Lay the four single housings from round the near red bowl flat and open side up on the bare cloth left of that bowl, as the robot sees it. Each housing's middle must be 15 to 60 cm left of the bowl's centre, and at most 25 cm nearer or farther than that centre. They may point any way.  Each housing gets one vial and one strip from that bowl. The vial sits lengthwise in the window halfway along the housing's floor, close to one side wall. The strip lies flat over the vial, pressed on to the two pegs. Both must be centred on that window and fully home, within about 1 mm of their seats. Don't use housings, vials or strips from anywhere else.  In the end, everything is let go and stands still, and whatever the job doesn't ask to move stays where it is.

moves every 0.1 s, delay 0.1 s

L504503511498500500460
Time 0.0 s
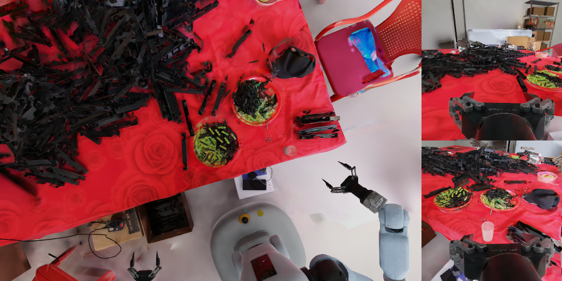C587 R630819235443560556569498572104e683792103 L421819144494529596600500506104e503836040

L509507523496500500460
L514507530494501500460e491488488
L514507531494501500469e486485485
L516511530492501500481
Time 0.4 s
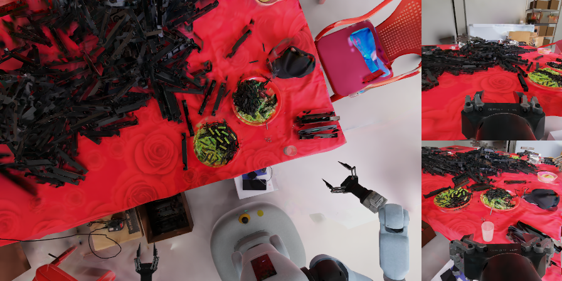C587 R630819235443560556569498572104e683792103 L424823155493536593600501507053e500835039

L515510531493501500491
L515507532494502500500
L515507531493501500500e465467479
L514508531493501500500e453444466
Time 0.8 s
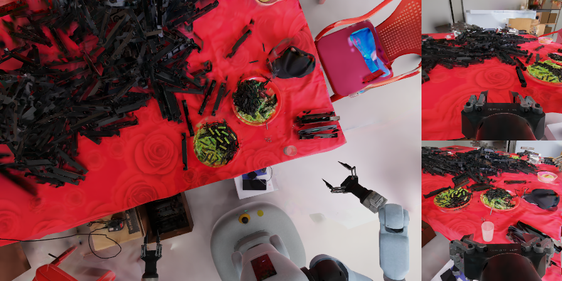C587 R630819235443560556569498572104e683792103 L428825168493544590600500508045e489828036

L518516528490502500500
L516515527490501500500
L517512529491502500500e443447500
L516513528491502500500e442448511
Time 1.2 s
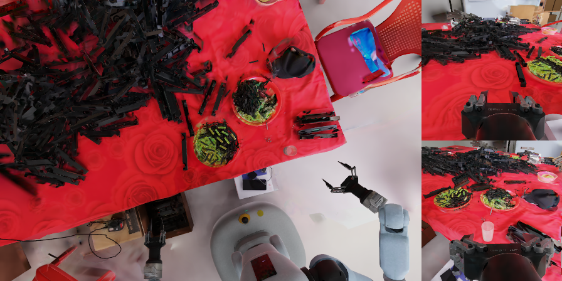C587 R630819235443560556569498572104e683792103 L433830180494554584600500507045e468808031

L515513528491501500500
L514512528491501500500
L514510529491501500500e450458536
L512511529491501500500e451451542
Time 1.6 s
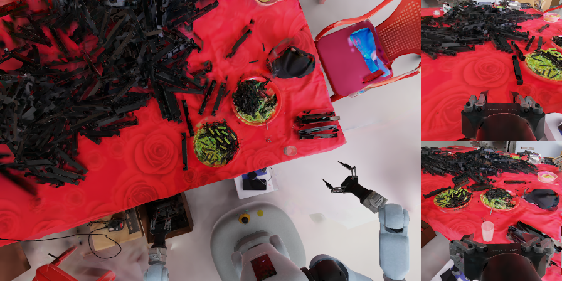C587 R630819235443560556569498572104e683792103 L439834192494564576600500507045e447789041

L511511529491501501500
L510511528491500501500
L510509529492500501500
L509510529491500501500
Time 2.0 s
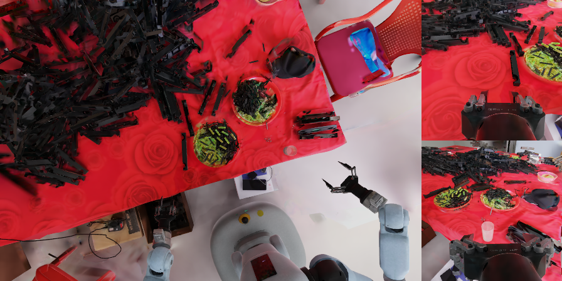C587 R630819235443560556569498572104e683792103 L444838205495573568600500507045e431768062

L509511528491501501500
L508511528492501501500
L508511529492500500500
L508510530492499500500e505464563
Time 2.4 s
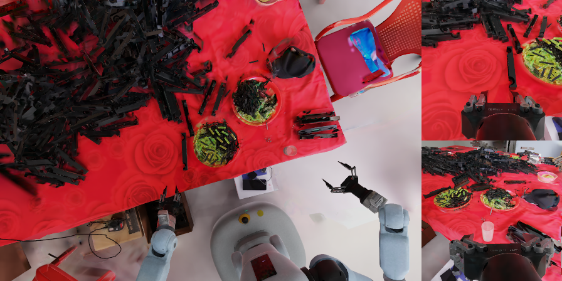C587 R630819235443560556569498572104e683792103 L449843216496581558600500506045e427749088

L508509531492499501500e510468562
L507509530492500502500
L507509531493500501500
L508510531493500500500
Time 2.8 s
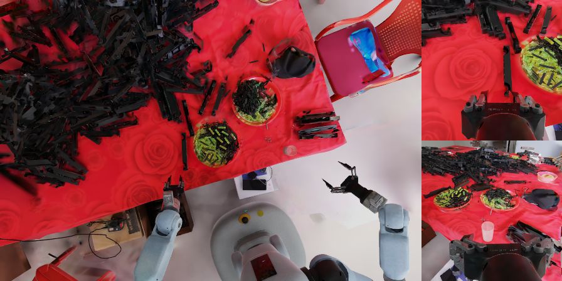C587 R630819235443560556569498572104e683792103 L453847228496587549600501507045e431738112

L508509531493500500500e523484552
L509509531493500500500e526484552
L506508531493500501500
L502505519496499501500
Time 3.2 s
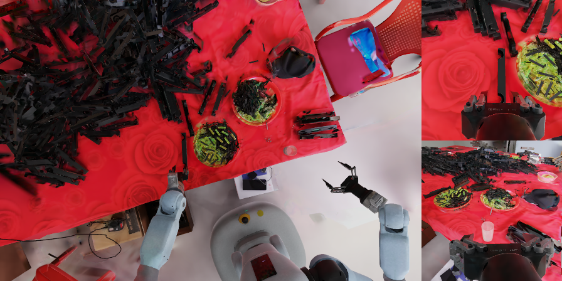C587 R630819235443560556569498572104e683792103 L457851240497592539600501506045e439734131

L503504517498499501500
L505506518496500500500e522493529
L507506519496500500500e526491531
L498502512
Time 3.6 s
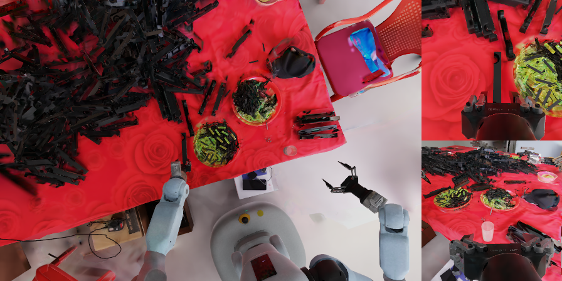C587 R630819235443560556569498572104e683792103 L460853247497594535600501506045e445733141

L499502509
L502504508498500500500e516495515
L504504509e519493517
L499501509
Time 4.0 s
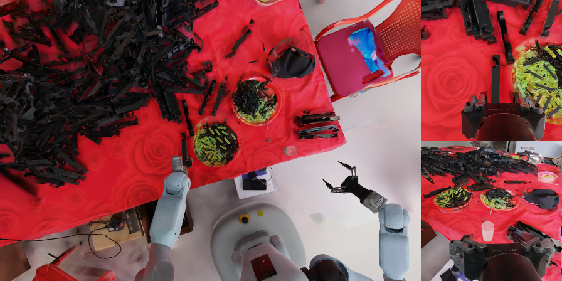C587 R630819235443560556569498572104e683792103 L461854251497594533600501506045e451731147

L499501506
L502502505499500500500
L502503505e512497510
L502502505e512497509
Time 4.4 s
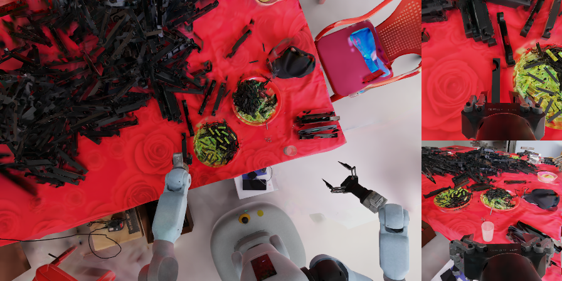C587 R630819235443560556569498572104e683792103 L462855253497595533600501507045e454731150

L499501505
L499500504499500500500
L501501502
hold
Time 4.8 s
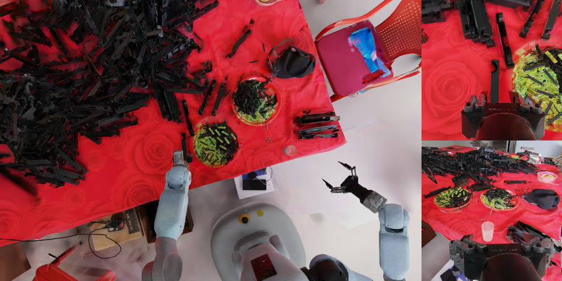C587 R630819235443560556569498572104e683792103 L461855254496595532600502506045e456730153

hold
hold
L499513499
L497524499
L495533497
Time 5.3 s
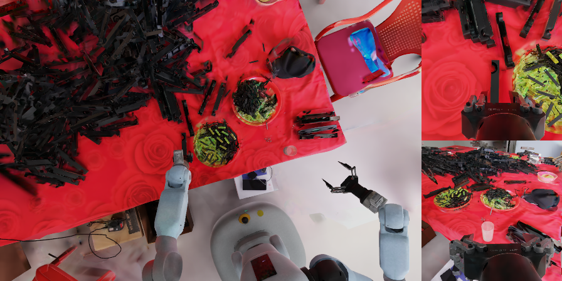C587 R630819235443560556569498572104e683792103 L461859254497595532600501506045e456733154

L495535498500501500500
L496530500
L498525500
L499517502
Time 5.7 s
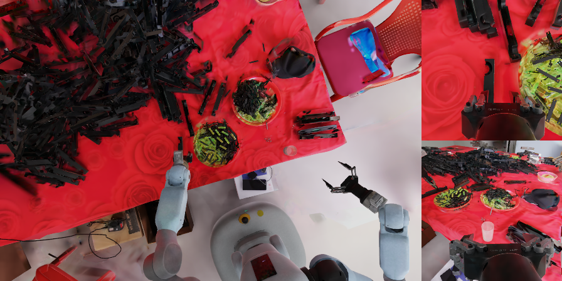C587 R630819235443560556569498572104e683792103 L459870255497594533600501506045e455739157

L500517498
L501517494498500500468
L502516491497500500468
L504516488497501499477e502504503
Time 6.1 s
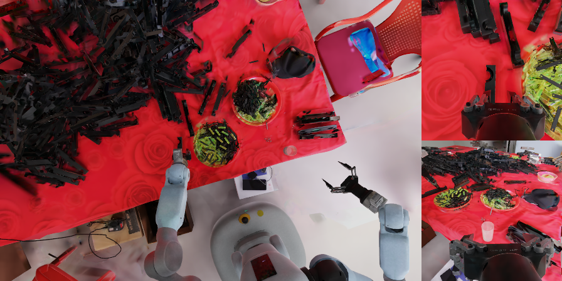C587 R630819235443560556569498572104e683792103 L458870258496594535600502506020e456741158

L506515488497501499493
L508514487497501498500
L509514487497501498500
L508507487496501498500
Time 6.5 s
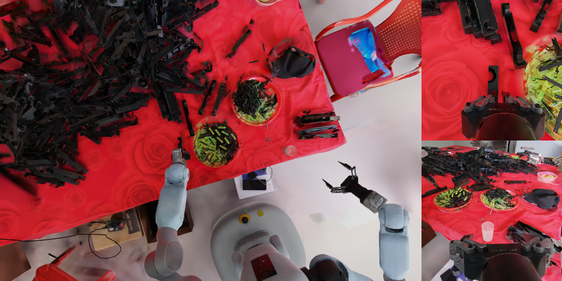C587 R630819235443560556569498572104e683792103 L457870258496593535600502506013e456740158

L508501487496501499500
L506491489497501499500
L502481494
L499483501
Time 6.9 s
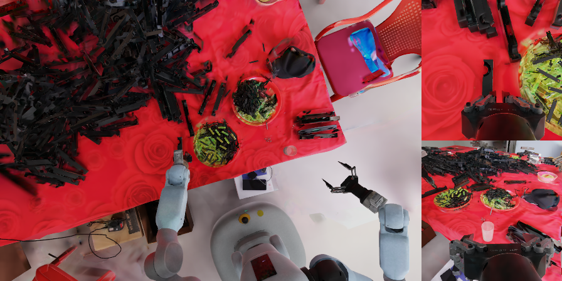C587 R630819235443560556569498572104e683792103 L460867254498595532600501505013e456738157

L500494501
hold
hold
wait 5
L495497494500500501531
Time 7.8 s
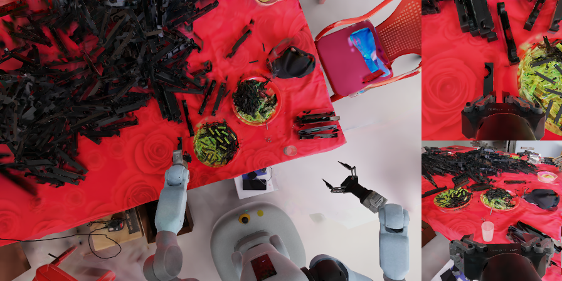C587 R630819235443560556569498572104e683792103 L460865254498595532600501505013e455736155

L491495489500500501531
L490494490500500500522
L492495492500500500506
L494496493
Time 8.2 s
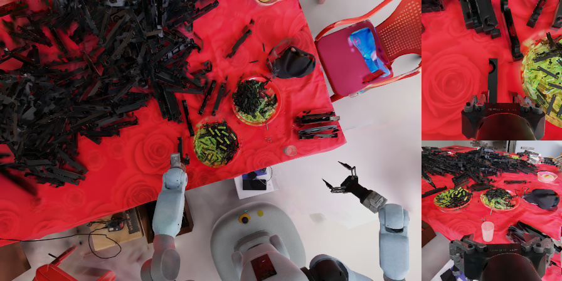C587 R630819235443560556569498572104e683792103 L457864250497595531600501505043e454734153

L495496494e504490498
L496496496e506489499
L496496497
L496497497
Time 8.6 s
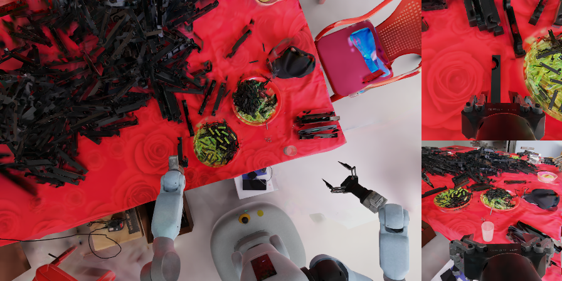C587 R630819235443560556569498572104e683792103 L455863248497595531600502505043e455732152

L497497497
L496497497
L498497498e505493500
L498498500e506494502
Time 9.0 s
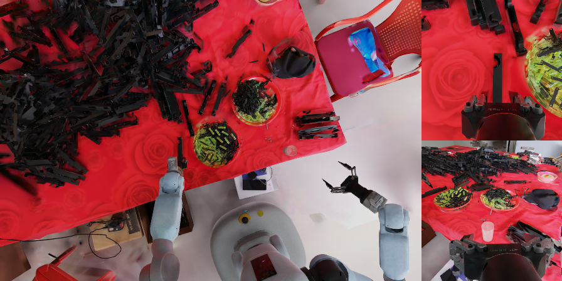C587 R630819235443560556569498572104e683792103 L454863246497595531600501505043e455730151

L499498501
L499499501
L500498502
L500498502
hold
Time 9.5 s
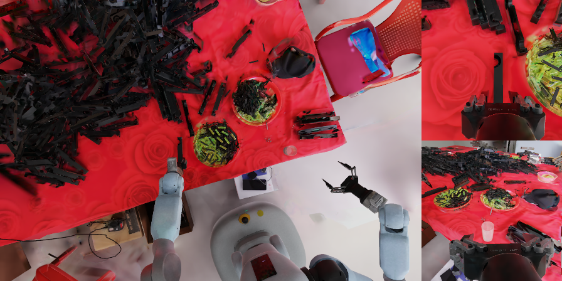C587 R630819235443560556569498572104e683792103 L454863246497595531600501505043e456730152

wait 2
L500511503
L500523506
L501528503
L500524502
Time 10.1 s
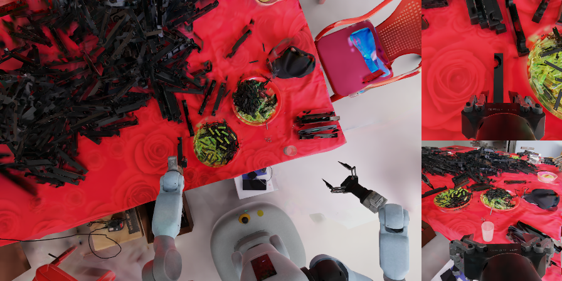C587 R630819235443560556569498572104e683792103 L454869248497595531600501505043e456733154

L500517502
L500514501
L500507501500501500469
L500503500500501500469
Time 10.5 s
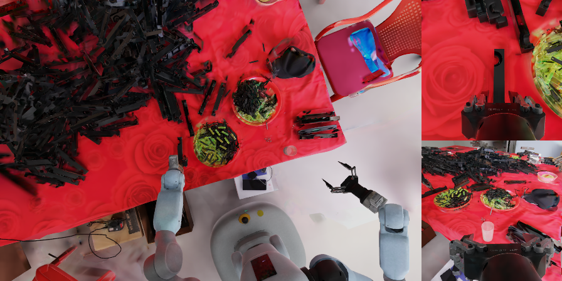C587 R630819235443560556569498572104e683792103 L454874249497595532600501505035e456737157

L500501500500500500478
L500501500500500500489
L500501500500500500490
L500501500500500500490
L500494500
L500488500
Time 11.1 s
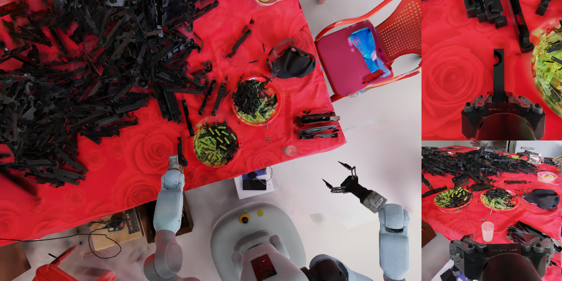C587 R630819235443560556569498572104e683792103 L454874249497595532600501504023e456737156

L500479500
L501474500
L501483500
L500494500
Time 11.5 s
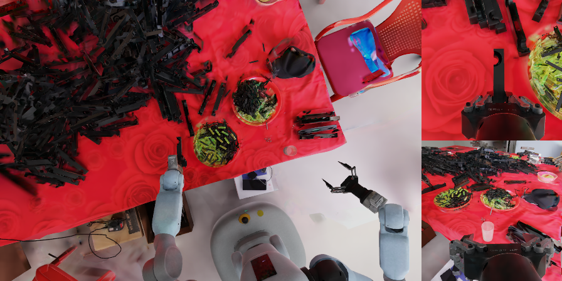C587 R630819235443560556569498572104e683792103 L454866249497595532600502504023e456733154

L501501498
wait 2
L502493494500503503490
L503485491500507505490
L505480491501512508490
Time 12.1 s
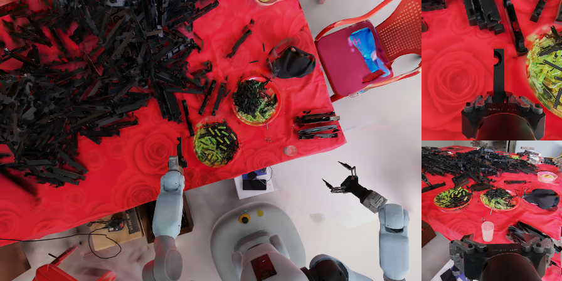C587 R630819235443560556569498572104e683792103 L455863247495595532600505500023e457729153

L505482490501514510490
L508487488501515511490
L508489487502515511490
L508494485502515510490
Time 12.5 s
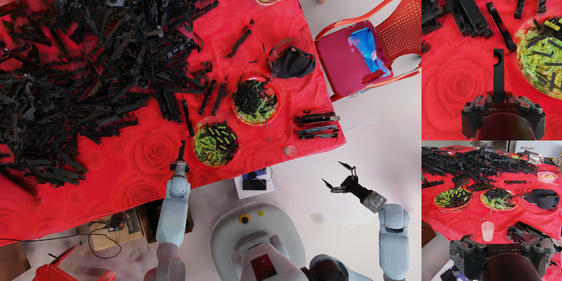C587 R630819235443560556569498572104e683792103 L457857243487592536595521479023e460722150

L507497485502515510490
L507499484503515510490e494494489
L508499484504515510490e490496487
L510500484505515509490
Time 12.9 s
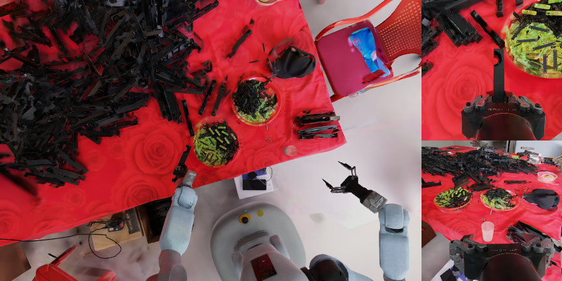C587 R630819235443560556569498572104e683792103 L459856238482588544584537460023e460718146

L511500485505515509490
L508501483505514508490
L507501484505515508490e491500490
L506501484506515508490e488502490
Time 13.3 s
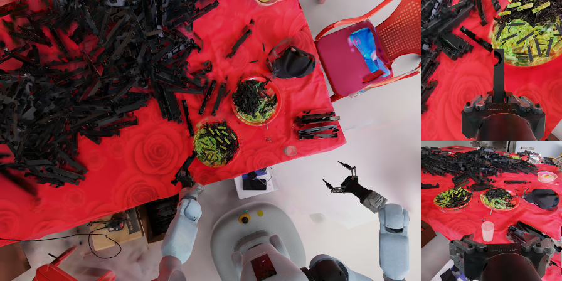C587 R630819235443560556569498572104e683792103 L463855233481581555567552447023e459716143

L508501484507514507490
L508502482507514507490
L507501483507514507490
L506504484507514506490
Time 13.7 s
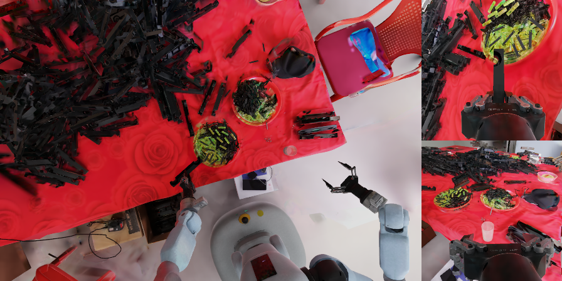C587 R630819235443560556569498572104e683792103 L466854228486572568548565441023e456718141

L506507485508514506490e488513500
L504514486508514505490e484521503
L504518488508514504490
L500521491509513504490
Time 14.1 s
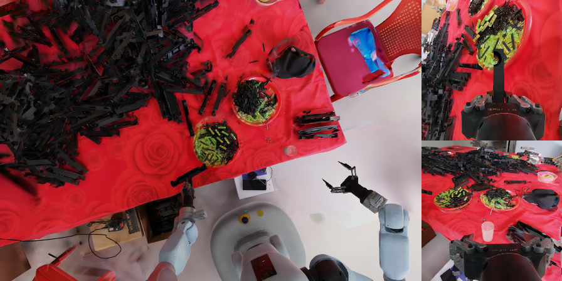C587 R630819235443560556569498572104e683792103 L470858224497561579528577442023e452725143

L499522494509513504490
L497525495505508503490
L496526497502504501490
L499520499e490523502
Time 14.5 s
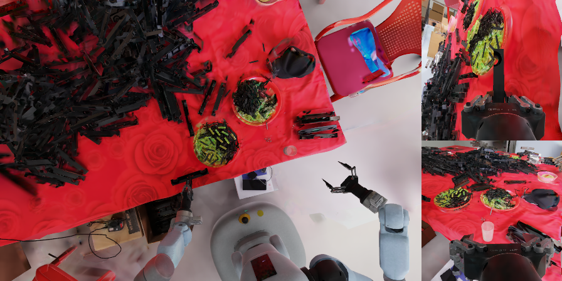C587 R630819235443560556569498572104e683792103 L470866222506553584517583446023e448736147

L498516499e491517499
L500509501
L500507501
L499503502501500500514
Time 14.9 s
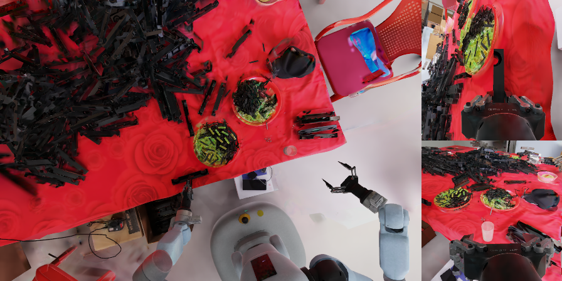C587 R630819235443560556569498572104e683792103 L470871222507553584517583446023e446741148

L500501501500500500508
L500500500500500500506
hold
L502500495
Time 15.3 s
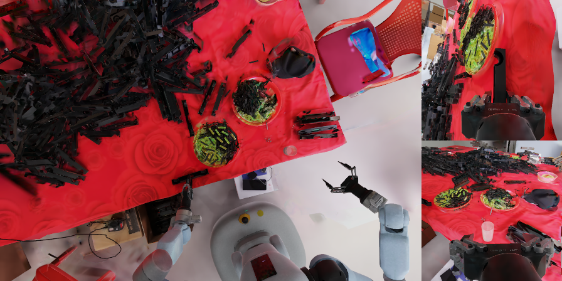C587 R630819235443560556569498572104e683792103 L470871222507553585517583447031e445742148

L503500489
L504500484
L505499483
L505492484
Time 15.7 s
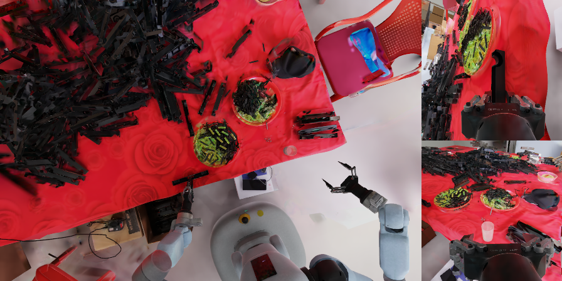C587 R630819235443560556569498572104e683792103 L472871217507553585517583447031e445741146

L504485486e494487485
L503478491e495480480
L502474494
L502482498
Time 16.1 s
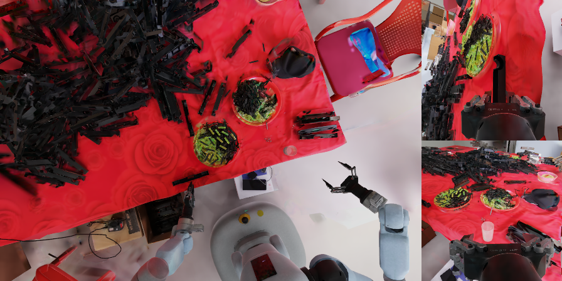C587 R630819235443560556569498572104e683792103 L473864213507553584517583447031e443737142

L501493500
hold
hold
hold
L499497512499496497513
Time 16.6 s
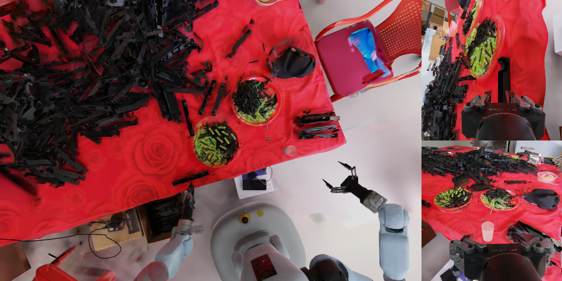C587 R630819235443560556569498572104e683792103 L473862213507553585517583447031e444733140

L498494524498491493513
L500489534499490491509
L500490535499489490500
L499490536499488490500e492505492
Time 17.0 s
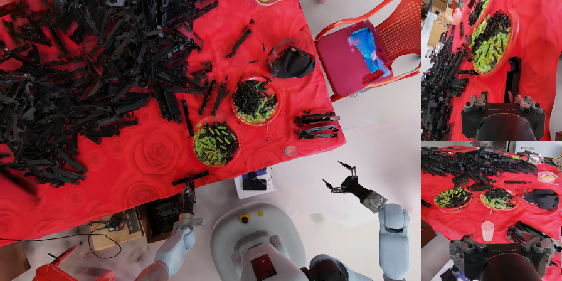C587 R630819235443560556569498572104e683792103 L471860223500556583536577447043e443733139

L499491536499488489500e491508493
L499492535499487489500
L499492535499486489500
L500493534499487488500
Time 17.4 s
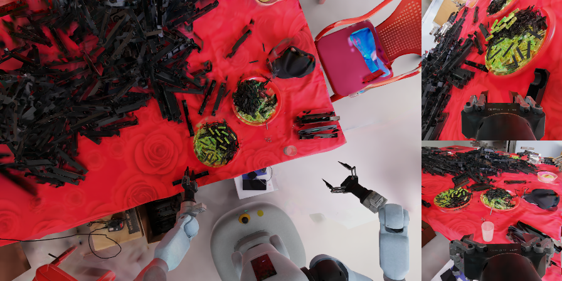C587 R630819235443560556569498572104e683792103 L470858237493559580558568455043e442736138

L500493534498487488500e497512503
L498493534498486489500
L498492534499486489500
L499494533498487489500
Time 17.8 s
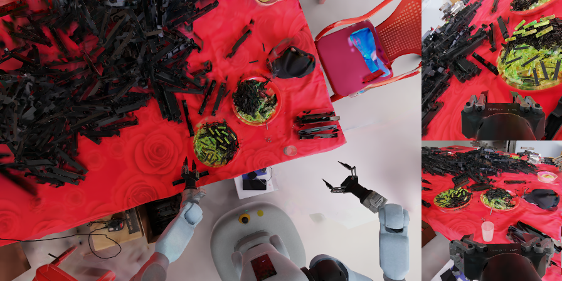C587 R630819235443560556569498572104e683792103 L468856249488564576577555467043e442739141

L499494533498487489500
L498494534499486489500
L498495533498486488500e503516512
L498498534498487488500e504517513
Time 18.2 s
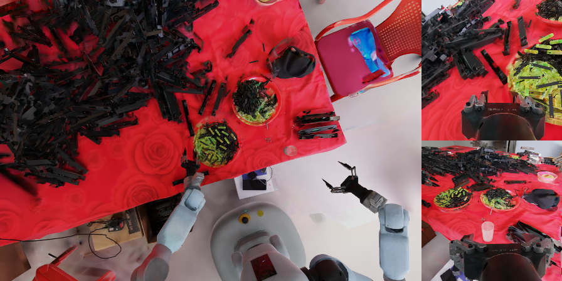C587 R630819235443560556569498572104e683792103 L467855261484569571590539482043e444744146

L497498535499486489500
L498503534498486489500
L497505535498486489500
L496507535498486489500
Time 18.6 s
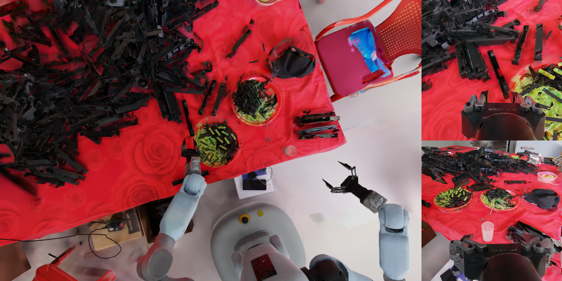C587 R630819235443560556569498572104e683792103 L466856274483574565598522500043e447750153

L496507534498486489500
L497504521499492494500
L496503519500494495500
L498506520499493494500e509519511
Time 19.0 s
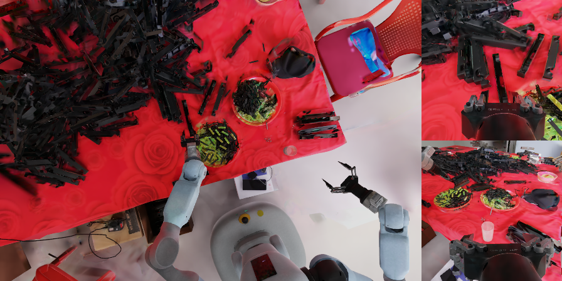C587 R630819235443560556569498572104e683792103 L465859284483578561598511514043e452757160

L498505521499492494500
L498503512499495496500
L497502510500497498500
L498503511500497498500
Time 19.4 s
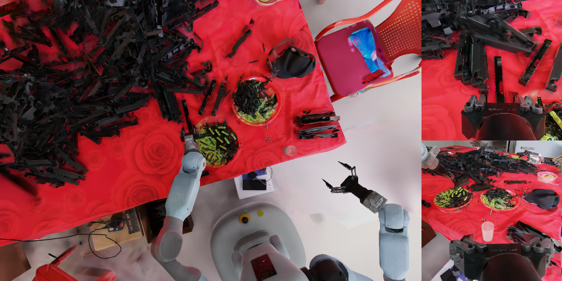C587 R630819235443560556569498572104e683792103 L464860290483579559598505521043e455762163

L500504510499498498500
L500502508500498498500
L499501507
L500502506500498499500
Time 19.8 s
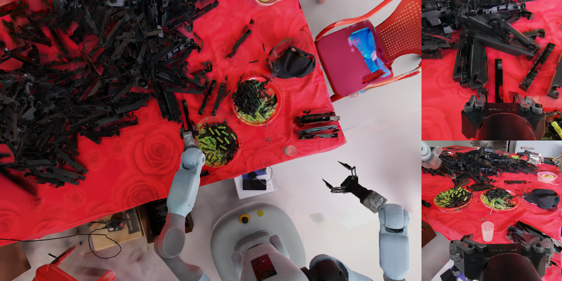C587 R630819235443560556569498572104e683792103 L464861293483580558597503524043e458764165

L500502506
L500502505499499499500
L499502505
L500501504500499499500e501508501
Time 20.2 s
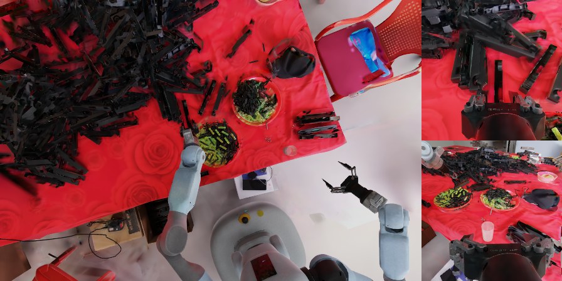C587 R630819235443560556569498572104e683792103 L464862295484580557597502525043e459765167

Le499507499
hold
hold
hold
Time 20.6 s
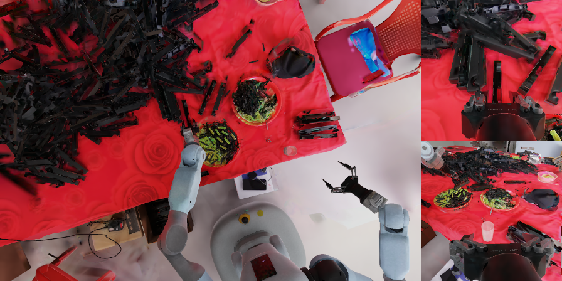C587 R630819235443560556569498572104e683792103 L464862296484580557597501525044e460767167

L498500500
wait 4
L499510505
L499521510
L500525508500501500500
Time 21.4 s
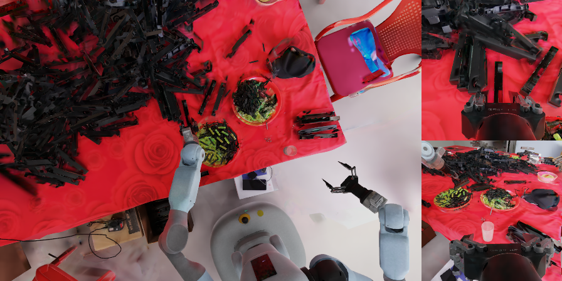C587 R630819235443560556569498572104e683792103 L464866298484580558597501526044e461769168

L498523505
L497516503
L500512503
L501505502500500500469
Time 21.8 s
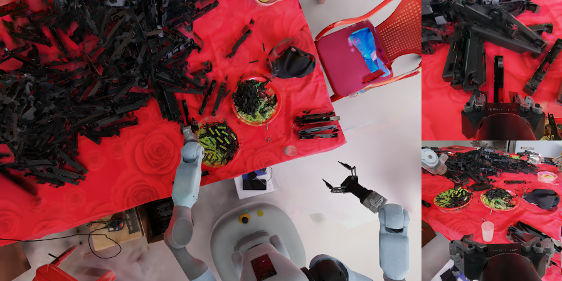C587 R630819235443560556569498572104e683792103 L463873299484580558597501525043e464775170

L501501501500500500469
L501500501500500500478
L501500501500501500489
L502500501500501500489
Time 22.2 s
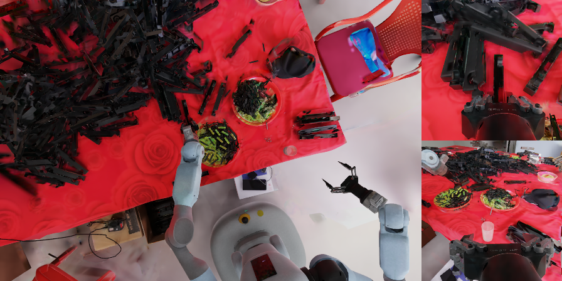C587 R630819235443560556569498572104e683792103 L463873299484580558597501525023e465775170

L501500500500500500489
L497493499
L494487499
L494477500
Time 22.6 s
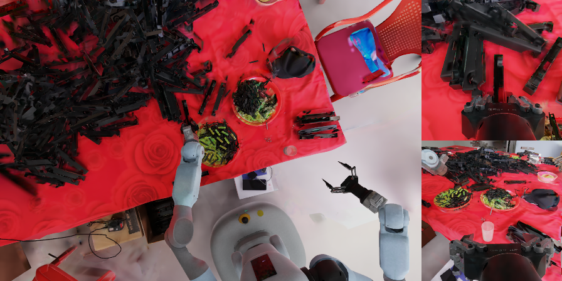C587 R630819235443560556569498572104e683792103 L462872299484580557597501525023e464773170

L498470501
L502466501
L501466501
L501479501
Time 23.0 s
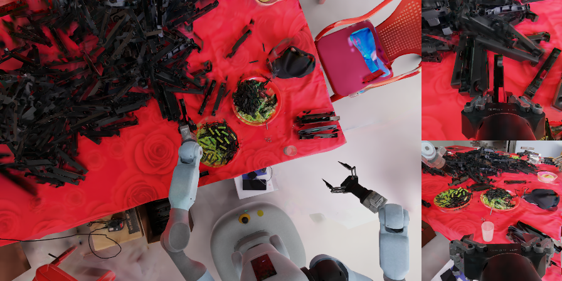C587 R630819235443560556569498572104e683792103 L461860299484580557597502525023e462768168

L501492501
Le498504499
hold
hold
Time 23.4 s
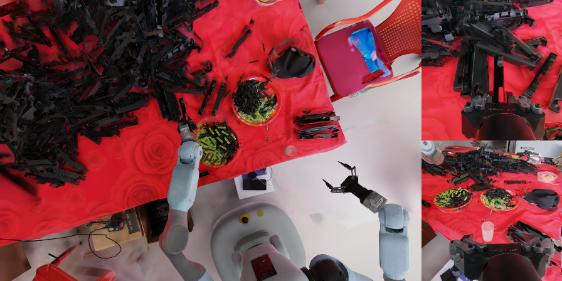C587 R630819235443560556569498572104e683792103 L461858299484580558597501525023e460766168

hold
hold
L498498488
L495497476500499500490
L494495469500497500490
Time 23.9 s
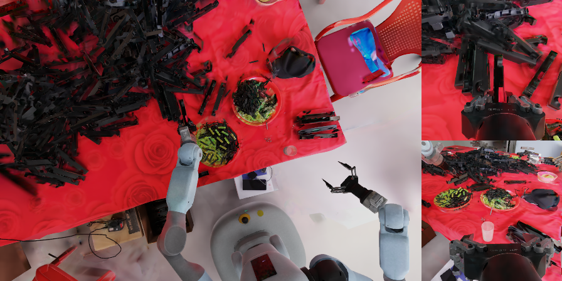C587 R630819235443560556569498572104e683792103 L459858294483580557597502526024e456765164

L498494467500497499490
L500496467500497499490
L498498467500497500490
L499503467500497500490
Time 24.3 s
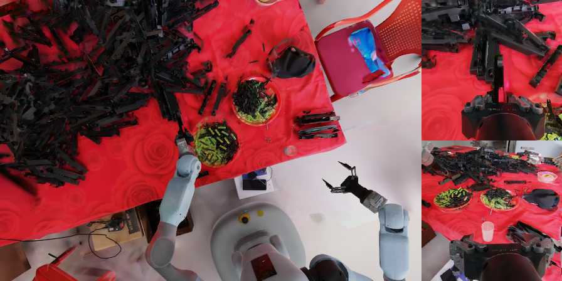C587 R630819235443560556569498572104e683792103 L457856280480580556595501532024e447761155

L497506466500496500490
L497510466500496500490
L497511467500497500490
L497514468500497500490
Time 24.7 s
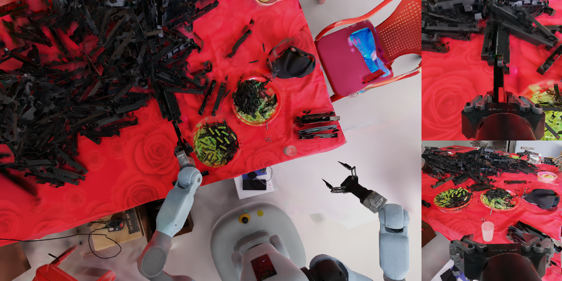C587 R630819235443560556569498572104e683792103 L455860267477580555593501538024e440761148

L496516470500497500490
L499522477
L499526485
L500522492
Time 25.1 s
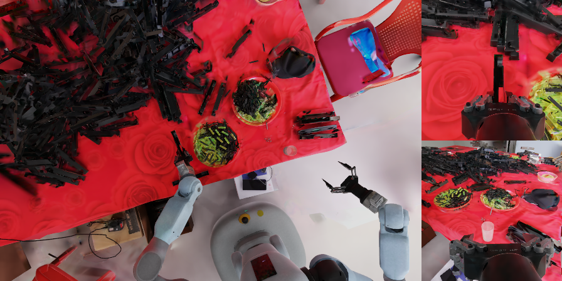C587 R630819235443560556569498572104e683792103 L454868258475580554592501540024e437763143

L499517496
L499511500
L499508501
L500504501500499500514
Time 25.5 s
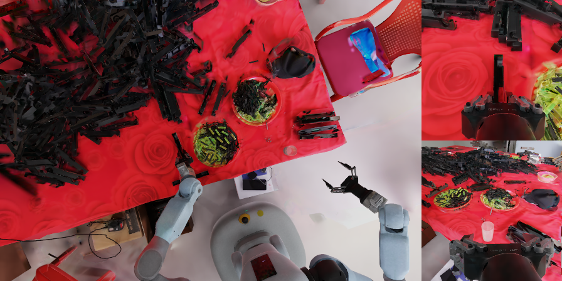C587 R630819235443560556569498572104e683792103 L454873256475580554592501540024e437766143

L500501501500499500513
L499499502500500500511
L499499502
L500491500
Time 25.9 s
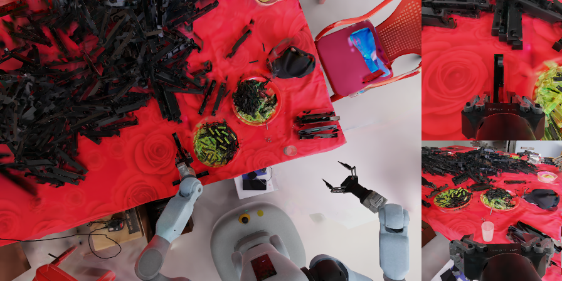C587 R630819235443560556569498572104e683792103 L454874256475581554591501541036e437766143

L501483499
L502471498
L503465496
L502476498
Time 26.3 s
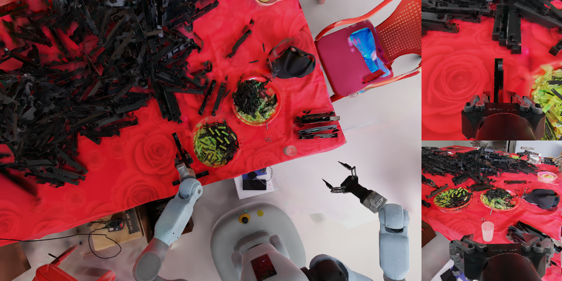C587 R630819235443560556569498572104e683792103 L454864255475581553591501541036e436763141

L501491500
hold
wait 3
L506499511501504500500
L512497522502509500500
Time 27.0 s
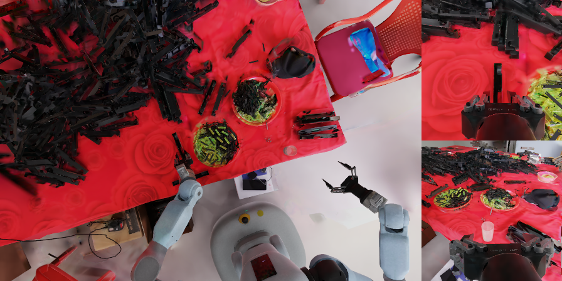C587 R630819235443560556569498572104e683792103 L455862256476580555592501538036e436760141

L514496529502512500500
L512496530502513500500
L511496531502514501500
L511496531502515501500
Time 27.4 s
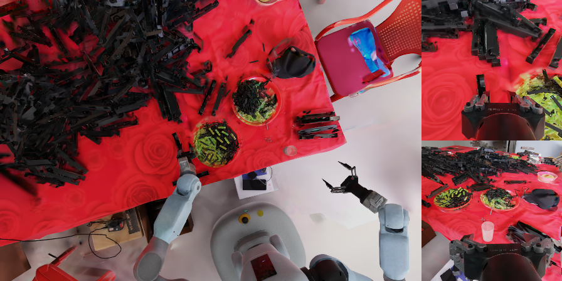C587 R630819235443560556569498572104e683792103 L462860269488579561598500519036e439760145

L512496531502515500500
L510496530502515500500
L511499531503515500500
L510501531503515501500
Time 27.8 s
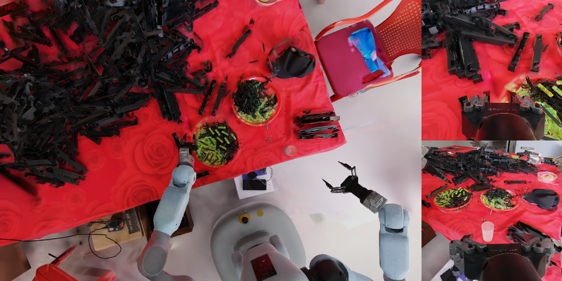C587 R630819235443560556569498572104e683792103 L470858281504576564600499495036e444761152

L510504530502515501500
L510503531502514500500
L507504529502512500500
L505505524502509501500
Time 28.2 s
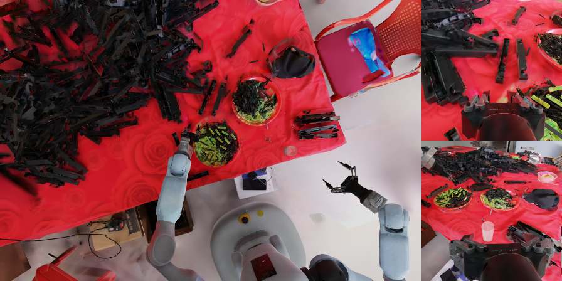C587 R630819235443560556569498572104e683792103 L477860293519575564596499472036e451765159

L503504520501507501500
L501502512501504501500
L499501511501502501500
L502502510501502500500
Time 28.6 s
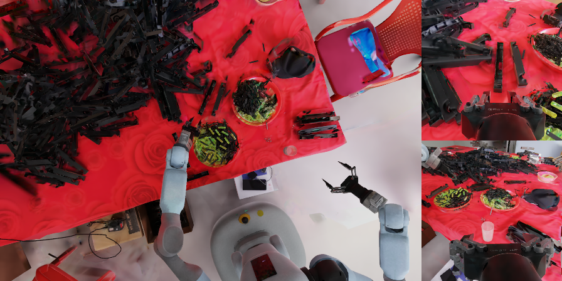C587 R630819235443560556569498572104e683792103 L478861299523574563594501465036e457768165

L504502510501502500500
L502502508500502500500
L502501507
L501501506501501501500
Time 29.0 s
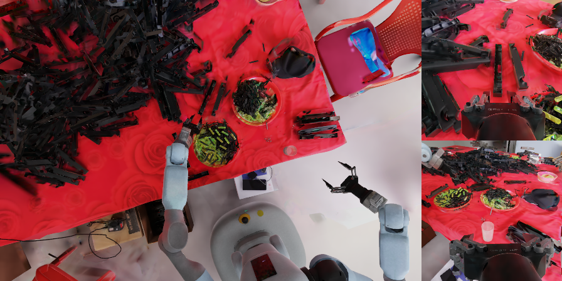C587 R630819235443560556569498572104e683792103 L480861302525574563593501463036e461771168

L502502505501502501500
L503502505
L502501506500502500500e506510503
L501501504e503509502
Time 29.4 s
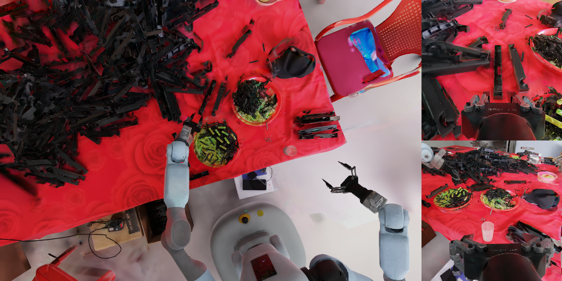C587 R630819235443560556569498572104e683792103 L481862303526574562592502460036e463772169

L500500503
hold
L502499500
hold
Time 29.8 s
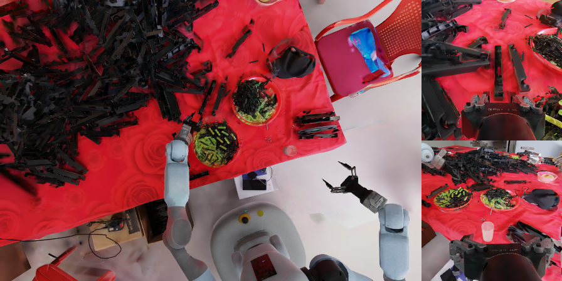C587 R630819235443560556569498572104e683792103 L480862304526574562592501460036e464774170

hold
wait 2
L502510505
L504519510
L503524508
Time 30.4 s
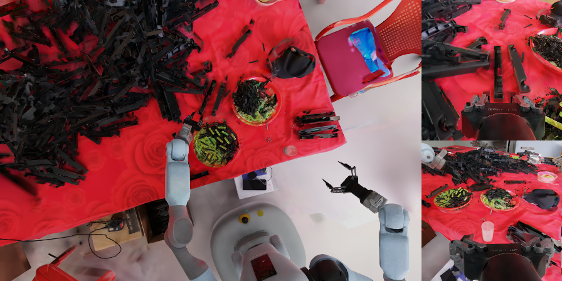C587 R630819235443560556569498572104e683792103 L482865306527574562591501459036e467778171

L499522506
L496515505
L498512503
L497506502501499500476
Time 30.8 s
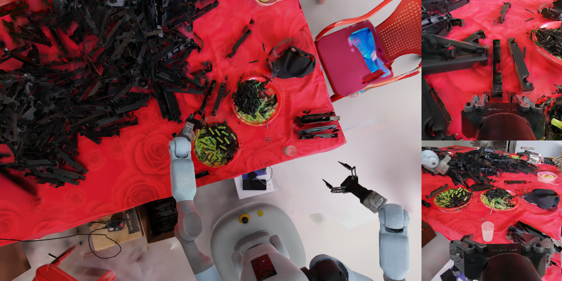C587 R630819235443560556569498572104e683792103 L483872308526574562592501460036e474785174

L497503500500499500476
L499500500500499500484
L499500500500499500489
L499500500500500500489
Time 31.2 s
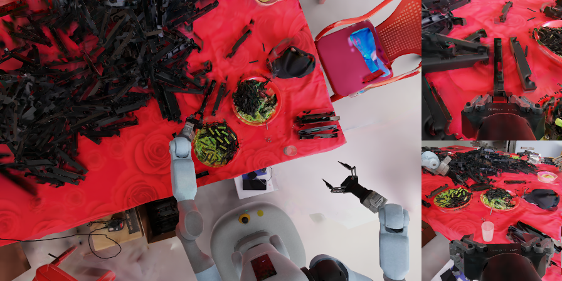C587 R630819235443560556569498572104e683792103 L482873308526574563592501461024e474786174

L499500500500500500489
L501494499
L504489498
L504478499
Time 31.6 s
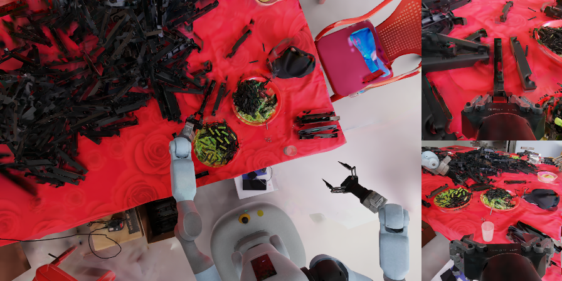C587 R630819235443560556569498572104e683792103 L482871307525574563592502461024e472783173

L503473500
L502481501
L502493501
L502500500
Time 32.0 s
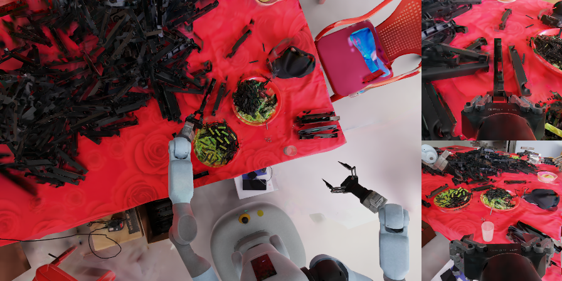C587 R630819235443560556569498572104e683792103 L483864308525574563592502461024e468777172

hold
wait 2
L498491493500498500490
L495481487500497500490
L493476479500495499490
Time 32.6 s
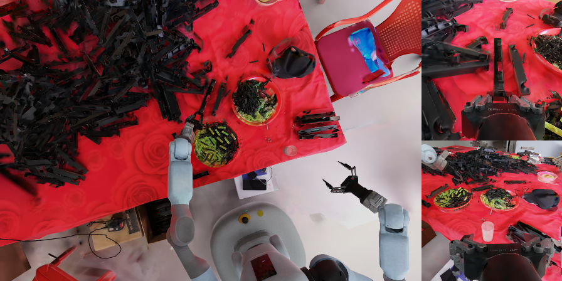C587 R630819235443560556569498572104e683792103 L481862305523574563593502464024e463774169

L494479475500493499490
L496488469500493499490
L497492467500493500490
L495496467500493500490
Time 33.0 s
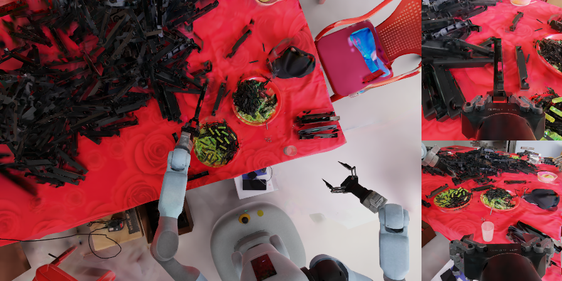C587 R630819235443560556569498572104e683792103 L475856294514574566597502477024e450766158

L495496468500492499490
L494498467500491499490
L494498468500491499490
L494498468500491499490
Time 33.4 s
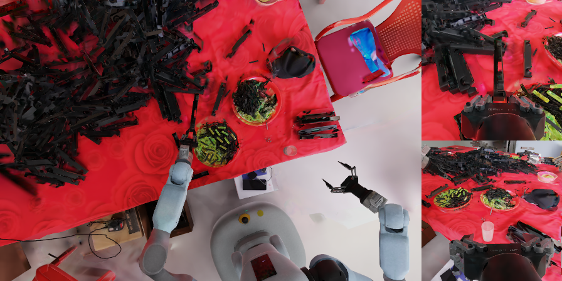C587 R630819235443560556569498572104e683792103 L470856281505574567600501491024e440763148

L492498468500491500490
L492498468500491500490
L492498468501491500490
L492498469501491500490
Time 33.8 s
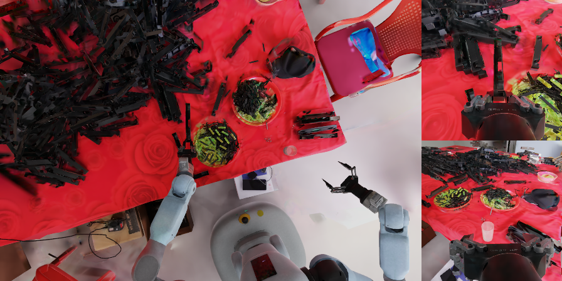C587 R630819235443560556569498572104e683792103 L465855268495574568600502506024e434763138

L492500468500490499490
L491502469500490499490
L491505469500491500490
L491508468500491500490
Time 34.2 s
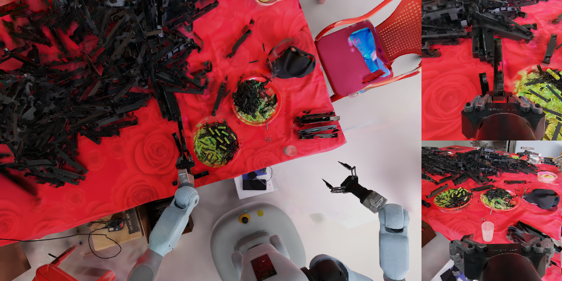C587 R630819235443560556569498572104e683792103 L459856255485573566598501521024e430763130

L491510467500491499490
L491510468500492499490
L490510468499492500490
L491514470499492500490
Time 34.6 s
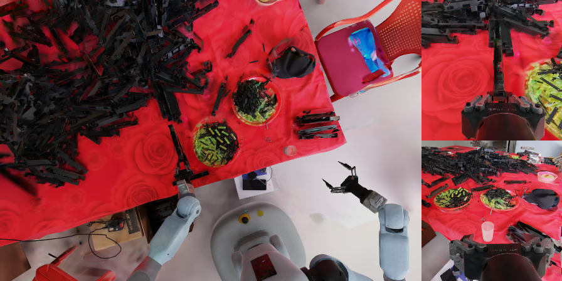C587 R630819235443560556569498572104e683792103 L454860242476573564594501534024e428765124

L492517472500492500490
L494522478500495500490
L496525485
L497521492
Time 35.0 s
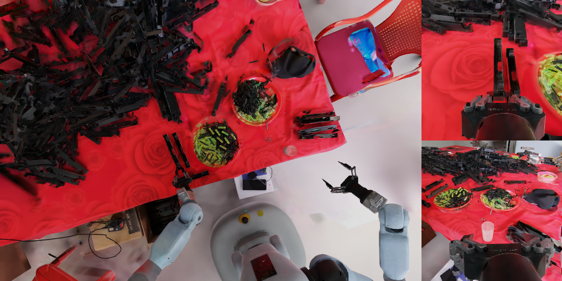C587 R630819235443560556569498572104e683792103 L452867233472573562592501540024e427768121

L497516496
L499510499
L500508500
L500504500500500500514
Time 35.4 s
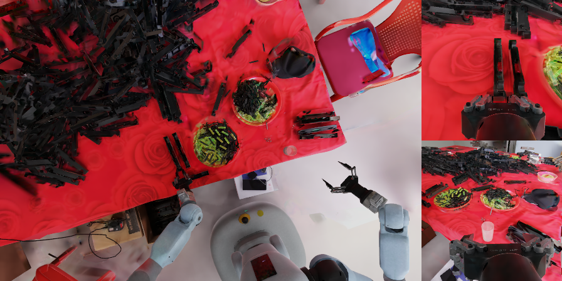C587 R630819235443560556569498572104e683792103 L452873232472574562591501540024e427770121

L499501500500499500513
L499499501500499500511
hold
L500492499
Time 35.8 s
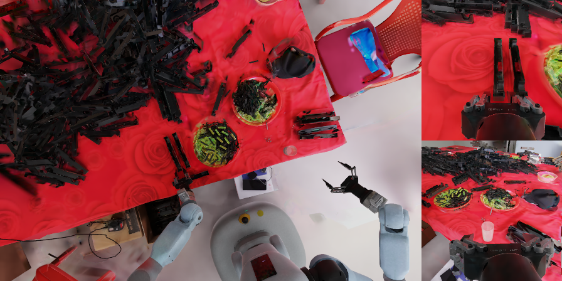C587 R630819235443560556569498572104e683792103 L452873232472574561591501541036e427770121

L500484498
L502472497
L503465495
L503476498
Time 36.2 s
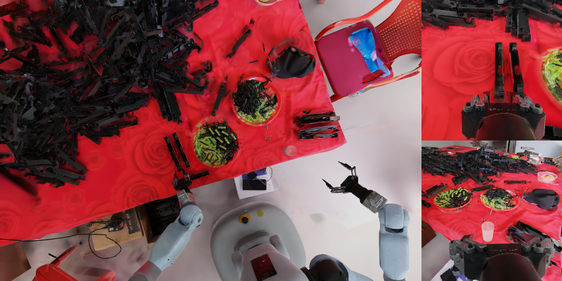C587 R630819235443560556569498572104e683792103 L452864230471574561591501542036e426768119

L502491500
hold
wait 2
L506498510500503500508
L513496522500505500508
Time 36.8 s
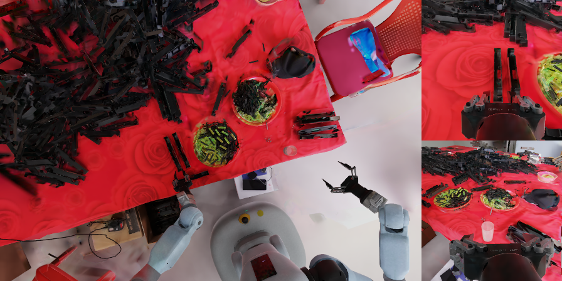C587 R630819235443560556569498572104e683792103 L453862231473574561592501540038e426766119

L517492531501506500506
L517491532502507500500
L516492532502507500500
L516493532501507501500
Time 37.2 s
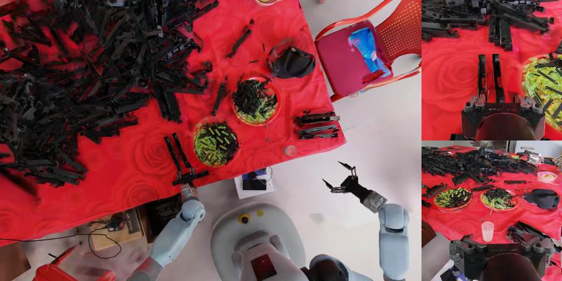C587 R630819235443560556569498572104e683792103 L461860243479573565595500530044e429765126

L516492533501507501500
L516492532502508500500
L516493532502508500500
L515494532501508500500
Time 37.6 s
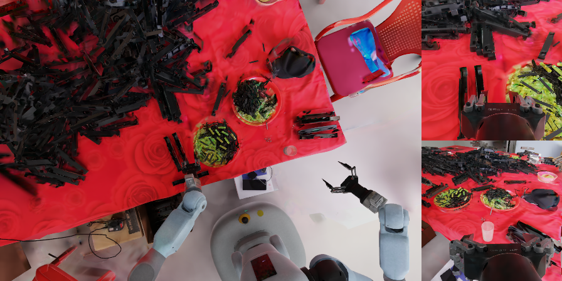C587 R630819235443560556569498572104e683792103 L469858256487573567598500519044e432764135

L517493533501508500500
L515493533502508501500
L516494532502508501500
L515495531501508500500
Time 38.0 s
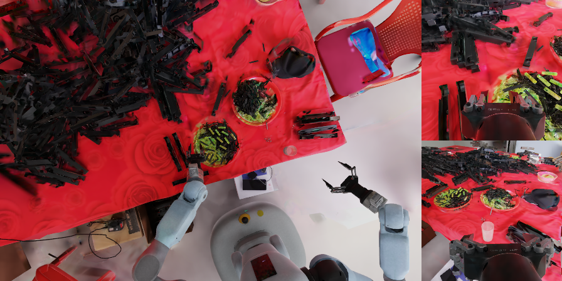C587 R630819235443560556569498572104e683792103 L476856269495572570600501506044e437764143

L516496532501508500500
L515496533502508500500
L516497532502508500500
L514498531501507501500
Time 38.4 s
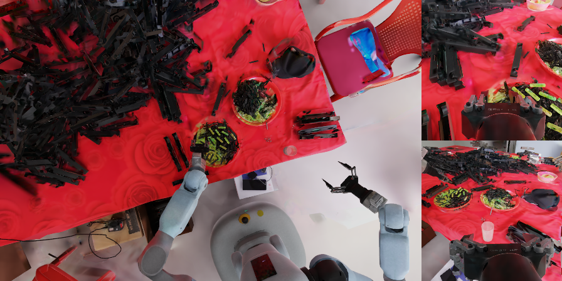C587 R630819235443560556569498572104e683792103 L484854281505570571600500493044e443764151

L515500531501507501500
L516502532501507500500
L514507531501507500500
L513510531501507500500
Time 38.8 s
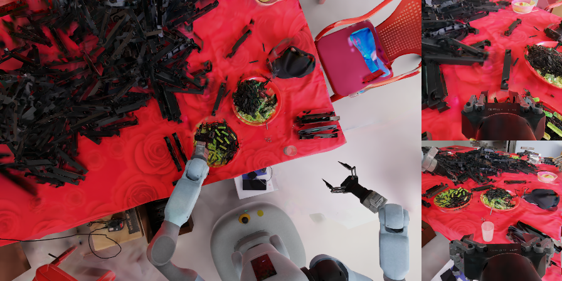C587 R630819235443560556569498572104e683792103 L493855294513569571598500481044e450767159

L505508518500503501500e513513511
L503507516501502501500e511514509
L508507518501504499500
L510508518501504500500
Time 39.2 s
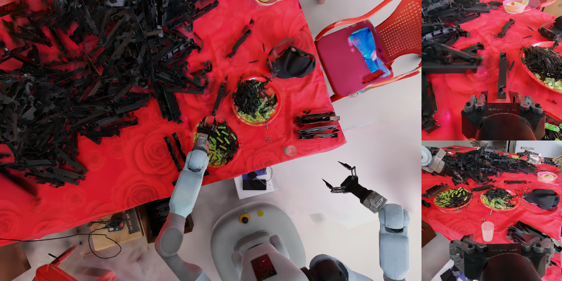C587 R630819235443560556569498572104e683792103 L497858301518569570597500475044e457771165

L502504511
L502504509
L504504510500501500500
L507504509
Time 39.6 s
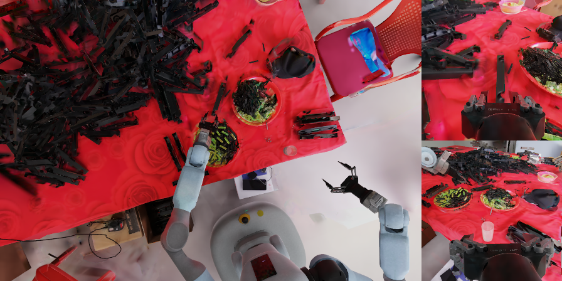C587 R630819235443560556569498572104e683792103 L499860306519569570596501473044e462774168

L502504507500501500500
L502504506
L501503505
L503502504
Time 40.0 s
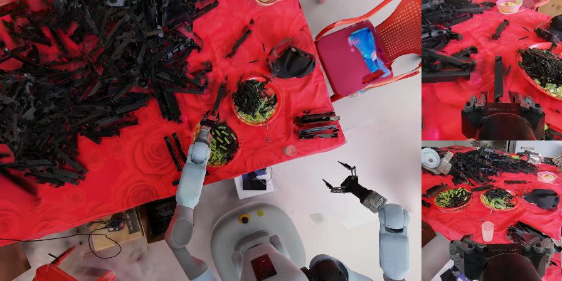C587 R630819235443560556569498572104e683792103 L500861308520569570596501472044e465776170

L503503504500501500500
L503503504e505509502
L501503504e503508501
L502501503
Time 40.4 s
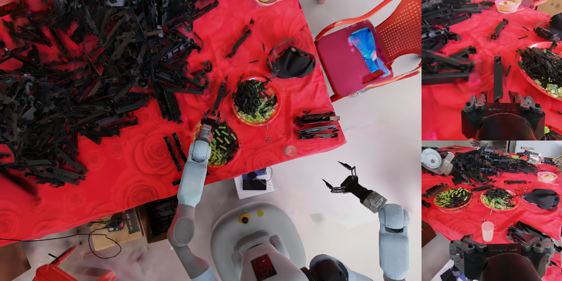C587 R630819235443560556569498572104e683792103 L501862310520569570596501471044e467777171

hold
hold
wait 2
L503509506
L504518511
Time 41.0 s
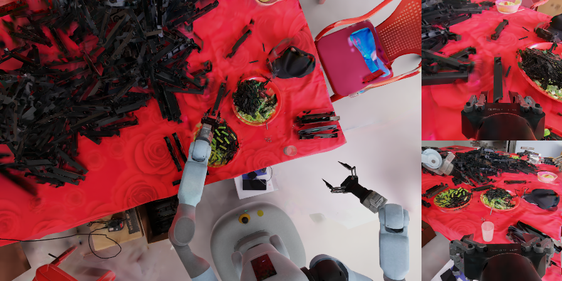C587 R630819235443560556569498572104e683792103 L501863311521569570596501471044e469780172

L502523510
L498521508
L496515505
L498511503
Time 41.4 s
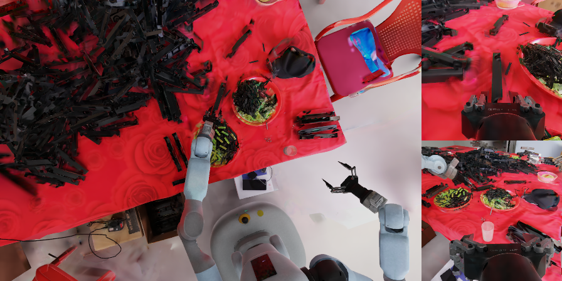C587 R630819235443560556569498572104e683792103 L503871314521569569596500471044e476785175

L498505502501500501468
L499502501501500501468
L499500501500500500478
L500500500500500500489
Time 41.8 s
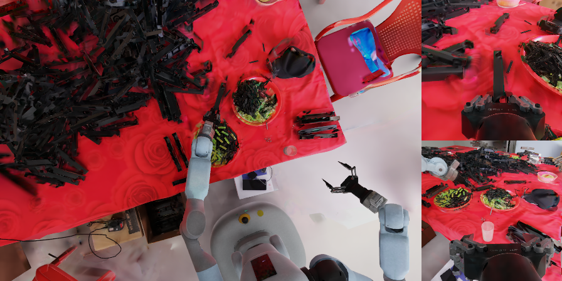C587 R630819235443560556569498572104e683792103 L502873315520569570596501471024e478787175

L499500500500500500489
L500500500500500500489
L495496502
L491492503
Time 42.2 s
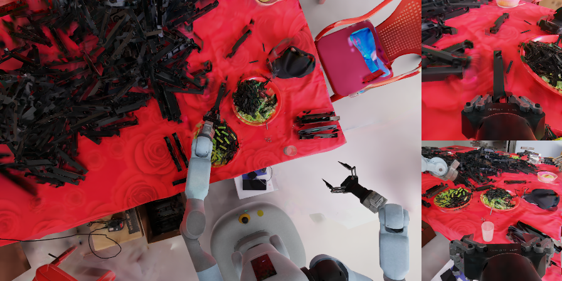C587 R630819235443560556569498572104e683792103 L502872314521569570596501471024e477786175

L492482503
L494474502
L498469502
L502469501
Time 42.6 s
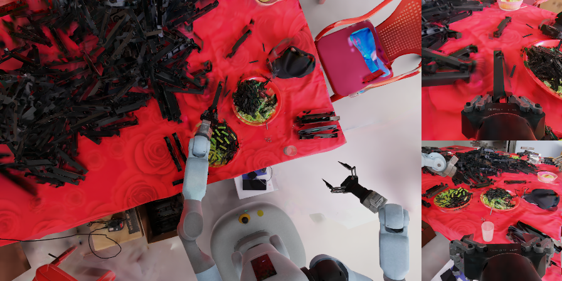C587 R630819235443560556569498572104e683792103 L499864315520569570596501471024e475782174

L503480501
L502491501
hold
hold
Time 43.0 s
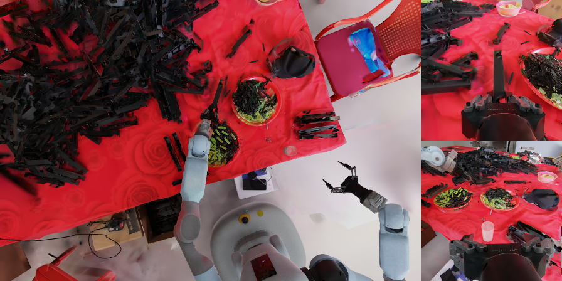C587 R630819235443560556569498572104e683792103 L500859315520569570596501471024e471778173

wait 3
L493496492500500498490
L485492483499500497490
L479489478499499496490
L483487476498499494490
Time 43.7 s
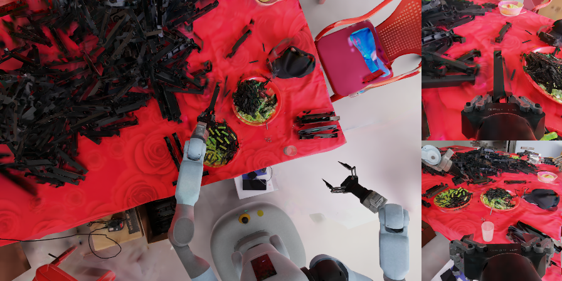C587 R630819235443560556569498572104e683792103 L494857309522569569596497472024e464776169

L486490474498500493490
L483491475498500493490
L483495475498499493490
L482497475498499493490
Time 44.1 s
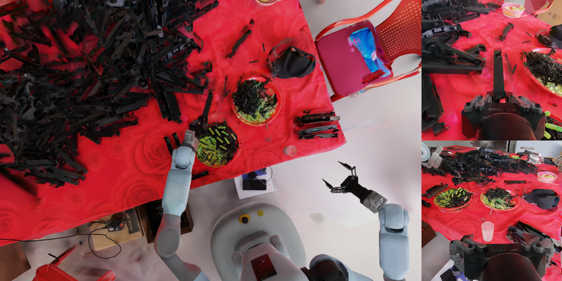C587 R630819235443560556569498572104e683792103 L486854299528568567596487474024e451773160

L482500474498499493490
L481501474498499493490
L482501474498499492490
L481502474498498492490
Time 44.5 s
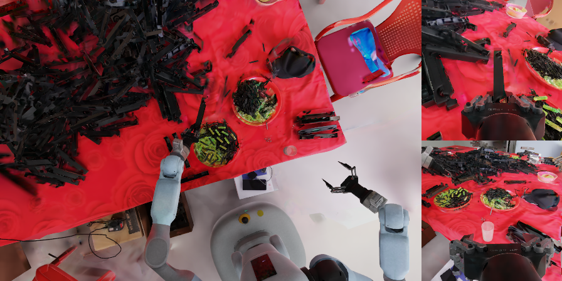C587 R630819235443560556569498572104e683792103 L478854288534567566594476476024e442773150

L480503474498498492490
L481504474498499491490
L481504474498499491490
L480504474498498492490e488496480
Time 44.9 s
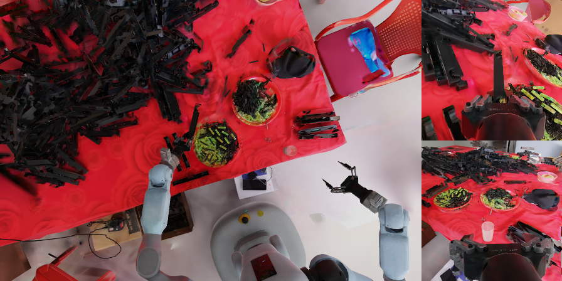C587 R630819235443560556569498572104e683792103 L470856277540564565591464479024e436773141

L480503474498498492490e489495481
L479503474498499492490
L478502474498498492490
L477505474498498492490
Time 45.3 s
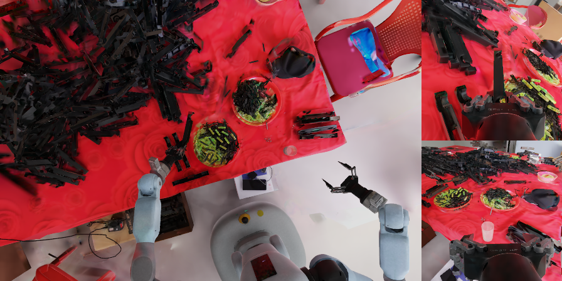C587 R630819235443560556569498572104e683792103 L461856267546560565586452483024e431773132

L479505474498498492490
L478505474498498492490
L478504474498498492490
L477505474498498492490e495497487
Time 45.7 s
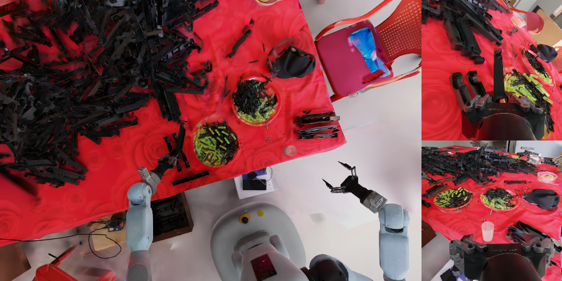C587 R630819235443560556569498572104e683792103 L453857256552555565580442486024e428774124

L477505474498498492490e496496489
L475505475498498493490
L475504475498498493490
L476506474498498493490
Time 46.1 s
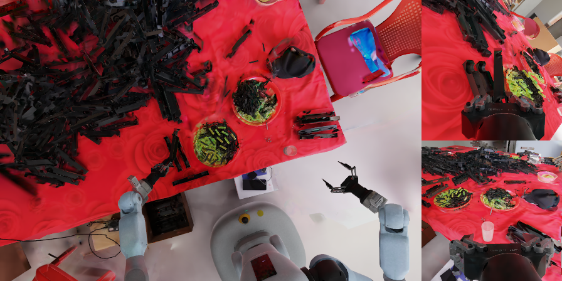C587 R630819235443560556569498572104e683792103 L445858245557550565572432489024e426774119

L476507474499498493490
L476507474499498493490
L475507473498498494490e499499496
L475506473498498494490e499497498
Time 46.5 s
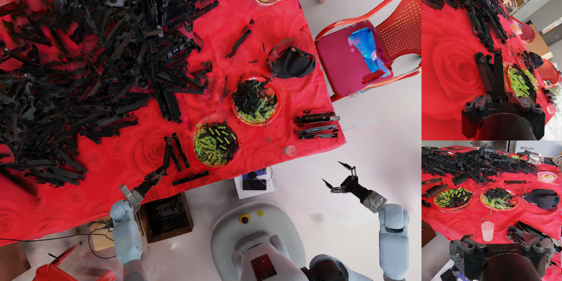C587 R630819235443560556569498572104e683792103 L437860234561544566564424491024e426777115

L476509475499498495490
L477513476499498495490
L483521481498499497490
L487524488
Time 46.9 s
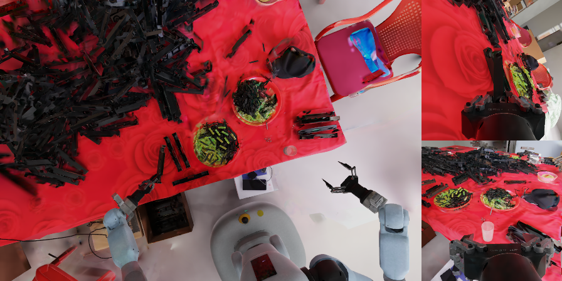C587 R630819235443560556569498572104e683792103 L428864225563541566559419494024e426779116

L495520495e505509515
L497516497e505506514
L499513498
L499508499
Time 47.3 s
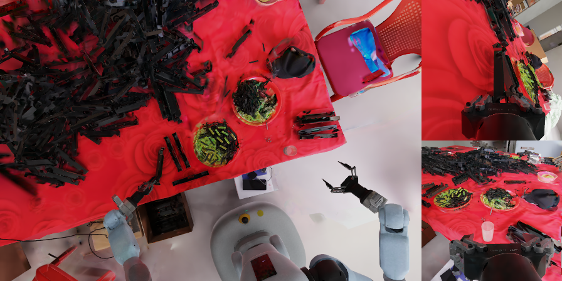C587 R630819235443560556569498572104e683792103 L427870224563541566559419494024e427782119

L500504499500500500514
L500501500500500500508
L500501500500500500506e502498506
Le502498506
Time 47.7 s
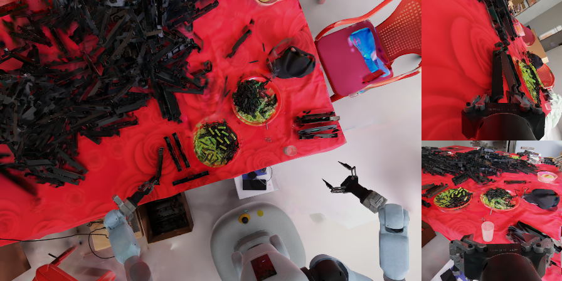C587 R630819235443560556569498572104e683792103 L427871223563540567558419494032e428783120

L495501500
L489500501
L484500502
L482499503
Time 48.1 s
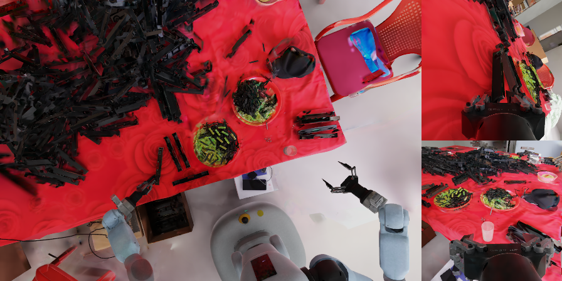C587 R630819235443560556569498572104e683792103 L424871224563540566558419494032e429785123

L483493503
L484487502
L489479502
L493474502
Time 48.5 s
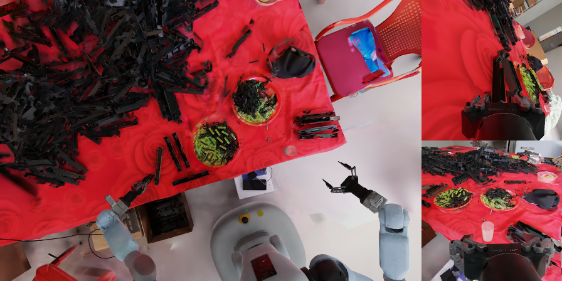C587 R630819235443560556569498572104e683792103 L418867224563541566559419494032e430786125

L497482501
L500494501
L502501500
hold
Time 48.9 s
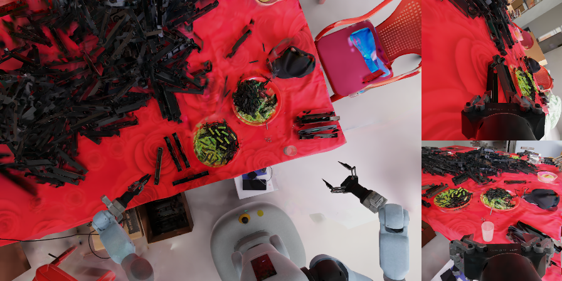C587 R630819235443560556569498572104e683792103 L417862225563541566559419494032e429782124

hold
hold
hold
hold
hold
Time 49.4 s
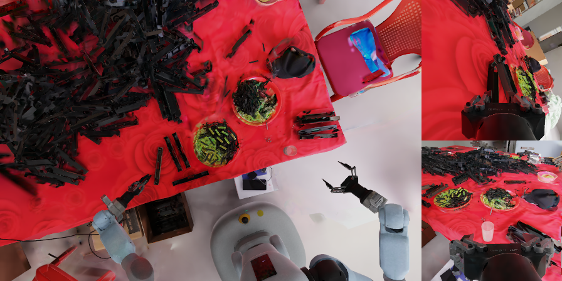C587 R630819235443560556569498572104e683792103 L417862224563541566559419494032e429782124

L510497507501503502516
L521494514502505505516
L528492519503507507511
L530492518503508507500
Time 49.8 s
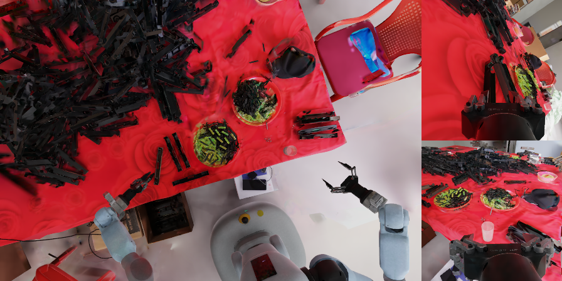C587 R630819235443560556569498572104e683792103 L424861229564544563564424489046e429778126

L530494518502509508500
L530495519502509508500
L530495520503509508500
L529497518503509509500
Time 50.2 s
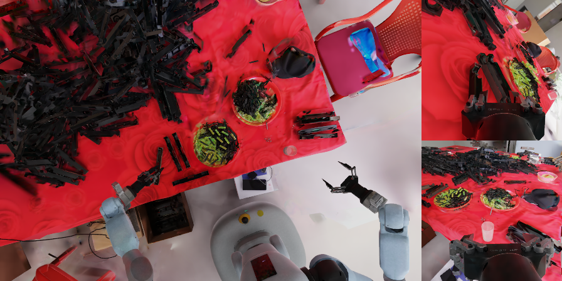C587 R630819235443560556569498572104e683792103 L435859237565550557570432478047e430772130

L529497518503510509500
L529496519503510509500
L528497519503510510500
L528497518503510510500
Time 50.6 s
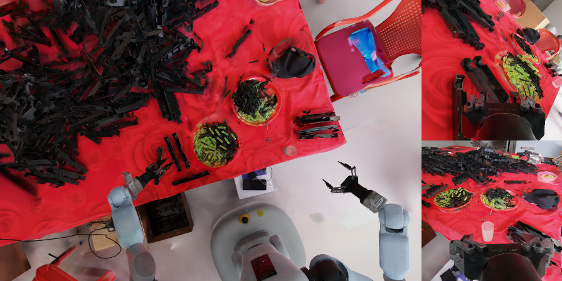C587 R630819235443560556569498572104e683792103 L447858245565557550575444465047e434768137

L529497519503510510500
L529497519503510509500
L528496519503510509500
L527497518503510510500
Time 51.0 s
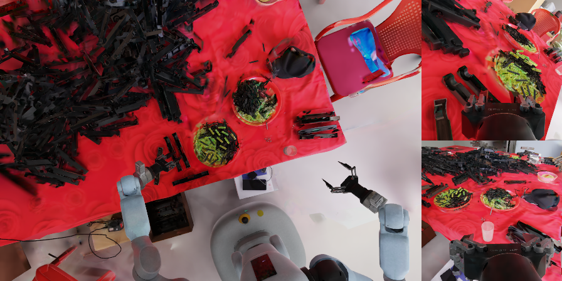C587 R630819235443560556569498572104e683792103 L459857253564564542576456452047e439764145

L526496519503510510500
L528497519503510510500
L527498520503509510500e515495516
L526497519503509510500e515496516
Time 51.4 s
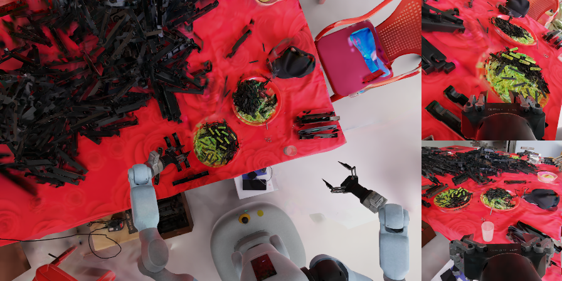C587 R630819235443560556569498572104e683792103 L470856260559572536574470440047e445760153

L527495520503509509500
L528496520503509509500
L526496521503508509500
L525498520503508509500
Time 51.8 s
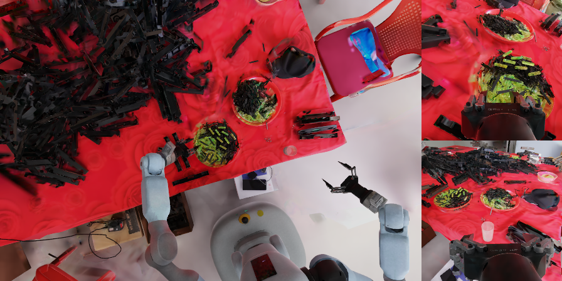C587 R630819235443560556569498572104e683792103 L482855268554578531568481430047e453759161

L514499512502505505500
L512499511502504504500
L512500512502504505500
L519499512501505505500e512506509
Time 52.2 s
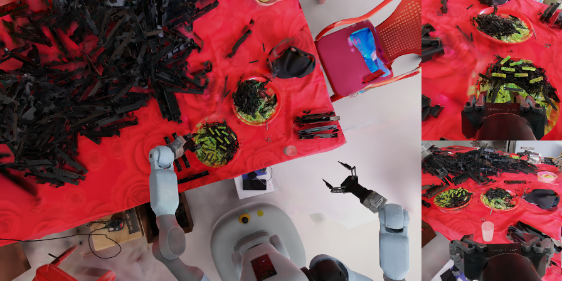C587 R630819235443560556569498572104e683792103 L489855273550582530564488424047e459758166

L508500507501502503500e504507504
L508498507501501500500
L508501506
L509501506501502502500
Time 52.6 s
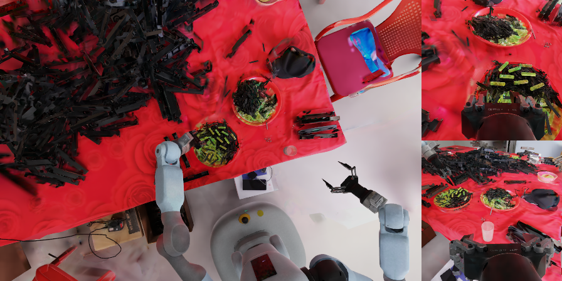C587 R630819235443560556569498572104e683792103 L493854276548583529562491422047e462760168

L505501504
L504500504
L504500504e501507501
L503501503500501501500e500508501
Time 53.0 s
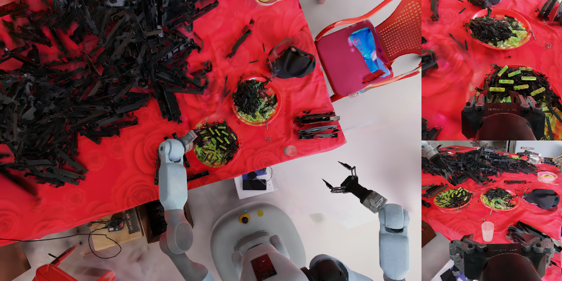C587 R630819235443560556569498572104e683792103 L495855278546584529561493421047e464761170

L505500503
L504500504
L503500502
L501501501
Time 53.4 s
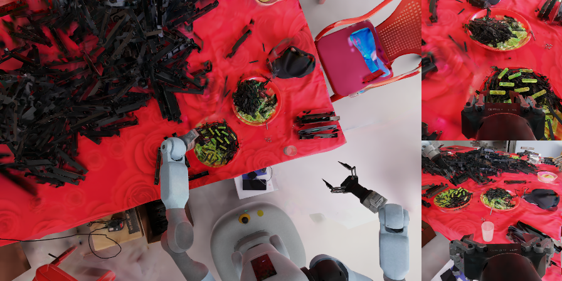C587 R630819235443560556569498572104e683792103 L497854279547584528560493420047e465762170

hold
hold
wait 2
L502507500500501501500
L503514501
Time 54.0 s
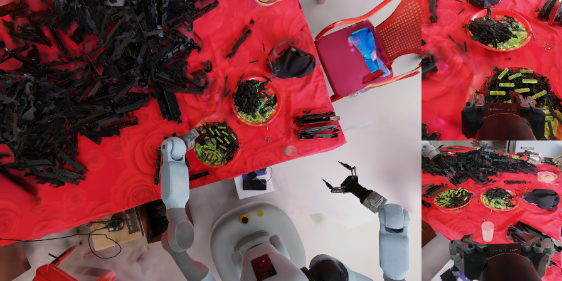C587 R630819235443560556569498572104e683792103 L497855279546584528560494420047e466763171

L504515501
L500513501
L499509501
L499507501e499511500
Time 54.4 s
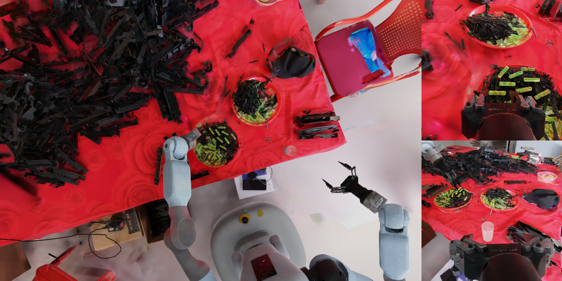C587 R630819235443560556569498572104e683792103 L498860280547584528560493420047e467766172

L499505501500500500483e499510499
L501500501500499498483
L499500500500500500488
L499500500500500500493
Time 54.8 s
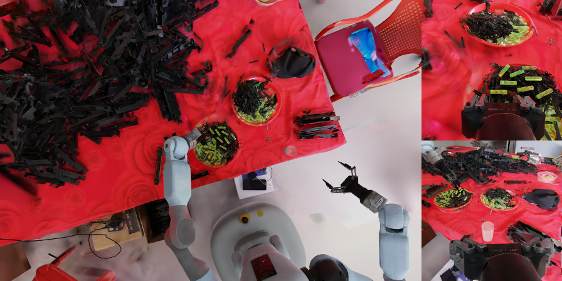C587 R630819235443560556569498572104e683792103 L498861280547584528560493420037e467768172

L498495500500500500494
L497490499500500500494
L496484499
L496482499
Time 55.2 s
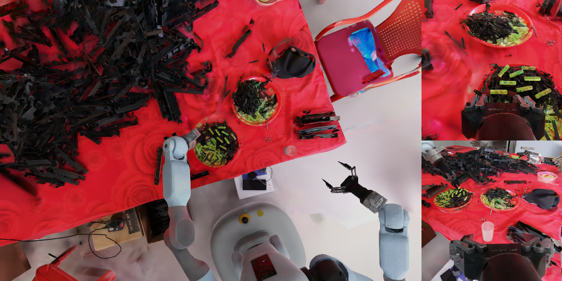C587 R630819235443560556569498572104e683792103 L497858279546584528560493420037e466767171

L499488499
L500495500
Le497504498
Le497504498
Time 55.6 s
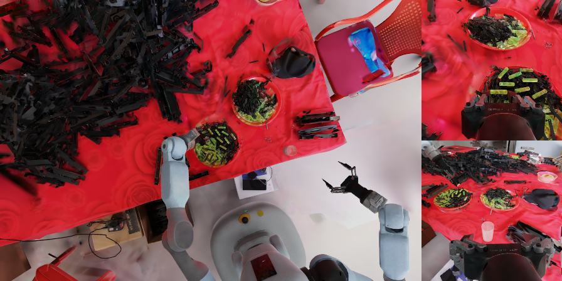C587 R630819235443560556569498572104e683792103 L497855279546585527559494420037e465765170

hold
hold
hold
hold
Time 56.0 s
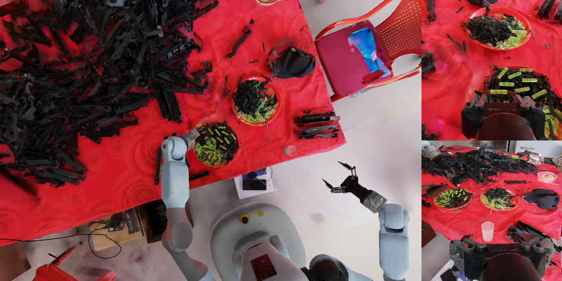C587 R630819235443560556569498572104e683792103 L497855279547584527560493420037e464766170

hold
hold
hold
hold
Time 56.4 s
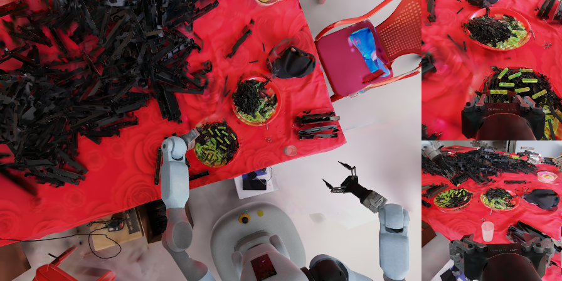C587 R630819235443560556569498572104e683792103 L497855279547584528559493420037e464765170

L489502493499501502490
L478502486499503504490
L471502484499504505504
L471501483499505506500
L472502483499505506500
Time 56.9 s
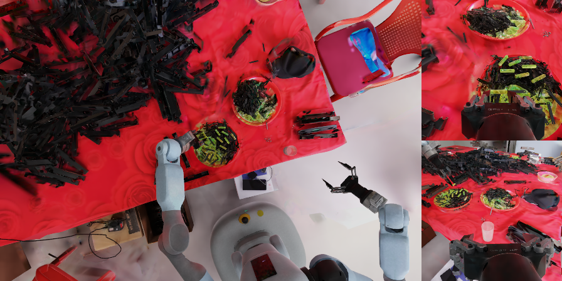C587 R630819235443560556569498572104e683792103 L487856273542588524556496417037e461763168

L471501483498506506500
L471502483498506507500
L470502485499505507500e489498492
L471505483499505506500e488500491
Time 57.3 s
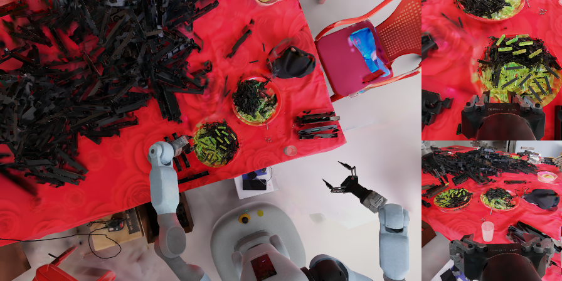C587 R630819235443560556569498572104e683792103 L473858265534592518549499413037e458761165

L476508484499505505500
L478511484498505505500
L481509488499504504500
L483508491499503504500
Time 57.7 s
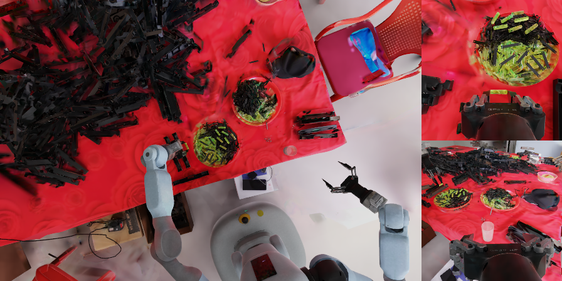C587 R630819235443560556569498572104e683792103 L464861259530594515543501410037e455761163

L490505494
L493504495
L492504495500501501500
L491505494
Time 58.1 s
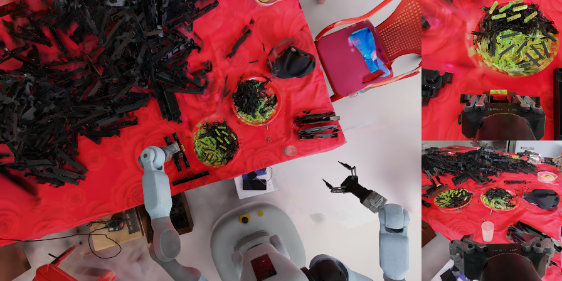C587 R630819235443560556569498572104e683792103 L460863257527595513541501409037e454761162

L495505495
L495504496500501501500
L496504497
L497503497
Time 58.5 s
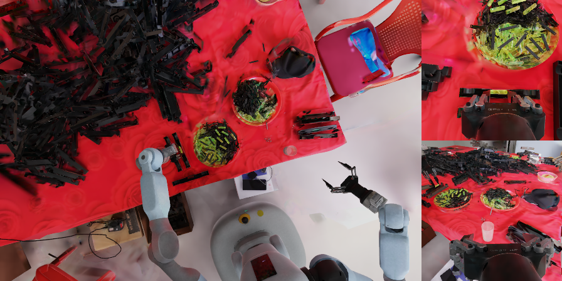C587 R630819235443560556569498572104e683792103 L458864255527595513540501409037e453761161

L496503497499501501500
L495503497
L498502499
L499502499
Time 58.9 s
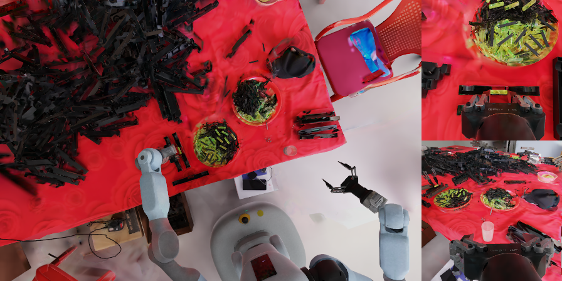C587 R630819235443560556569498572104e683792103 L456865254526596512540501408037e453762161

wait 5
L503507501
L506514501
L507516501
L505513501
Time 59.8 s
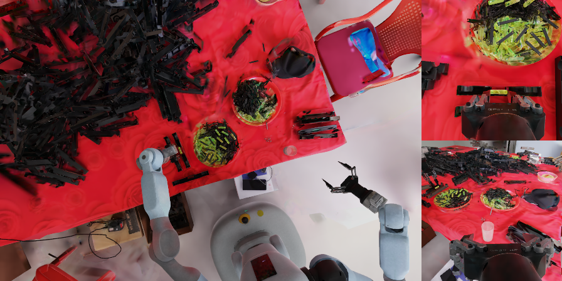C587 R630819235443560556569498572104e683792103 L458869254526596512540501408037e453763162

L503509502
L502507502
L501504502501500500514
L501501501501500500509
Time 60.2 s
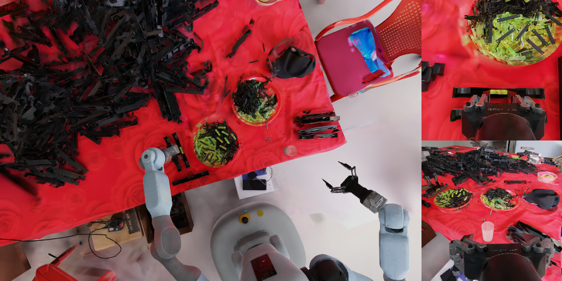C587 R630819235443560556569498572104e683792103 L458872255526596512540501408039e454766163

L501499500500500500506
hold
L501496501
L501493501
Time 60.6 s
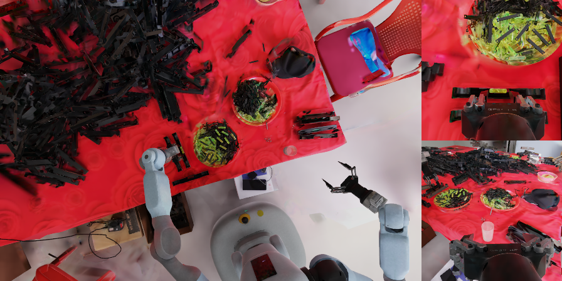C587 R630819235443560556569498572104e683792103 L458872255526596512540501408046e454765162

L501494501500500500476
L500497500500500500476
L500500500500500500484
hold
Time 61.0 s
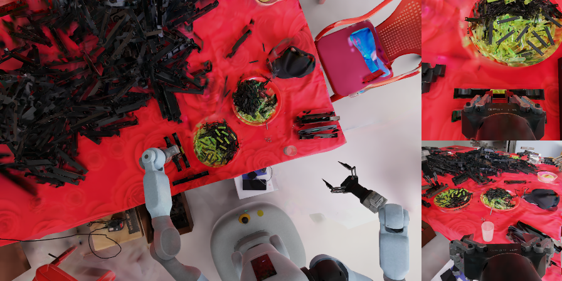C587 R630819235443560556569498572104e683792103 L459871255526596512539501408023e454765162

L500503500
L500507500
L500509499
L501509499
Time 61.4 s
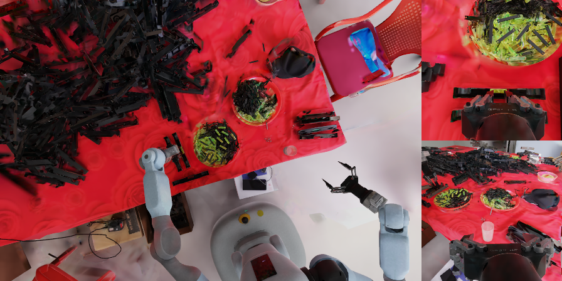C587 R630819235443560556569498572104e683792103 L458872255526596513540501408023e454766162

L502507499
L501503499e497505498
L500496499e496501497
L500489499
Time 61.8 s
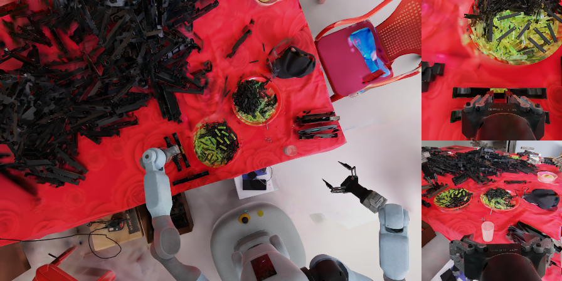C587 R630819235443560556569498572104e683792103 L458873255525596512539502408023e453766162

L498480499
L495474500
L496483500
L500494501
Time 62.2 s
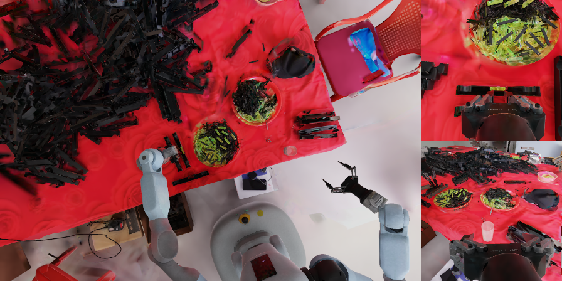C587 R630819235443560556569498572104e683792103 L457865255525596513539502408023e452763161

L502501499
hold
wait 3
L510495502500494499538
L519490505501488499538
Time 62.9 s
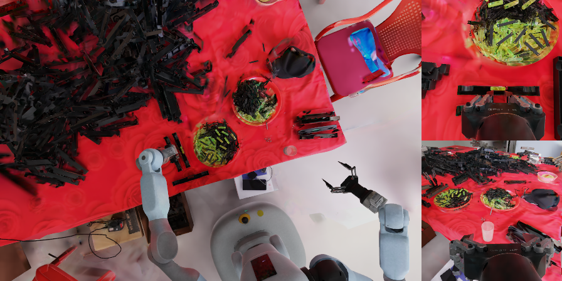C587 R630819235443560556569498572104e683792103 L458866254525596513543501410033e451761159

L526485506502486499528
L527485505501485498510
L527488504501485498500
L525489505501484498500
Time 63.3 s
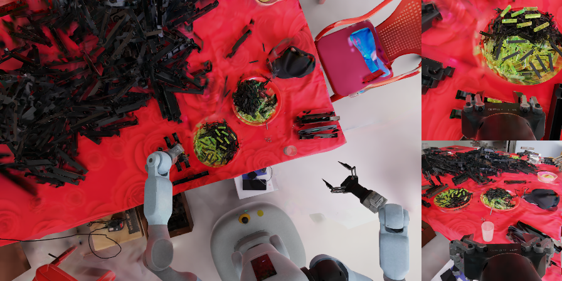C587 R630819235443560556569498572104e683792103 L466860258522595521564502423061e448756156

L527493504501485498500
L528496505502485498500
L528499504501486498500e501493500
L525502502500488498500e509483506
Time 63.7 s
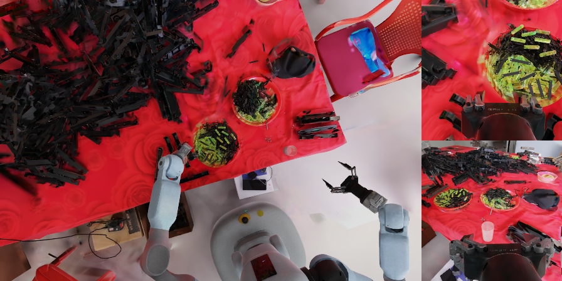C587 R630819235443560556569498572104e683792103 L477859261520594528581501441061e446754153

L516501502500491500500
L511501501501494501500
L510502501501496501500
L510502501e511487507
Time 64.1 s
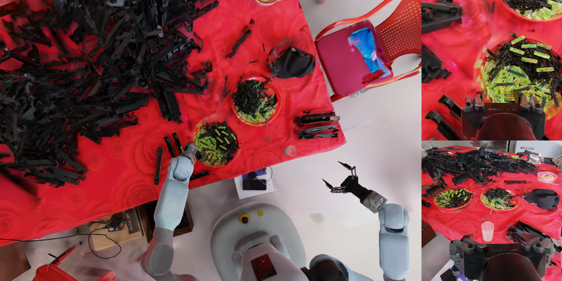C587 R630819235443560556569498572104e683792103 L482859262517594531586501450061e449750155

L507501501500498500500e513485508
L502500502
L502501502500498500500
L505501502
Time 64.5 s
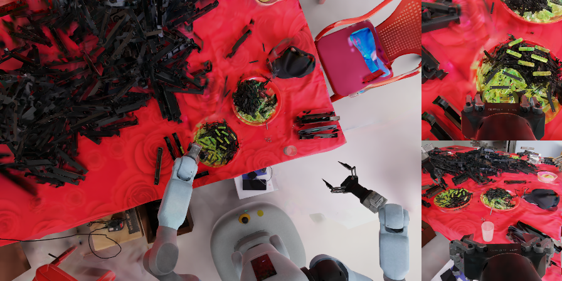C587 R630819235443560556569498572104e683792103 L485860263516594531588501452061e453746158

L505501501500498500500e515485507
L505501501e518482508
hold
L497500501
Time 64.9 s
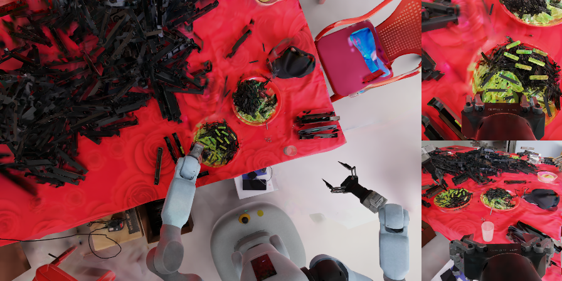C587 R630819235443560556569498572104e683792103 L487860263516594531588501453061e456743160

hold
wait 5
L500505502
L501512503
L501516501
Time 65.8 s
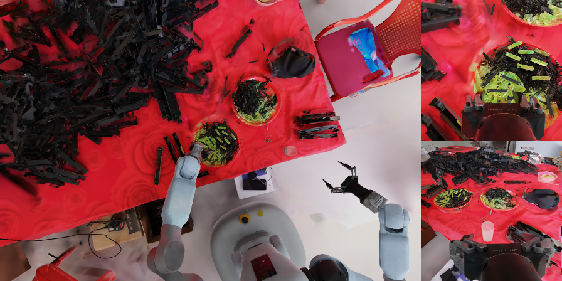C587 R630819235443560556569498572104e683792103 L487862264516593532589501453061e458743161

L501514500e509500507
L500510500e510496507
L498507499
L498503500500500500484
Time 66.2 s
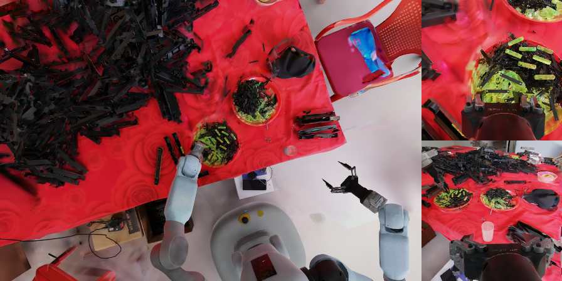C587 R630819235443560556569498572104e683792103 L487866264515594532589501454061e460744163

L500501500500500500484
L501502499500500500488
L501502499500500500493e504497502
L500496498499500500494e504493501
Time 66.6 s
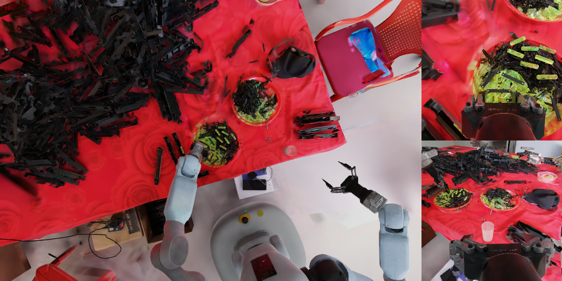C587 R630819235443560556569498572104e683792103 L487866265515593533589501454052e460744163

L498491497499500500494
L497485498500500500504
L497482497
L499488498
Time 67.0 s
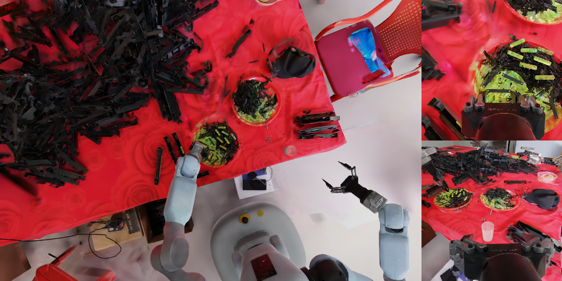C587 R630819235443560556569498572104e683792103 L486861264515594532589501454052e461741162

L500496499
L501501498
L501501498
hold
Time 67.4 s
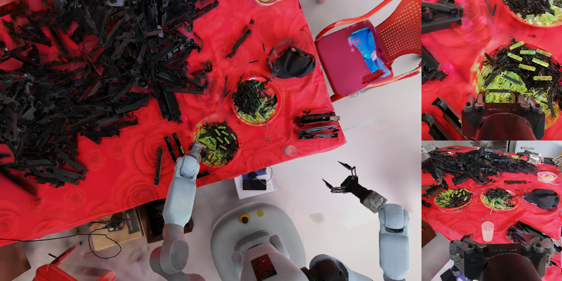C587 R630819235443560556569498572104e683792103 L486860264515594532589502454052e460739161

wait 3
L490497497500506500500
L479493494500511500500
L468492496501513500500
L468492497501515500500
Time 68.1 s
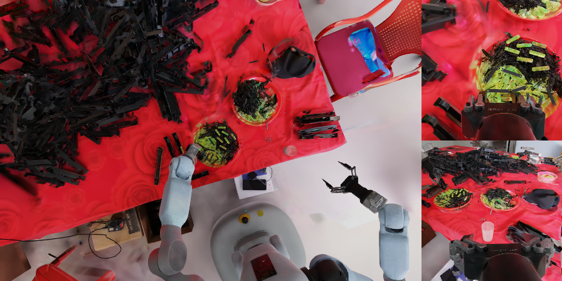C587 R630819235443560556569498572104e683792103 L481859261521594529581500441052e459740160

L469497496500516501500
L470500496501516501500
L471505496501515501500
L471509496500515501500
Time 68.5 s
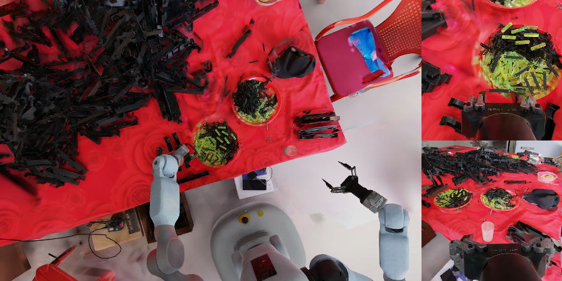C587 R630819235443560556569498572104e683792103 L470858258527594523563501423052e457743160

L473511497500514500500e494526504
L477509499501512500500e494525503
L482506500501509500500
L489503501501505501500
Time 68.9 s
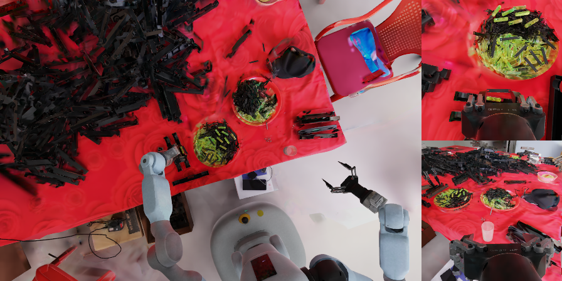C587 R630819235443560556569498572104e683792103 L462862255531594517548500412052e456751162

L492502502501503501500
L492503500500503500500
L490504499500503500500
L491504500e496510499
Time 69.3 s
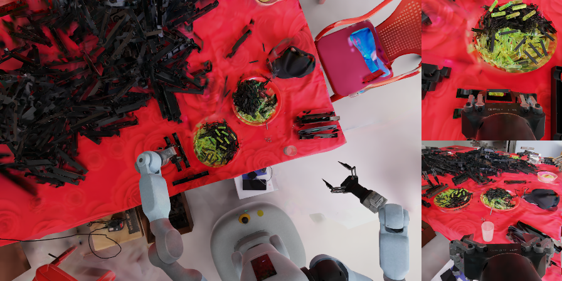C587 R630819235443560556569498572104e683792103 L459864254532594516544501410052e455755162

L494502500501502500500e496508498
L496501501
L495501500500502500500
L495501500
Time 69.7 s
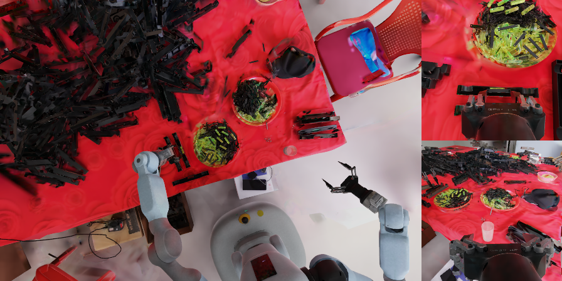C587 R630819235443560556569498572104e683792103 L457865253532594515541501409052e455757162

L495501501501502501500
L497501501
hold
hold
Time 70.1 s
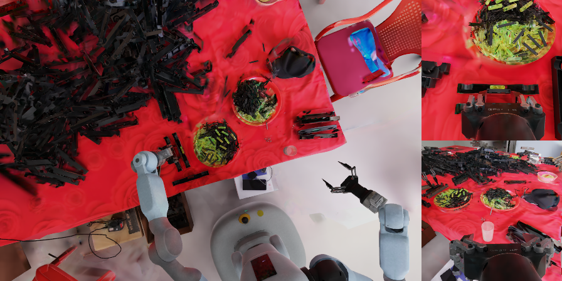C587 R630819235443560556569498572104e683792103 L456865253532594515540501408052e455759163

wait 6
L505507501
L509514503
L510518501
L506518500
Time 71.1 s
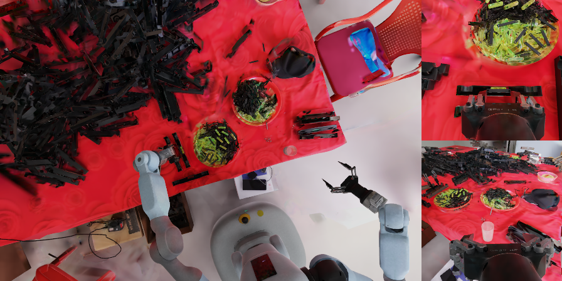C587 R630819235443560556569498572104e683792103 L458870254531594515539502408052e456761163

L502513500
L502510500
L502508500
L502506499
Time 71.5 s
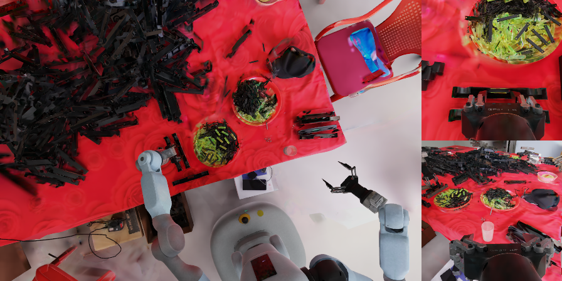C587 R630819235443560556569498572104e683792103 L458873255531594515539502408052e456763164

L502506498e496506497
L502506497e496506497
L503503498499499499514
L502501498499499499508
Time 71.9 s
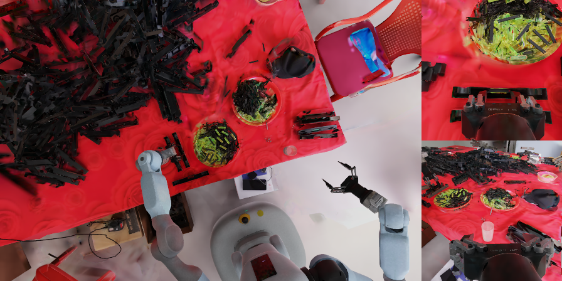C587 R630819235443560556569498572104e683792103 L458874255531594516540502408054e455764164

L502500499
L501498500
L499492499
L498487499
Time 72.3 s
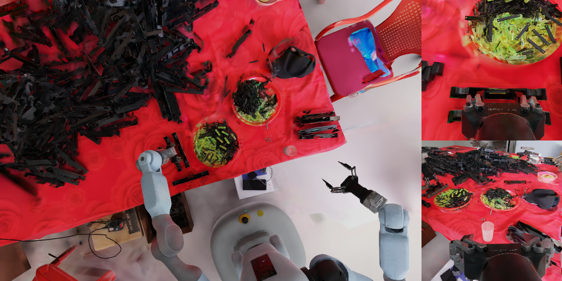C587 R630819235443560556569498572104e683792103 L459874255532594515540502408060e455764163

L496480499
L496477498
L497485499
L499495499
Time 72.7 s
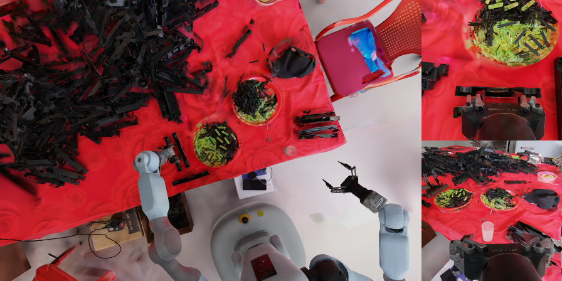C587 R630819235443560556569498572104e683792103 L457866255532594516540502408060e454760162

L500500498
hold
hold
hold
L511495502500497500488
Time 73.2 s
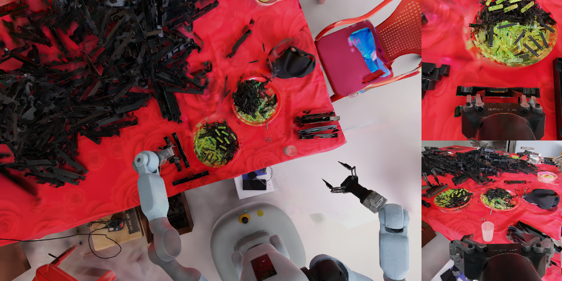C587 R630819235443560556569498572104e683792103 L457866254532593516540502408060e454758162

L522489505500495500488
L532485507501495499491
L533485507501494499500
L534487506501493498500
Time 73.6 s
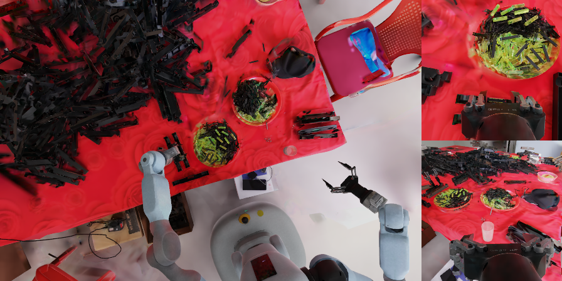C587 R630819235443560556569498572104e683792103 L466862257530593519549502413048e454753160

L534488507501492498500e496489493
L534490506501492499500e496492494
L536491507501492498500
L537492506501492498500
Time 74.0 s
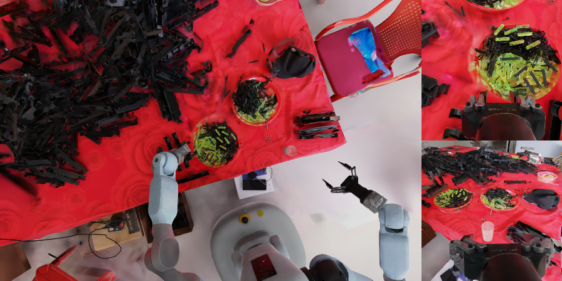C587 R630819235443560556569498572104e683792103 L479858261529593525560503420048e453748159

L536494507501492499500
L538494506501493499500
L537495506502493499500
L523496503501497499500
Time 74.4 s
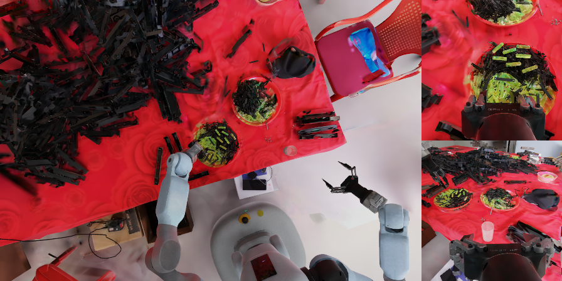C587 R630819235443560556569498572104e683792103 L491856265526592531570504429048e454747159

L521497502500498499500
L519497506501495500500
L525497504501496499500e512491507
L516499501e512489506
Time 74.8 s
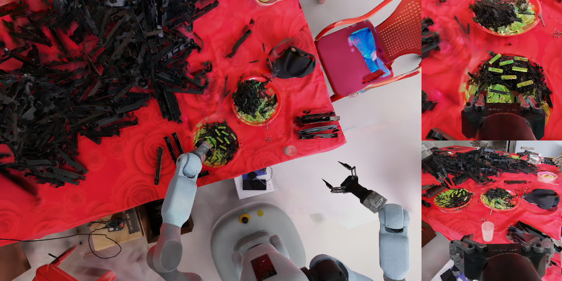C587 R630819235443560556569498572104e683792103 L500855266526591533575503433048e456746160

L508498502
L508498503500499501500
L511498503
L510497503501499500500
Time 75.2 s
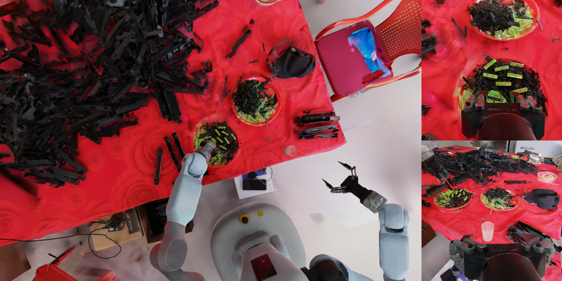C587 R630819235443560556569498572104e683792103 L503855267525591533575503434048e459744162

L508498502
L507499500e509492503
L507499501500499499500e511490504
L505498502
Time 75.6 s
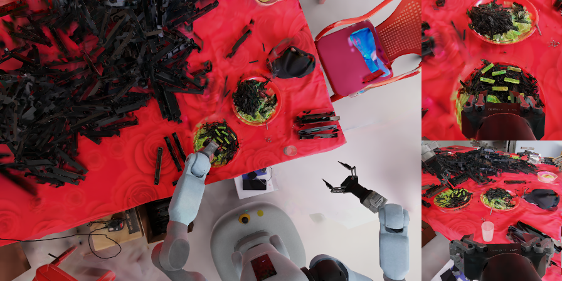C587 R630819235443560556569498572104e683792103 L506854268525591534576503435048e461742163

L504499502
L504499501
L502499501
hold
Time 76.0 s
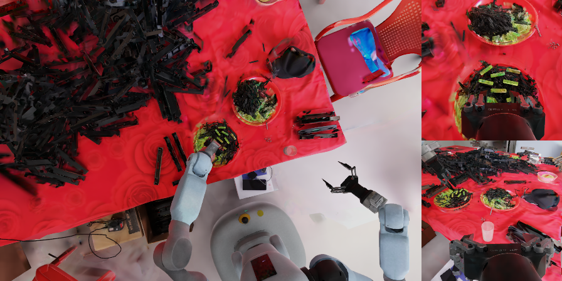C587 R630819235443560556569498572104e683792103 L507854268525591534576503435048e463741164

hold
hold
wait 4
L501506501
L501513502
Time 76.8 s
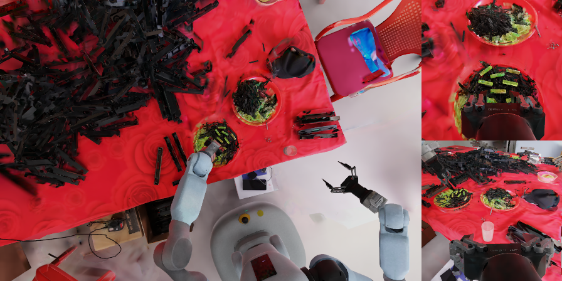C587 R630819235443560556569498572104e683792103 L507854269525591534576503435048e463742164

L502515501
L500513501
L499510501
L499508500
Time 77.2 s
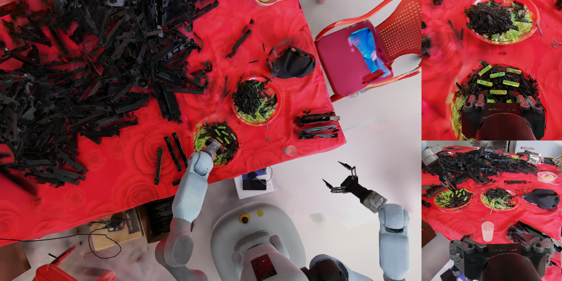C587 R630819235443560556569498572104e683792103 L508859269525591534576503435048e464744166

L499505500500500500483
L499503500500500500483
L499502500500500500488
L499502500500500501494
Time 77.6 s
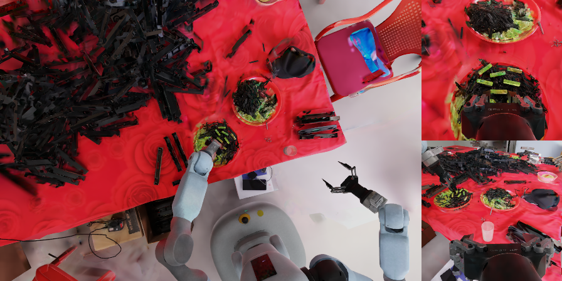C587 R630819235443560556569498572104e683792103 L508860269525591534576503436037e464745166

L499497499500500501494
L498492498500500500494
L498486497500500500504
L497483497
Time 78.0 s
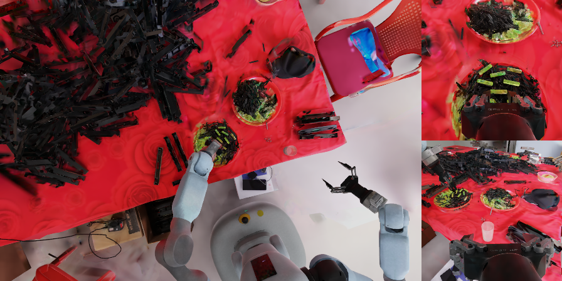C587 R630819235443560556569498572104e683792103 L507857269524591534576504436037e464743165

L500489498
L500496499
L500501498
L500501498
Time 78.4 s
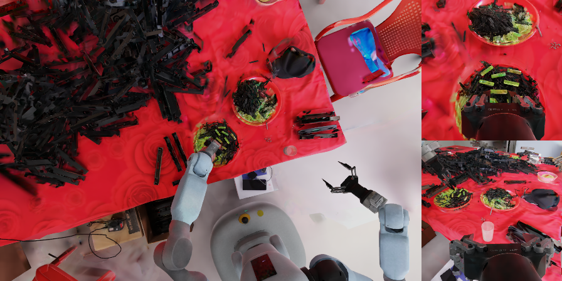C587 R630819235443560556569498572104e683792103 L507854269524591534576504436037e462741163

Le503497501
L492500488499495499500
L484500479498490500500
L481501472497487500500
L484501470497486500500
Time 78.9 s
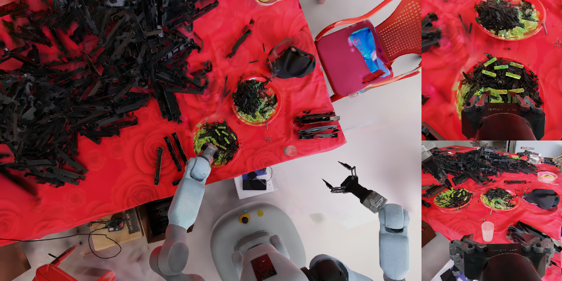C587 R630819235443560556569498572104e683792103 L500855262520592535584502446037e459738159

L483502469498485500500
L483503470498485500500e493481483
L483504469497484500500e499479486
L479504470497484501500
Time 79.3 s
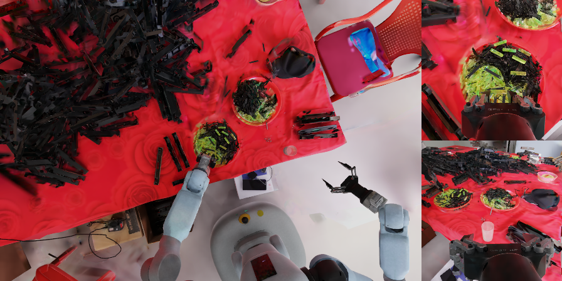C587 R630819235443560556569498572104e683792103 L493855250511593536595501468037e453733152

L480505470497483500500
L480506470497483500500e498486488
L481506471497483500500e500486490
L479507471497483501500
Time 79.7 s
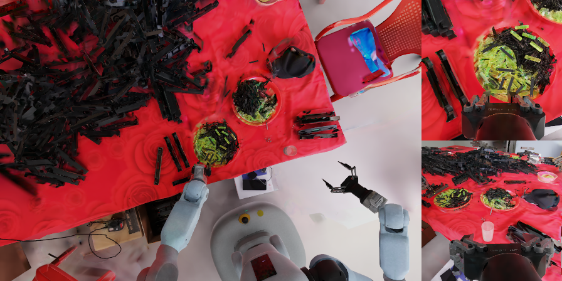C587 R630819235443560556569498572104e683792103 L484858239502594534600500493037e452728146

L480509471497483500500
L480510471497484500500
L488506483499491500500
L490505485499493500500e486510490
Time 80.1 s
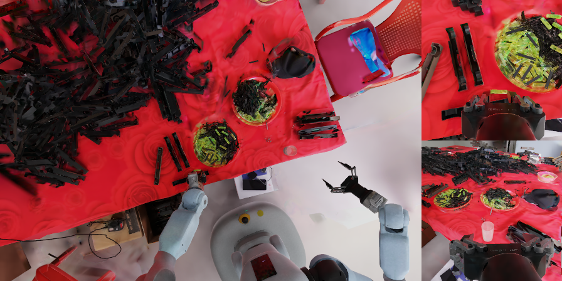C587 R630819235443560556569498572104e683792103 L476861228496595531599500513037e449728142

L488506483499490500500e483513487
L490508482498490499500
L496505489499495500500
L495503492500497500500e489511492
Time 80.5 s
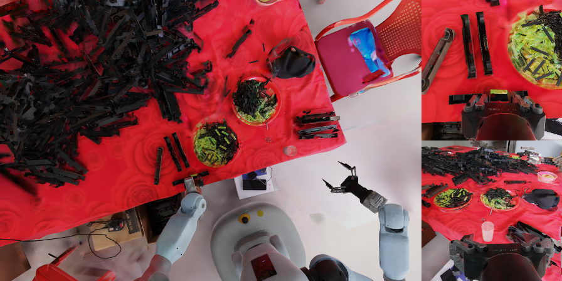C587 R630819235443560556569498572104e683792103 L472863223492595529597501524037e444731138

L494504490499497500500e485514489
L495505490499497499500
L497503493499498499500
L496502494499498500500
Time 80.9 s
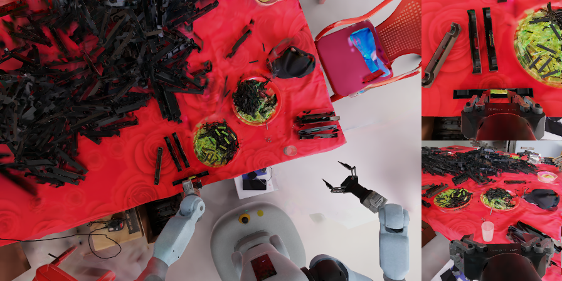C587 R630819235443560556569498572104e683792103 L470864220492596528596500528037e440734135

L496502494500498500500e490511492
L496502494500498500500e488514491
L499504494
L499503495499498500500
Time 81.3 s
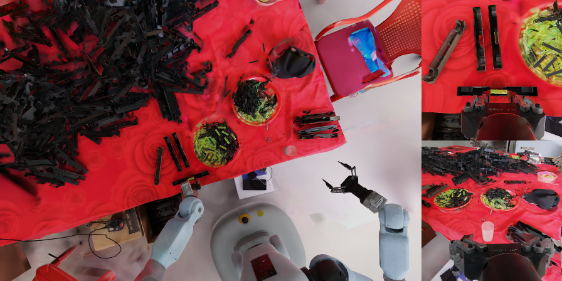C587 R630819235443560556569498572104e683792103 L469864218491596527596501529037e437737132

L498502495
L499501497e494509495
Le494509495
L501502499
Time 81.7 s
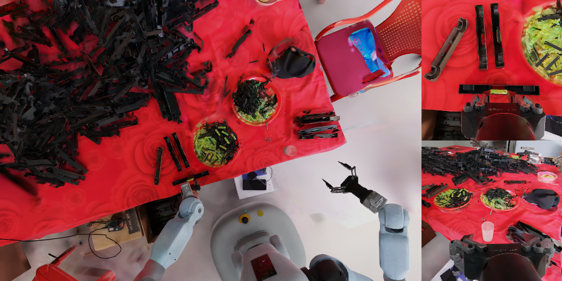C587 R630819235443560556569498572104e683792103 L468865217490596527595501531037e436739131

hold
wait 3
L499507503
L499515506
L498516505
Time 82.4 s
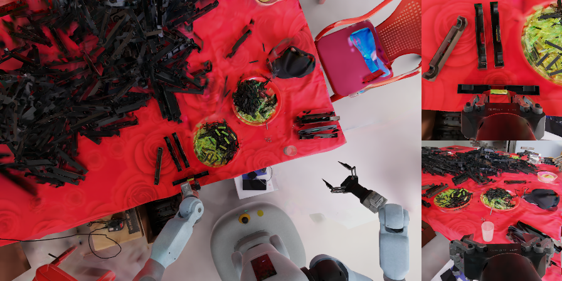C587 R630819235443560556569498572104e683792103 L468867218490596527595501531037e436741132

L498514503e495517502
L498510503e494516499
L500509501
L499504501501500500514
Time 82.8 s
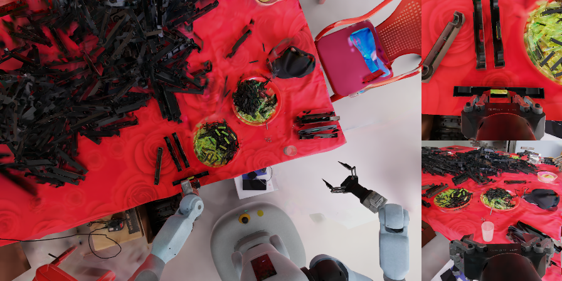C587 R630819235443560556569498572104e683792103 L468872219490596526595501531037e435746134

L499501501501500500509
L500500500500500500506
Le498505498
L500498501e497505497
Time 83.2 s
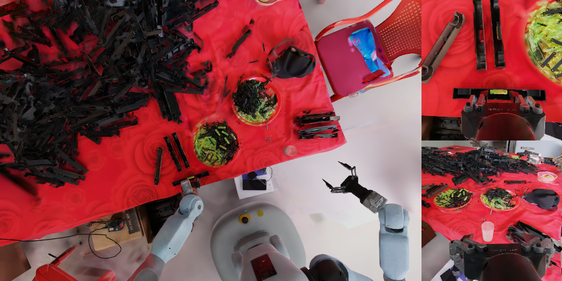C587 R630819235443560556569498572104e683792103 L467872219490596527595501531046e435747134

L500495501
L499495502500500500477
L499497501500500500477
L499499501500500500484
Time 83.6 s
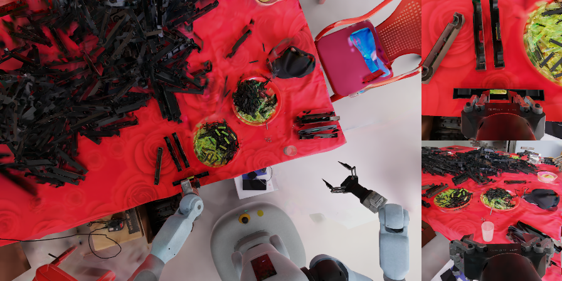C587 R630819235443560556569498572104e683792103 L467871219490596527595501531027e434748133

L499499501500500500495e497505497
L499503501e497508498
L500508500
L500509499
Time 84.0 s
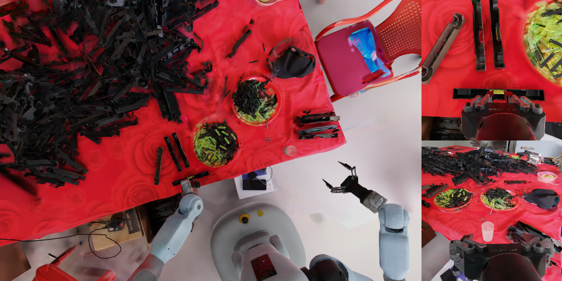C587 R630819235443560556569498572104e683792103 L467872219490596527595501531023e434749133

L500508498
L500505498
L500503498
L500496497
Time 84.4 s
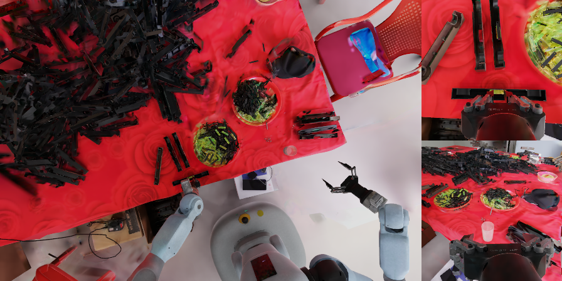C587 R630819235443560556569498572104e683792103 L467873220490596527595501531023e433750132

L500490497
L501481496e494499487
L501475496e494497485
L503483498
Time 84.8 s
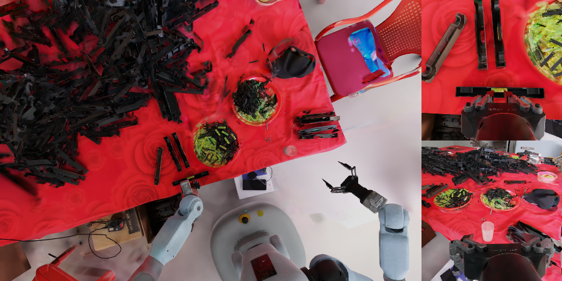C587 R630819235443560556569498572104e683792103 L467867217490596526595501531023e433749130

L501493501
hold
hold
L507496509501504499539
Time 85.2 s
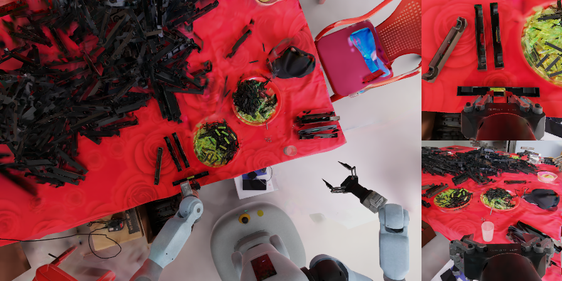C587 R630819235443560556569498572104e683792103 L468866218490596527595501531023e433748129

L514493519501508499539
L516490526501510499528
L516490527502511498509
L516490528502511498500
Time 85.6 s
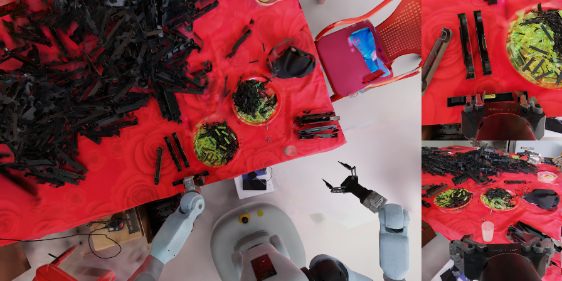C587 R630819235443560556569498572104e683792103 L475862227497596529599498517060e435747134

L516491527502512498500
L517491528502512498500
L515493527502512498500e516487519
L517494528502512498500e519484522
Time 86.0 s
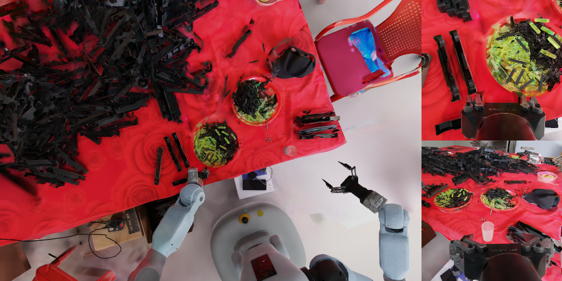C587 R630819235443560556569498572104e683792103 L484859238507595532600493498060e438746139

L512494528502512499500
L506497518501507499500
L505502515501505499500e516489515
L510504516501507499500e521486519
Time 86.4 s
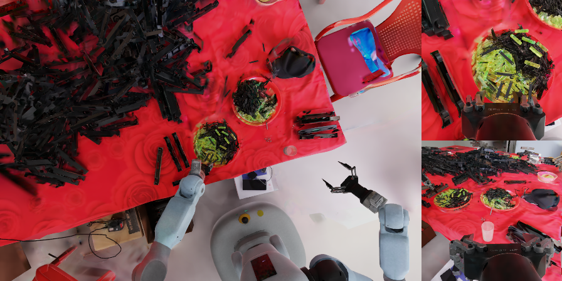C587 R630819235443560556569498572104e683792103 L489859246514594532598491485060e444743146

L506502517501506501500
L500501511
L502504507500502500500e514491510
L504506507e518489513
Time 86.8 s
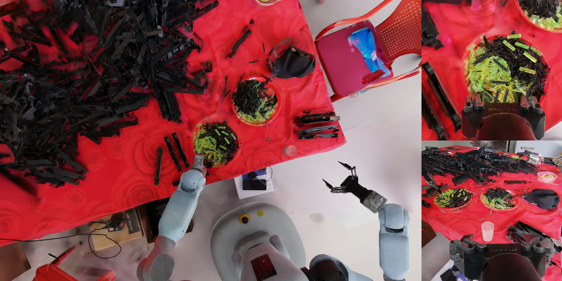C587 R630819235443560556569498572104e683792103 L492860250516593532597490479060e450740152

L501504508501502501500
L501503507
L502504505500501500500e511495508
L503504504e514493509
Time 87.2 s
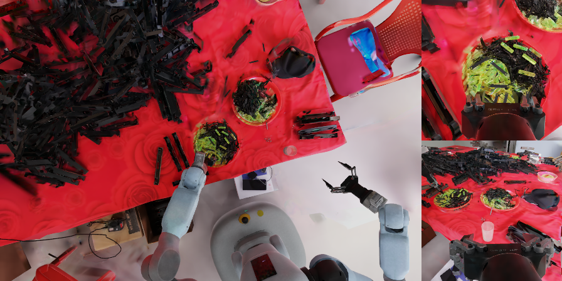C587 R630819235443560556569498572104e683792103 L493861253517593532597490476060e454738155

L499502505500501501500
L500502506501501500500
L502503505
L502503502e507498505
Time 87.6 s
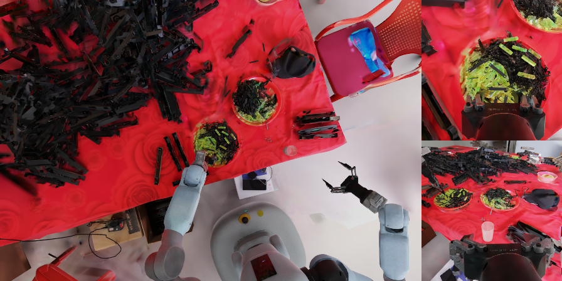C587 R630819235443560556569498572104e683792103 L493862255517593532596491475060e457737157

L502501501e507496504
hold
hold
hold
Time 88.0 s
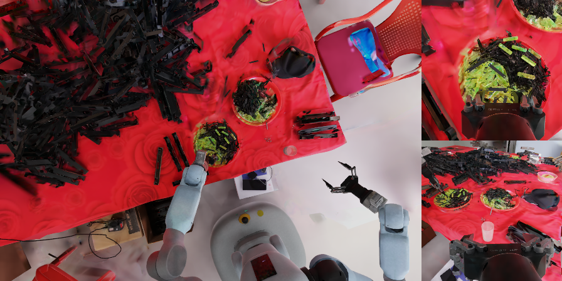C587 R630819235443560556569498572104e683792103 L494863255517593532596491475060e459737159

hold
L501506502
L501513504500501500500
L501516502
L500513501
L500509500
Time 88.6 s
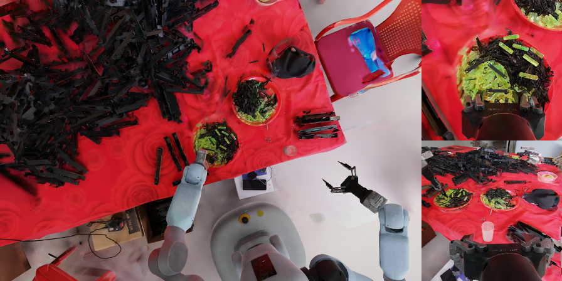C587 R630819235443560556569498572104e683792103 L494867256518593532596491474060e459739160

L500508500
L499505500500500500484
L499503500500500500484
L499501500500500500489
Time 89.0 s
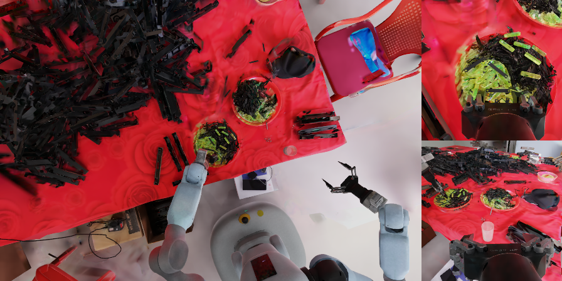C587 R630819235443560556569498572104e683792103 L494869256518593532596491474051e459741161

L499501499500500500494
L499494499500500500494
L498487498500500500494
L498478497500500500504
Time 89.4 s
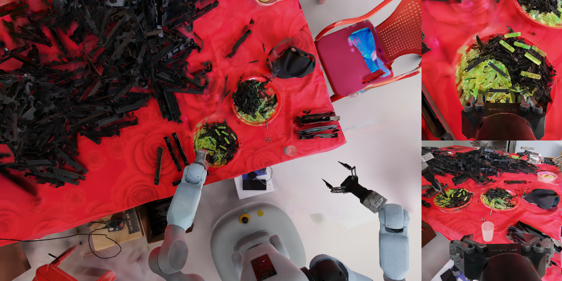C587 R630819235443560556569498572104e683792103 L494867256517593532596491474051e459739160

L499474497
L500483499
L501494499e503493499
L501501497e503497501
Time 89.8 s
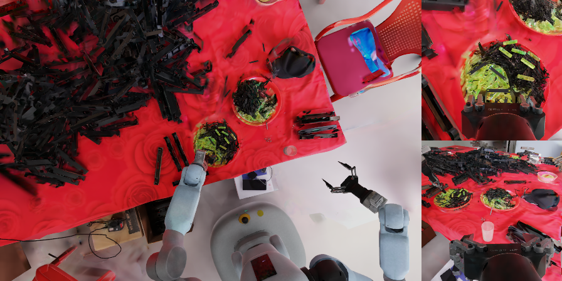C587 R630819235443560556569498572104e683792103 L494860255518593532596490475051e459735158

hold
hold
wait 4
L494495491500496501500
L488490481500493502500
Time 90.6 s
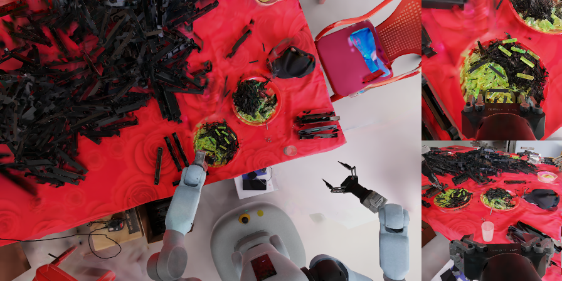C587 R630819235443560556569498572104e683792103 L493860254516593532597491477051e458733156

L484491474500490502500
L484495472499489502500
L484501469499489502500
L484503470500488502500
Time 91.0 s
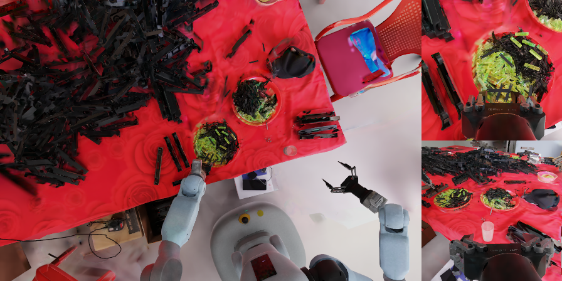C587 R630819235443560556569498572104e683792103 L485857244508593535600494493051e455728149

L484507468499487502500
L484508470499487503500
L484509470499488503500
L485510470499488502500
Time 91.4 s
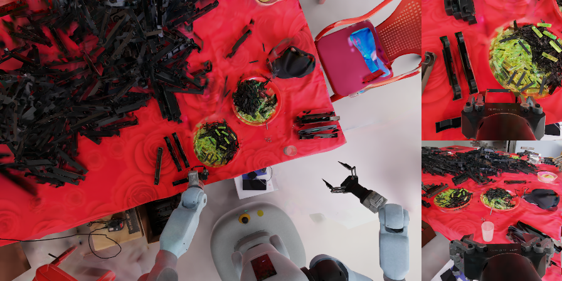C587 R630819235443560556569498572104e683792103 L478860232498594535599498512051e451726143

L491507481499493501500e482511488
L492506484499495501500e480515487
L492507484500493500500
L493508482500493501500
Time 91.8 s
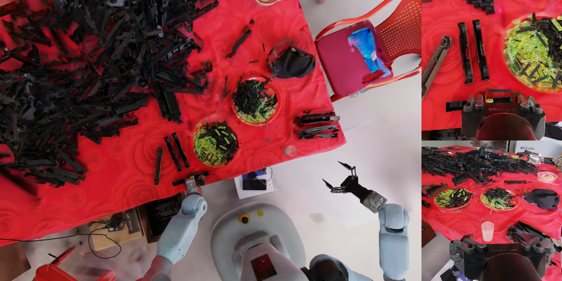C587 R630819235443560556569498572104e683792103 L473862224492594534597500523051e446728138

L496505488499496501500
L496504490e485514490
L494504491500498500500e482517486
L497506489
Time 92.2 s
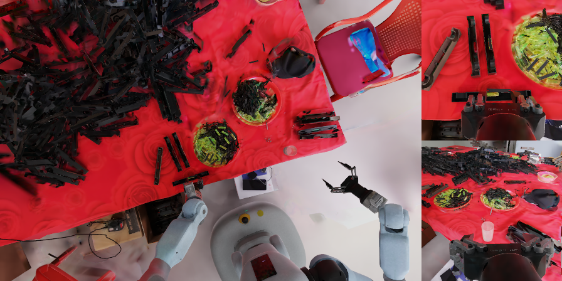C587 R630819235443560556569498572104e683792103 L470864220489594534596501528051e442731135

L499504492500498500500
L496502494
L497503494e490512492
L496503494e489514491
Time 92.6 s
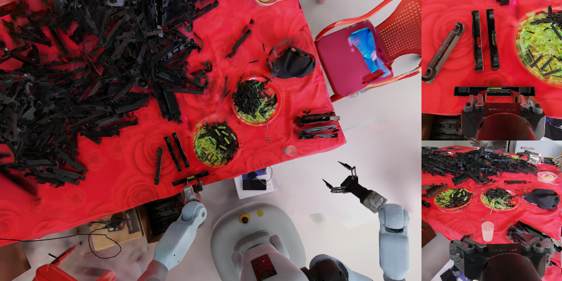C587 R630819235443560556569498572104e683792103 L469864218488593534595501530051e440734133

L499503494499499500500
L499502495499498500500
L499501497e494509495
L499501498e494509495
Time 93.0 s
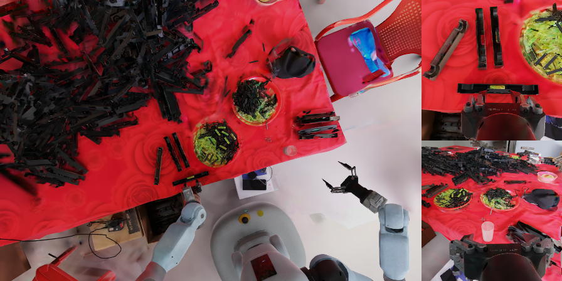C587 R630819235443560556569498572104e683792103 L468865216488594533595501532051e437736131

L501502499
hold
hold
hold
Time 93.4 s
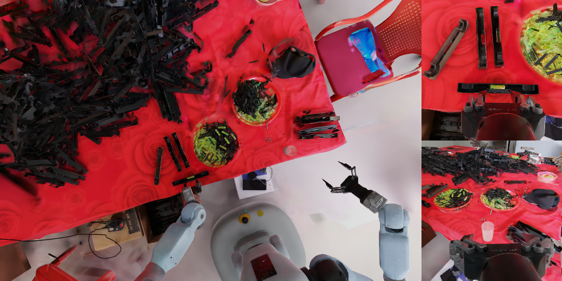C587 R630819235443560556569498572104e683792103 L469865216488594533595501532051e436739131

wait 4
L498507504
L497513509
L498517508
L498516506e497516506
L499514502e496516503
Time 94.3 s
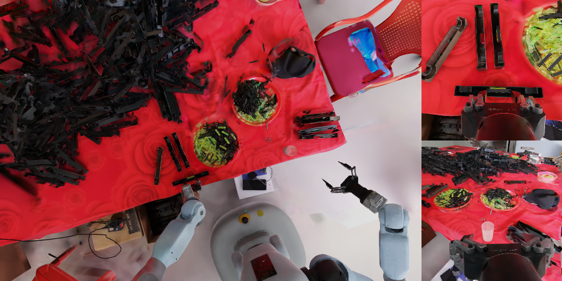C587 R630819235443560556569498572104e683792103 L468871218488594533595501531051e436742133

L500511500
L500508500
L500506499
L501505499
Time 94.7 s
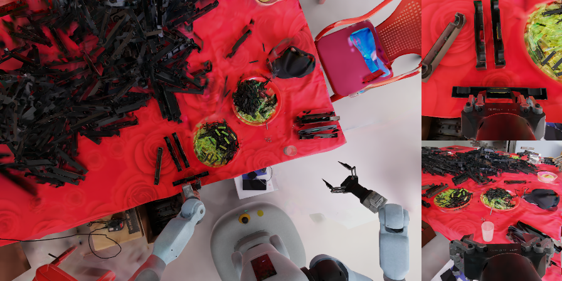C587 R630819235443560556569498572104e683792103 L467874219488594533595501532051e435745134

L501504498
L501502498500500500514
L500499499500500500508
L500498499499500500505e497505496
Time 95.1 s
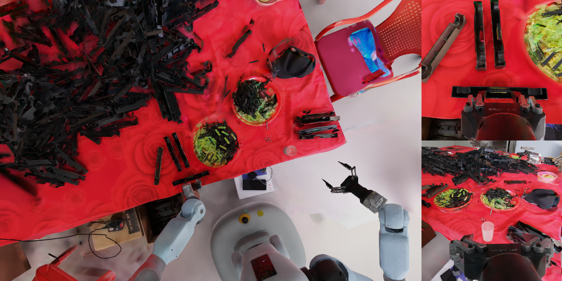C587 R630819235443560556569498572104e683792103 L467874219488593533595501532060e435746134

L500498500e496506496
L501494500
L501488498
L502481497
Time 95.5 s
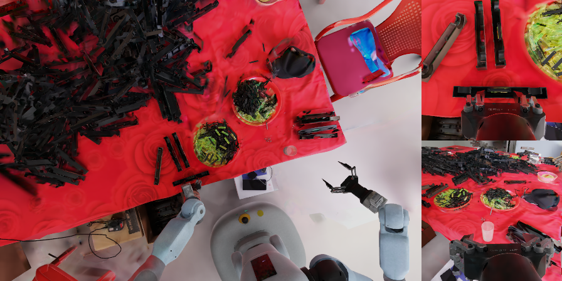C587 R630819235443560556569498572104e683792103 L467872218488594532595502532060e434746132

L503478496
L502485498
L502494500e497502495
Le497504497
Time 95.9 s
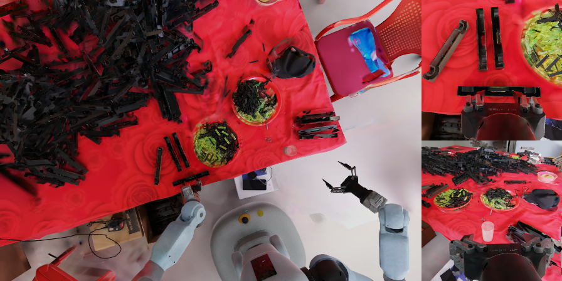C587 R630819235443560556569498572104e683792103 L468866217487594533595502532060e434743129

hold
hold
hold
hold
L508497508501504500487
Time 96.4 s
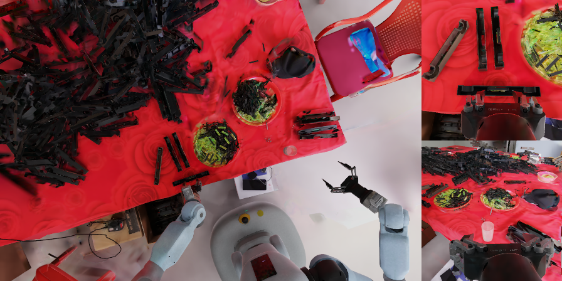C587 R630819235443560556569498572104e683792103 L468866217488594533595501532060e434744129

L516493516501508499487
L521490522501511499491
L520489524502511499500
L521489525502512499500
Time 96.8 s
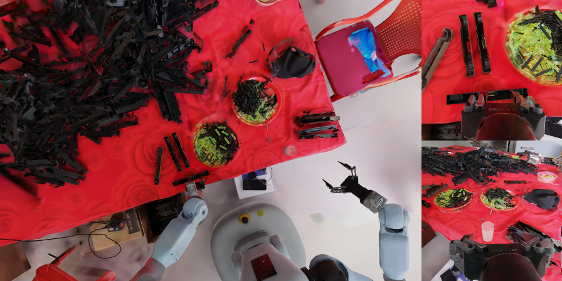C587 R630819235443560556569498572104e683792103 L476863224494593535598500517048e436743133

L520490524501512499500
L521491524501513499500
L520491525502513499500
L520492524502513498500
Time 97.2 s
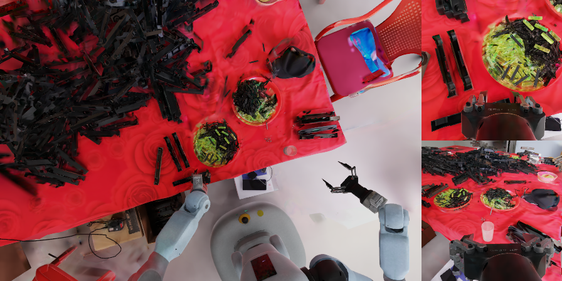C587 R630819235443560556569498572104e683792103 L486859234503593537600498498048e439742139

L521493524501513498500
L521494524501513499500e518489520
L521493525502513499500e522486521
L517493525502512500500
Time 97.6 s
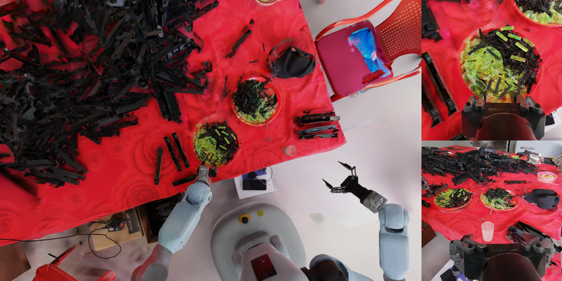C587 R630819235443560556569498572104e683792103 L497857243514592537597495477048e445740146

L517494525501512499500
L519495523501511499500e523491519
L515495520501508499500e524487518
L509495517501506500500
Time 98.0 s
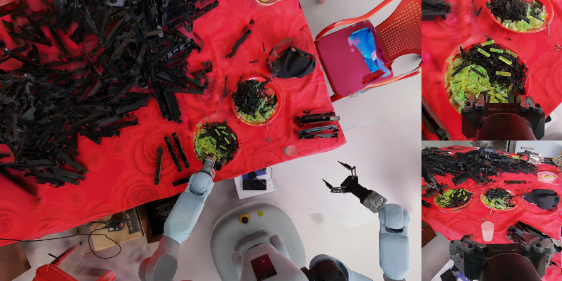C587 R630819235443560556569498572104e683792103 L506855251521591535592493461048e452737153

L502497511
L504499508501502500500
L507499507e515492508
L507498508500502500500e517490509
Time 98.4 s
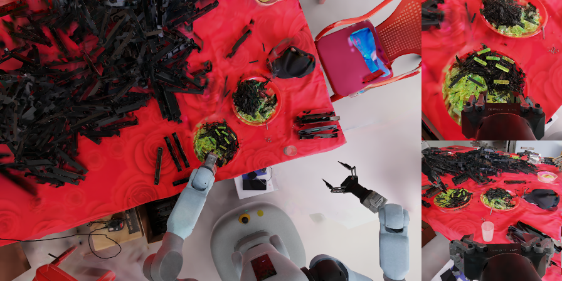C587 R630819235443560556569498572104e683792103 L508854255523591535590493458048e456736156

L503497508
L501498507501501501500
L503499505
L504499505500501500500
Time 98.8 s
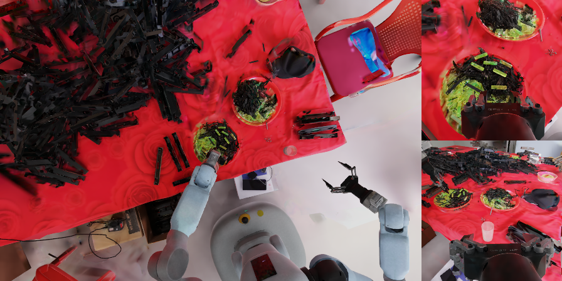C587 R630819235443560556569498572104e683792103 L509853257523591535590495456048e461734159

L504499505500501499500e508496504
L504499505501502499500e508496504
L500499504
L499499502
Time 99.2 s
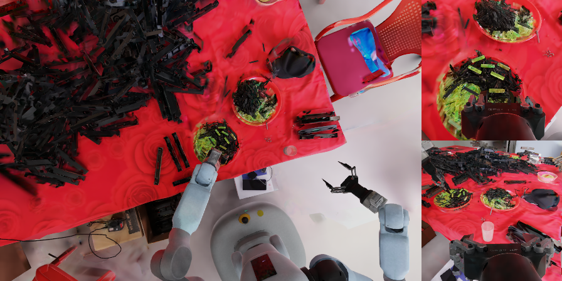C587 R630819235443560556569498572104e683792103 L511853258524591534589494454048e463733160

L499499502
L500499502
L500499501
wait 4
L501506502
L502513503
L501516501
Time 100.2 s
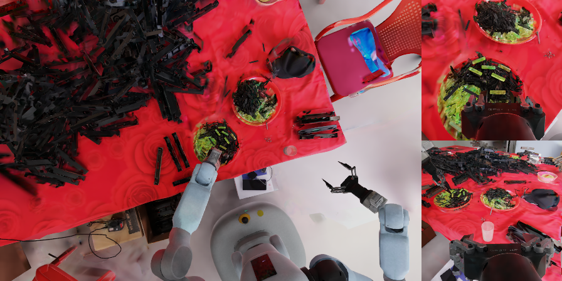C587 R630819235443560556569498572104e683792103 L511855260525590535588494454048e463734161

L500514500
L500509500
L500507500
L500505500499500500483
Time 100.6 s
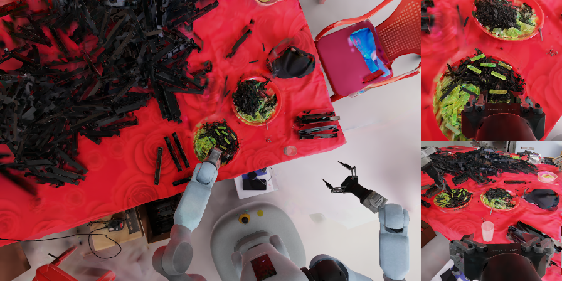C587 R630819235443560556569498572104e683792103 L512859260525590535589494454048e463737162

L500503500499500500483
L500501500500500500488
L500501499500500500494
L499497499500500500494
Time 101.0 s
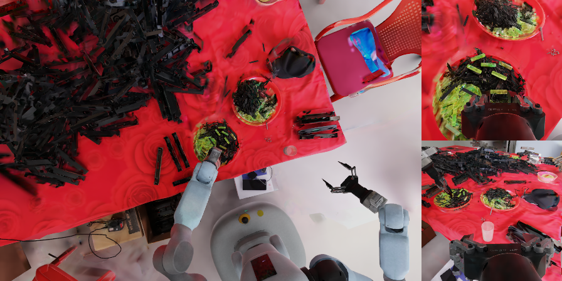C587 R630819235443560556569498572104e683792103 L512859260524591535589494454037e463737162

L498492499500500500494
L497485500500500500504
L496481500
L498487500
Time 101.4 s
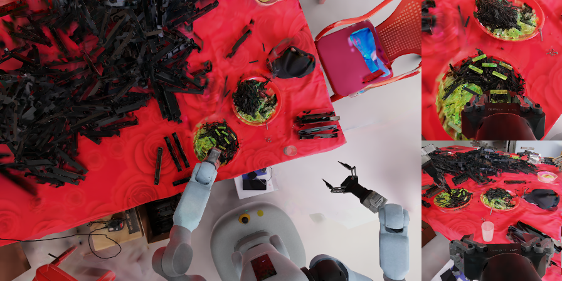C587 R630819235443560556569498572104e683792103 L510855259524591534589494454037e463735161

L500495500
L502500499
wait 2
L488501498499503501500
L476503496499506501500
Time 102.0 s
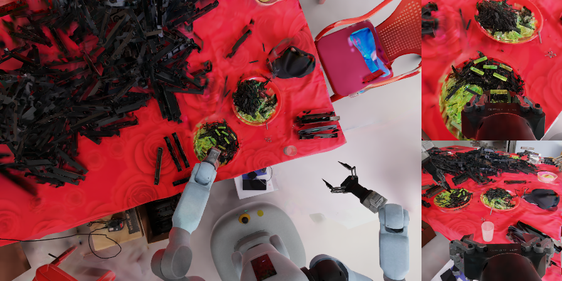C587 R630819235443560556569498572104e683792103 L510854259525591533587493451037e462734160

L464503498500506502500
L464504499500507502500
L465503499500508502500
L464503498500509503500
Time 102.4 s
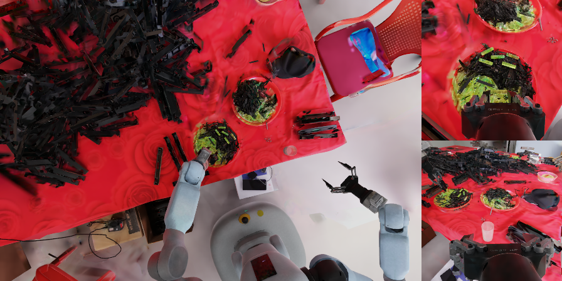C587 R630819235443560556569498572104e683792103 L497855257527592529581495441037e460735158

L464504498500509503500
L464504499500509503500
L463504498500509503500
L463504498500510503500
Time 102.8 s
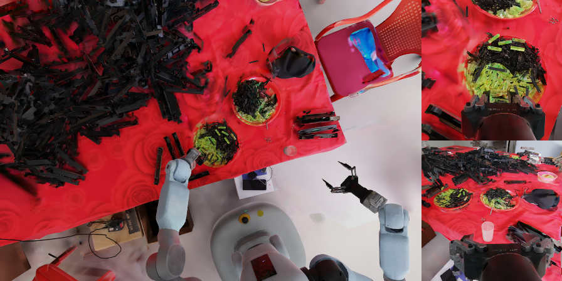C587 R630819235443560556569498572104e683792103 L484857255527593525571498430037e458737158

L464505498500510503500
L464506499500509503500e491517500
L464506498499509503500e490519500
L466506499500509502500
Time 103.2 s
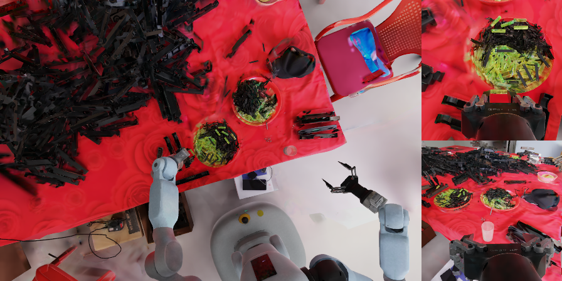C587 R630819235443560556569498572104e683792103 L470859252527594519559499420037e456742158

L466506500500509502500
L464507498500509502500
L477505500500505502500
L480504500500503502500
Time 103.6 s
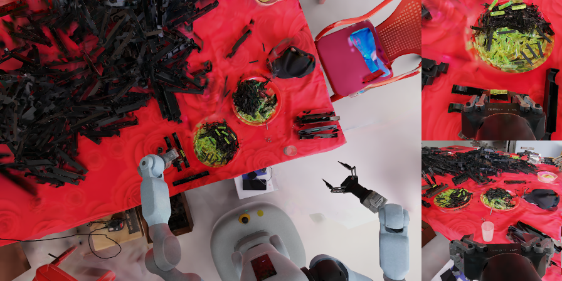C587 R630819235443560556569498572104e683792103 L458862251527595516550500413037e454748160

L480504499500505502500
L477506499500505502500e495517500
L487504500e495512499
L491502501501501500500
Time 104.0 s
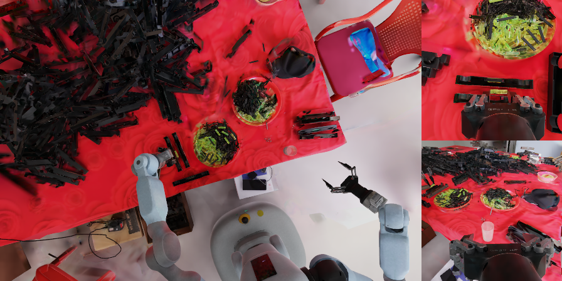C587 R630819235443560556569498572104e683792103 L452864250526596513544501410037e454752160

L490501500
L488502499500502500500
L490502499
L492502500
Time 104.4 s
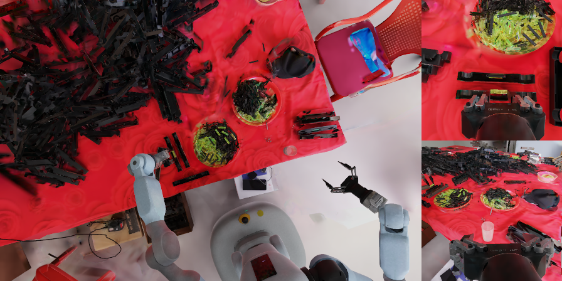C587 R630819235443560556569498572104e683792103 L448864250526596513542501409037e453755160

L494502500
L494502500500501501500
L493502500
L494501500500501501500
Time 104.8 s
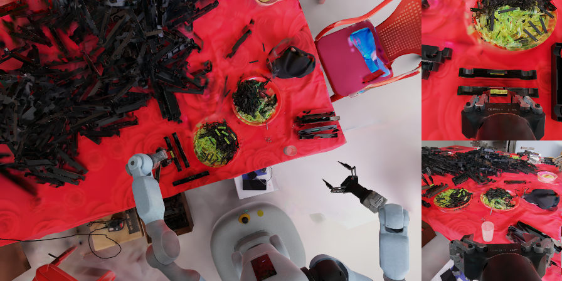C587 R630819235443560556569498572104e683792103 L446864250526596513541501409037e453756161

L495501499
L498501500
hold
hold
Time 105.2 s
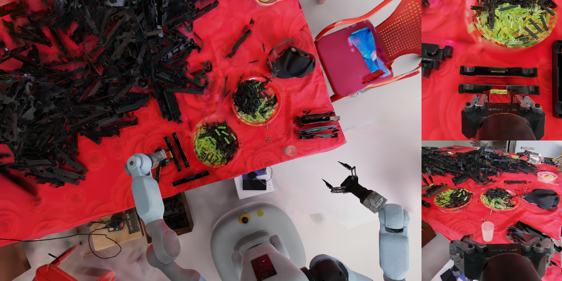C587 R630819235443560556569498572104e683792103 L445865249526596513541501409037e453757161

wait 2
L503507500
L506514501
L507517501
L505515501
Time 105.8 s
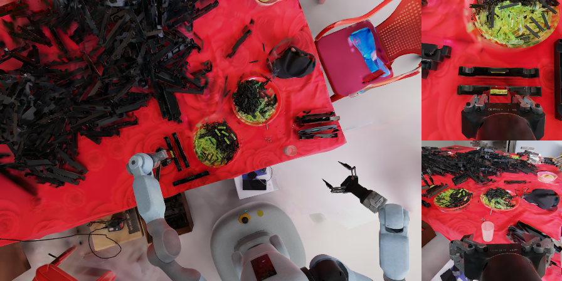C587 R630819235443560556569498572104e683792103 L447869250525596512540501408037e454759162

L502510501
L501507501
L501504501500500500514
L501502502500500500509
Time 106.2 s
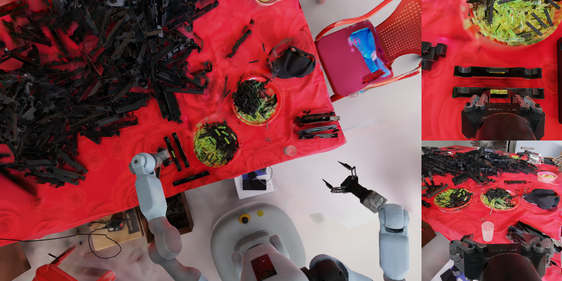C587 R630819235443560556569498572104e683792103 L447872250525596512540501409039e454761162

L500500502500500500506
hold
L501497501
L502494501
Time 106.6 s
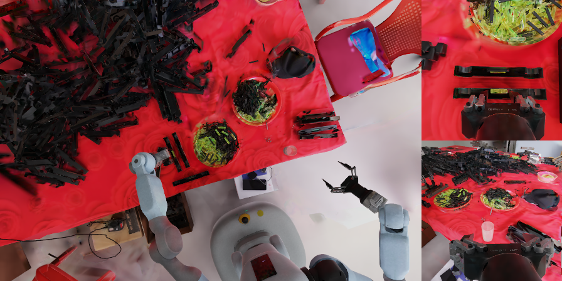C587 R630819235443560556569498572104e683792103 L447872250525596512540501409046e454762163

L502494501501500499476e495499496
L500497501501500499476e495501496
L501499500500499499484
hold
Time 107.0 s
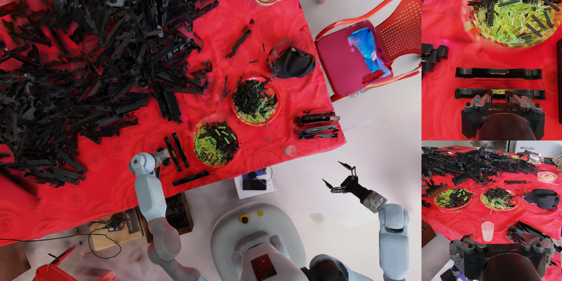C587 R630819235443560556569498572104e683792103 L448871250526596513540501409023e453762162

L501504500
L501508500
L501509499
L501508499
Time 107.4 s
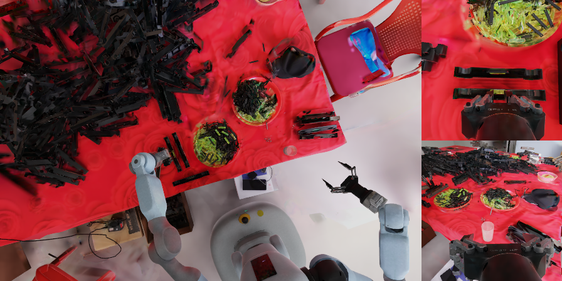C587 R630819235443560556569498572104e683792103 L448873250526596513541501409023e454762162

L500505499
L500504499
L499497499
L498490499
L496481498
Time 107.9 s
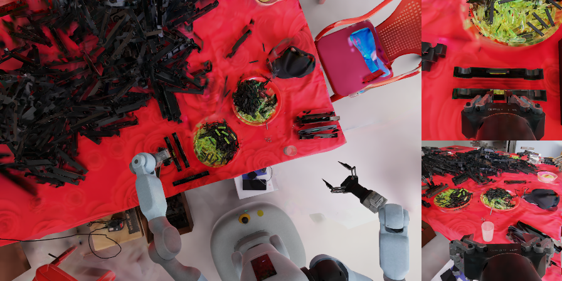C587 R630819235443560556569498572104e683792103 L448872250526596512540501408023e453762162

L493474499
L494483499
L497495500
L499501498
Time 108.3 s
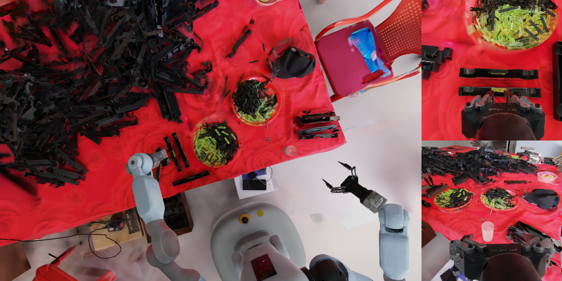C587 R630819235443560556569498572104e683792103 L447865250526596513541501409023e453758160

L499501499
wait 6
L512498498501504500538
L523495496501506500538
L532492496501508500527
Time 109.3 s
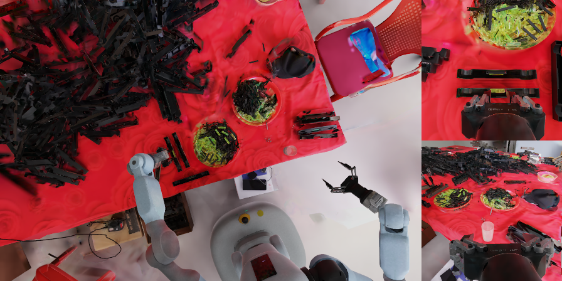C587 R630819235443560556569498572104e683792103 L451865249526596512537502407052e453756160

L532491496501509500510
L534491495501510500500
L534492496502511500500
L535492496502511499500e500490497
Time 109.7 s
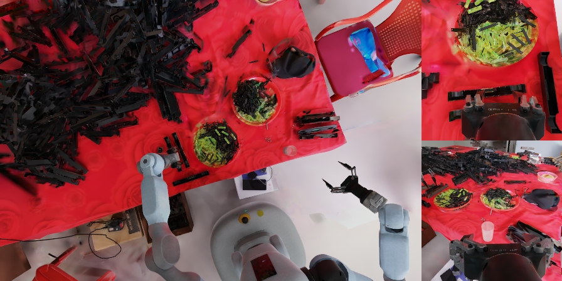C587 R630819235443560556569498572104e683792103 L463862247527596510524504403061e454749159

L535492495501511499500e500493497
L535491496501511499500
L534491497502511500500
L535493497502511500500
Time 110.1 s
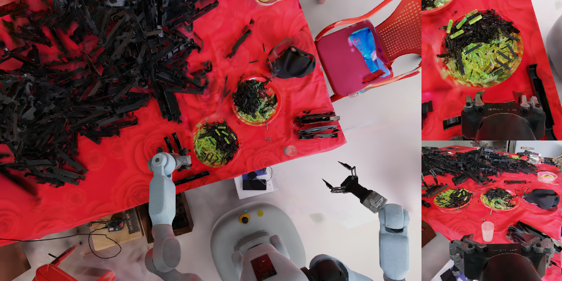C587 R630819235443560556569498572104e683792103 L476859245528596507509505401061e455746159

L535494496502511499500
L535495496502511499500e502498501
L534495496502511500500e501500501
L537497496501511499500
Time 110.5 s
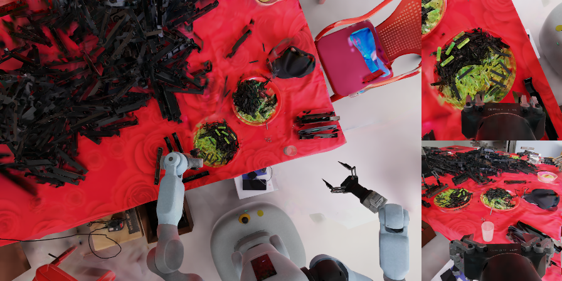C587 R630819235443560556569498572104e683792103 L490858244529596506493508401061e457743160

L536500495501511499500
L522500497501506499500
L518502497501505500500
L519503498501505500500e499507502
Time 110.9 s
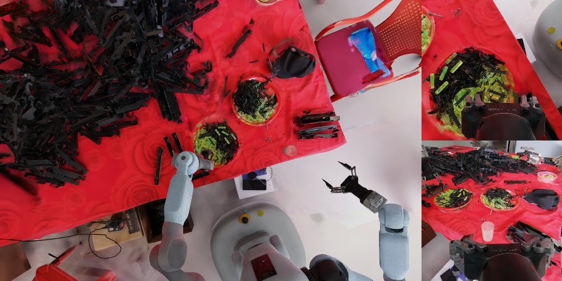C587 R630819235443560556569498572104e683792103 L499858242529596504483509402061e459744162

L523503497501506499500e498510502
L515502498500503498500
L510503498500502499500
L510504499
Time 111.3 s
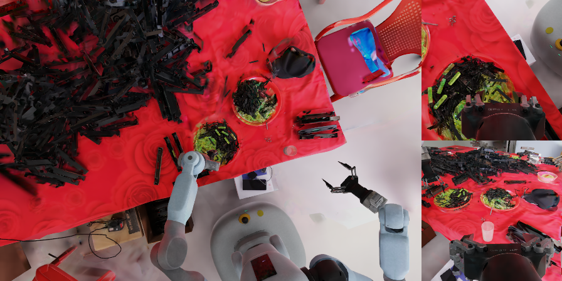C587 R630819235443560556569498572104e683792103 L505860242530595502477509403061e459746163

L511504499501502500500
L509504499e496510500
L507503499e495511500
L508502498500501498500
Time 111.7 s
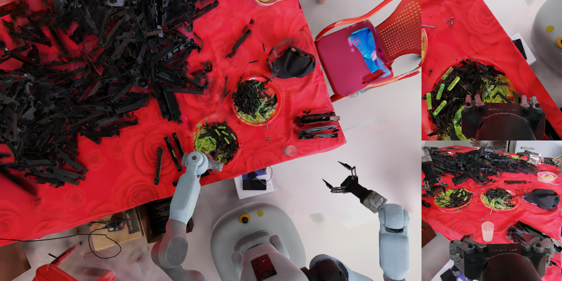C587 R630819235443560556569498572104e683792103 L508862241529596503476510404061e459747163

L507502499
L506502499500501500500
L507502499
L505501500e496509500
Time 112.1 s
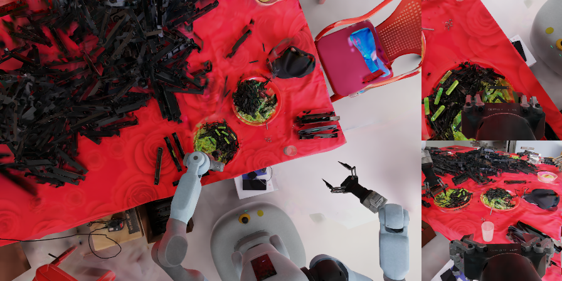C587 R630819235443560556569498572104e683792103 L510862241529596502475510404061e459749164

L503500500e495509499
L503499500
hold
hold
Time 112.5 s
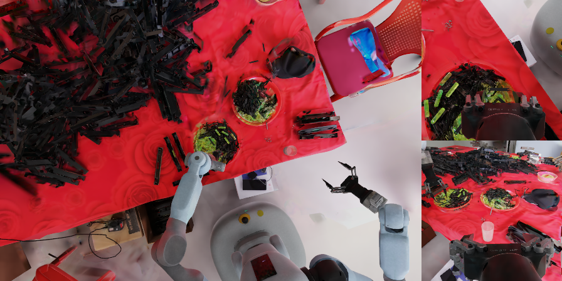C587 R630819235443560556569498572104e683792103 L511862241529596502474510404061e458751164

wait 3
L501507500
L502514499500501499500
L502516499
L500513500
L500509501
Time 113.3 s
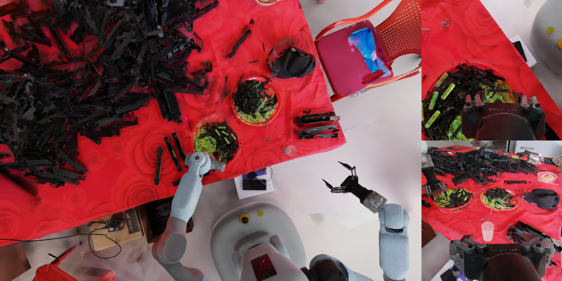C587 R630819235443560556569498572104e683792103 L512867241531595502474510404061e458754164

L500507501e496512499
L500504501500500501484e495511498
L502502499500500500484
L502501499500500499488
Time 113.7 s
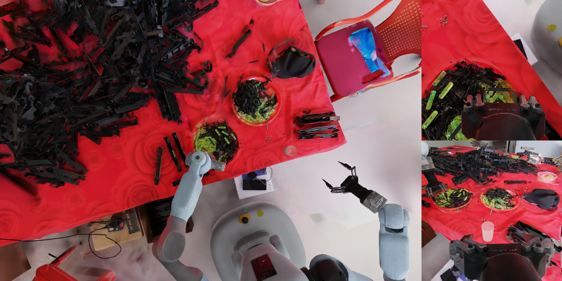C587 R630819235443560556569498572104e683792103 L511869241530596502474510404051e457757164

L501500500500500499494
L500493500500500500494
L499486500500500500494
L497477501500500500504
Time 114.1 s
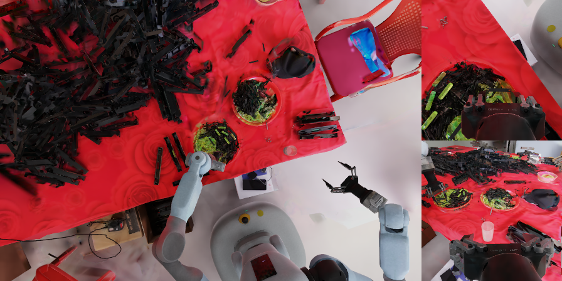C587 R630819235443560556569498572104e683792103 L511867240530595502474510404051e457756164

L496473502
L498482503e495496495
L499493502e496502497
hold
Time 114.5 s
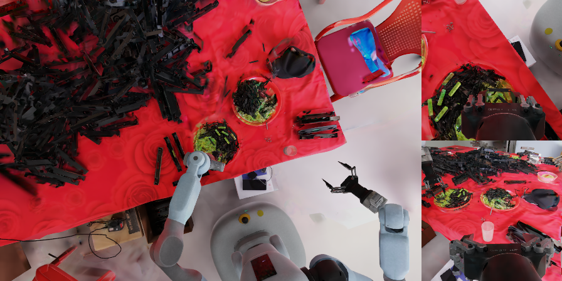C587 R630819235443560556569498572104e683792103 L510860241530595502474510404051e455753162

hold
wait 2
L489496501500497500500
L477492502500494500500
L469491504499491500500
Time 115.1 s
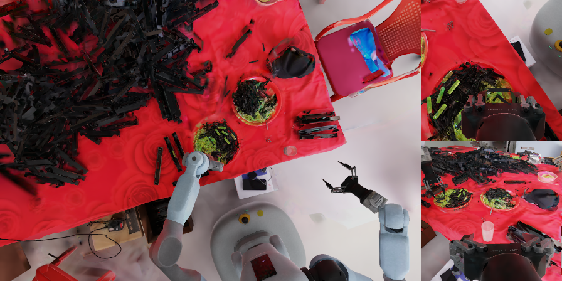C587 R630819235443560556569498572104e683792103 L506859241530595503477510403051e454754161

L468493505499491500500
L467496506499490500500
L466498505499489500500
L466500505499489500500
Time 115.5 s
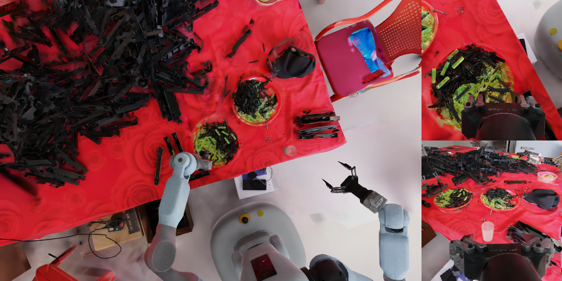C587 R630819235443560556569498572104e683792103 L493857243530595505491508401051e449754157

L466501504499489500500
L466503504499489500500
L467504504498489500500
L467506504498489500500
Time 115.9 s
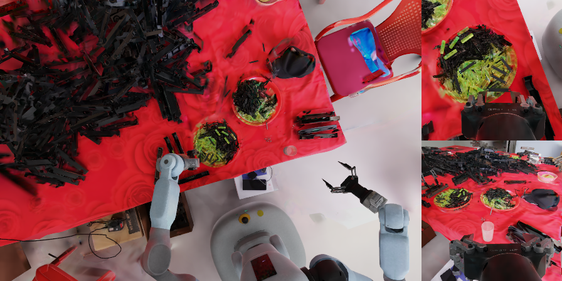C587 R630819235443560556569498572104e683792103 L480858244529595508507506400051e446755154

L467506505499489500500
L466507504499489500500
L466507504498489500500
L466507504498489500500
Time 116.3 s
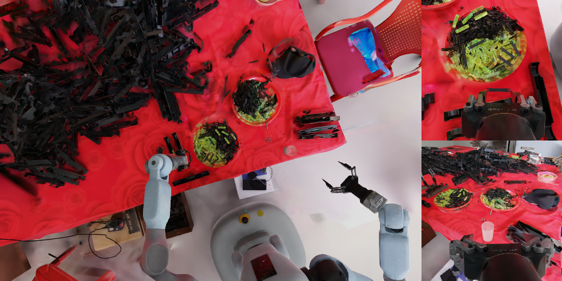C587 R630819235443560556569498572104e683792103 L467860246528596510522504402051e445758153

L466507505499489500500
L469507504499490500500
L473506503499492500500
L479505502499494500500
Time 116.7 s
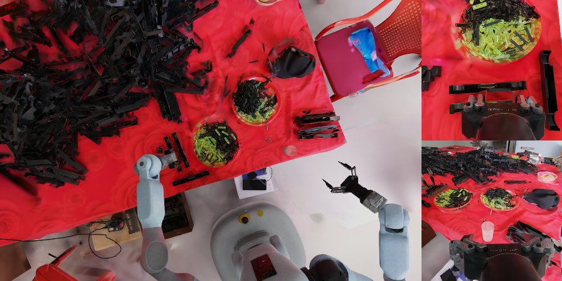C587 R630819235443560556569498572104e683792103 L454863247527596512535502406051e445761153

L488503502
L491502502
L491502502500499500500
L490503502500498500500
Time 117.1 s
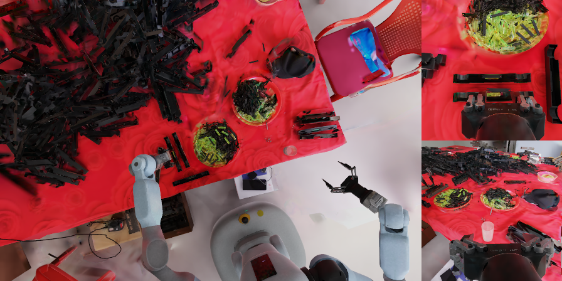C587 R630819235443560556569498572104e683792103 L449864248526596512538501407051e445763154

L492502502500498500500
L494501502
L495501501
L495501501500499500500
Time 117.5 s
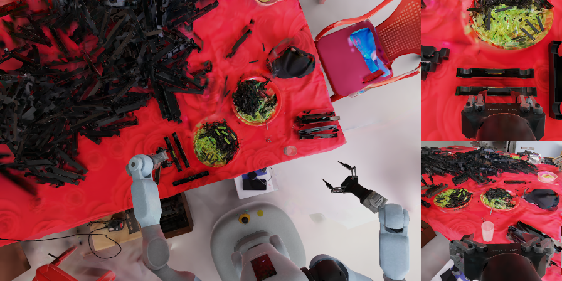C587 R630819235443560556569498572104e683792103 L447865248526596512540501408051e446765154

L495501501
L495501502
L497501502
hold
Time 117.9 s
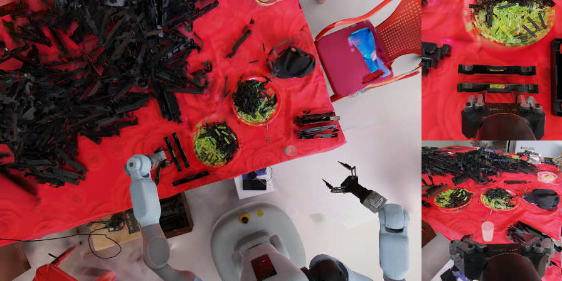C587 R630819235443560556569498572104e683792103 L445865248526596512541501409051e446765155

hold
hold
hold
hold
hold
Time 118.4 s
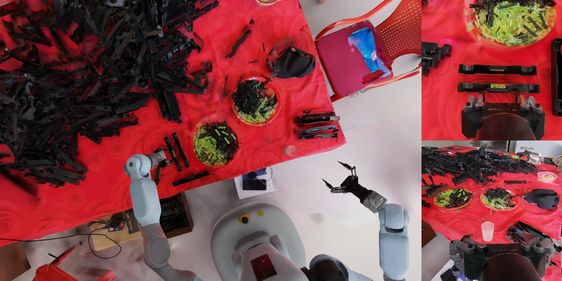C587 R630819235443560556569498572104e683792103 L445865249526596513540501409051e446766155

hold
L503508501
L506516502500499500500
L507519501
L504517500
L503513500
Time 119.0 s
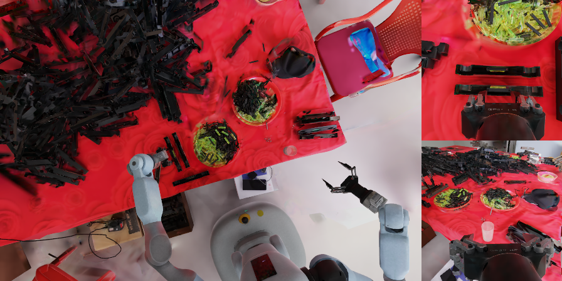C587 R630819235443560556569498572104e683792103 L447872249526596513541501409051e447769156

L501511500
L500508500
L501507499
L501505499
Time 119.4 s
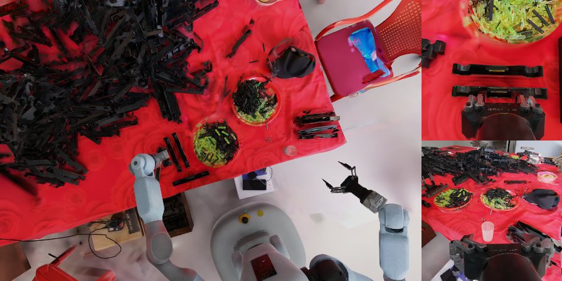C587 R630819235443560556569498572104e683792103 L447874249526596513541501409051e447770156

L501505498
L500502499500500500514
L500500500500500500508
L500499500500500500505
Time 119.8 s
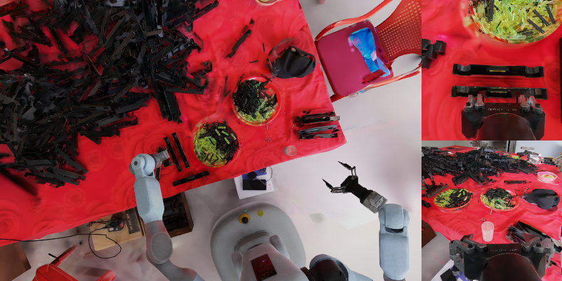C587 R630819235443560556569498572104e683792103 L447874249526596513541501409060e447770156

L499498500
L498493500
L497487500
L495480499
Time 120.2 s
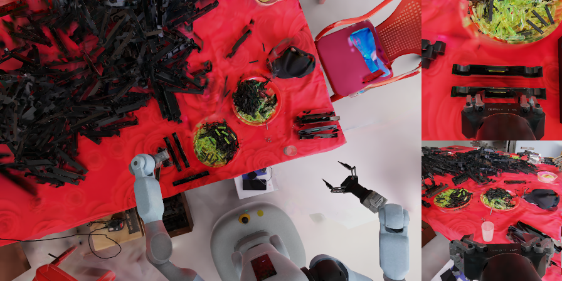C587 R630819235443560556569498572104e683792103 L447872249526596513541501409060e447769156

L494477498
L496485499
L498495500
hold
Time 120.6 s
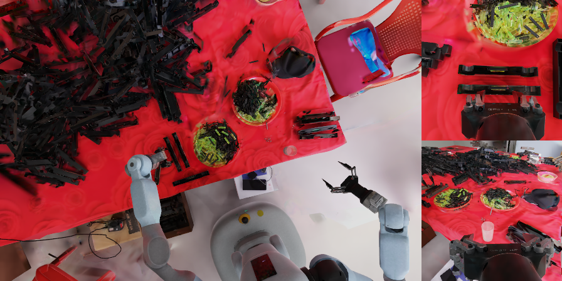C587 R630819235443560556569498572104e683792103 L446866249526596514541502409060e446766155

hold
hold
L511496504500497500487
L522493508501495499487
L532488512503494498491
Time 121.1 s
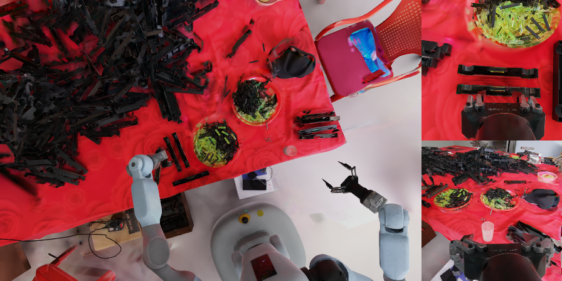C587 R630819235443560556569498572104e683792103 L449866250525596515545502411050e445765154

L532488512503493497500
L533488511503493497500
L533489511503493497500
L533489511503493497500
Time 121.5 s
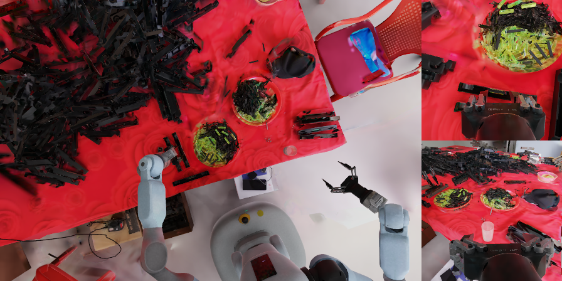C587 R630819235443560556569498572104e683792103 L461862255527594522556503417048e444762152

L533490511503492497500
L533490511503492497500
L534491511503492497500
L534492511503492497500
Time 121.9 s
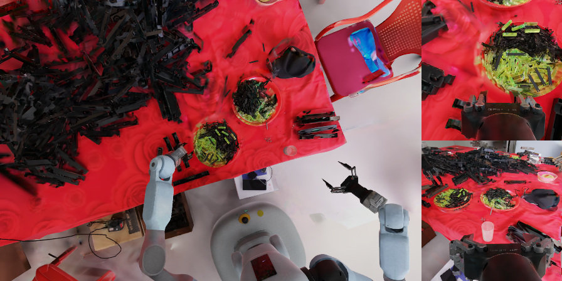C587 R630819235443560556569498572104e683792103 L473858261526592529566505425048e443761151

L534494510503492497500
L534495510503492497500e504494504
L534495510503492496500e506491506
L531496510503492498500
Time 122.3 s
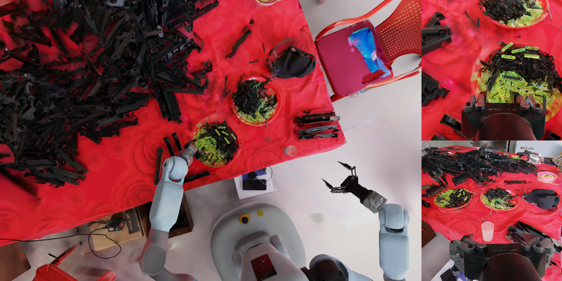C587 R630819235443560556569498572104e683792103 L487856266527589537576504435047e444762152

L532496510503492498500
L536498510502493497500e509499510
L536499510502493497500e512495513
L529499510503494499500
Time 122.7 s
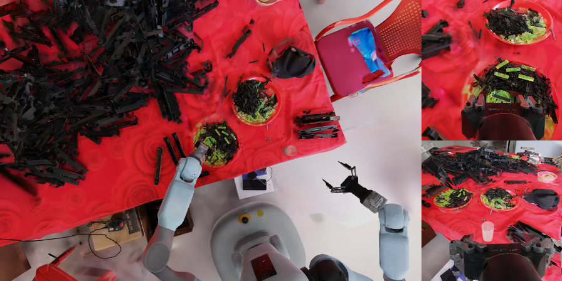C587 R630819235443560556569498572104e683792103 L499855271525587544584504446047e446762155

L525499508502495499500
L522500506501496498500e512493510
L514500504e511484508
L506499504501499501500
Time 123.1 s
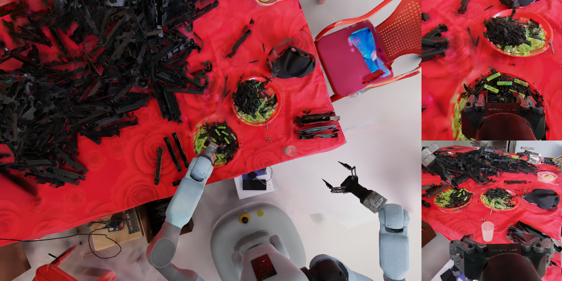C587 R630819235443560556569498572104e683792103 L508855274524585546587502450047e450760159

L506500505
L510500504501499500500e511488507
L509500504e512484507
L503499504501499501500
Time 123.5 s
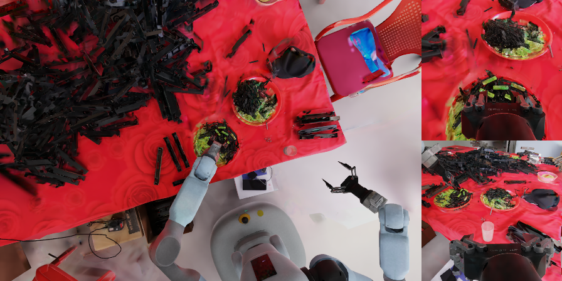C587 R630819235443560556569498572104e683792103 L511855275524585547587503452047e454757161

L503499503
L504500503e508490504
L506500503500499500500e511488506
L503498503
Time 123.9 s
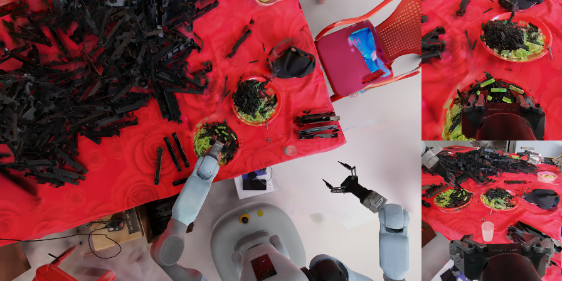C587 R630819235443560556569498572104e683792103 L513856276523585548588502453047e456754163

L501498503
L500499502
L500499502
L500499502
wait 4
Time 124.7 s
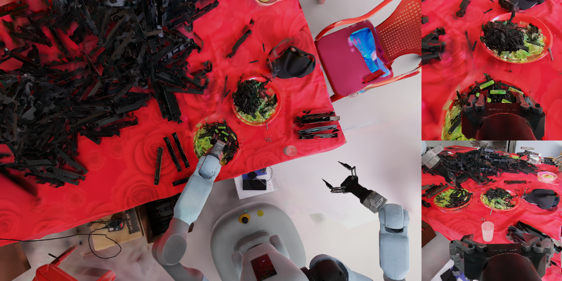C587 R630819235443560556569498572104e683792103 L514855277522585548588503453047e458753164

L501506502
L501513504501499500500
L501516502
L501514500
L500509501e505499504
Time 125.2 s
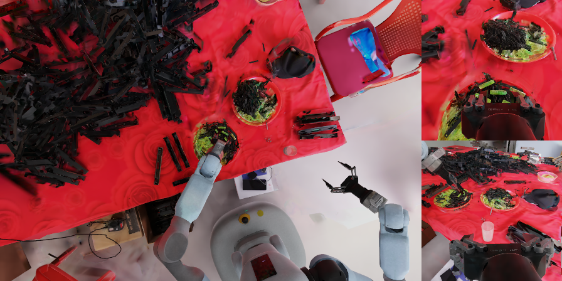C587 R630819235443560556569498572104e683792103 L514860278522584549589503454047e459755165

L500507500e505497503
L499503499500500500483
L499500500500500500483
L499500500500500500488
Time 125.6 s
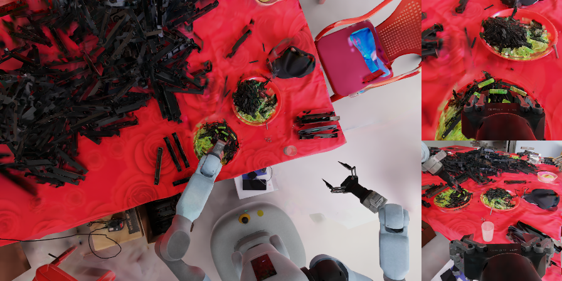C587 R630819235443560556569498572104e683792103 L514862278522584549589504454037e460755166

L500500500500500500494
L499495499500500500494
L498491499500500500494
L497485499500500500504
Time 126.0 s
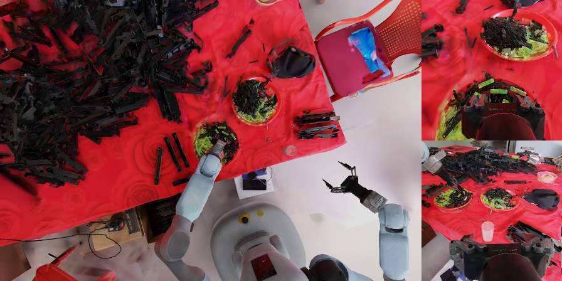C587 R630819235443560556569498572104e683792103 L513860278522584550589504454037e460754166

L497482498
L499488499
L500496499e502493500
L501501498e503495501
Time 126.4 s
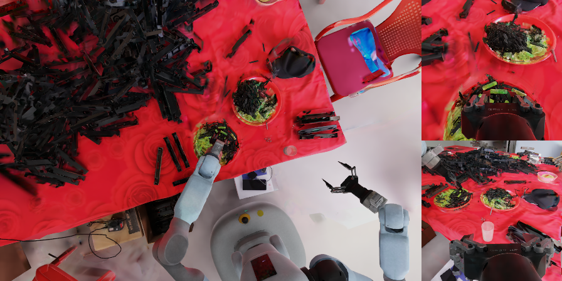C587 R630819235443560556569498572104e683792103 L513856278522584550589503455037e459751164

hold
hold
L502499499
hold
hold
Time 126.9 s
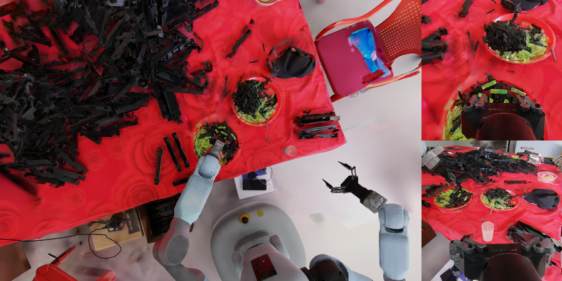C587 R630819235443560556569498572104e683792103 L513856278522584549589504454037e459750164

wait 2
L489497495499494499500
L478493490498489499500
L470494487498485499500
L472496486499484499500
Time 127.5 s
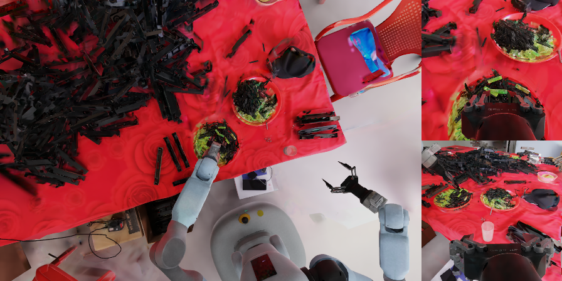C587 R630819235443560556569498572104e683792103 L505854275516585551595502468037e456748161

L473499484498483499500e489491488
L472500484498483499500e492490489
L471501486498483500500
L470504485498482499500
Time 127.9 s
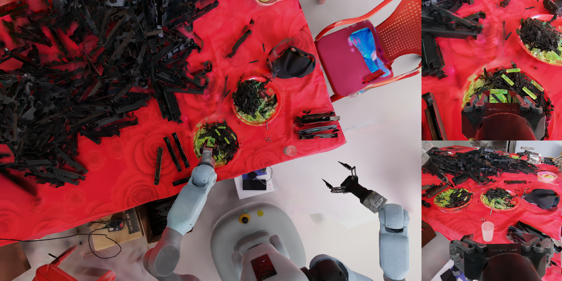C587 R630819235443560556569498572104e683792103 L492854268504586551600499494037e451746156

L473504486498482499500
L473503487498482499500
L475502488498482499500
L474503488498482499500
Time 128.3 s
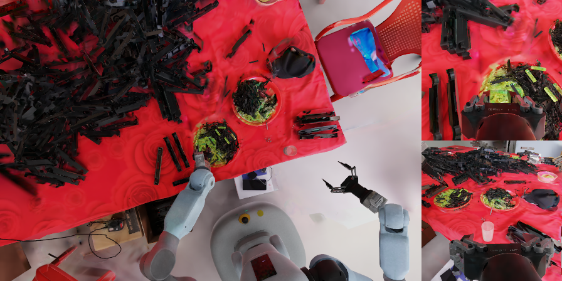C587 R630819235443560556569498572104e683792103 L480856262492588547598498521037e448747153

L475504488498482499500
L474505487498482499500e488516492
L474505487498482498500e486522491
L476506487498481497500
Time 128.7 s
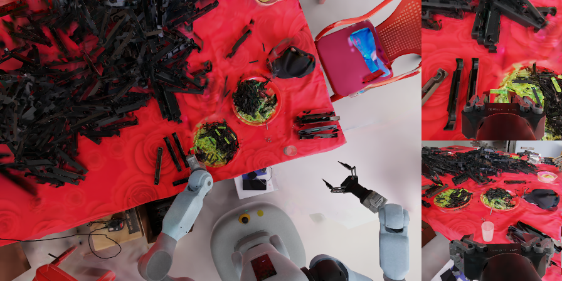C587 R630819235443560556569498572104e683792103 L469857256481589541589497546037e445750151

L475505488498481498500
L474504488498482499500e490522494
L472505488498482499500e489528493
L475507488499481498500
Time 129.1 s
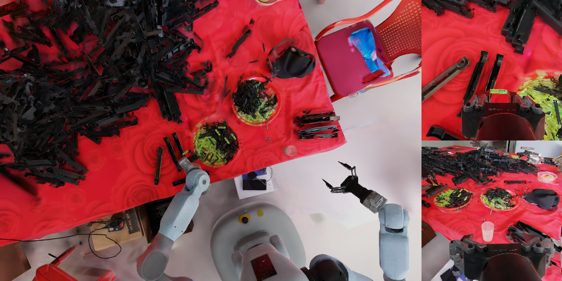C587 R630819235443560556569498572104e683792103 L459859250473591533573497568037e442757149

L474506487498481498500
L472505487498481499500e494521495
L469505487498481499500e493526494
L473509485498481497500
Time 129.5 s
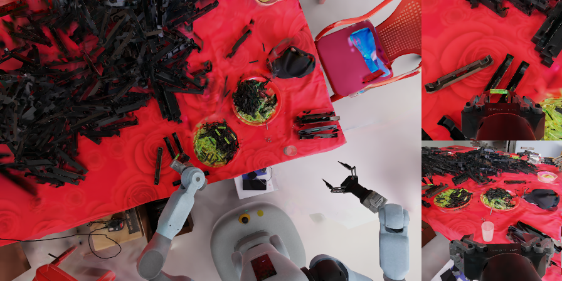C587 R630819235443560556569498572104e683792103 L448860244467592522552498585037e440764147

L471507486498481498500
L469505486498481499500e497518496
L470505486498483499500e496521495
L476507487498486498500
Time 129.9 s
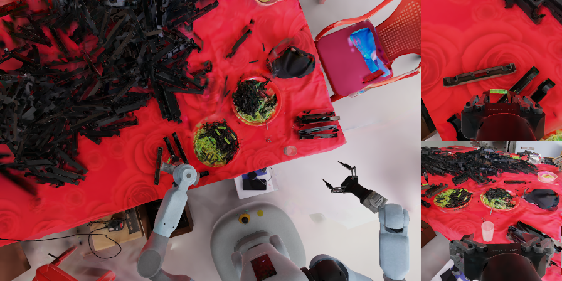C587 R630819235443560556569498572104e683792103 L437862238465593511528499596037e439770146

L480505490499489499500
L488503494500493500500
L489503494499495500500e499510497
L489503494499496500500e498511497
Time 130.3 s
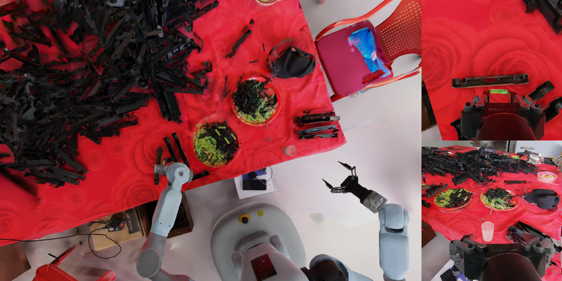C587 R630819235443560556569498572104e683792103 L431863235465593506518500598037e438773145

L490504494499496499500
L491503495499497500500
L492502496
L493502495500498500500
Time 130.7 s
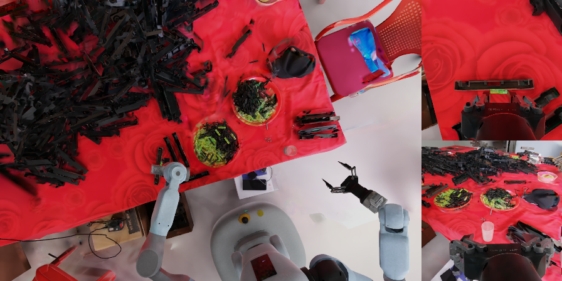C587 R630819235443560556569498572104e683792103 L428864234465594505514501599037e438775144

L493502495500497500500
L494502496
L494502497499498500500
L495502497
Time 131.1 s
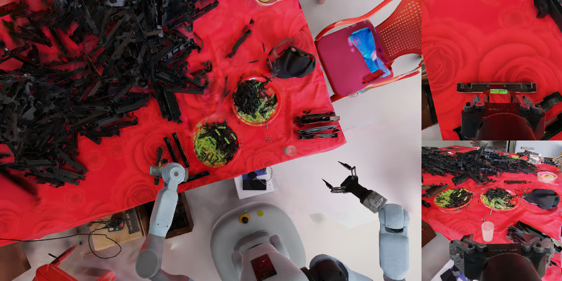C587 R630819235443560556569498572104e683792103 L426864232465594504512501599037e437775143

L497501498e500506499
L499501498e500506499
L500502498
L498501498
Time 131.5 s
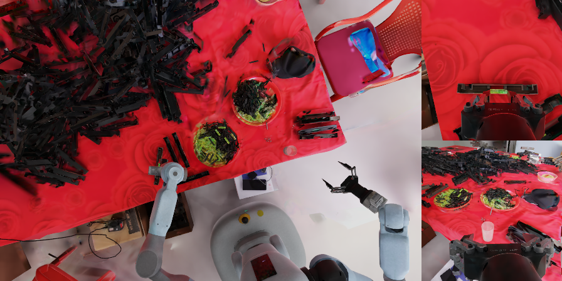C587 R630819235443560556569498572104e683792103 L426864232465594503511501599037e437776143

L498501498
L499501498
hold
hold
hold
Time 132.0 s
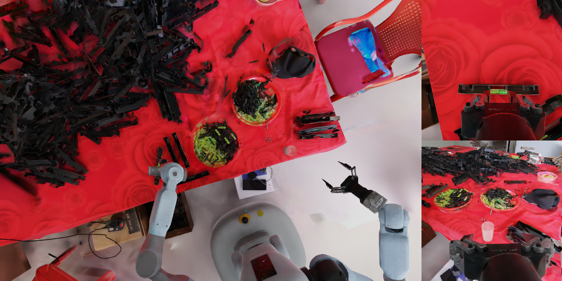C587 R630819235443560556569498572104e683792103 L425865232465594503511501599037e437777143

hold
L496507501
L493514501
L493516501
L496514501
L498511501
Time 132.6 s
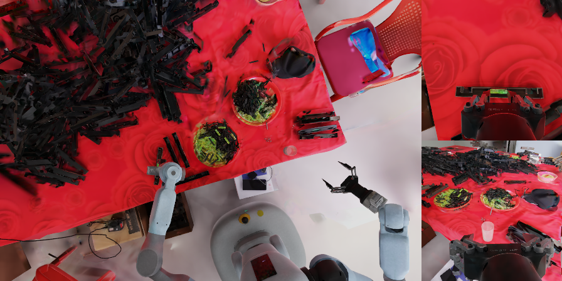C587 R630819235443560556569498572104e683792103 L423870232465594503511501599037e437779143

L499509500
L500505501500500500514
L500502501500500500509
L500500501500500500506
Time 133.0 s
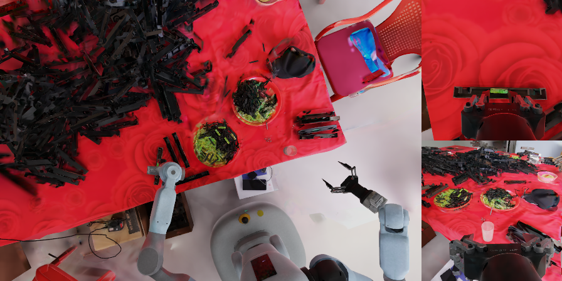C587 R630819235443560556569498572104e683792103 L423872232465594502510501599046e438780143

hold
L500497501
L499495501
L499495501500500500476
L499497501500500500476
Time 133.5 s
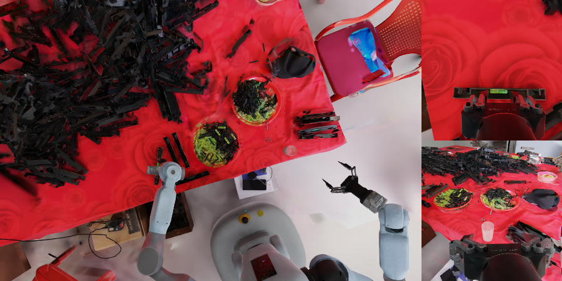C587 R630819235443560556569498572104e683792103 L422871232465594502511502599039e438780143

L500498500500499500484
hold
L500503501
L500507501
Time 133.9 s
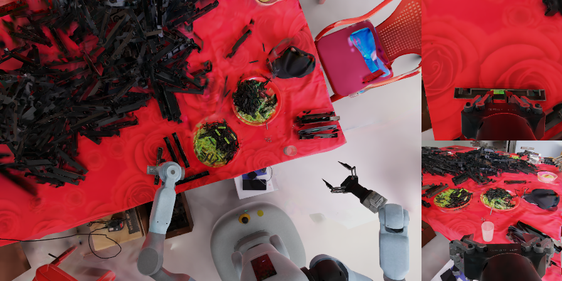C587 R630819235443560556569498572104e683792103 L422871232465594502510502599023e438780143

L501509499
L501509498
L501506498
L501504499
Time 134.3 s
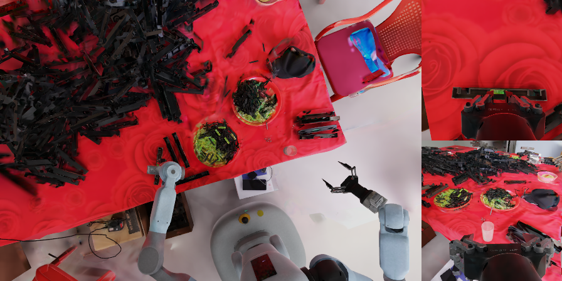C587 R630819235443560556569498572104e683792103 L422873232465594502510501599023e438780144

L502497499
L502490499
L504481499
L504475501
L504483502
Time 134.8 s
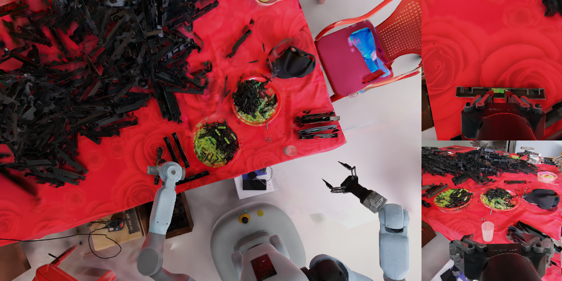C587 R630819235443560556569498572104e683792103 L423867231465594502510502599023e438778143

L502493501
hold
hold
hold
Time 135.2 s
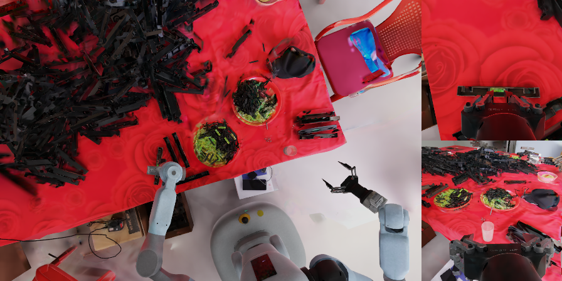C587 R630819235443560556569498572104e683792103 L424866232465594502510501599023e437777143

L511499506501505499538
L521497513501510499538
L529495517502513499527
L531494519502515499509
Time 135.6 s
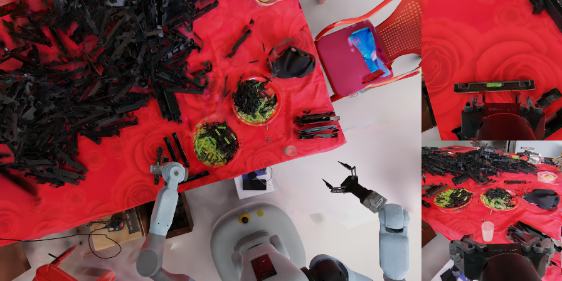C587 R630819235443560556569498572104e683792103 L431865236466594507521500598059e438777144

L530494519502516498500
L530494519502516498500
L529494519503516499500
L531494519503517499500
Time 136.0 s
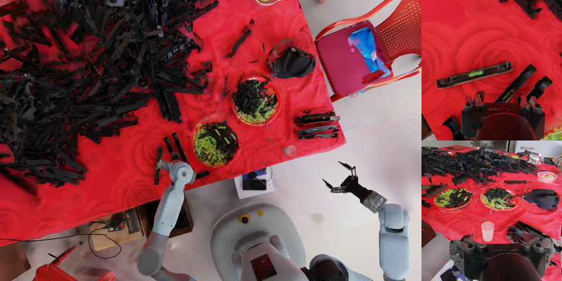C587 R630819235443560556569498572104e683792103 L442863244471594517543497590060e439776146

L531494518502518498500
L530494519502518498500
L529494519502517499500
L530494518502517499500
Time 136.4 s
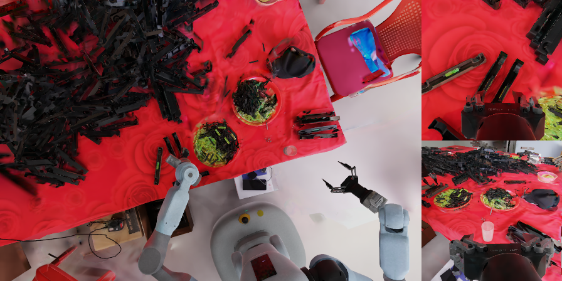C587 R630819235443560556569498572104e683792103 L455861252479594526564493576060e440775147

L530494518503517498500
L529494518503517498500
L529495517502516499500
L529495518502515499500e508503510
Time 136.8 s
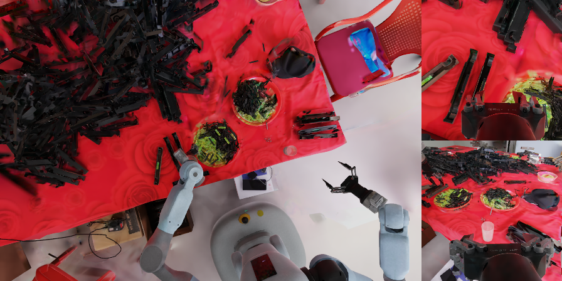C587 R630819235443560556569498572104e683792103 L467859260489594533581489557060e442775150

L526497517502513499500e508503510
L522499514501511499500
L517500511501509499500
L508500506501504499500
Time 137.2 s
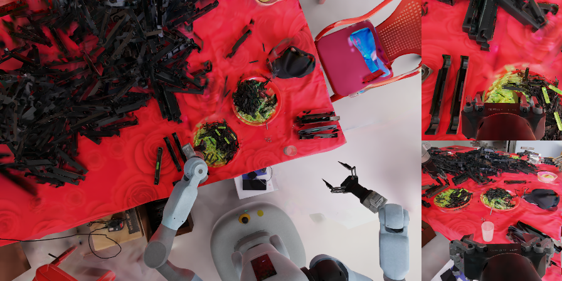C587 R630819235443560556569498572104e683792103 L477858267497593537590486542060e445775153

L506501505500502500500
L509501506500503500500e506493507
L510501506500503500500e506492507
L505500505500502501500
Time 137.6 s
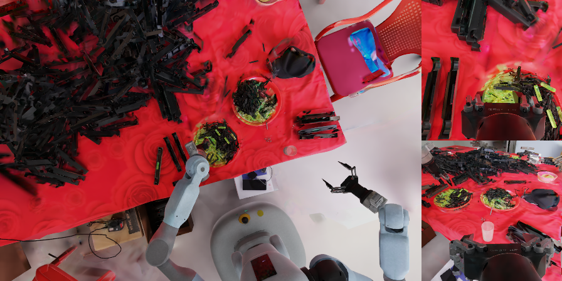C587 R630819235443560556569498572104e683792103 L480859269498593537591486539060e447774155

L505500504
L505501503500502500500
L504500503
L504501503501502500500
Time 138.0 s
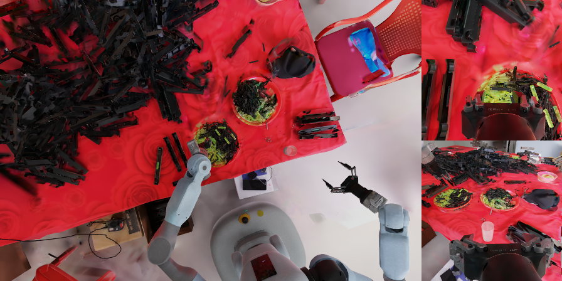C587 R630819235443560556569498572104e683792103 L482859270499593537592486537060e448773157

L505501503
L504501501e503493503
L503501501e503493503
L499499502
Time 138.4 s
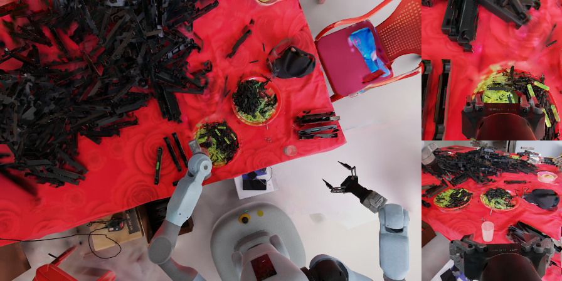C587 R630819235443560556569498572104e683792103 L484859271499593538592486536060e449772158

hold
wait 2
L501506502
L501513504
L500516502
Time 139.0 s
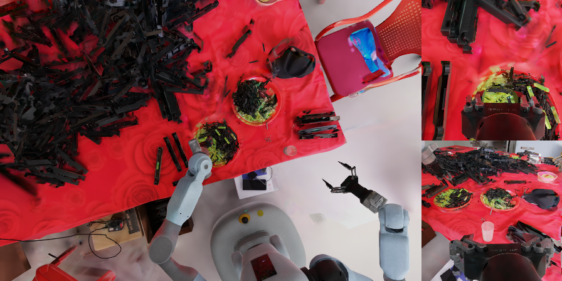C587 R630819235443560556569498572104e683792103 L484861272500592538592486536060e449772158

L499514501
L499510501
L500508500e502497502
L500505499499500500485e502494502
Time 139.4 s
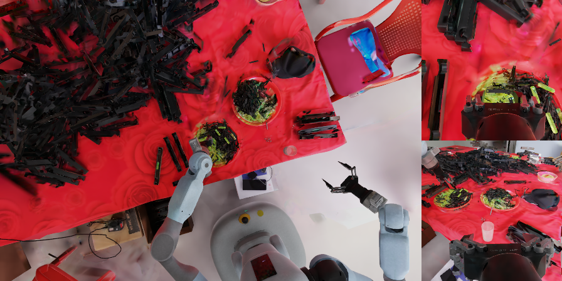C587 R630819235443560556569498572104e683792103 L484865272500593538592486536060e450774159

L499501500500500500485
L499499501500500500489
L499501499500500500494
L498496499500500500494
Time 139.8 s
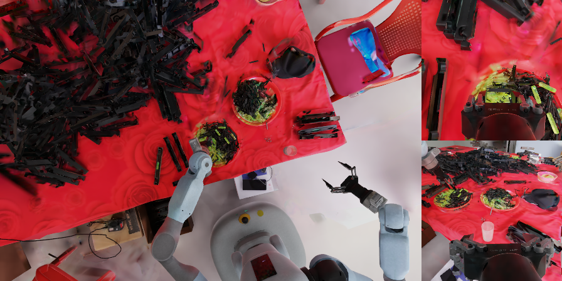C587 R630819235443560556569498572104e683792103 L484865272500593538592486536051e451773159

L498491498500500500494
L497485498500500500504
L498482499
L498488500
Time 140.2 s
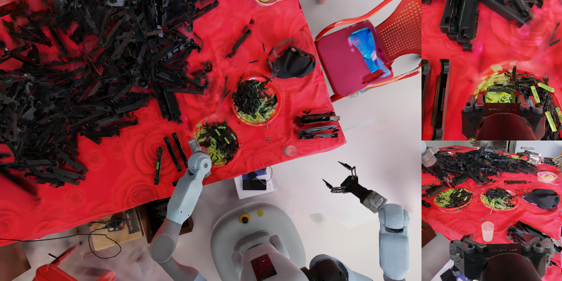C587 R630819235443560556569498572104e683792103 L483861272500593537592486536051e450771159

L500495500
hold
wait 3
L490497493499496501500
L479494486499491501500
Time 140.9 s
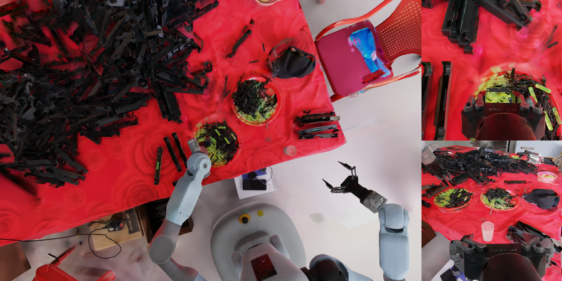C587 R630819235443560556569498572104e683792103 L481860270498593537591487538051e448770157

L474492485499487501500
L474495483499486501500
L475499483499486501500
L474502483498485501500e491514489
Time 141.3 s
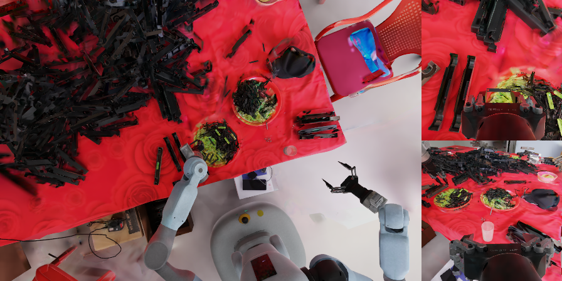C587 R630819235443560556569498572104e683792103 L469858263490594534582489556051e444770153

L475503483498485502500e493518491
L477506483498484501500
L475506482498483501500
L474505483499483501500
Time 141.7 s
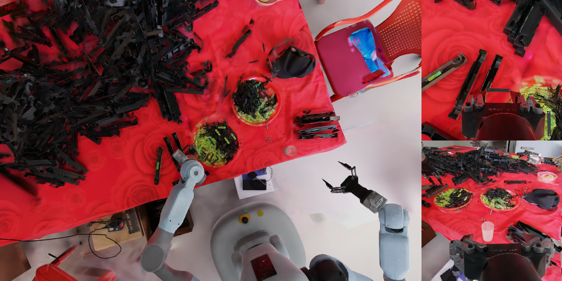C587 R630819235443560556569498572104e683792103 L458859255480594527566493575051e442773150

L473506482498483501500
L474506482498483501500e497509495
L473506483498483501500e497509495
L473507482498484501500
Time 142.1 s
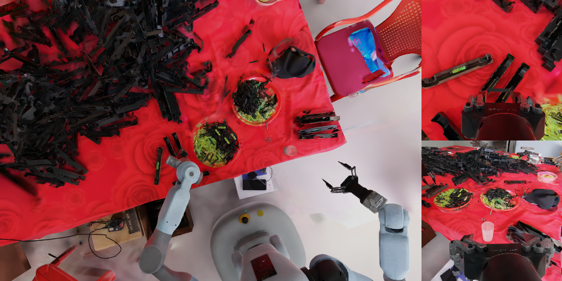C587 R630819235443560556569498572104e683792103 L447861246472594518546496589051e440775147

L472506483498484502500
L472506482498484502500
L483504489499491501500
L485504490499492500500
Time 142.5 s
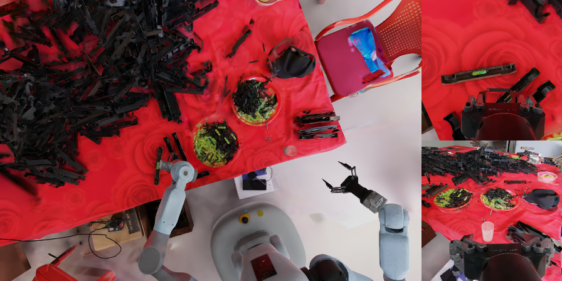C587 R630819235443560556569498572104e683792103 L437863240467594510528499596051e439776146

L484504489499491500500
L481504489499491501500
L489502494500495501500
L492502495500497500500
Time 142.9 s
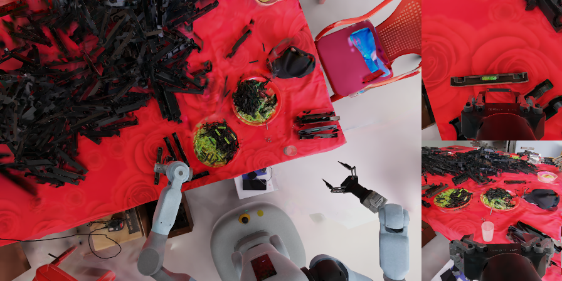C587 R630819235443560556569498572104e683792103 L432864236466594506518500598051e438777145

L491503494499497500500
L491503494499497501500
L492502495500497501500
L493502495
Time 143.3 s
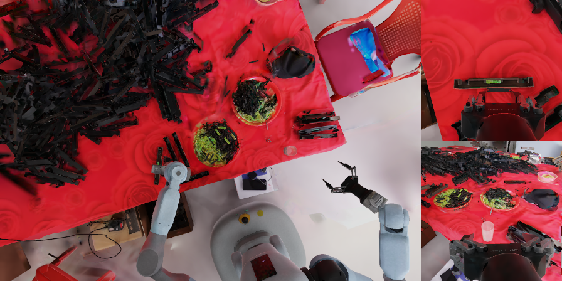C587 R630819235443560556569498572104e683792103 L429865234465594504514501599051e438777144

L494502496500498500500
L496502497
L495502497500498500500
L495501497
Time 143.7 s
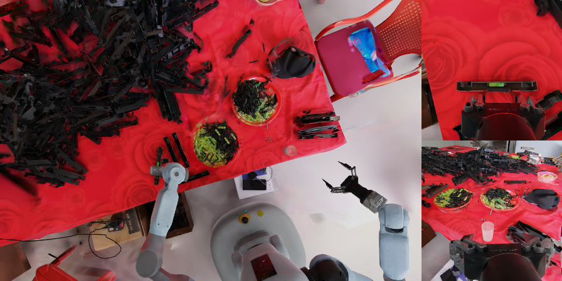C587 R630819235443560556569498572104e683792103 L427865232465594504512501599051e437777143

L496501498
L498501499
hold
hold
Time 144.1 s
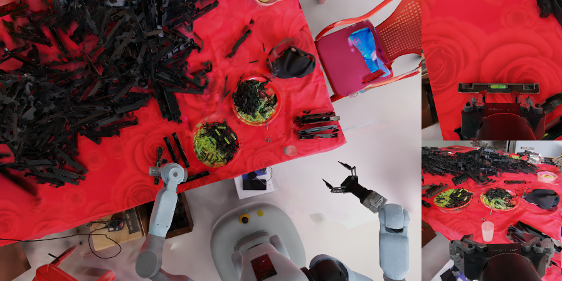C587 R630819235443560556569498572104e683792103 L426865231465594503511501599051e437778142

hold
L495508501
L491515502
L492518500
L495518500
L498514500
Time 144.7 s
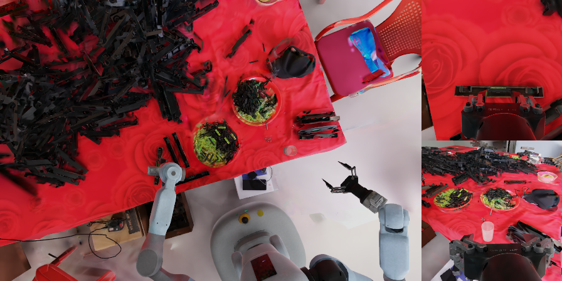C587 R630819235443560556569498572104e683792103 L423872232466594503511500599051e437780142

L499511499
L500508499
L501507499
L501506499
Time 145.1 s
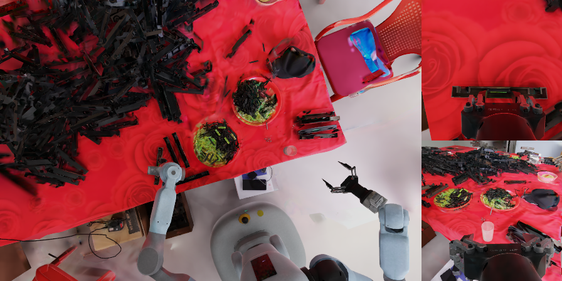C587 R630819235443560556569498572104e683792103 L423874232465594503511500599051e438781143

L501506499
L501503499499500500514
L500501500499500500508
L501500500499500500505
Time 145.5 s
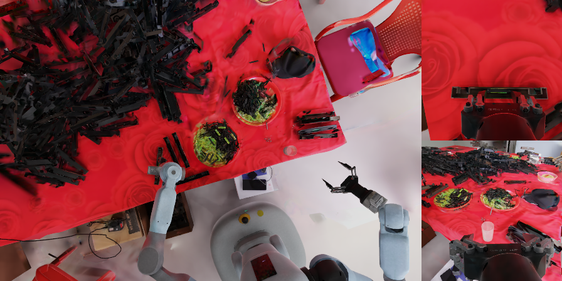C587 R630819235443560556569498572104e683792103 L423875232465594503511501599060e438781143

hold
L501492501
L502485500
L504477501
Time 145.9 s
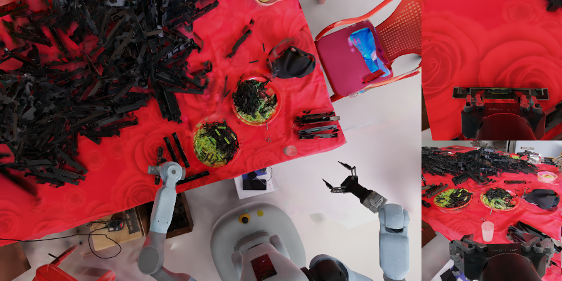C587 R630819235443560556569498572104e683792103 L423872231465594502511502599060e438780143

L505474501
L507472502
L508473501
L510473501501500500520
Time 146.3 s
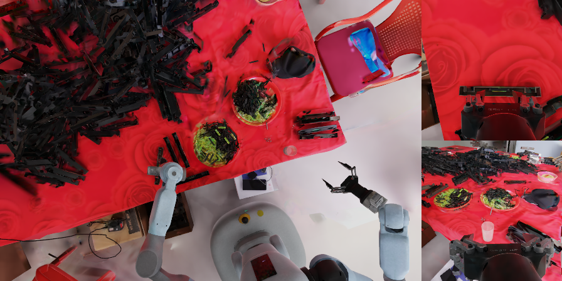C587 R630819235443560556569498572104e683792103 L426862231465594502511502599060e437776143

L511473500501500500520
L507483501501501500514
L502493502
hold
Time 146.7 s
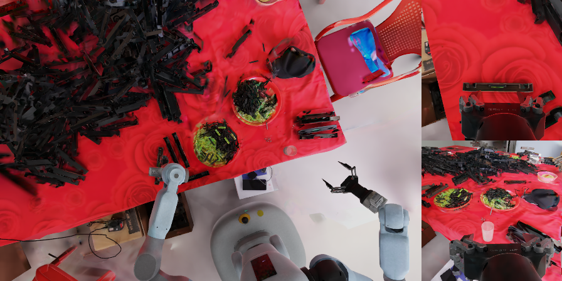C587 R630819235443560556569498572104e683792103 L428855232465594503511501599079e436773142

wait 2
L502501488
L504501477
L505501470
L507501469
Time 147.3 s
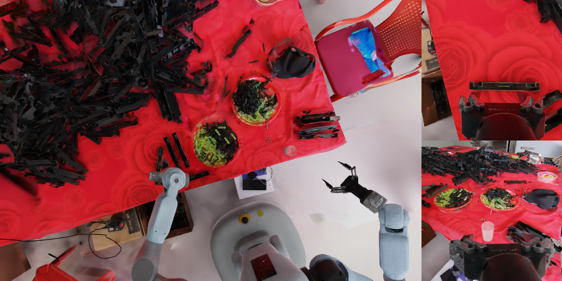C587 R630819235443560556569498572104e683792103 L429856224465594503510501599079e433772137

L505501481
L504500484
L504500482
L503501480
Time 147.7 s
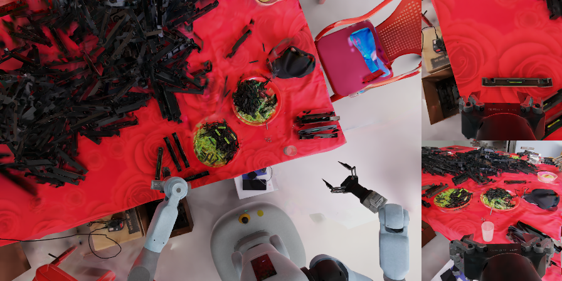C587 R630819235443560556569498572104e683792103 L431856215465594503511501599079e430770130

L503500489
L502499491
L502499490
L502500490
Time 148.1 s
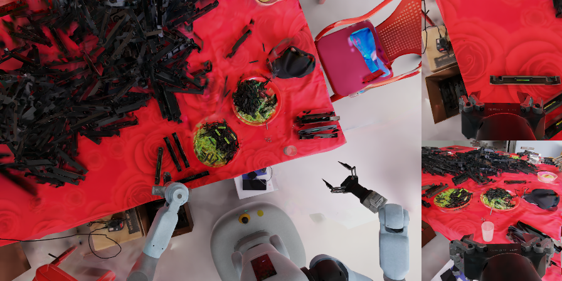C587 R630819235443560556569498572104e683792103 L432857211465594503511501599079e429770126

L502500492
L502500494
L501500495
L501499495
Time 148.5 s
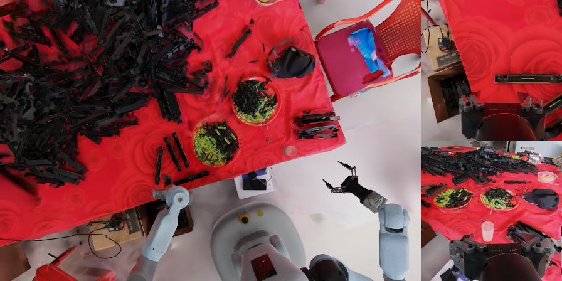C587 R630819235443560556569498572104e683792103 L433857208465594503511501599079e428769124

L500499494
L501500495
L501500497
Le500494501
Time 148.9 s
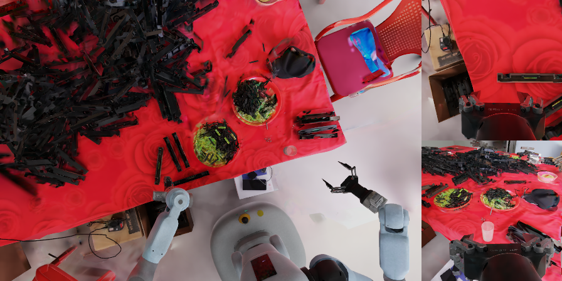C587 R630819235443560556569498572104e683792103 L433857206466594503511501599079e427769123

Le500494501
hold
hold
hold
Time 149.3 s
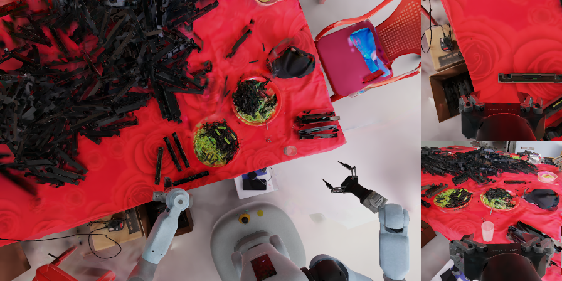C587 R630819235443560556569498572104e683792103 L433857206465594503511501599079e427768123

hold
hold
hold
hold
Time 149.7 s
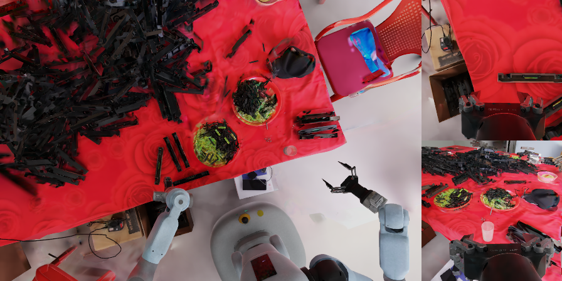C587 R630819235443560556569498572104e683792103 L433857206465594503511501599079e427768123

hold
hold
hold
hold
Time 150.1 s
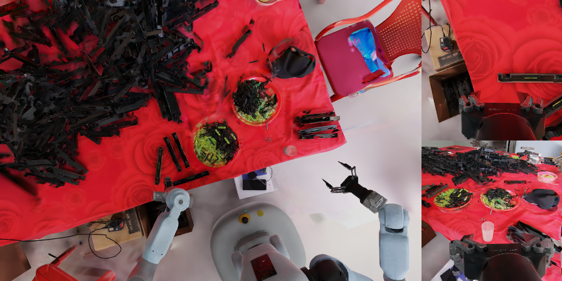C587 R630819235443560556569498572104e683792103 L433857206465594503511501599079e427768123

hold
hold
hold
hold
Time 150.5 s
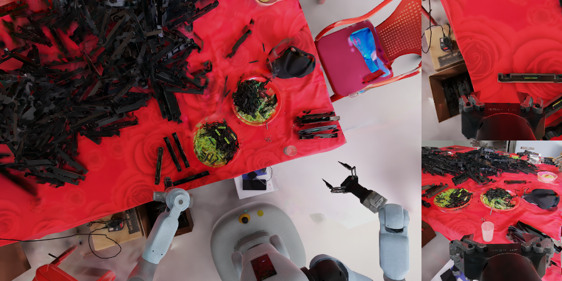C587 R630819235443560556569498572104e683792103 L433857206465594503511501599079e427768123

done
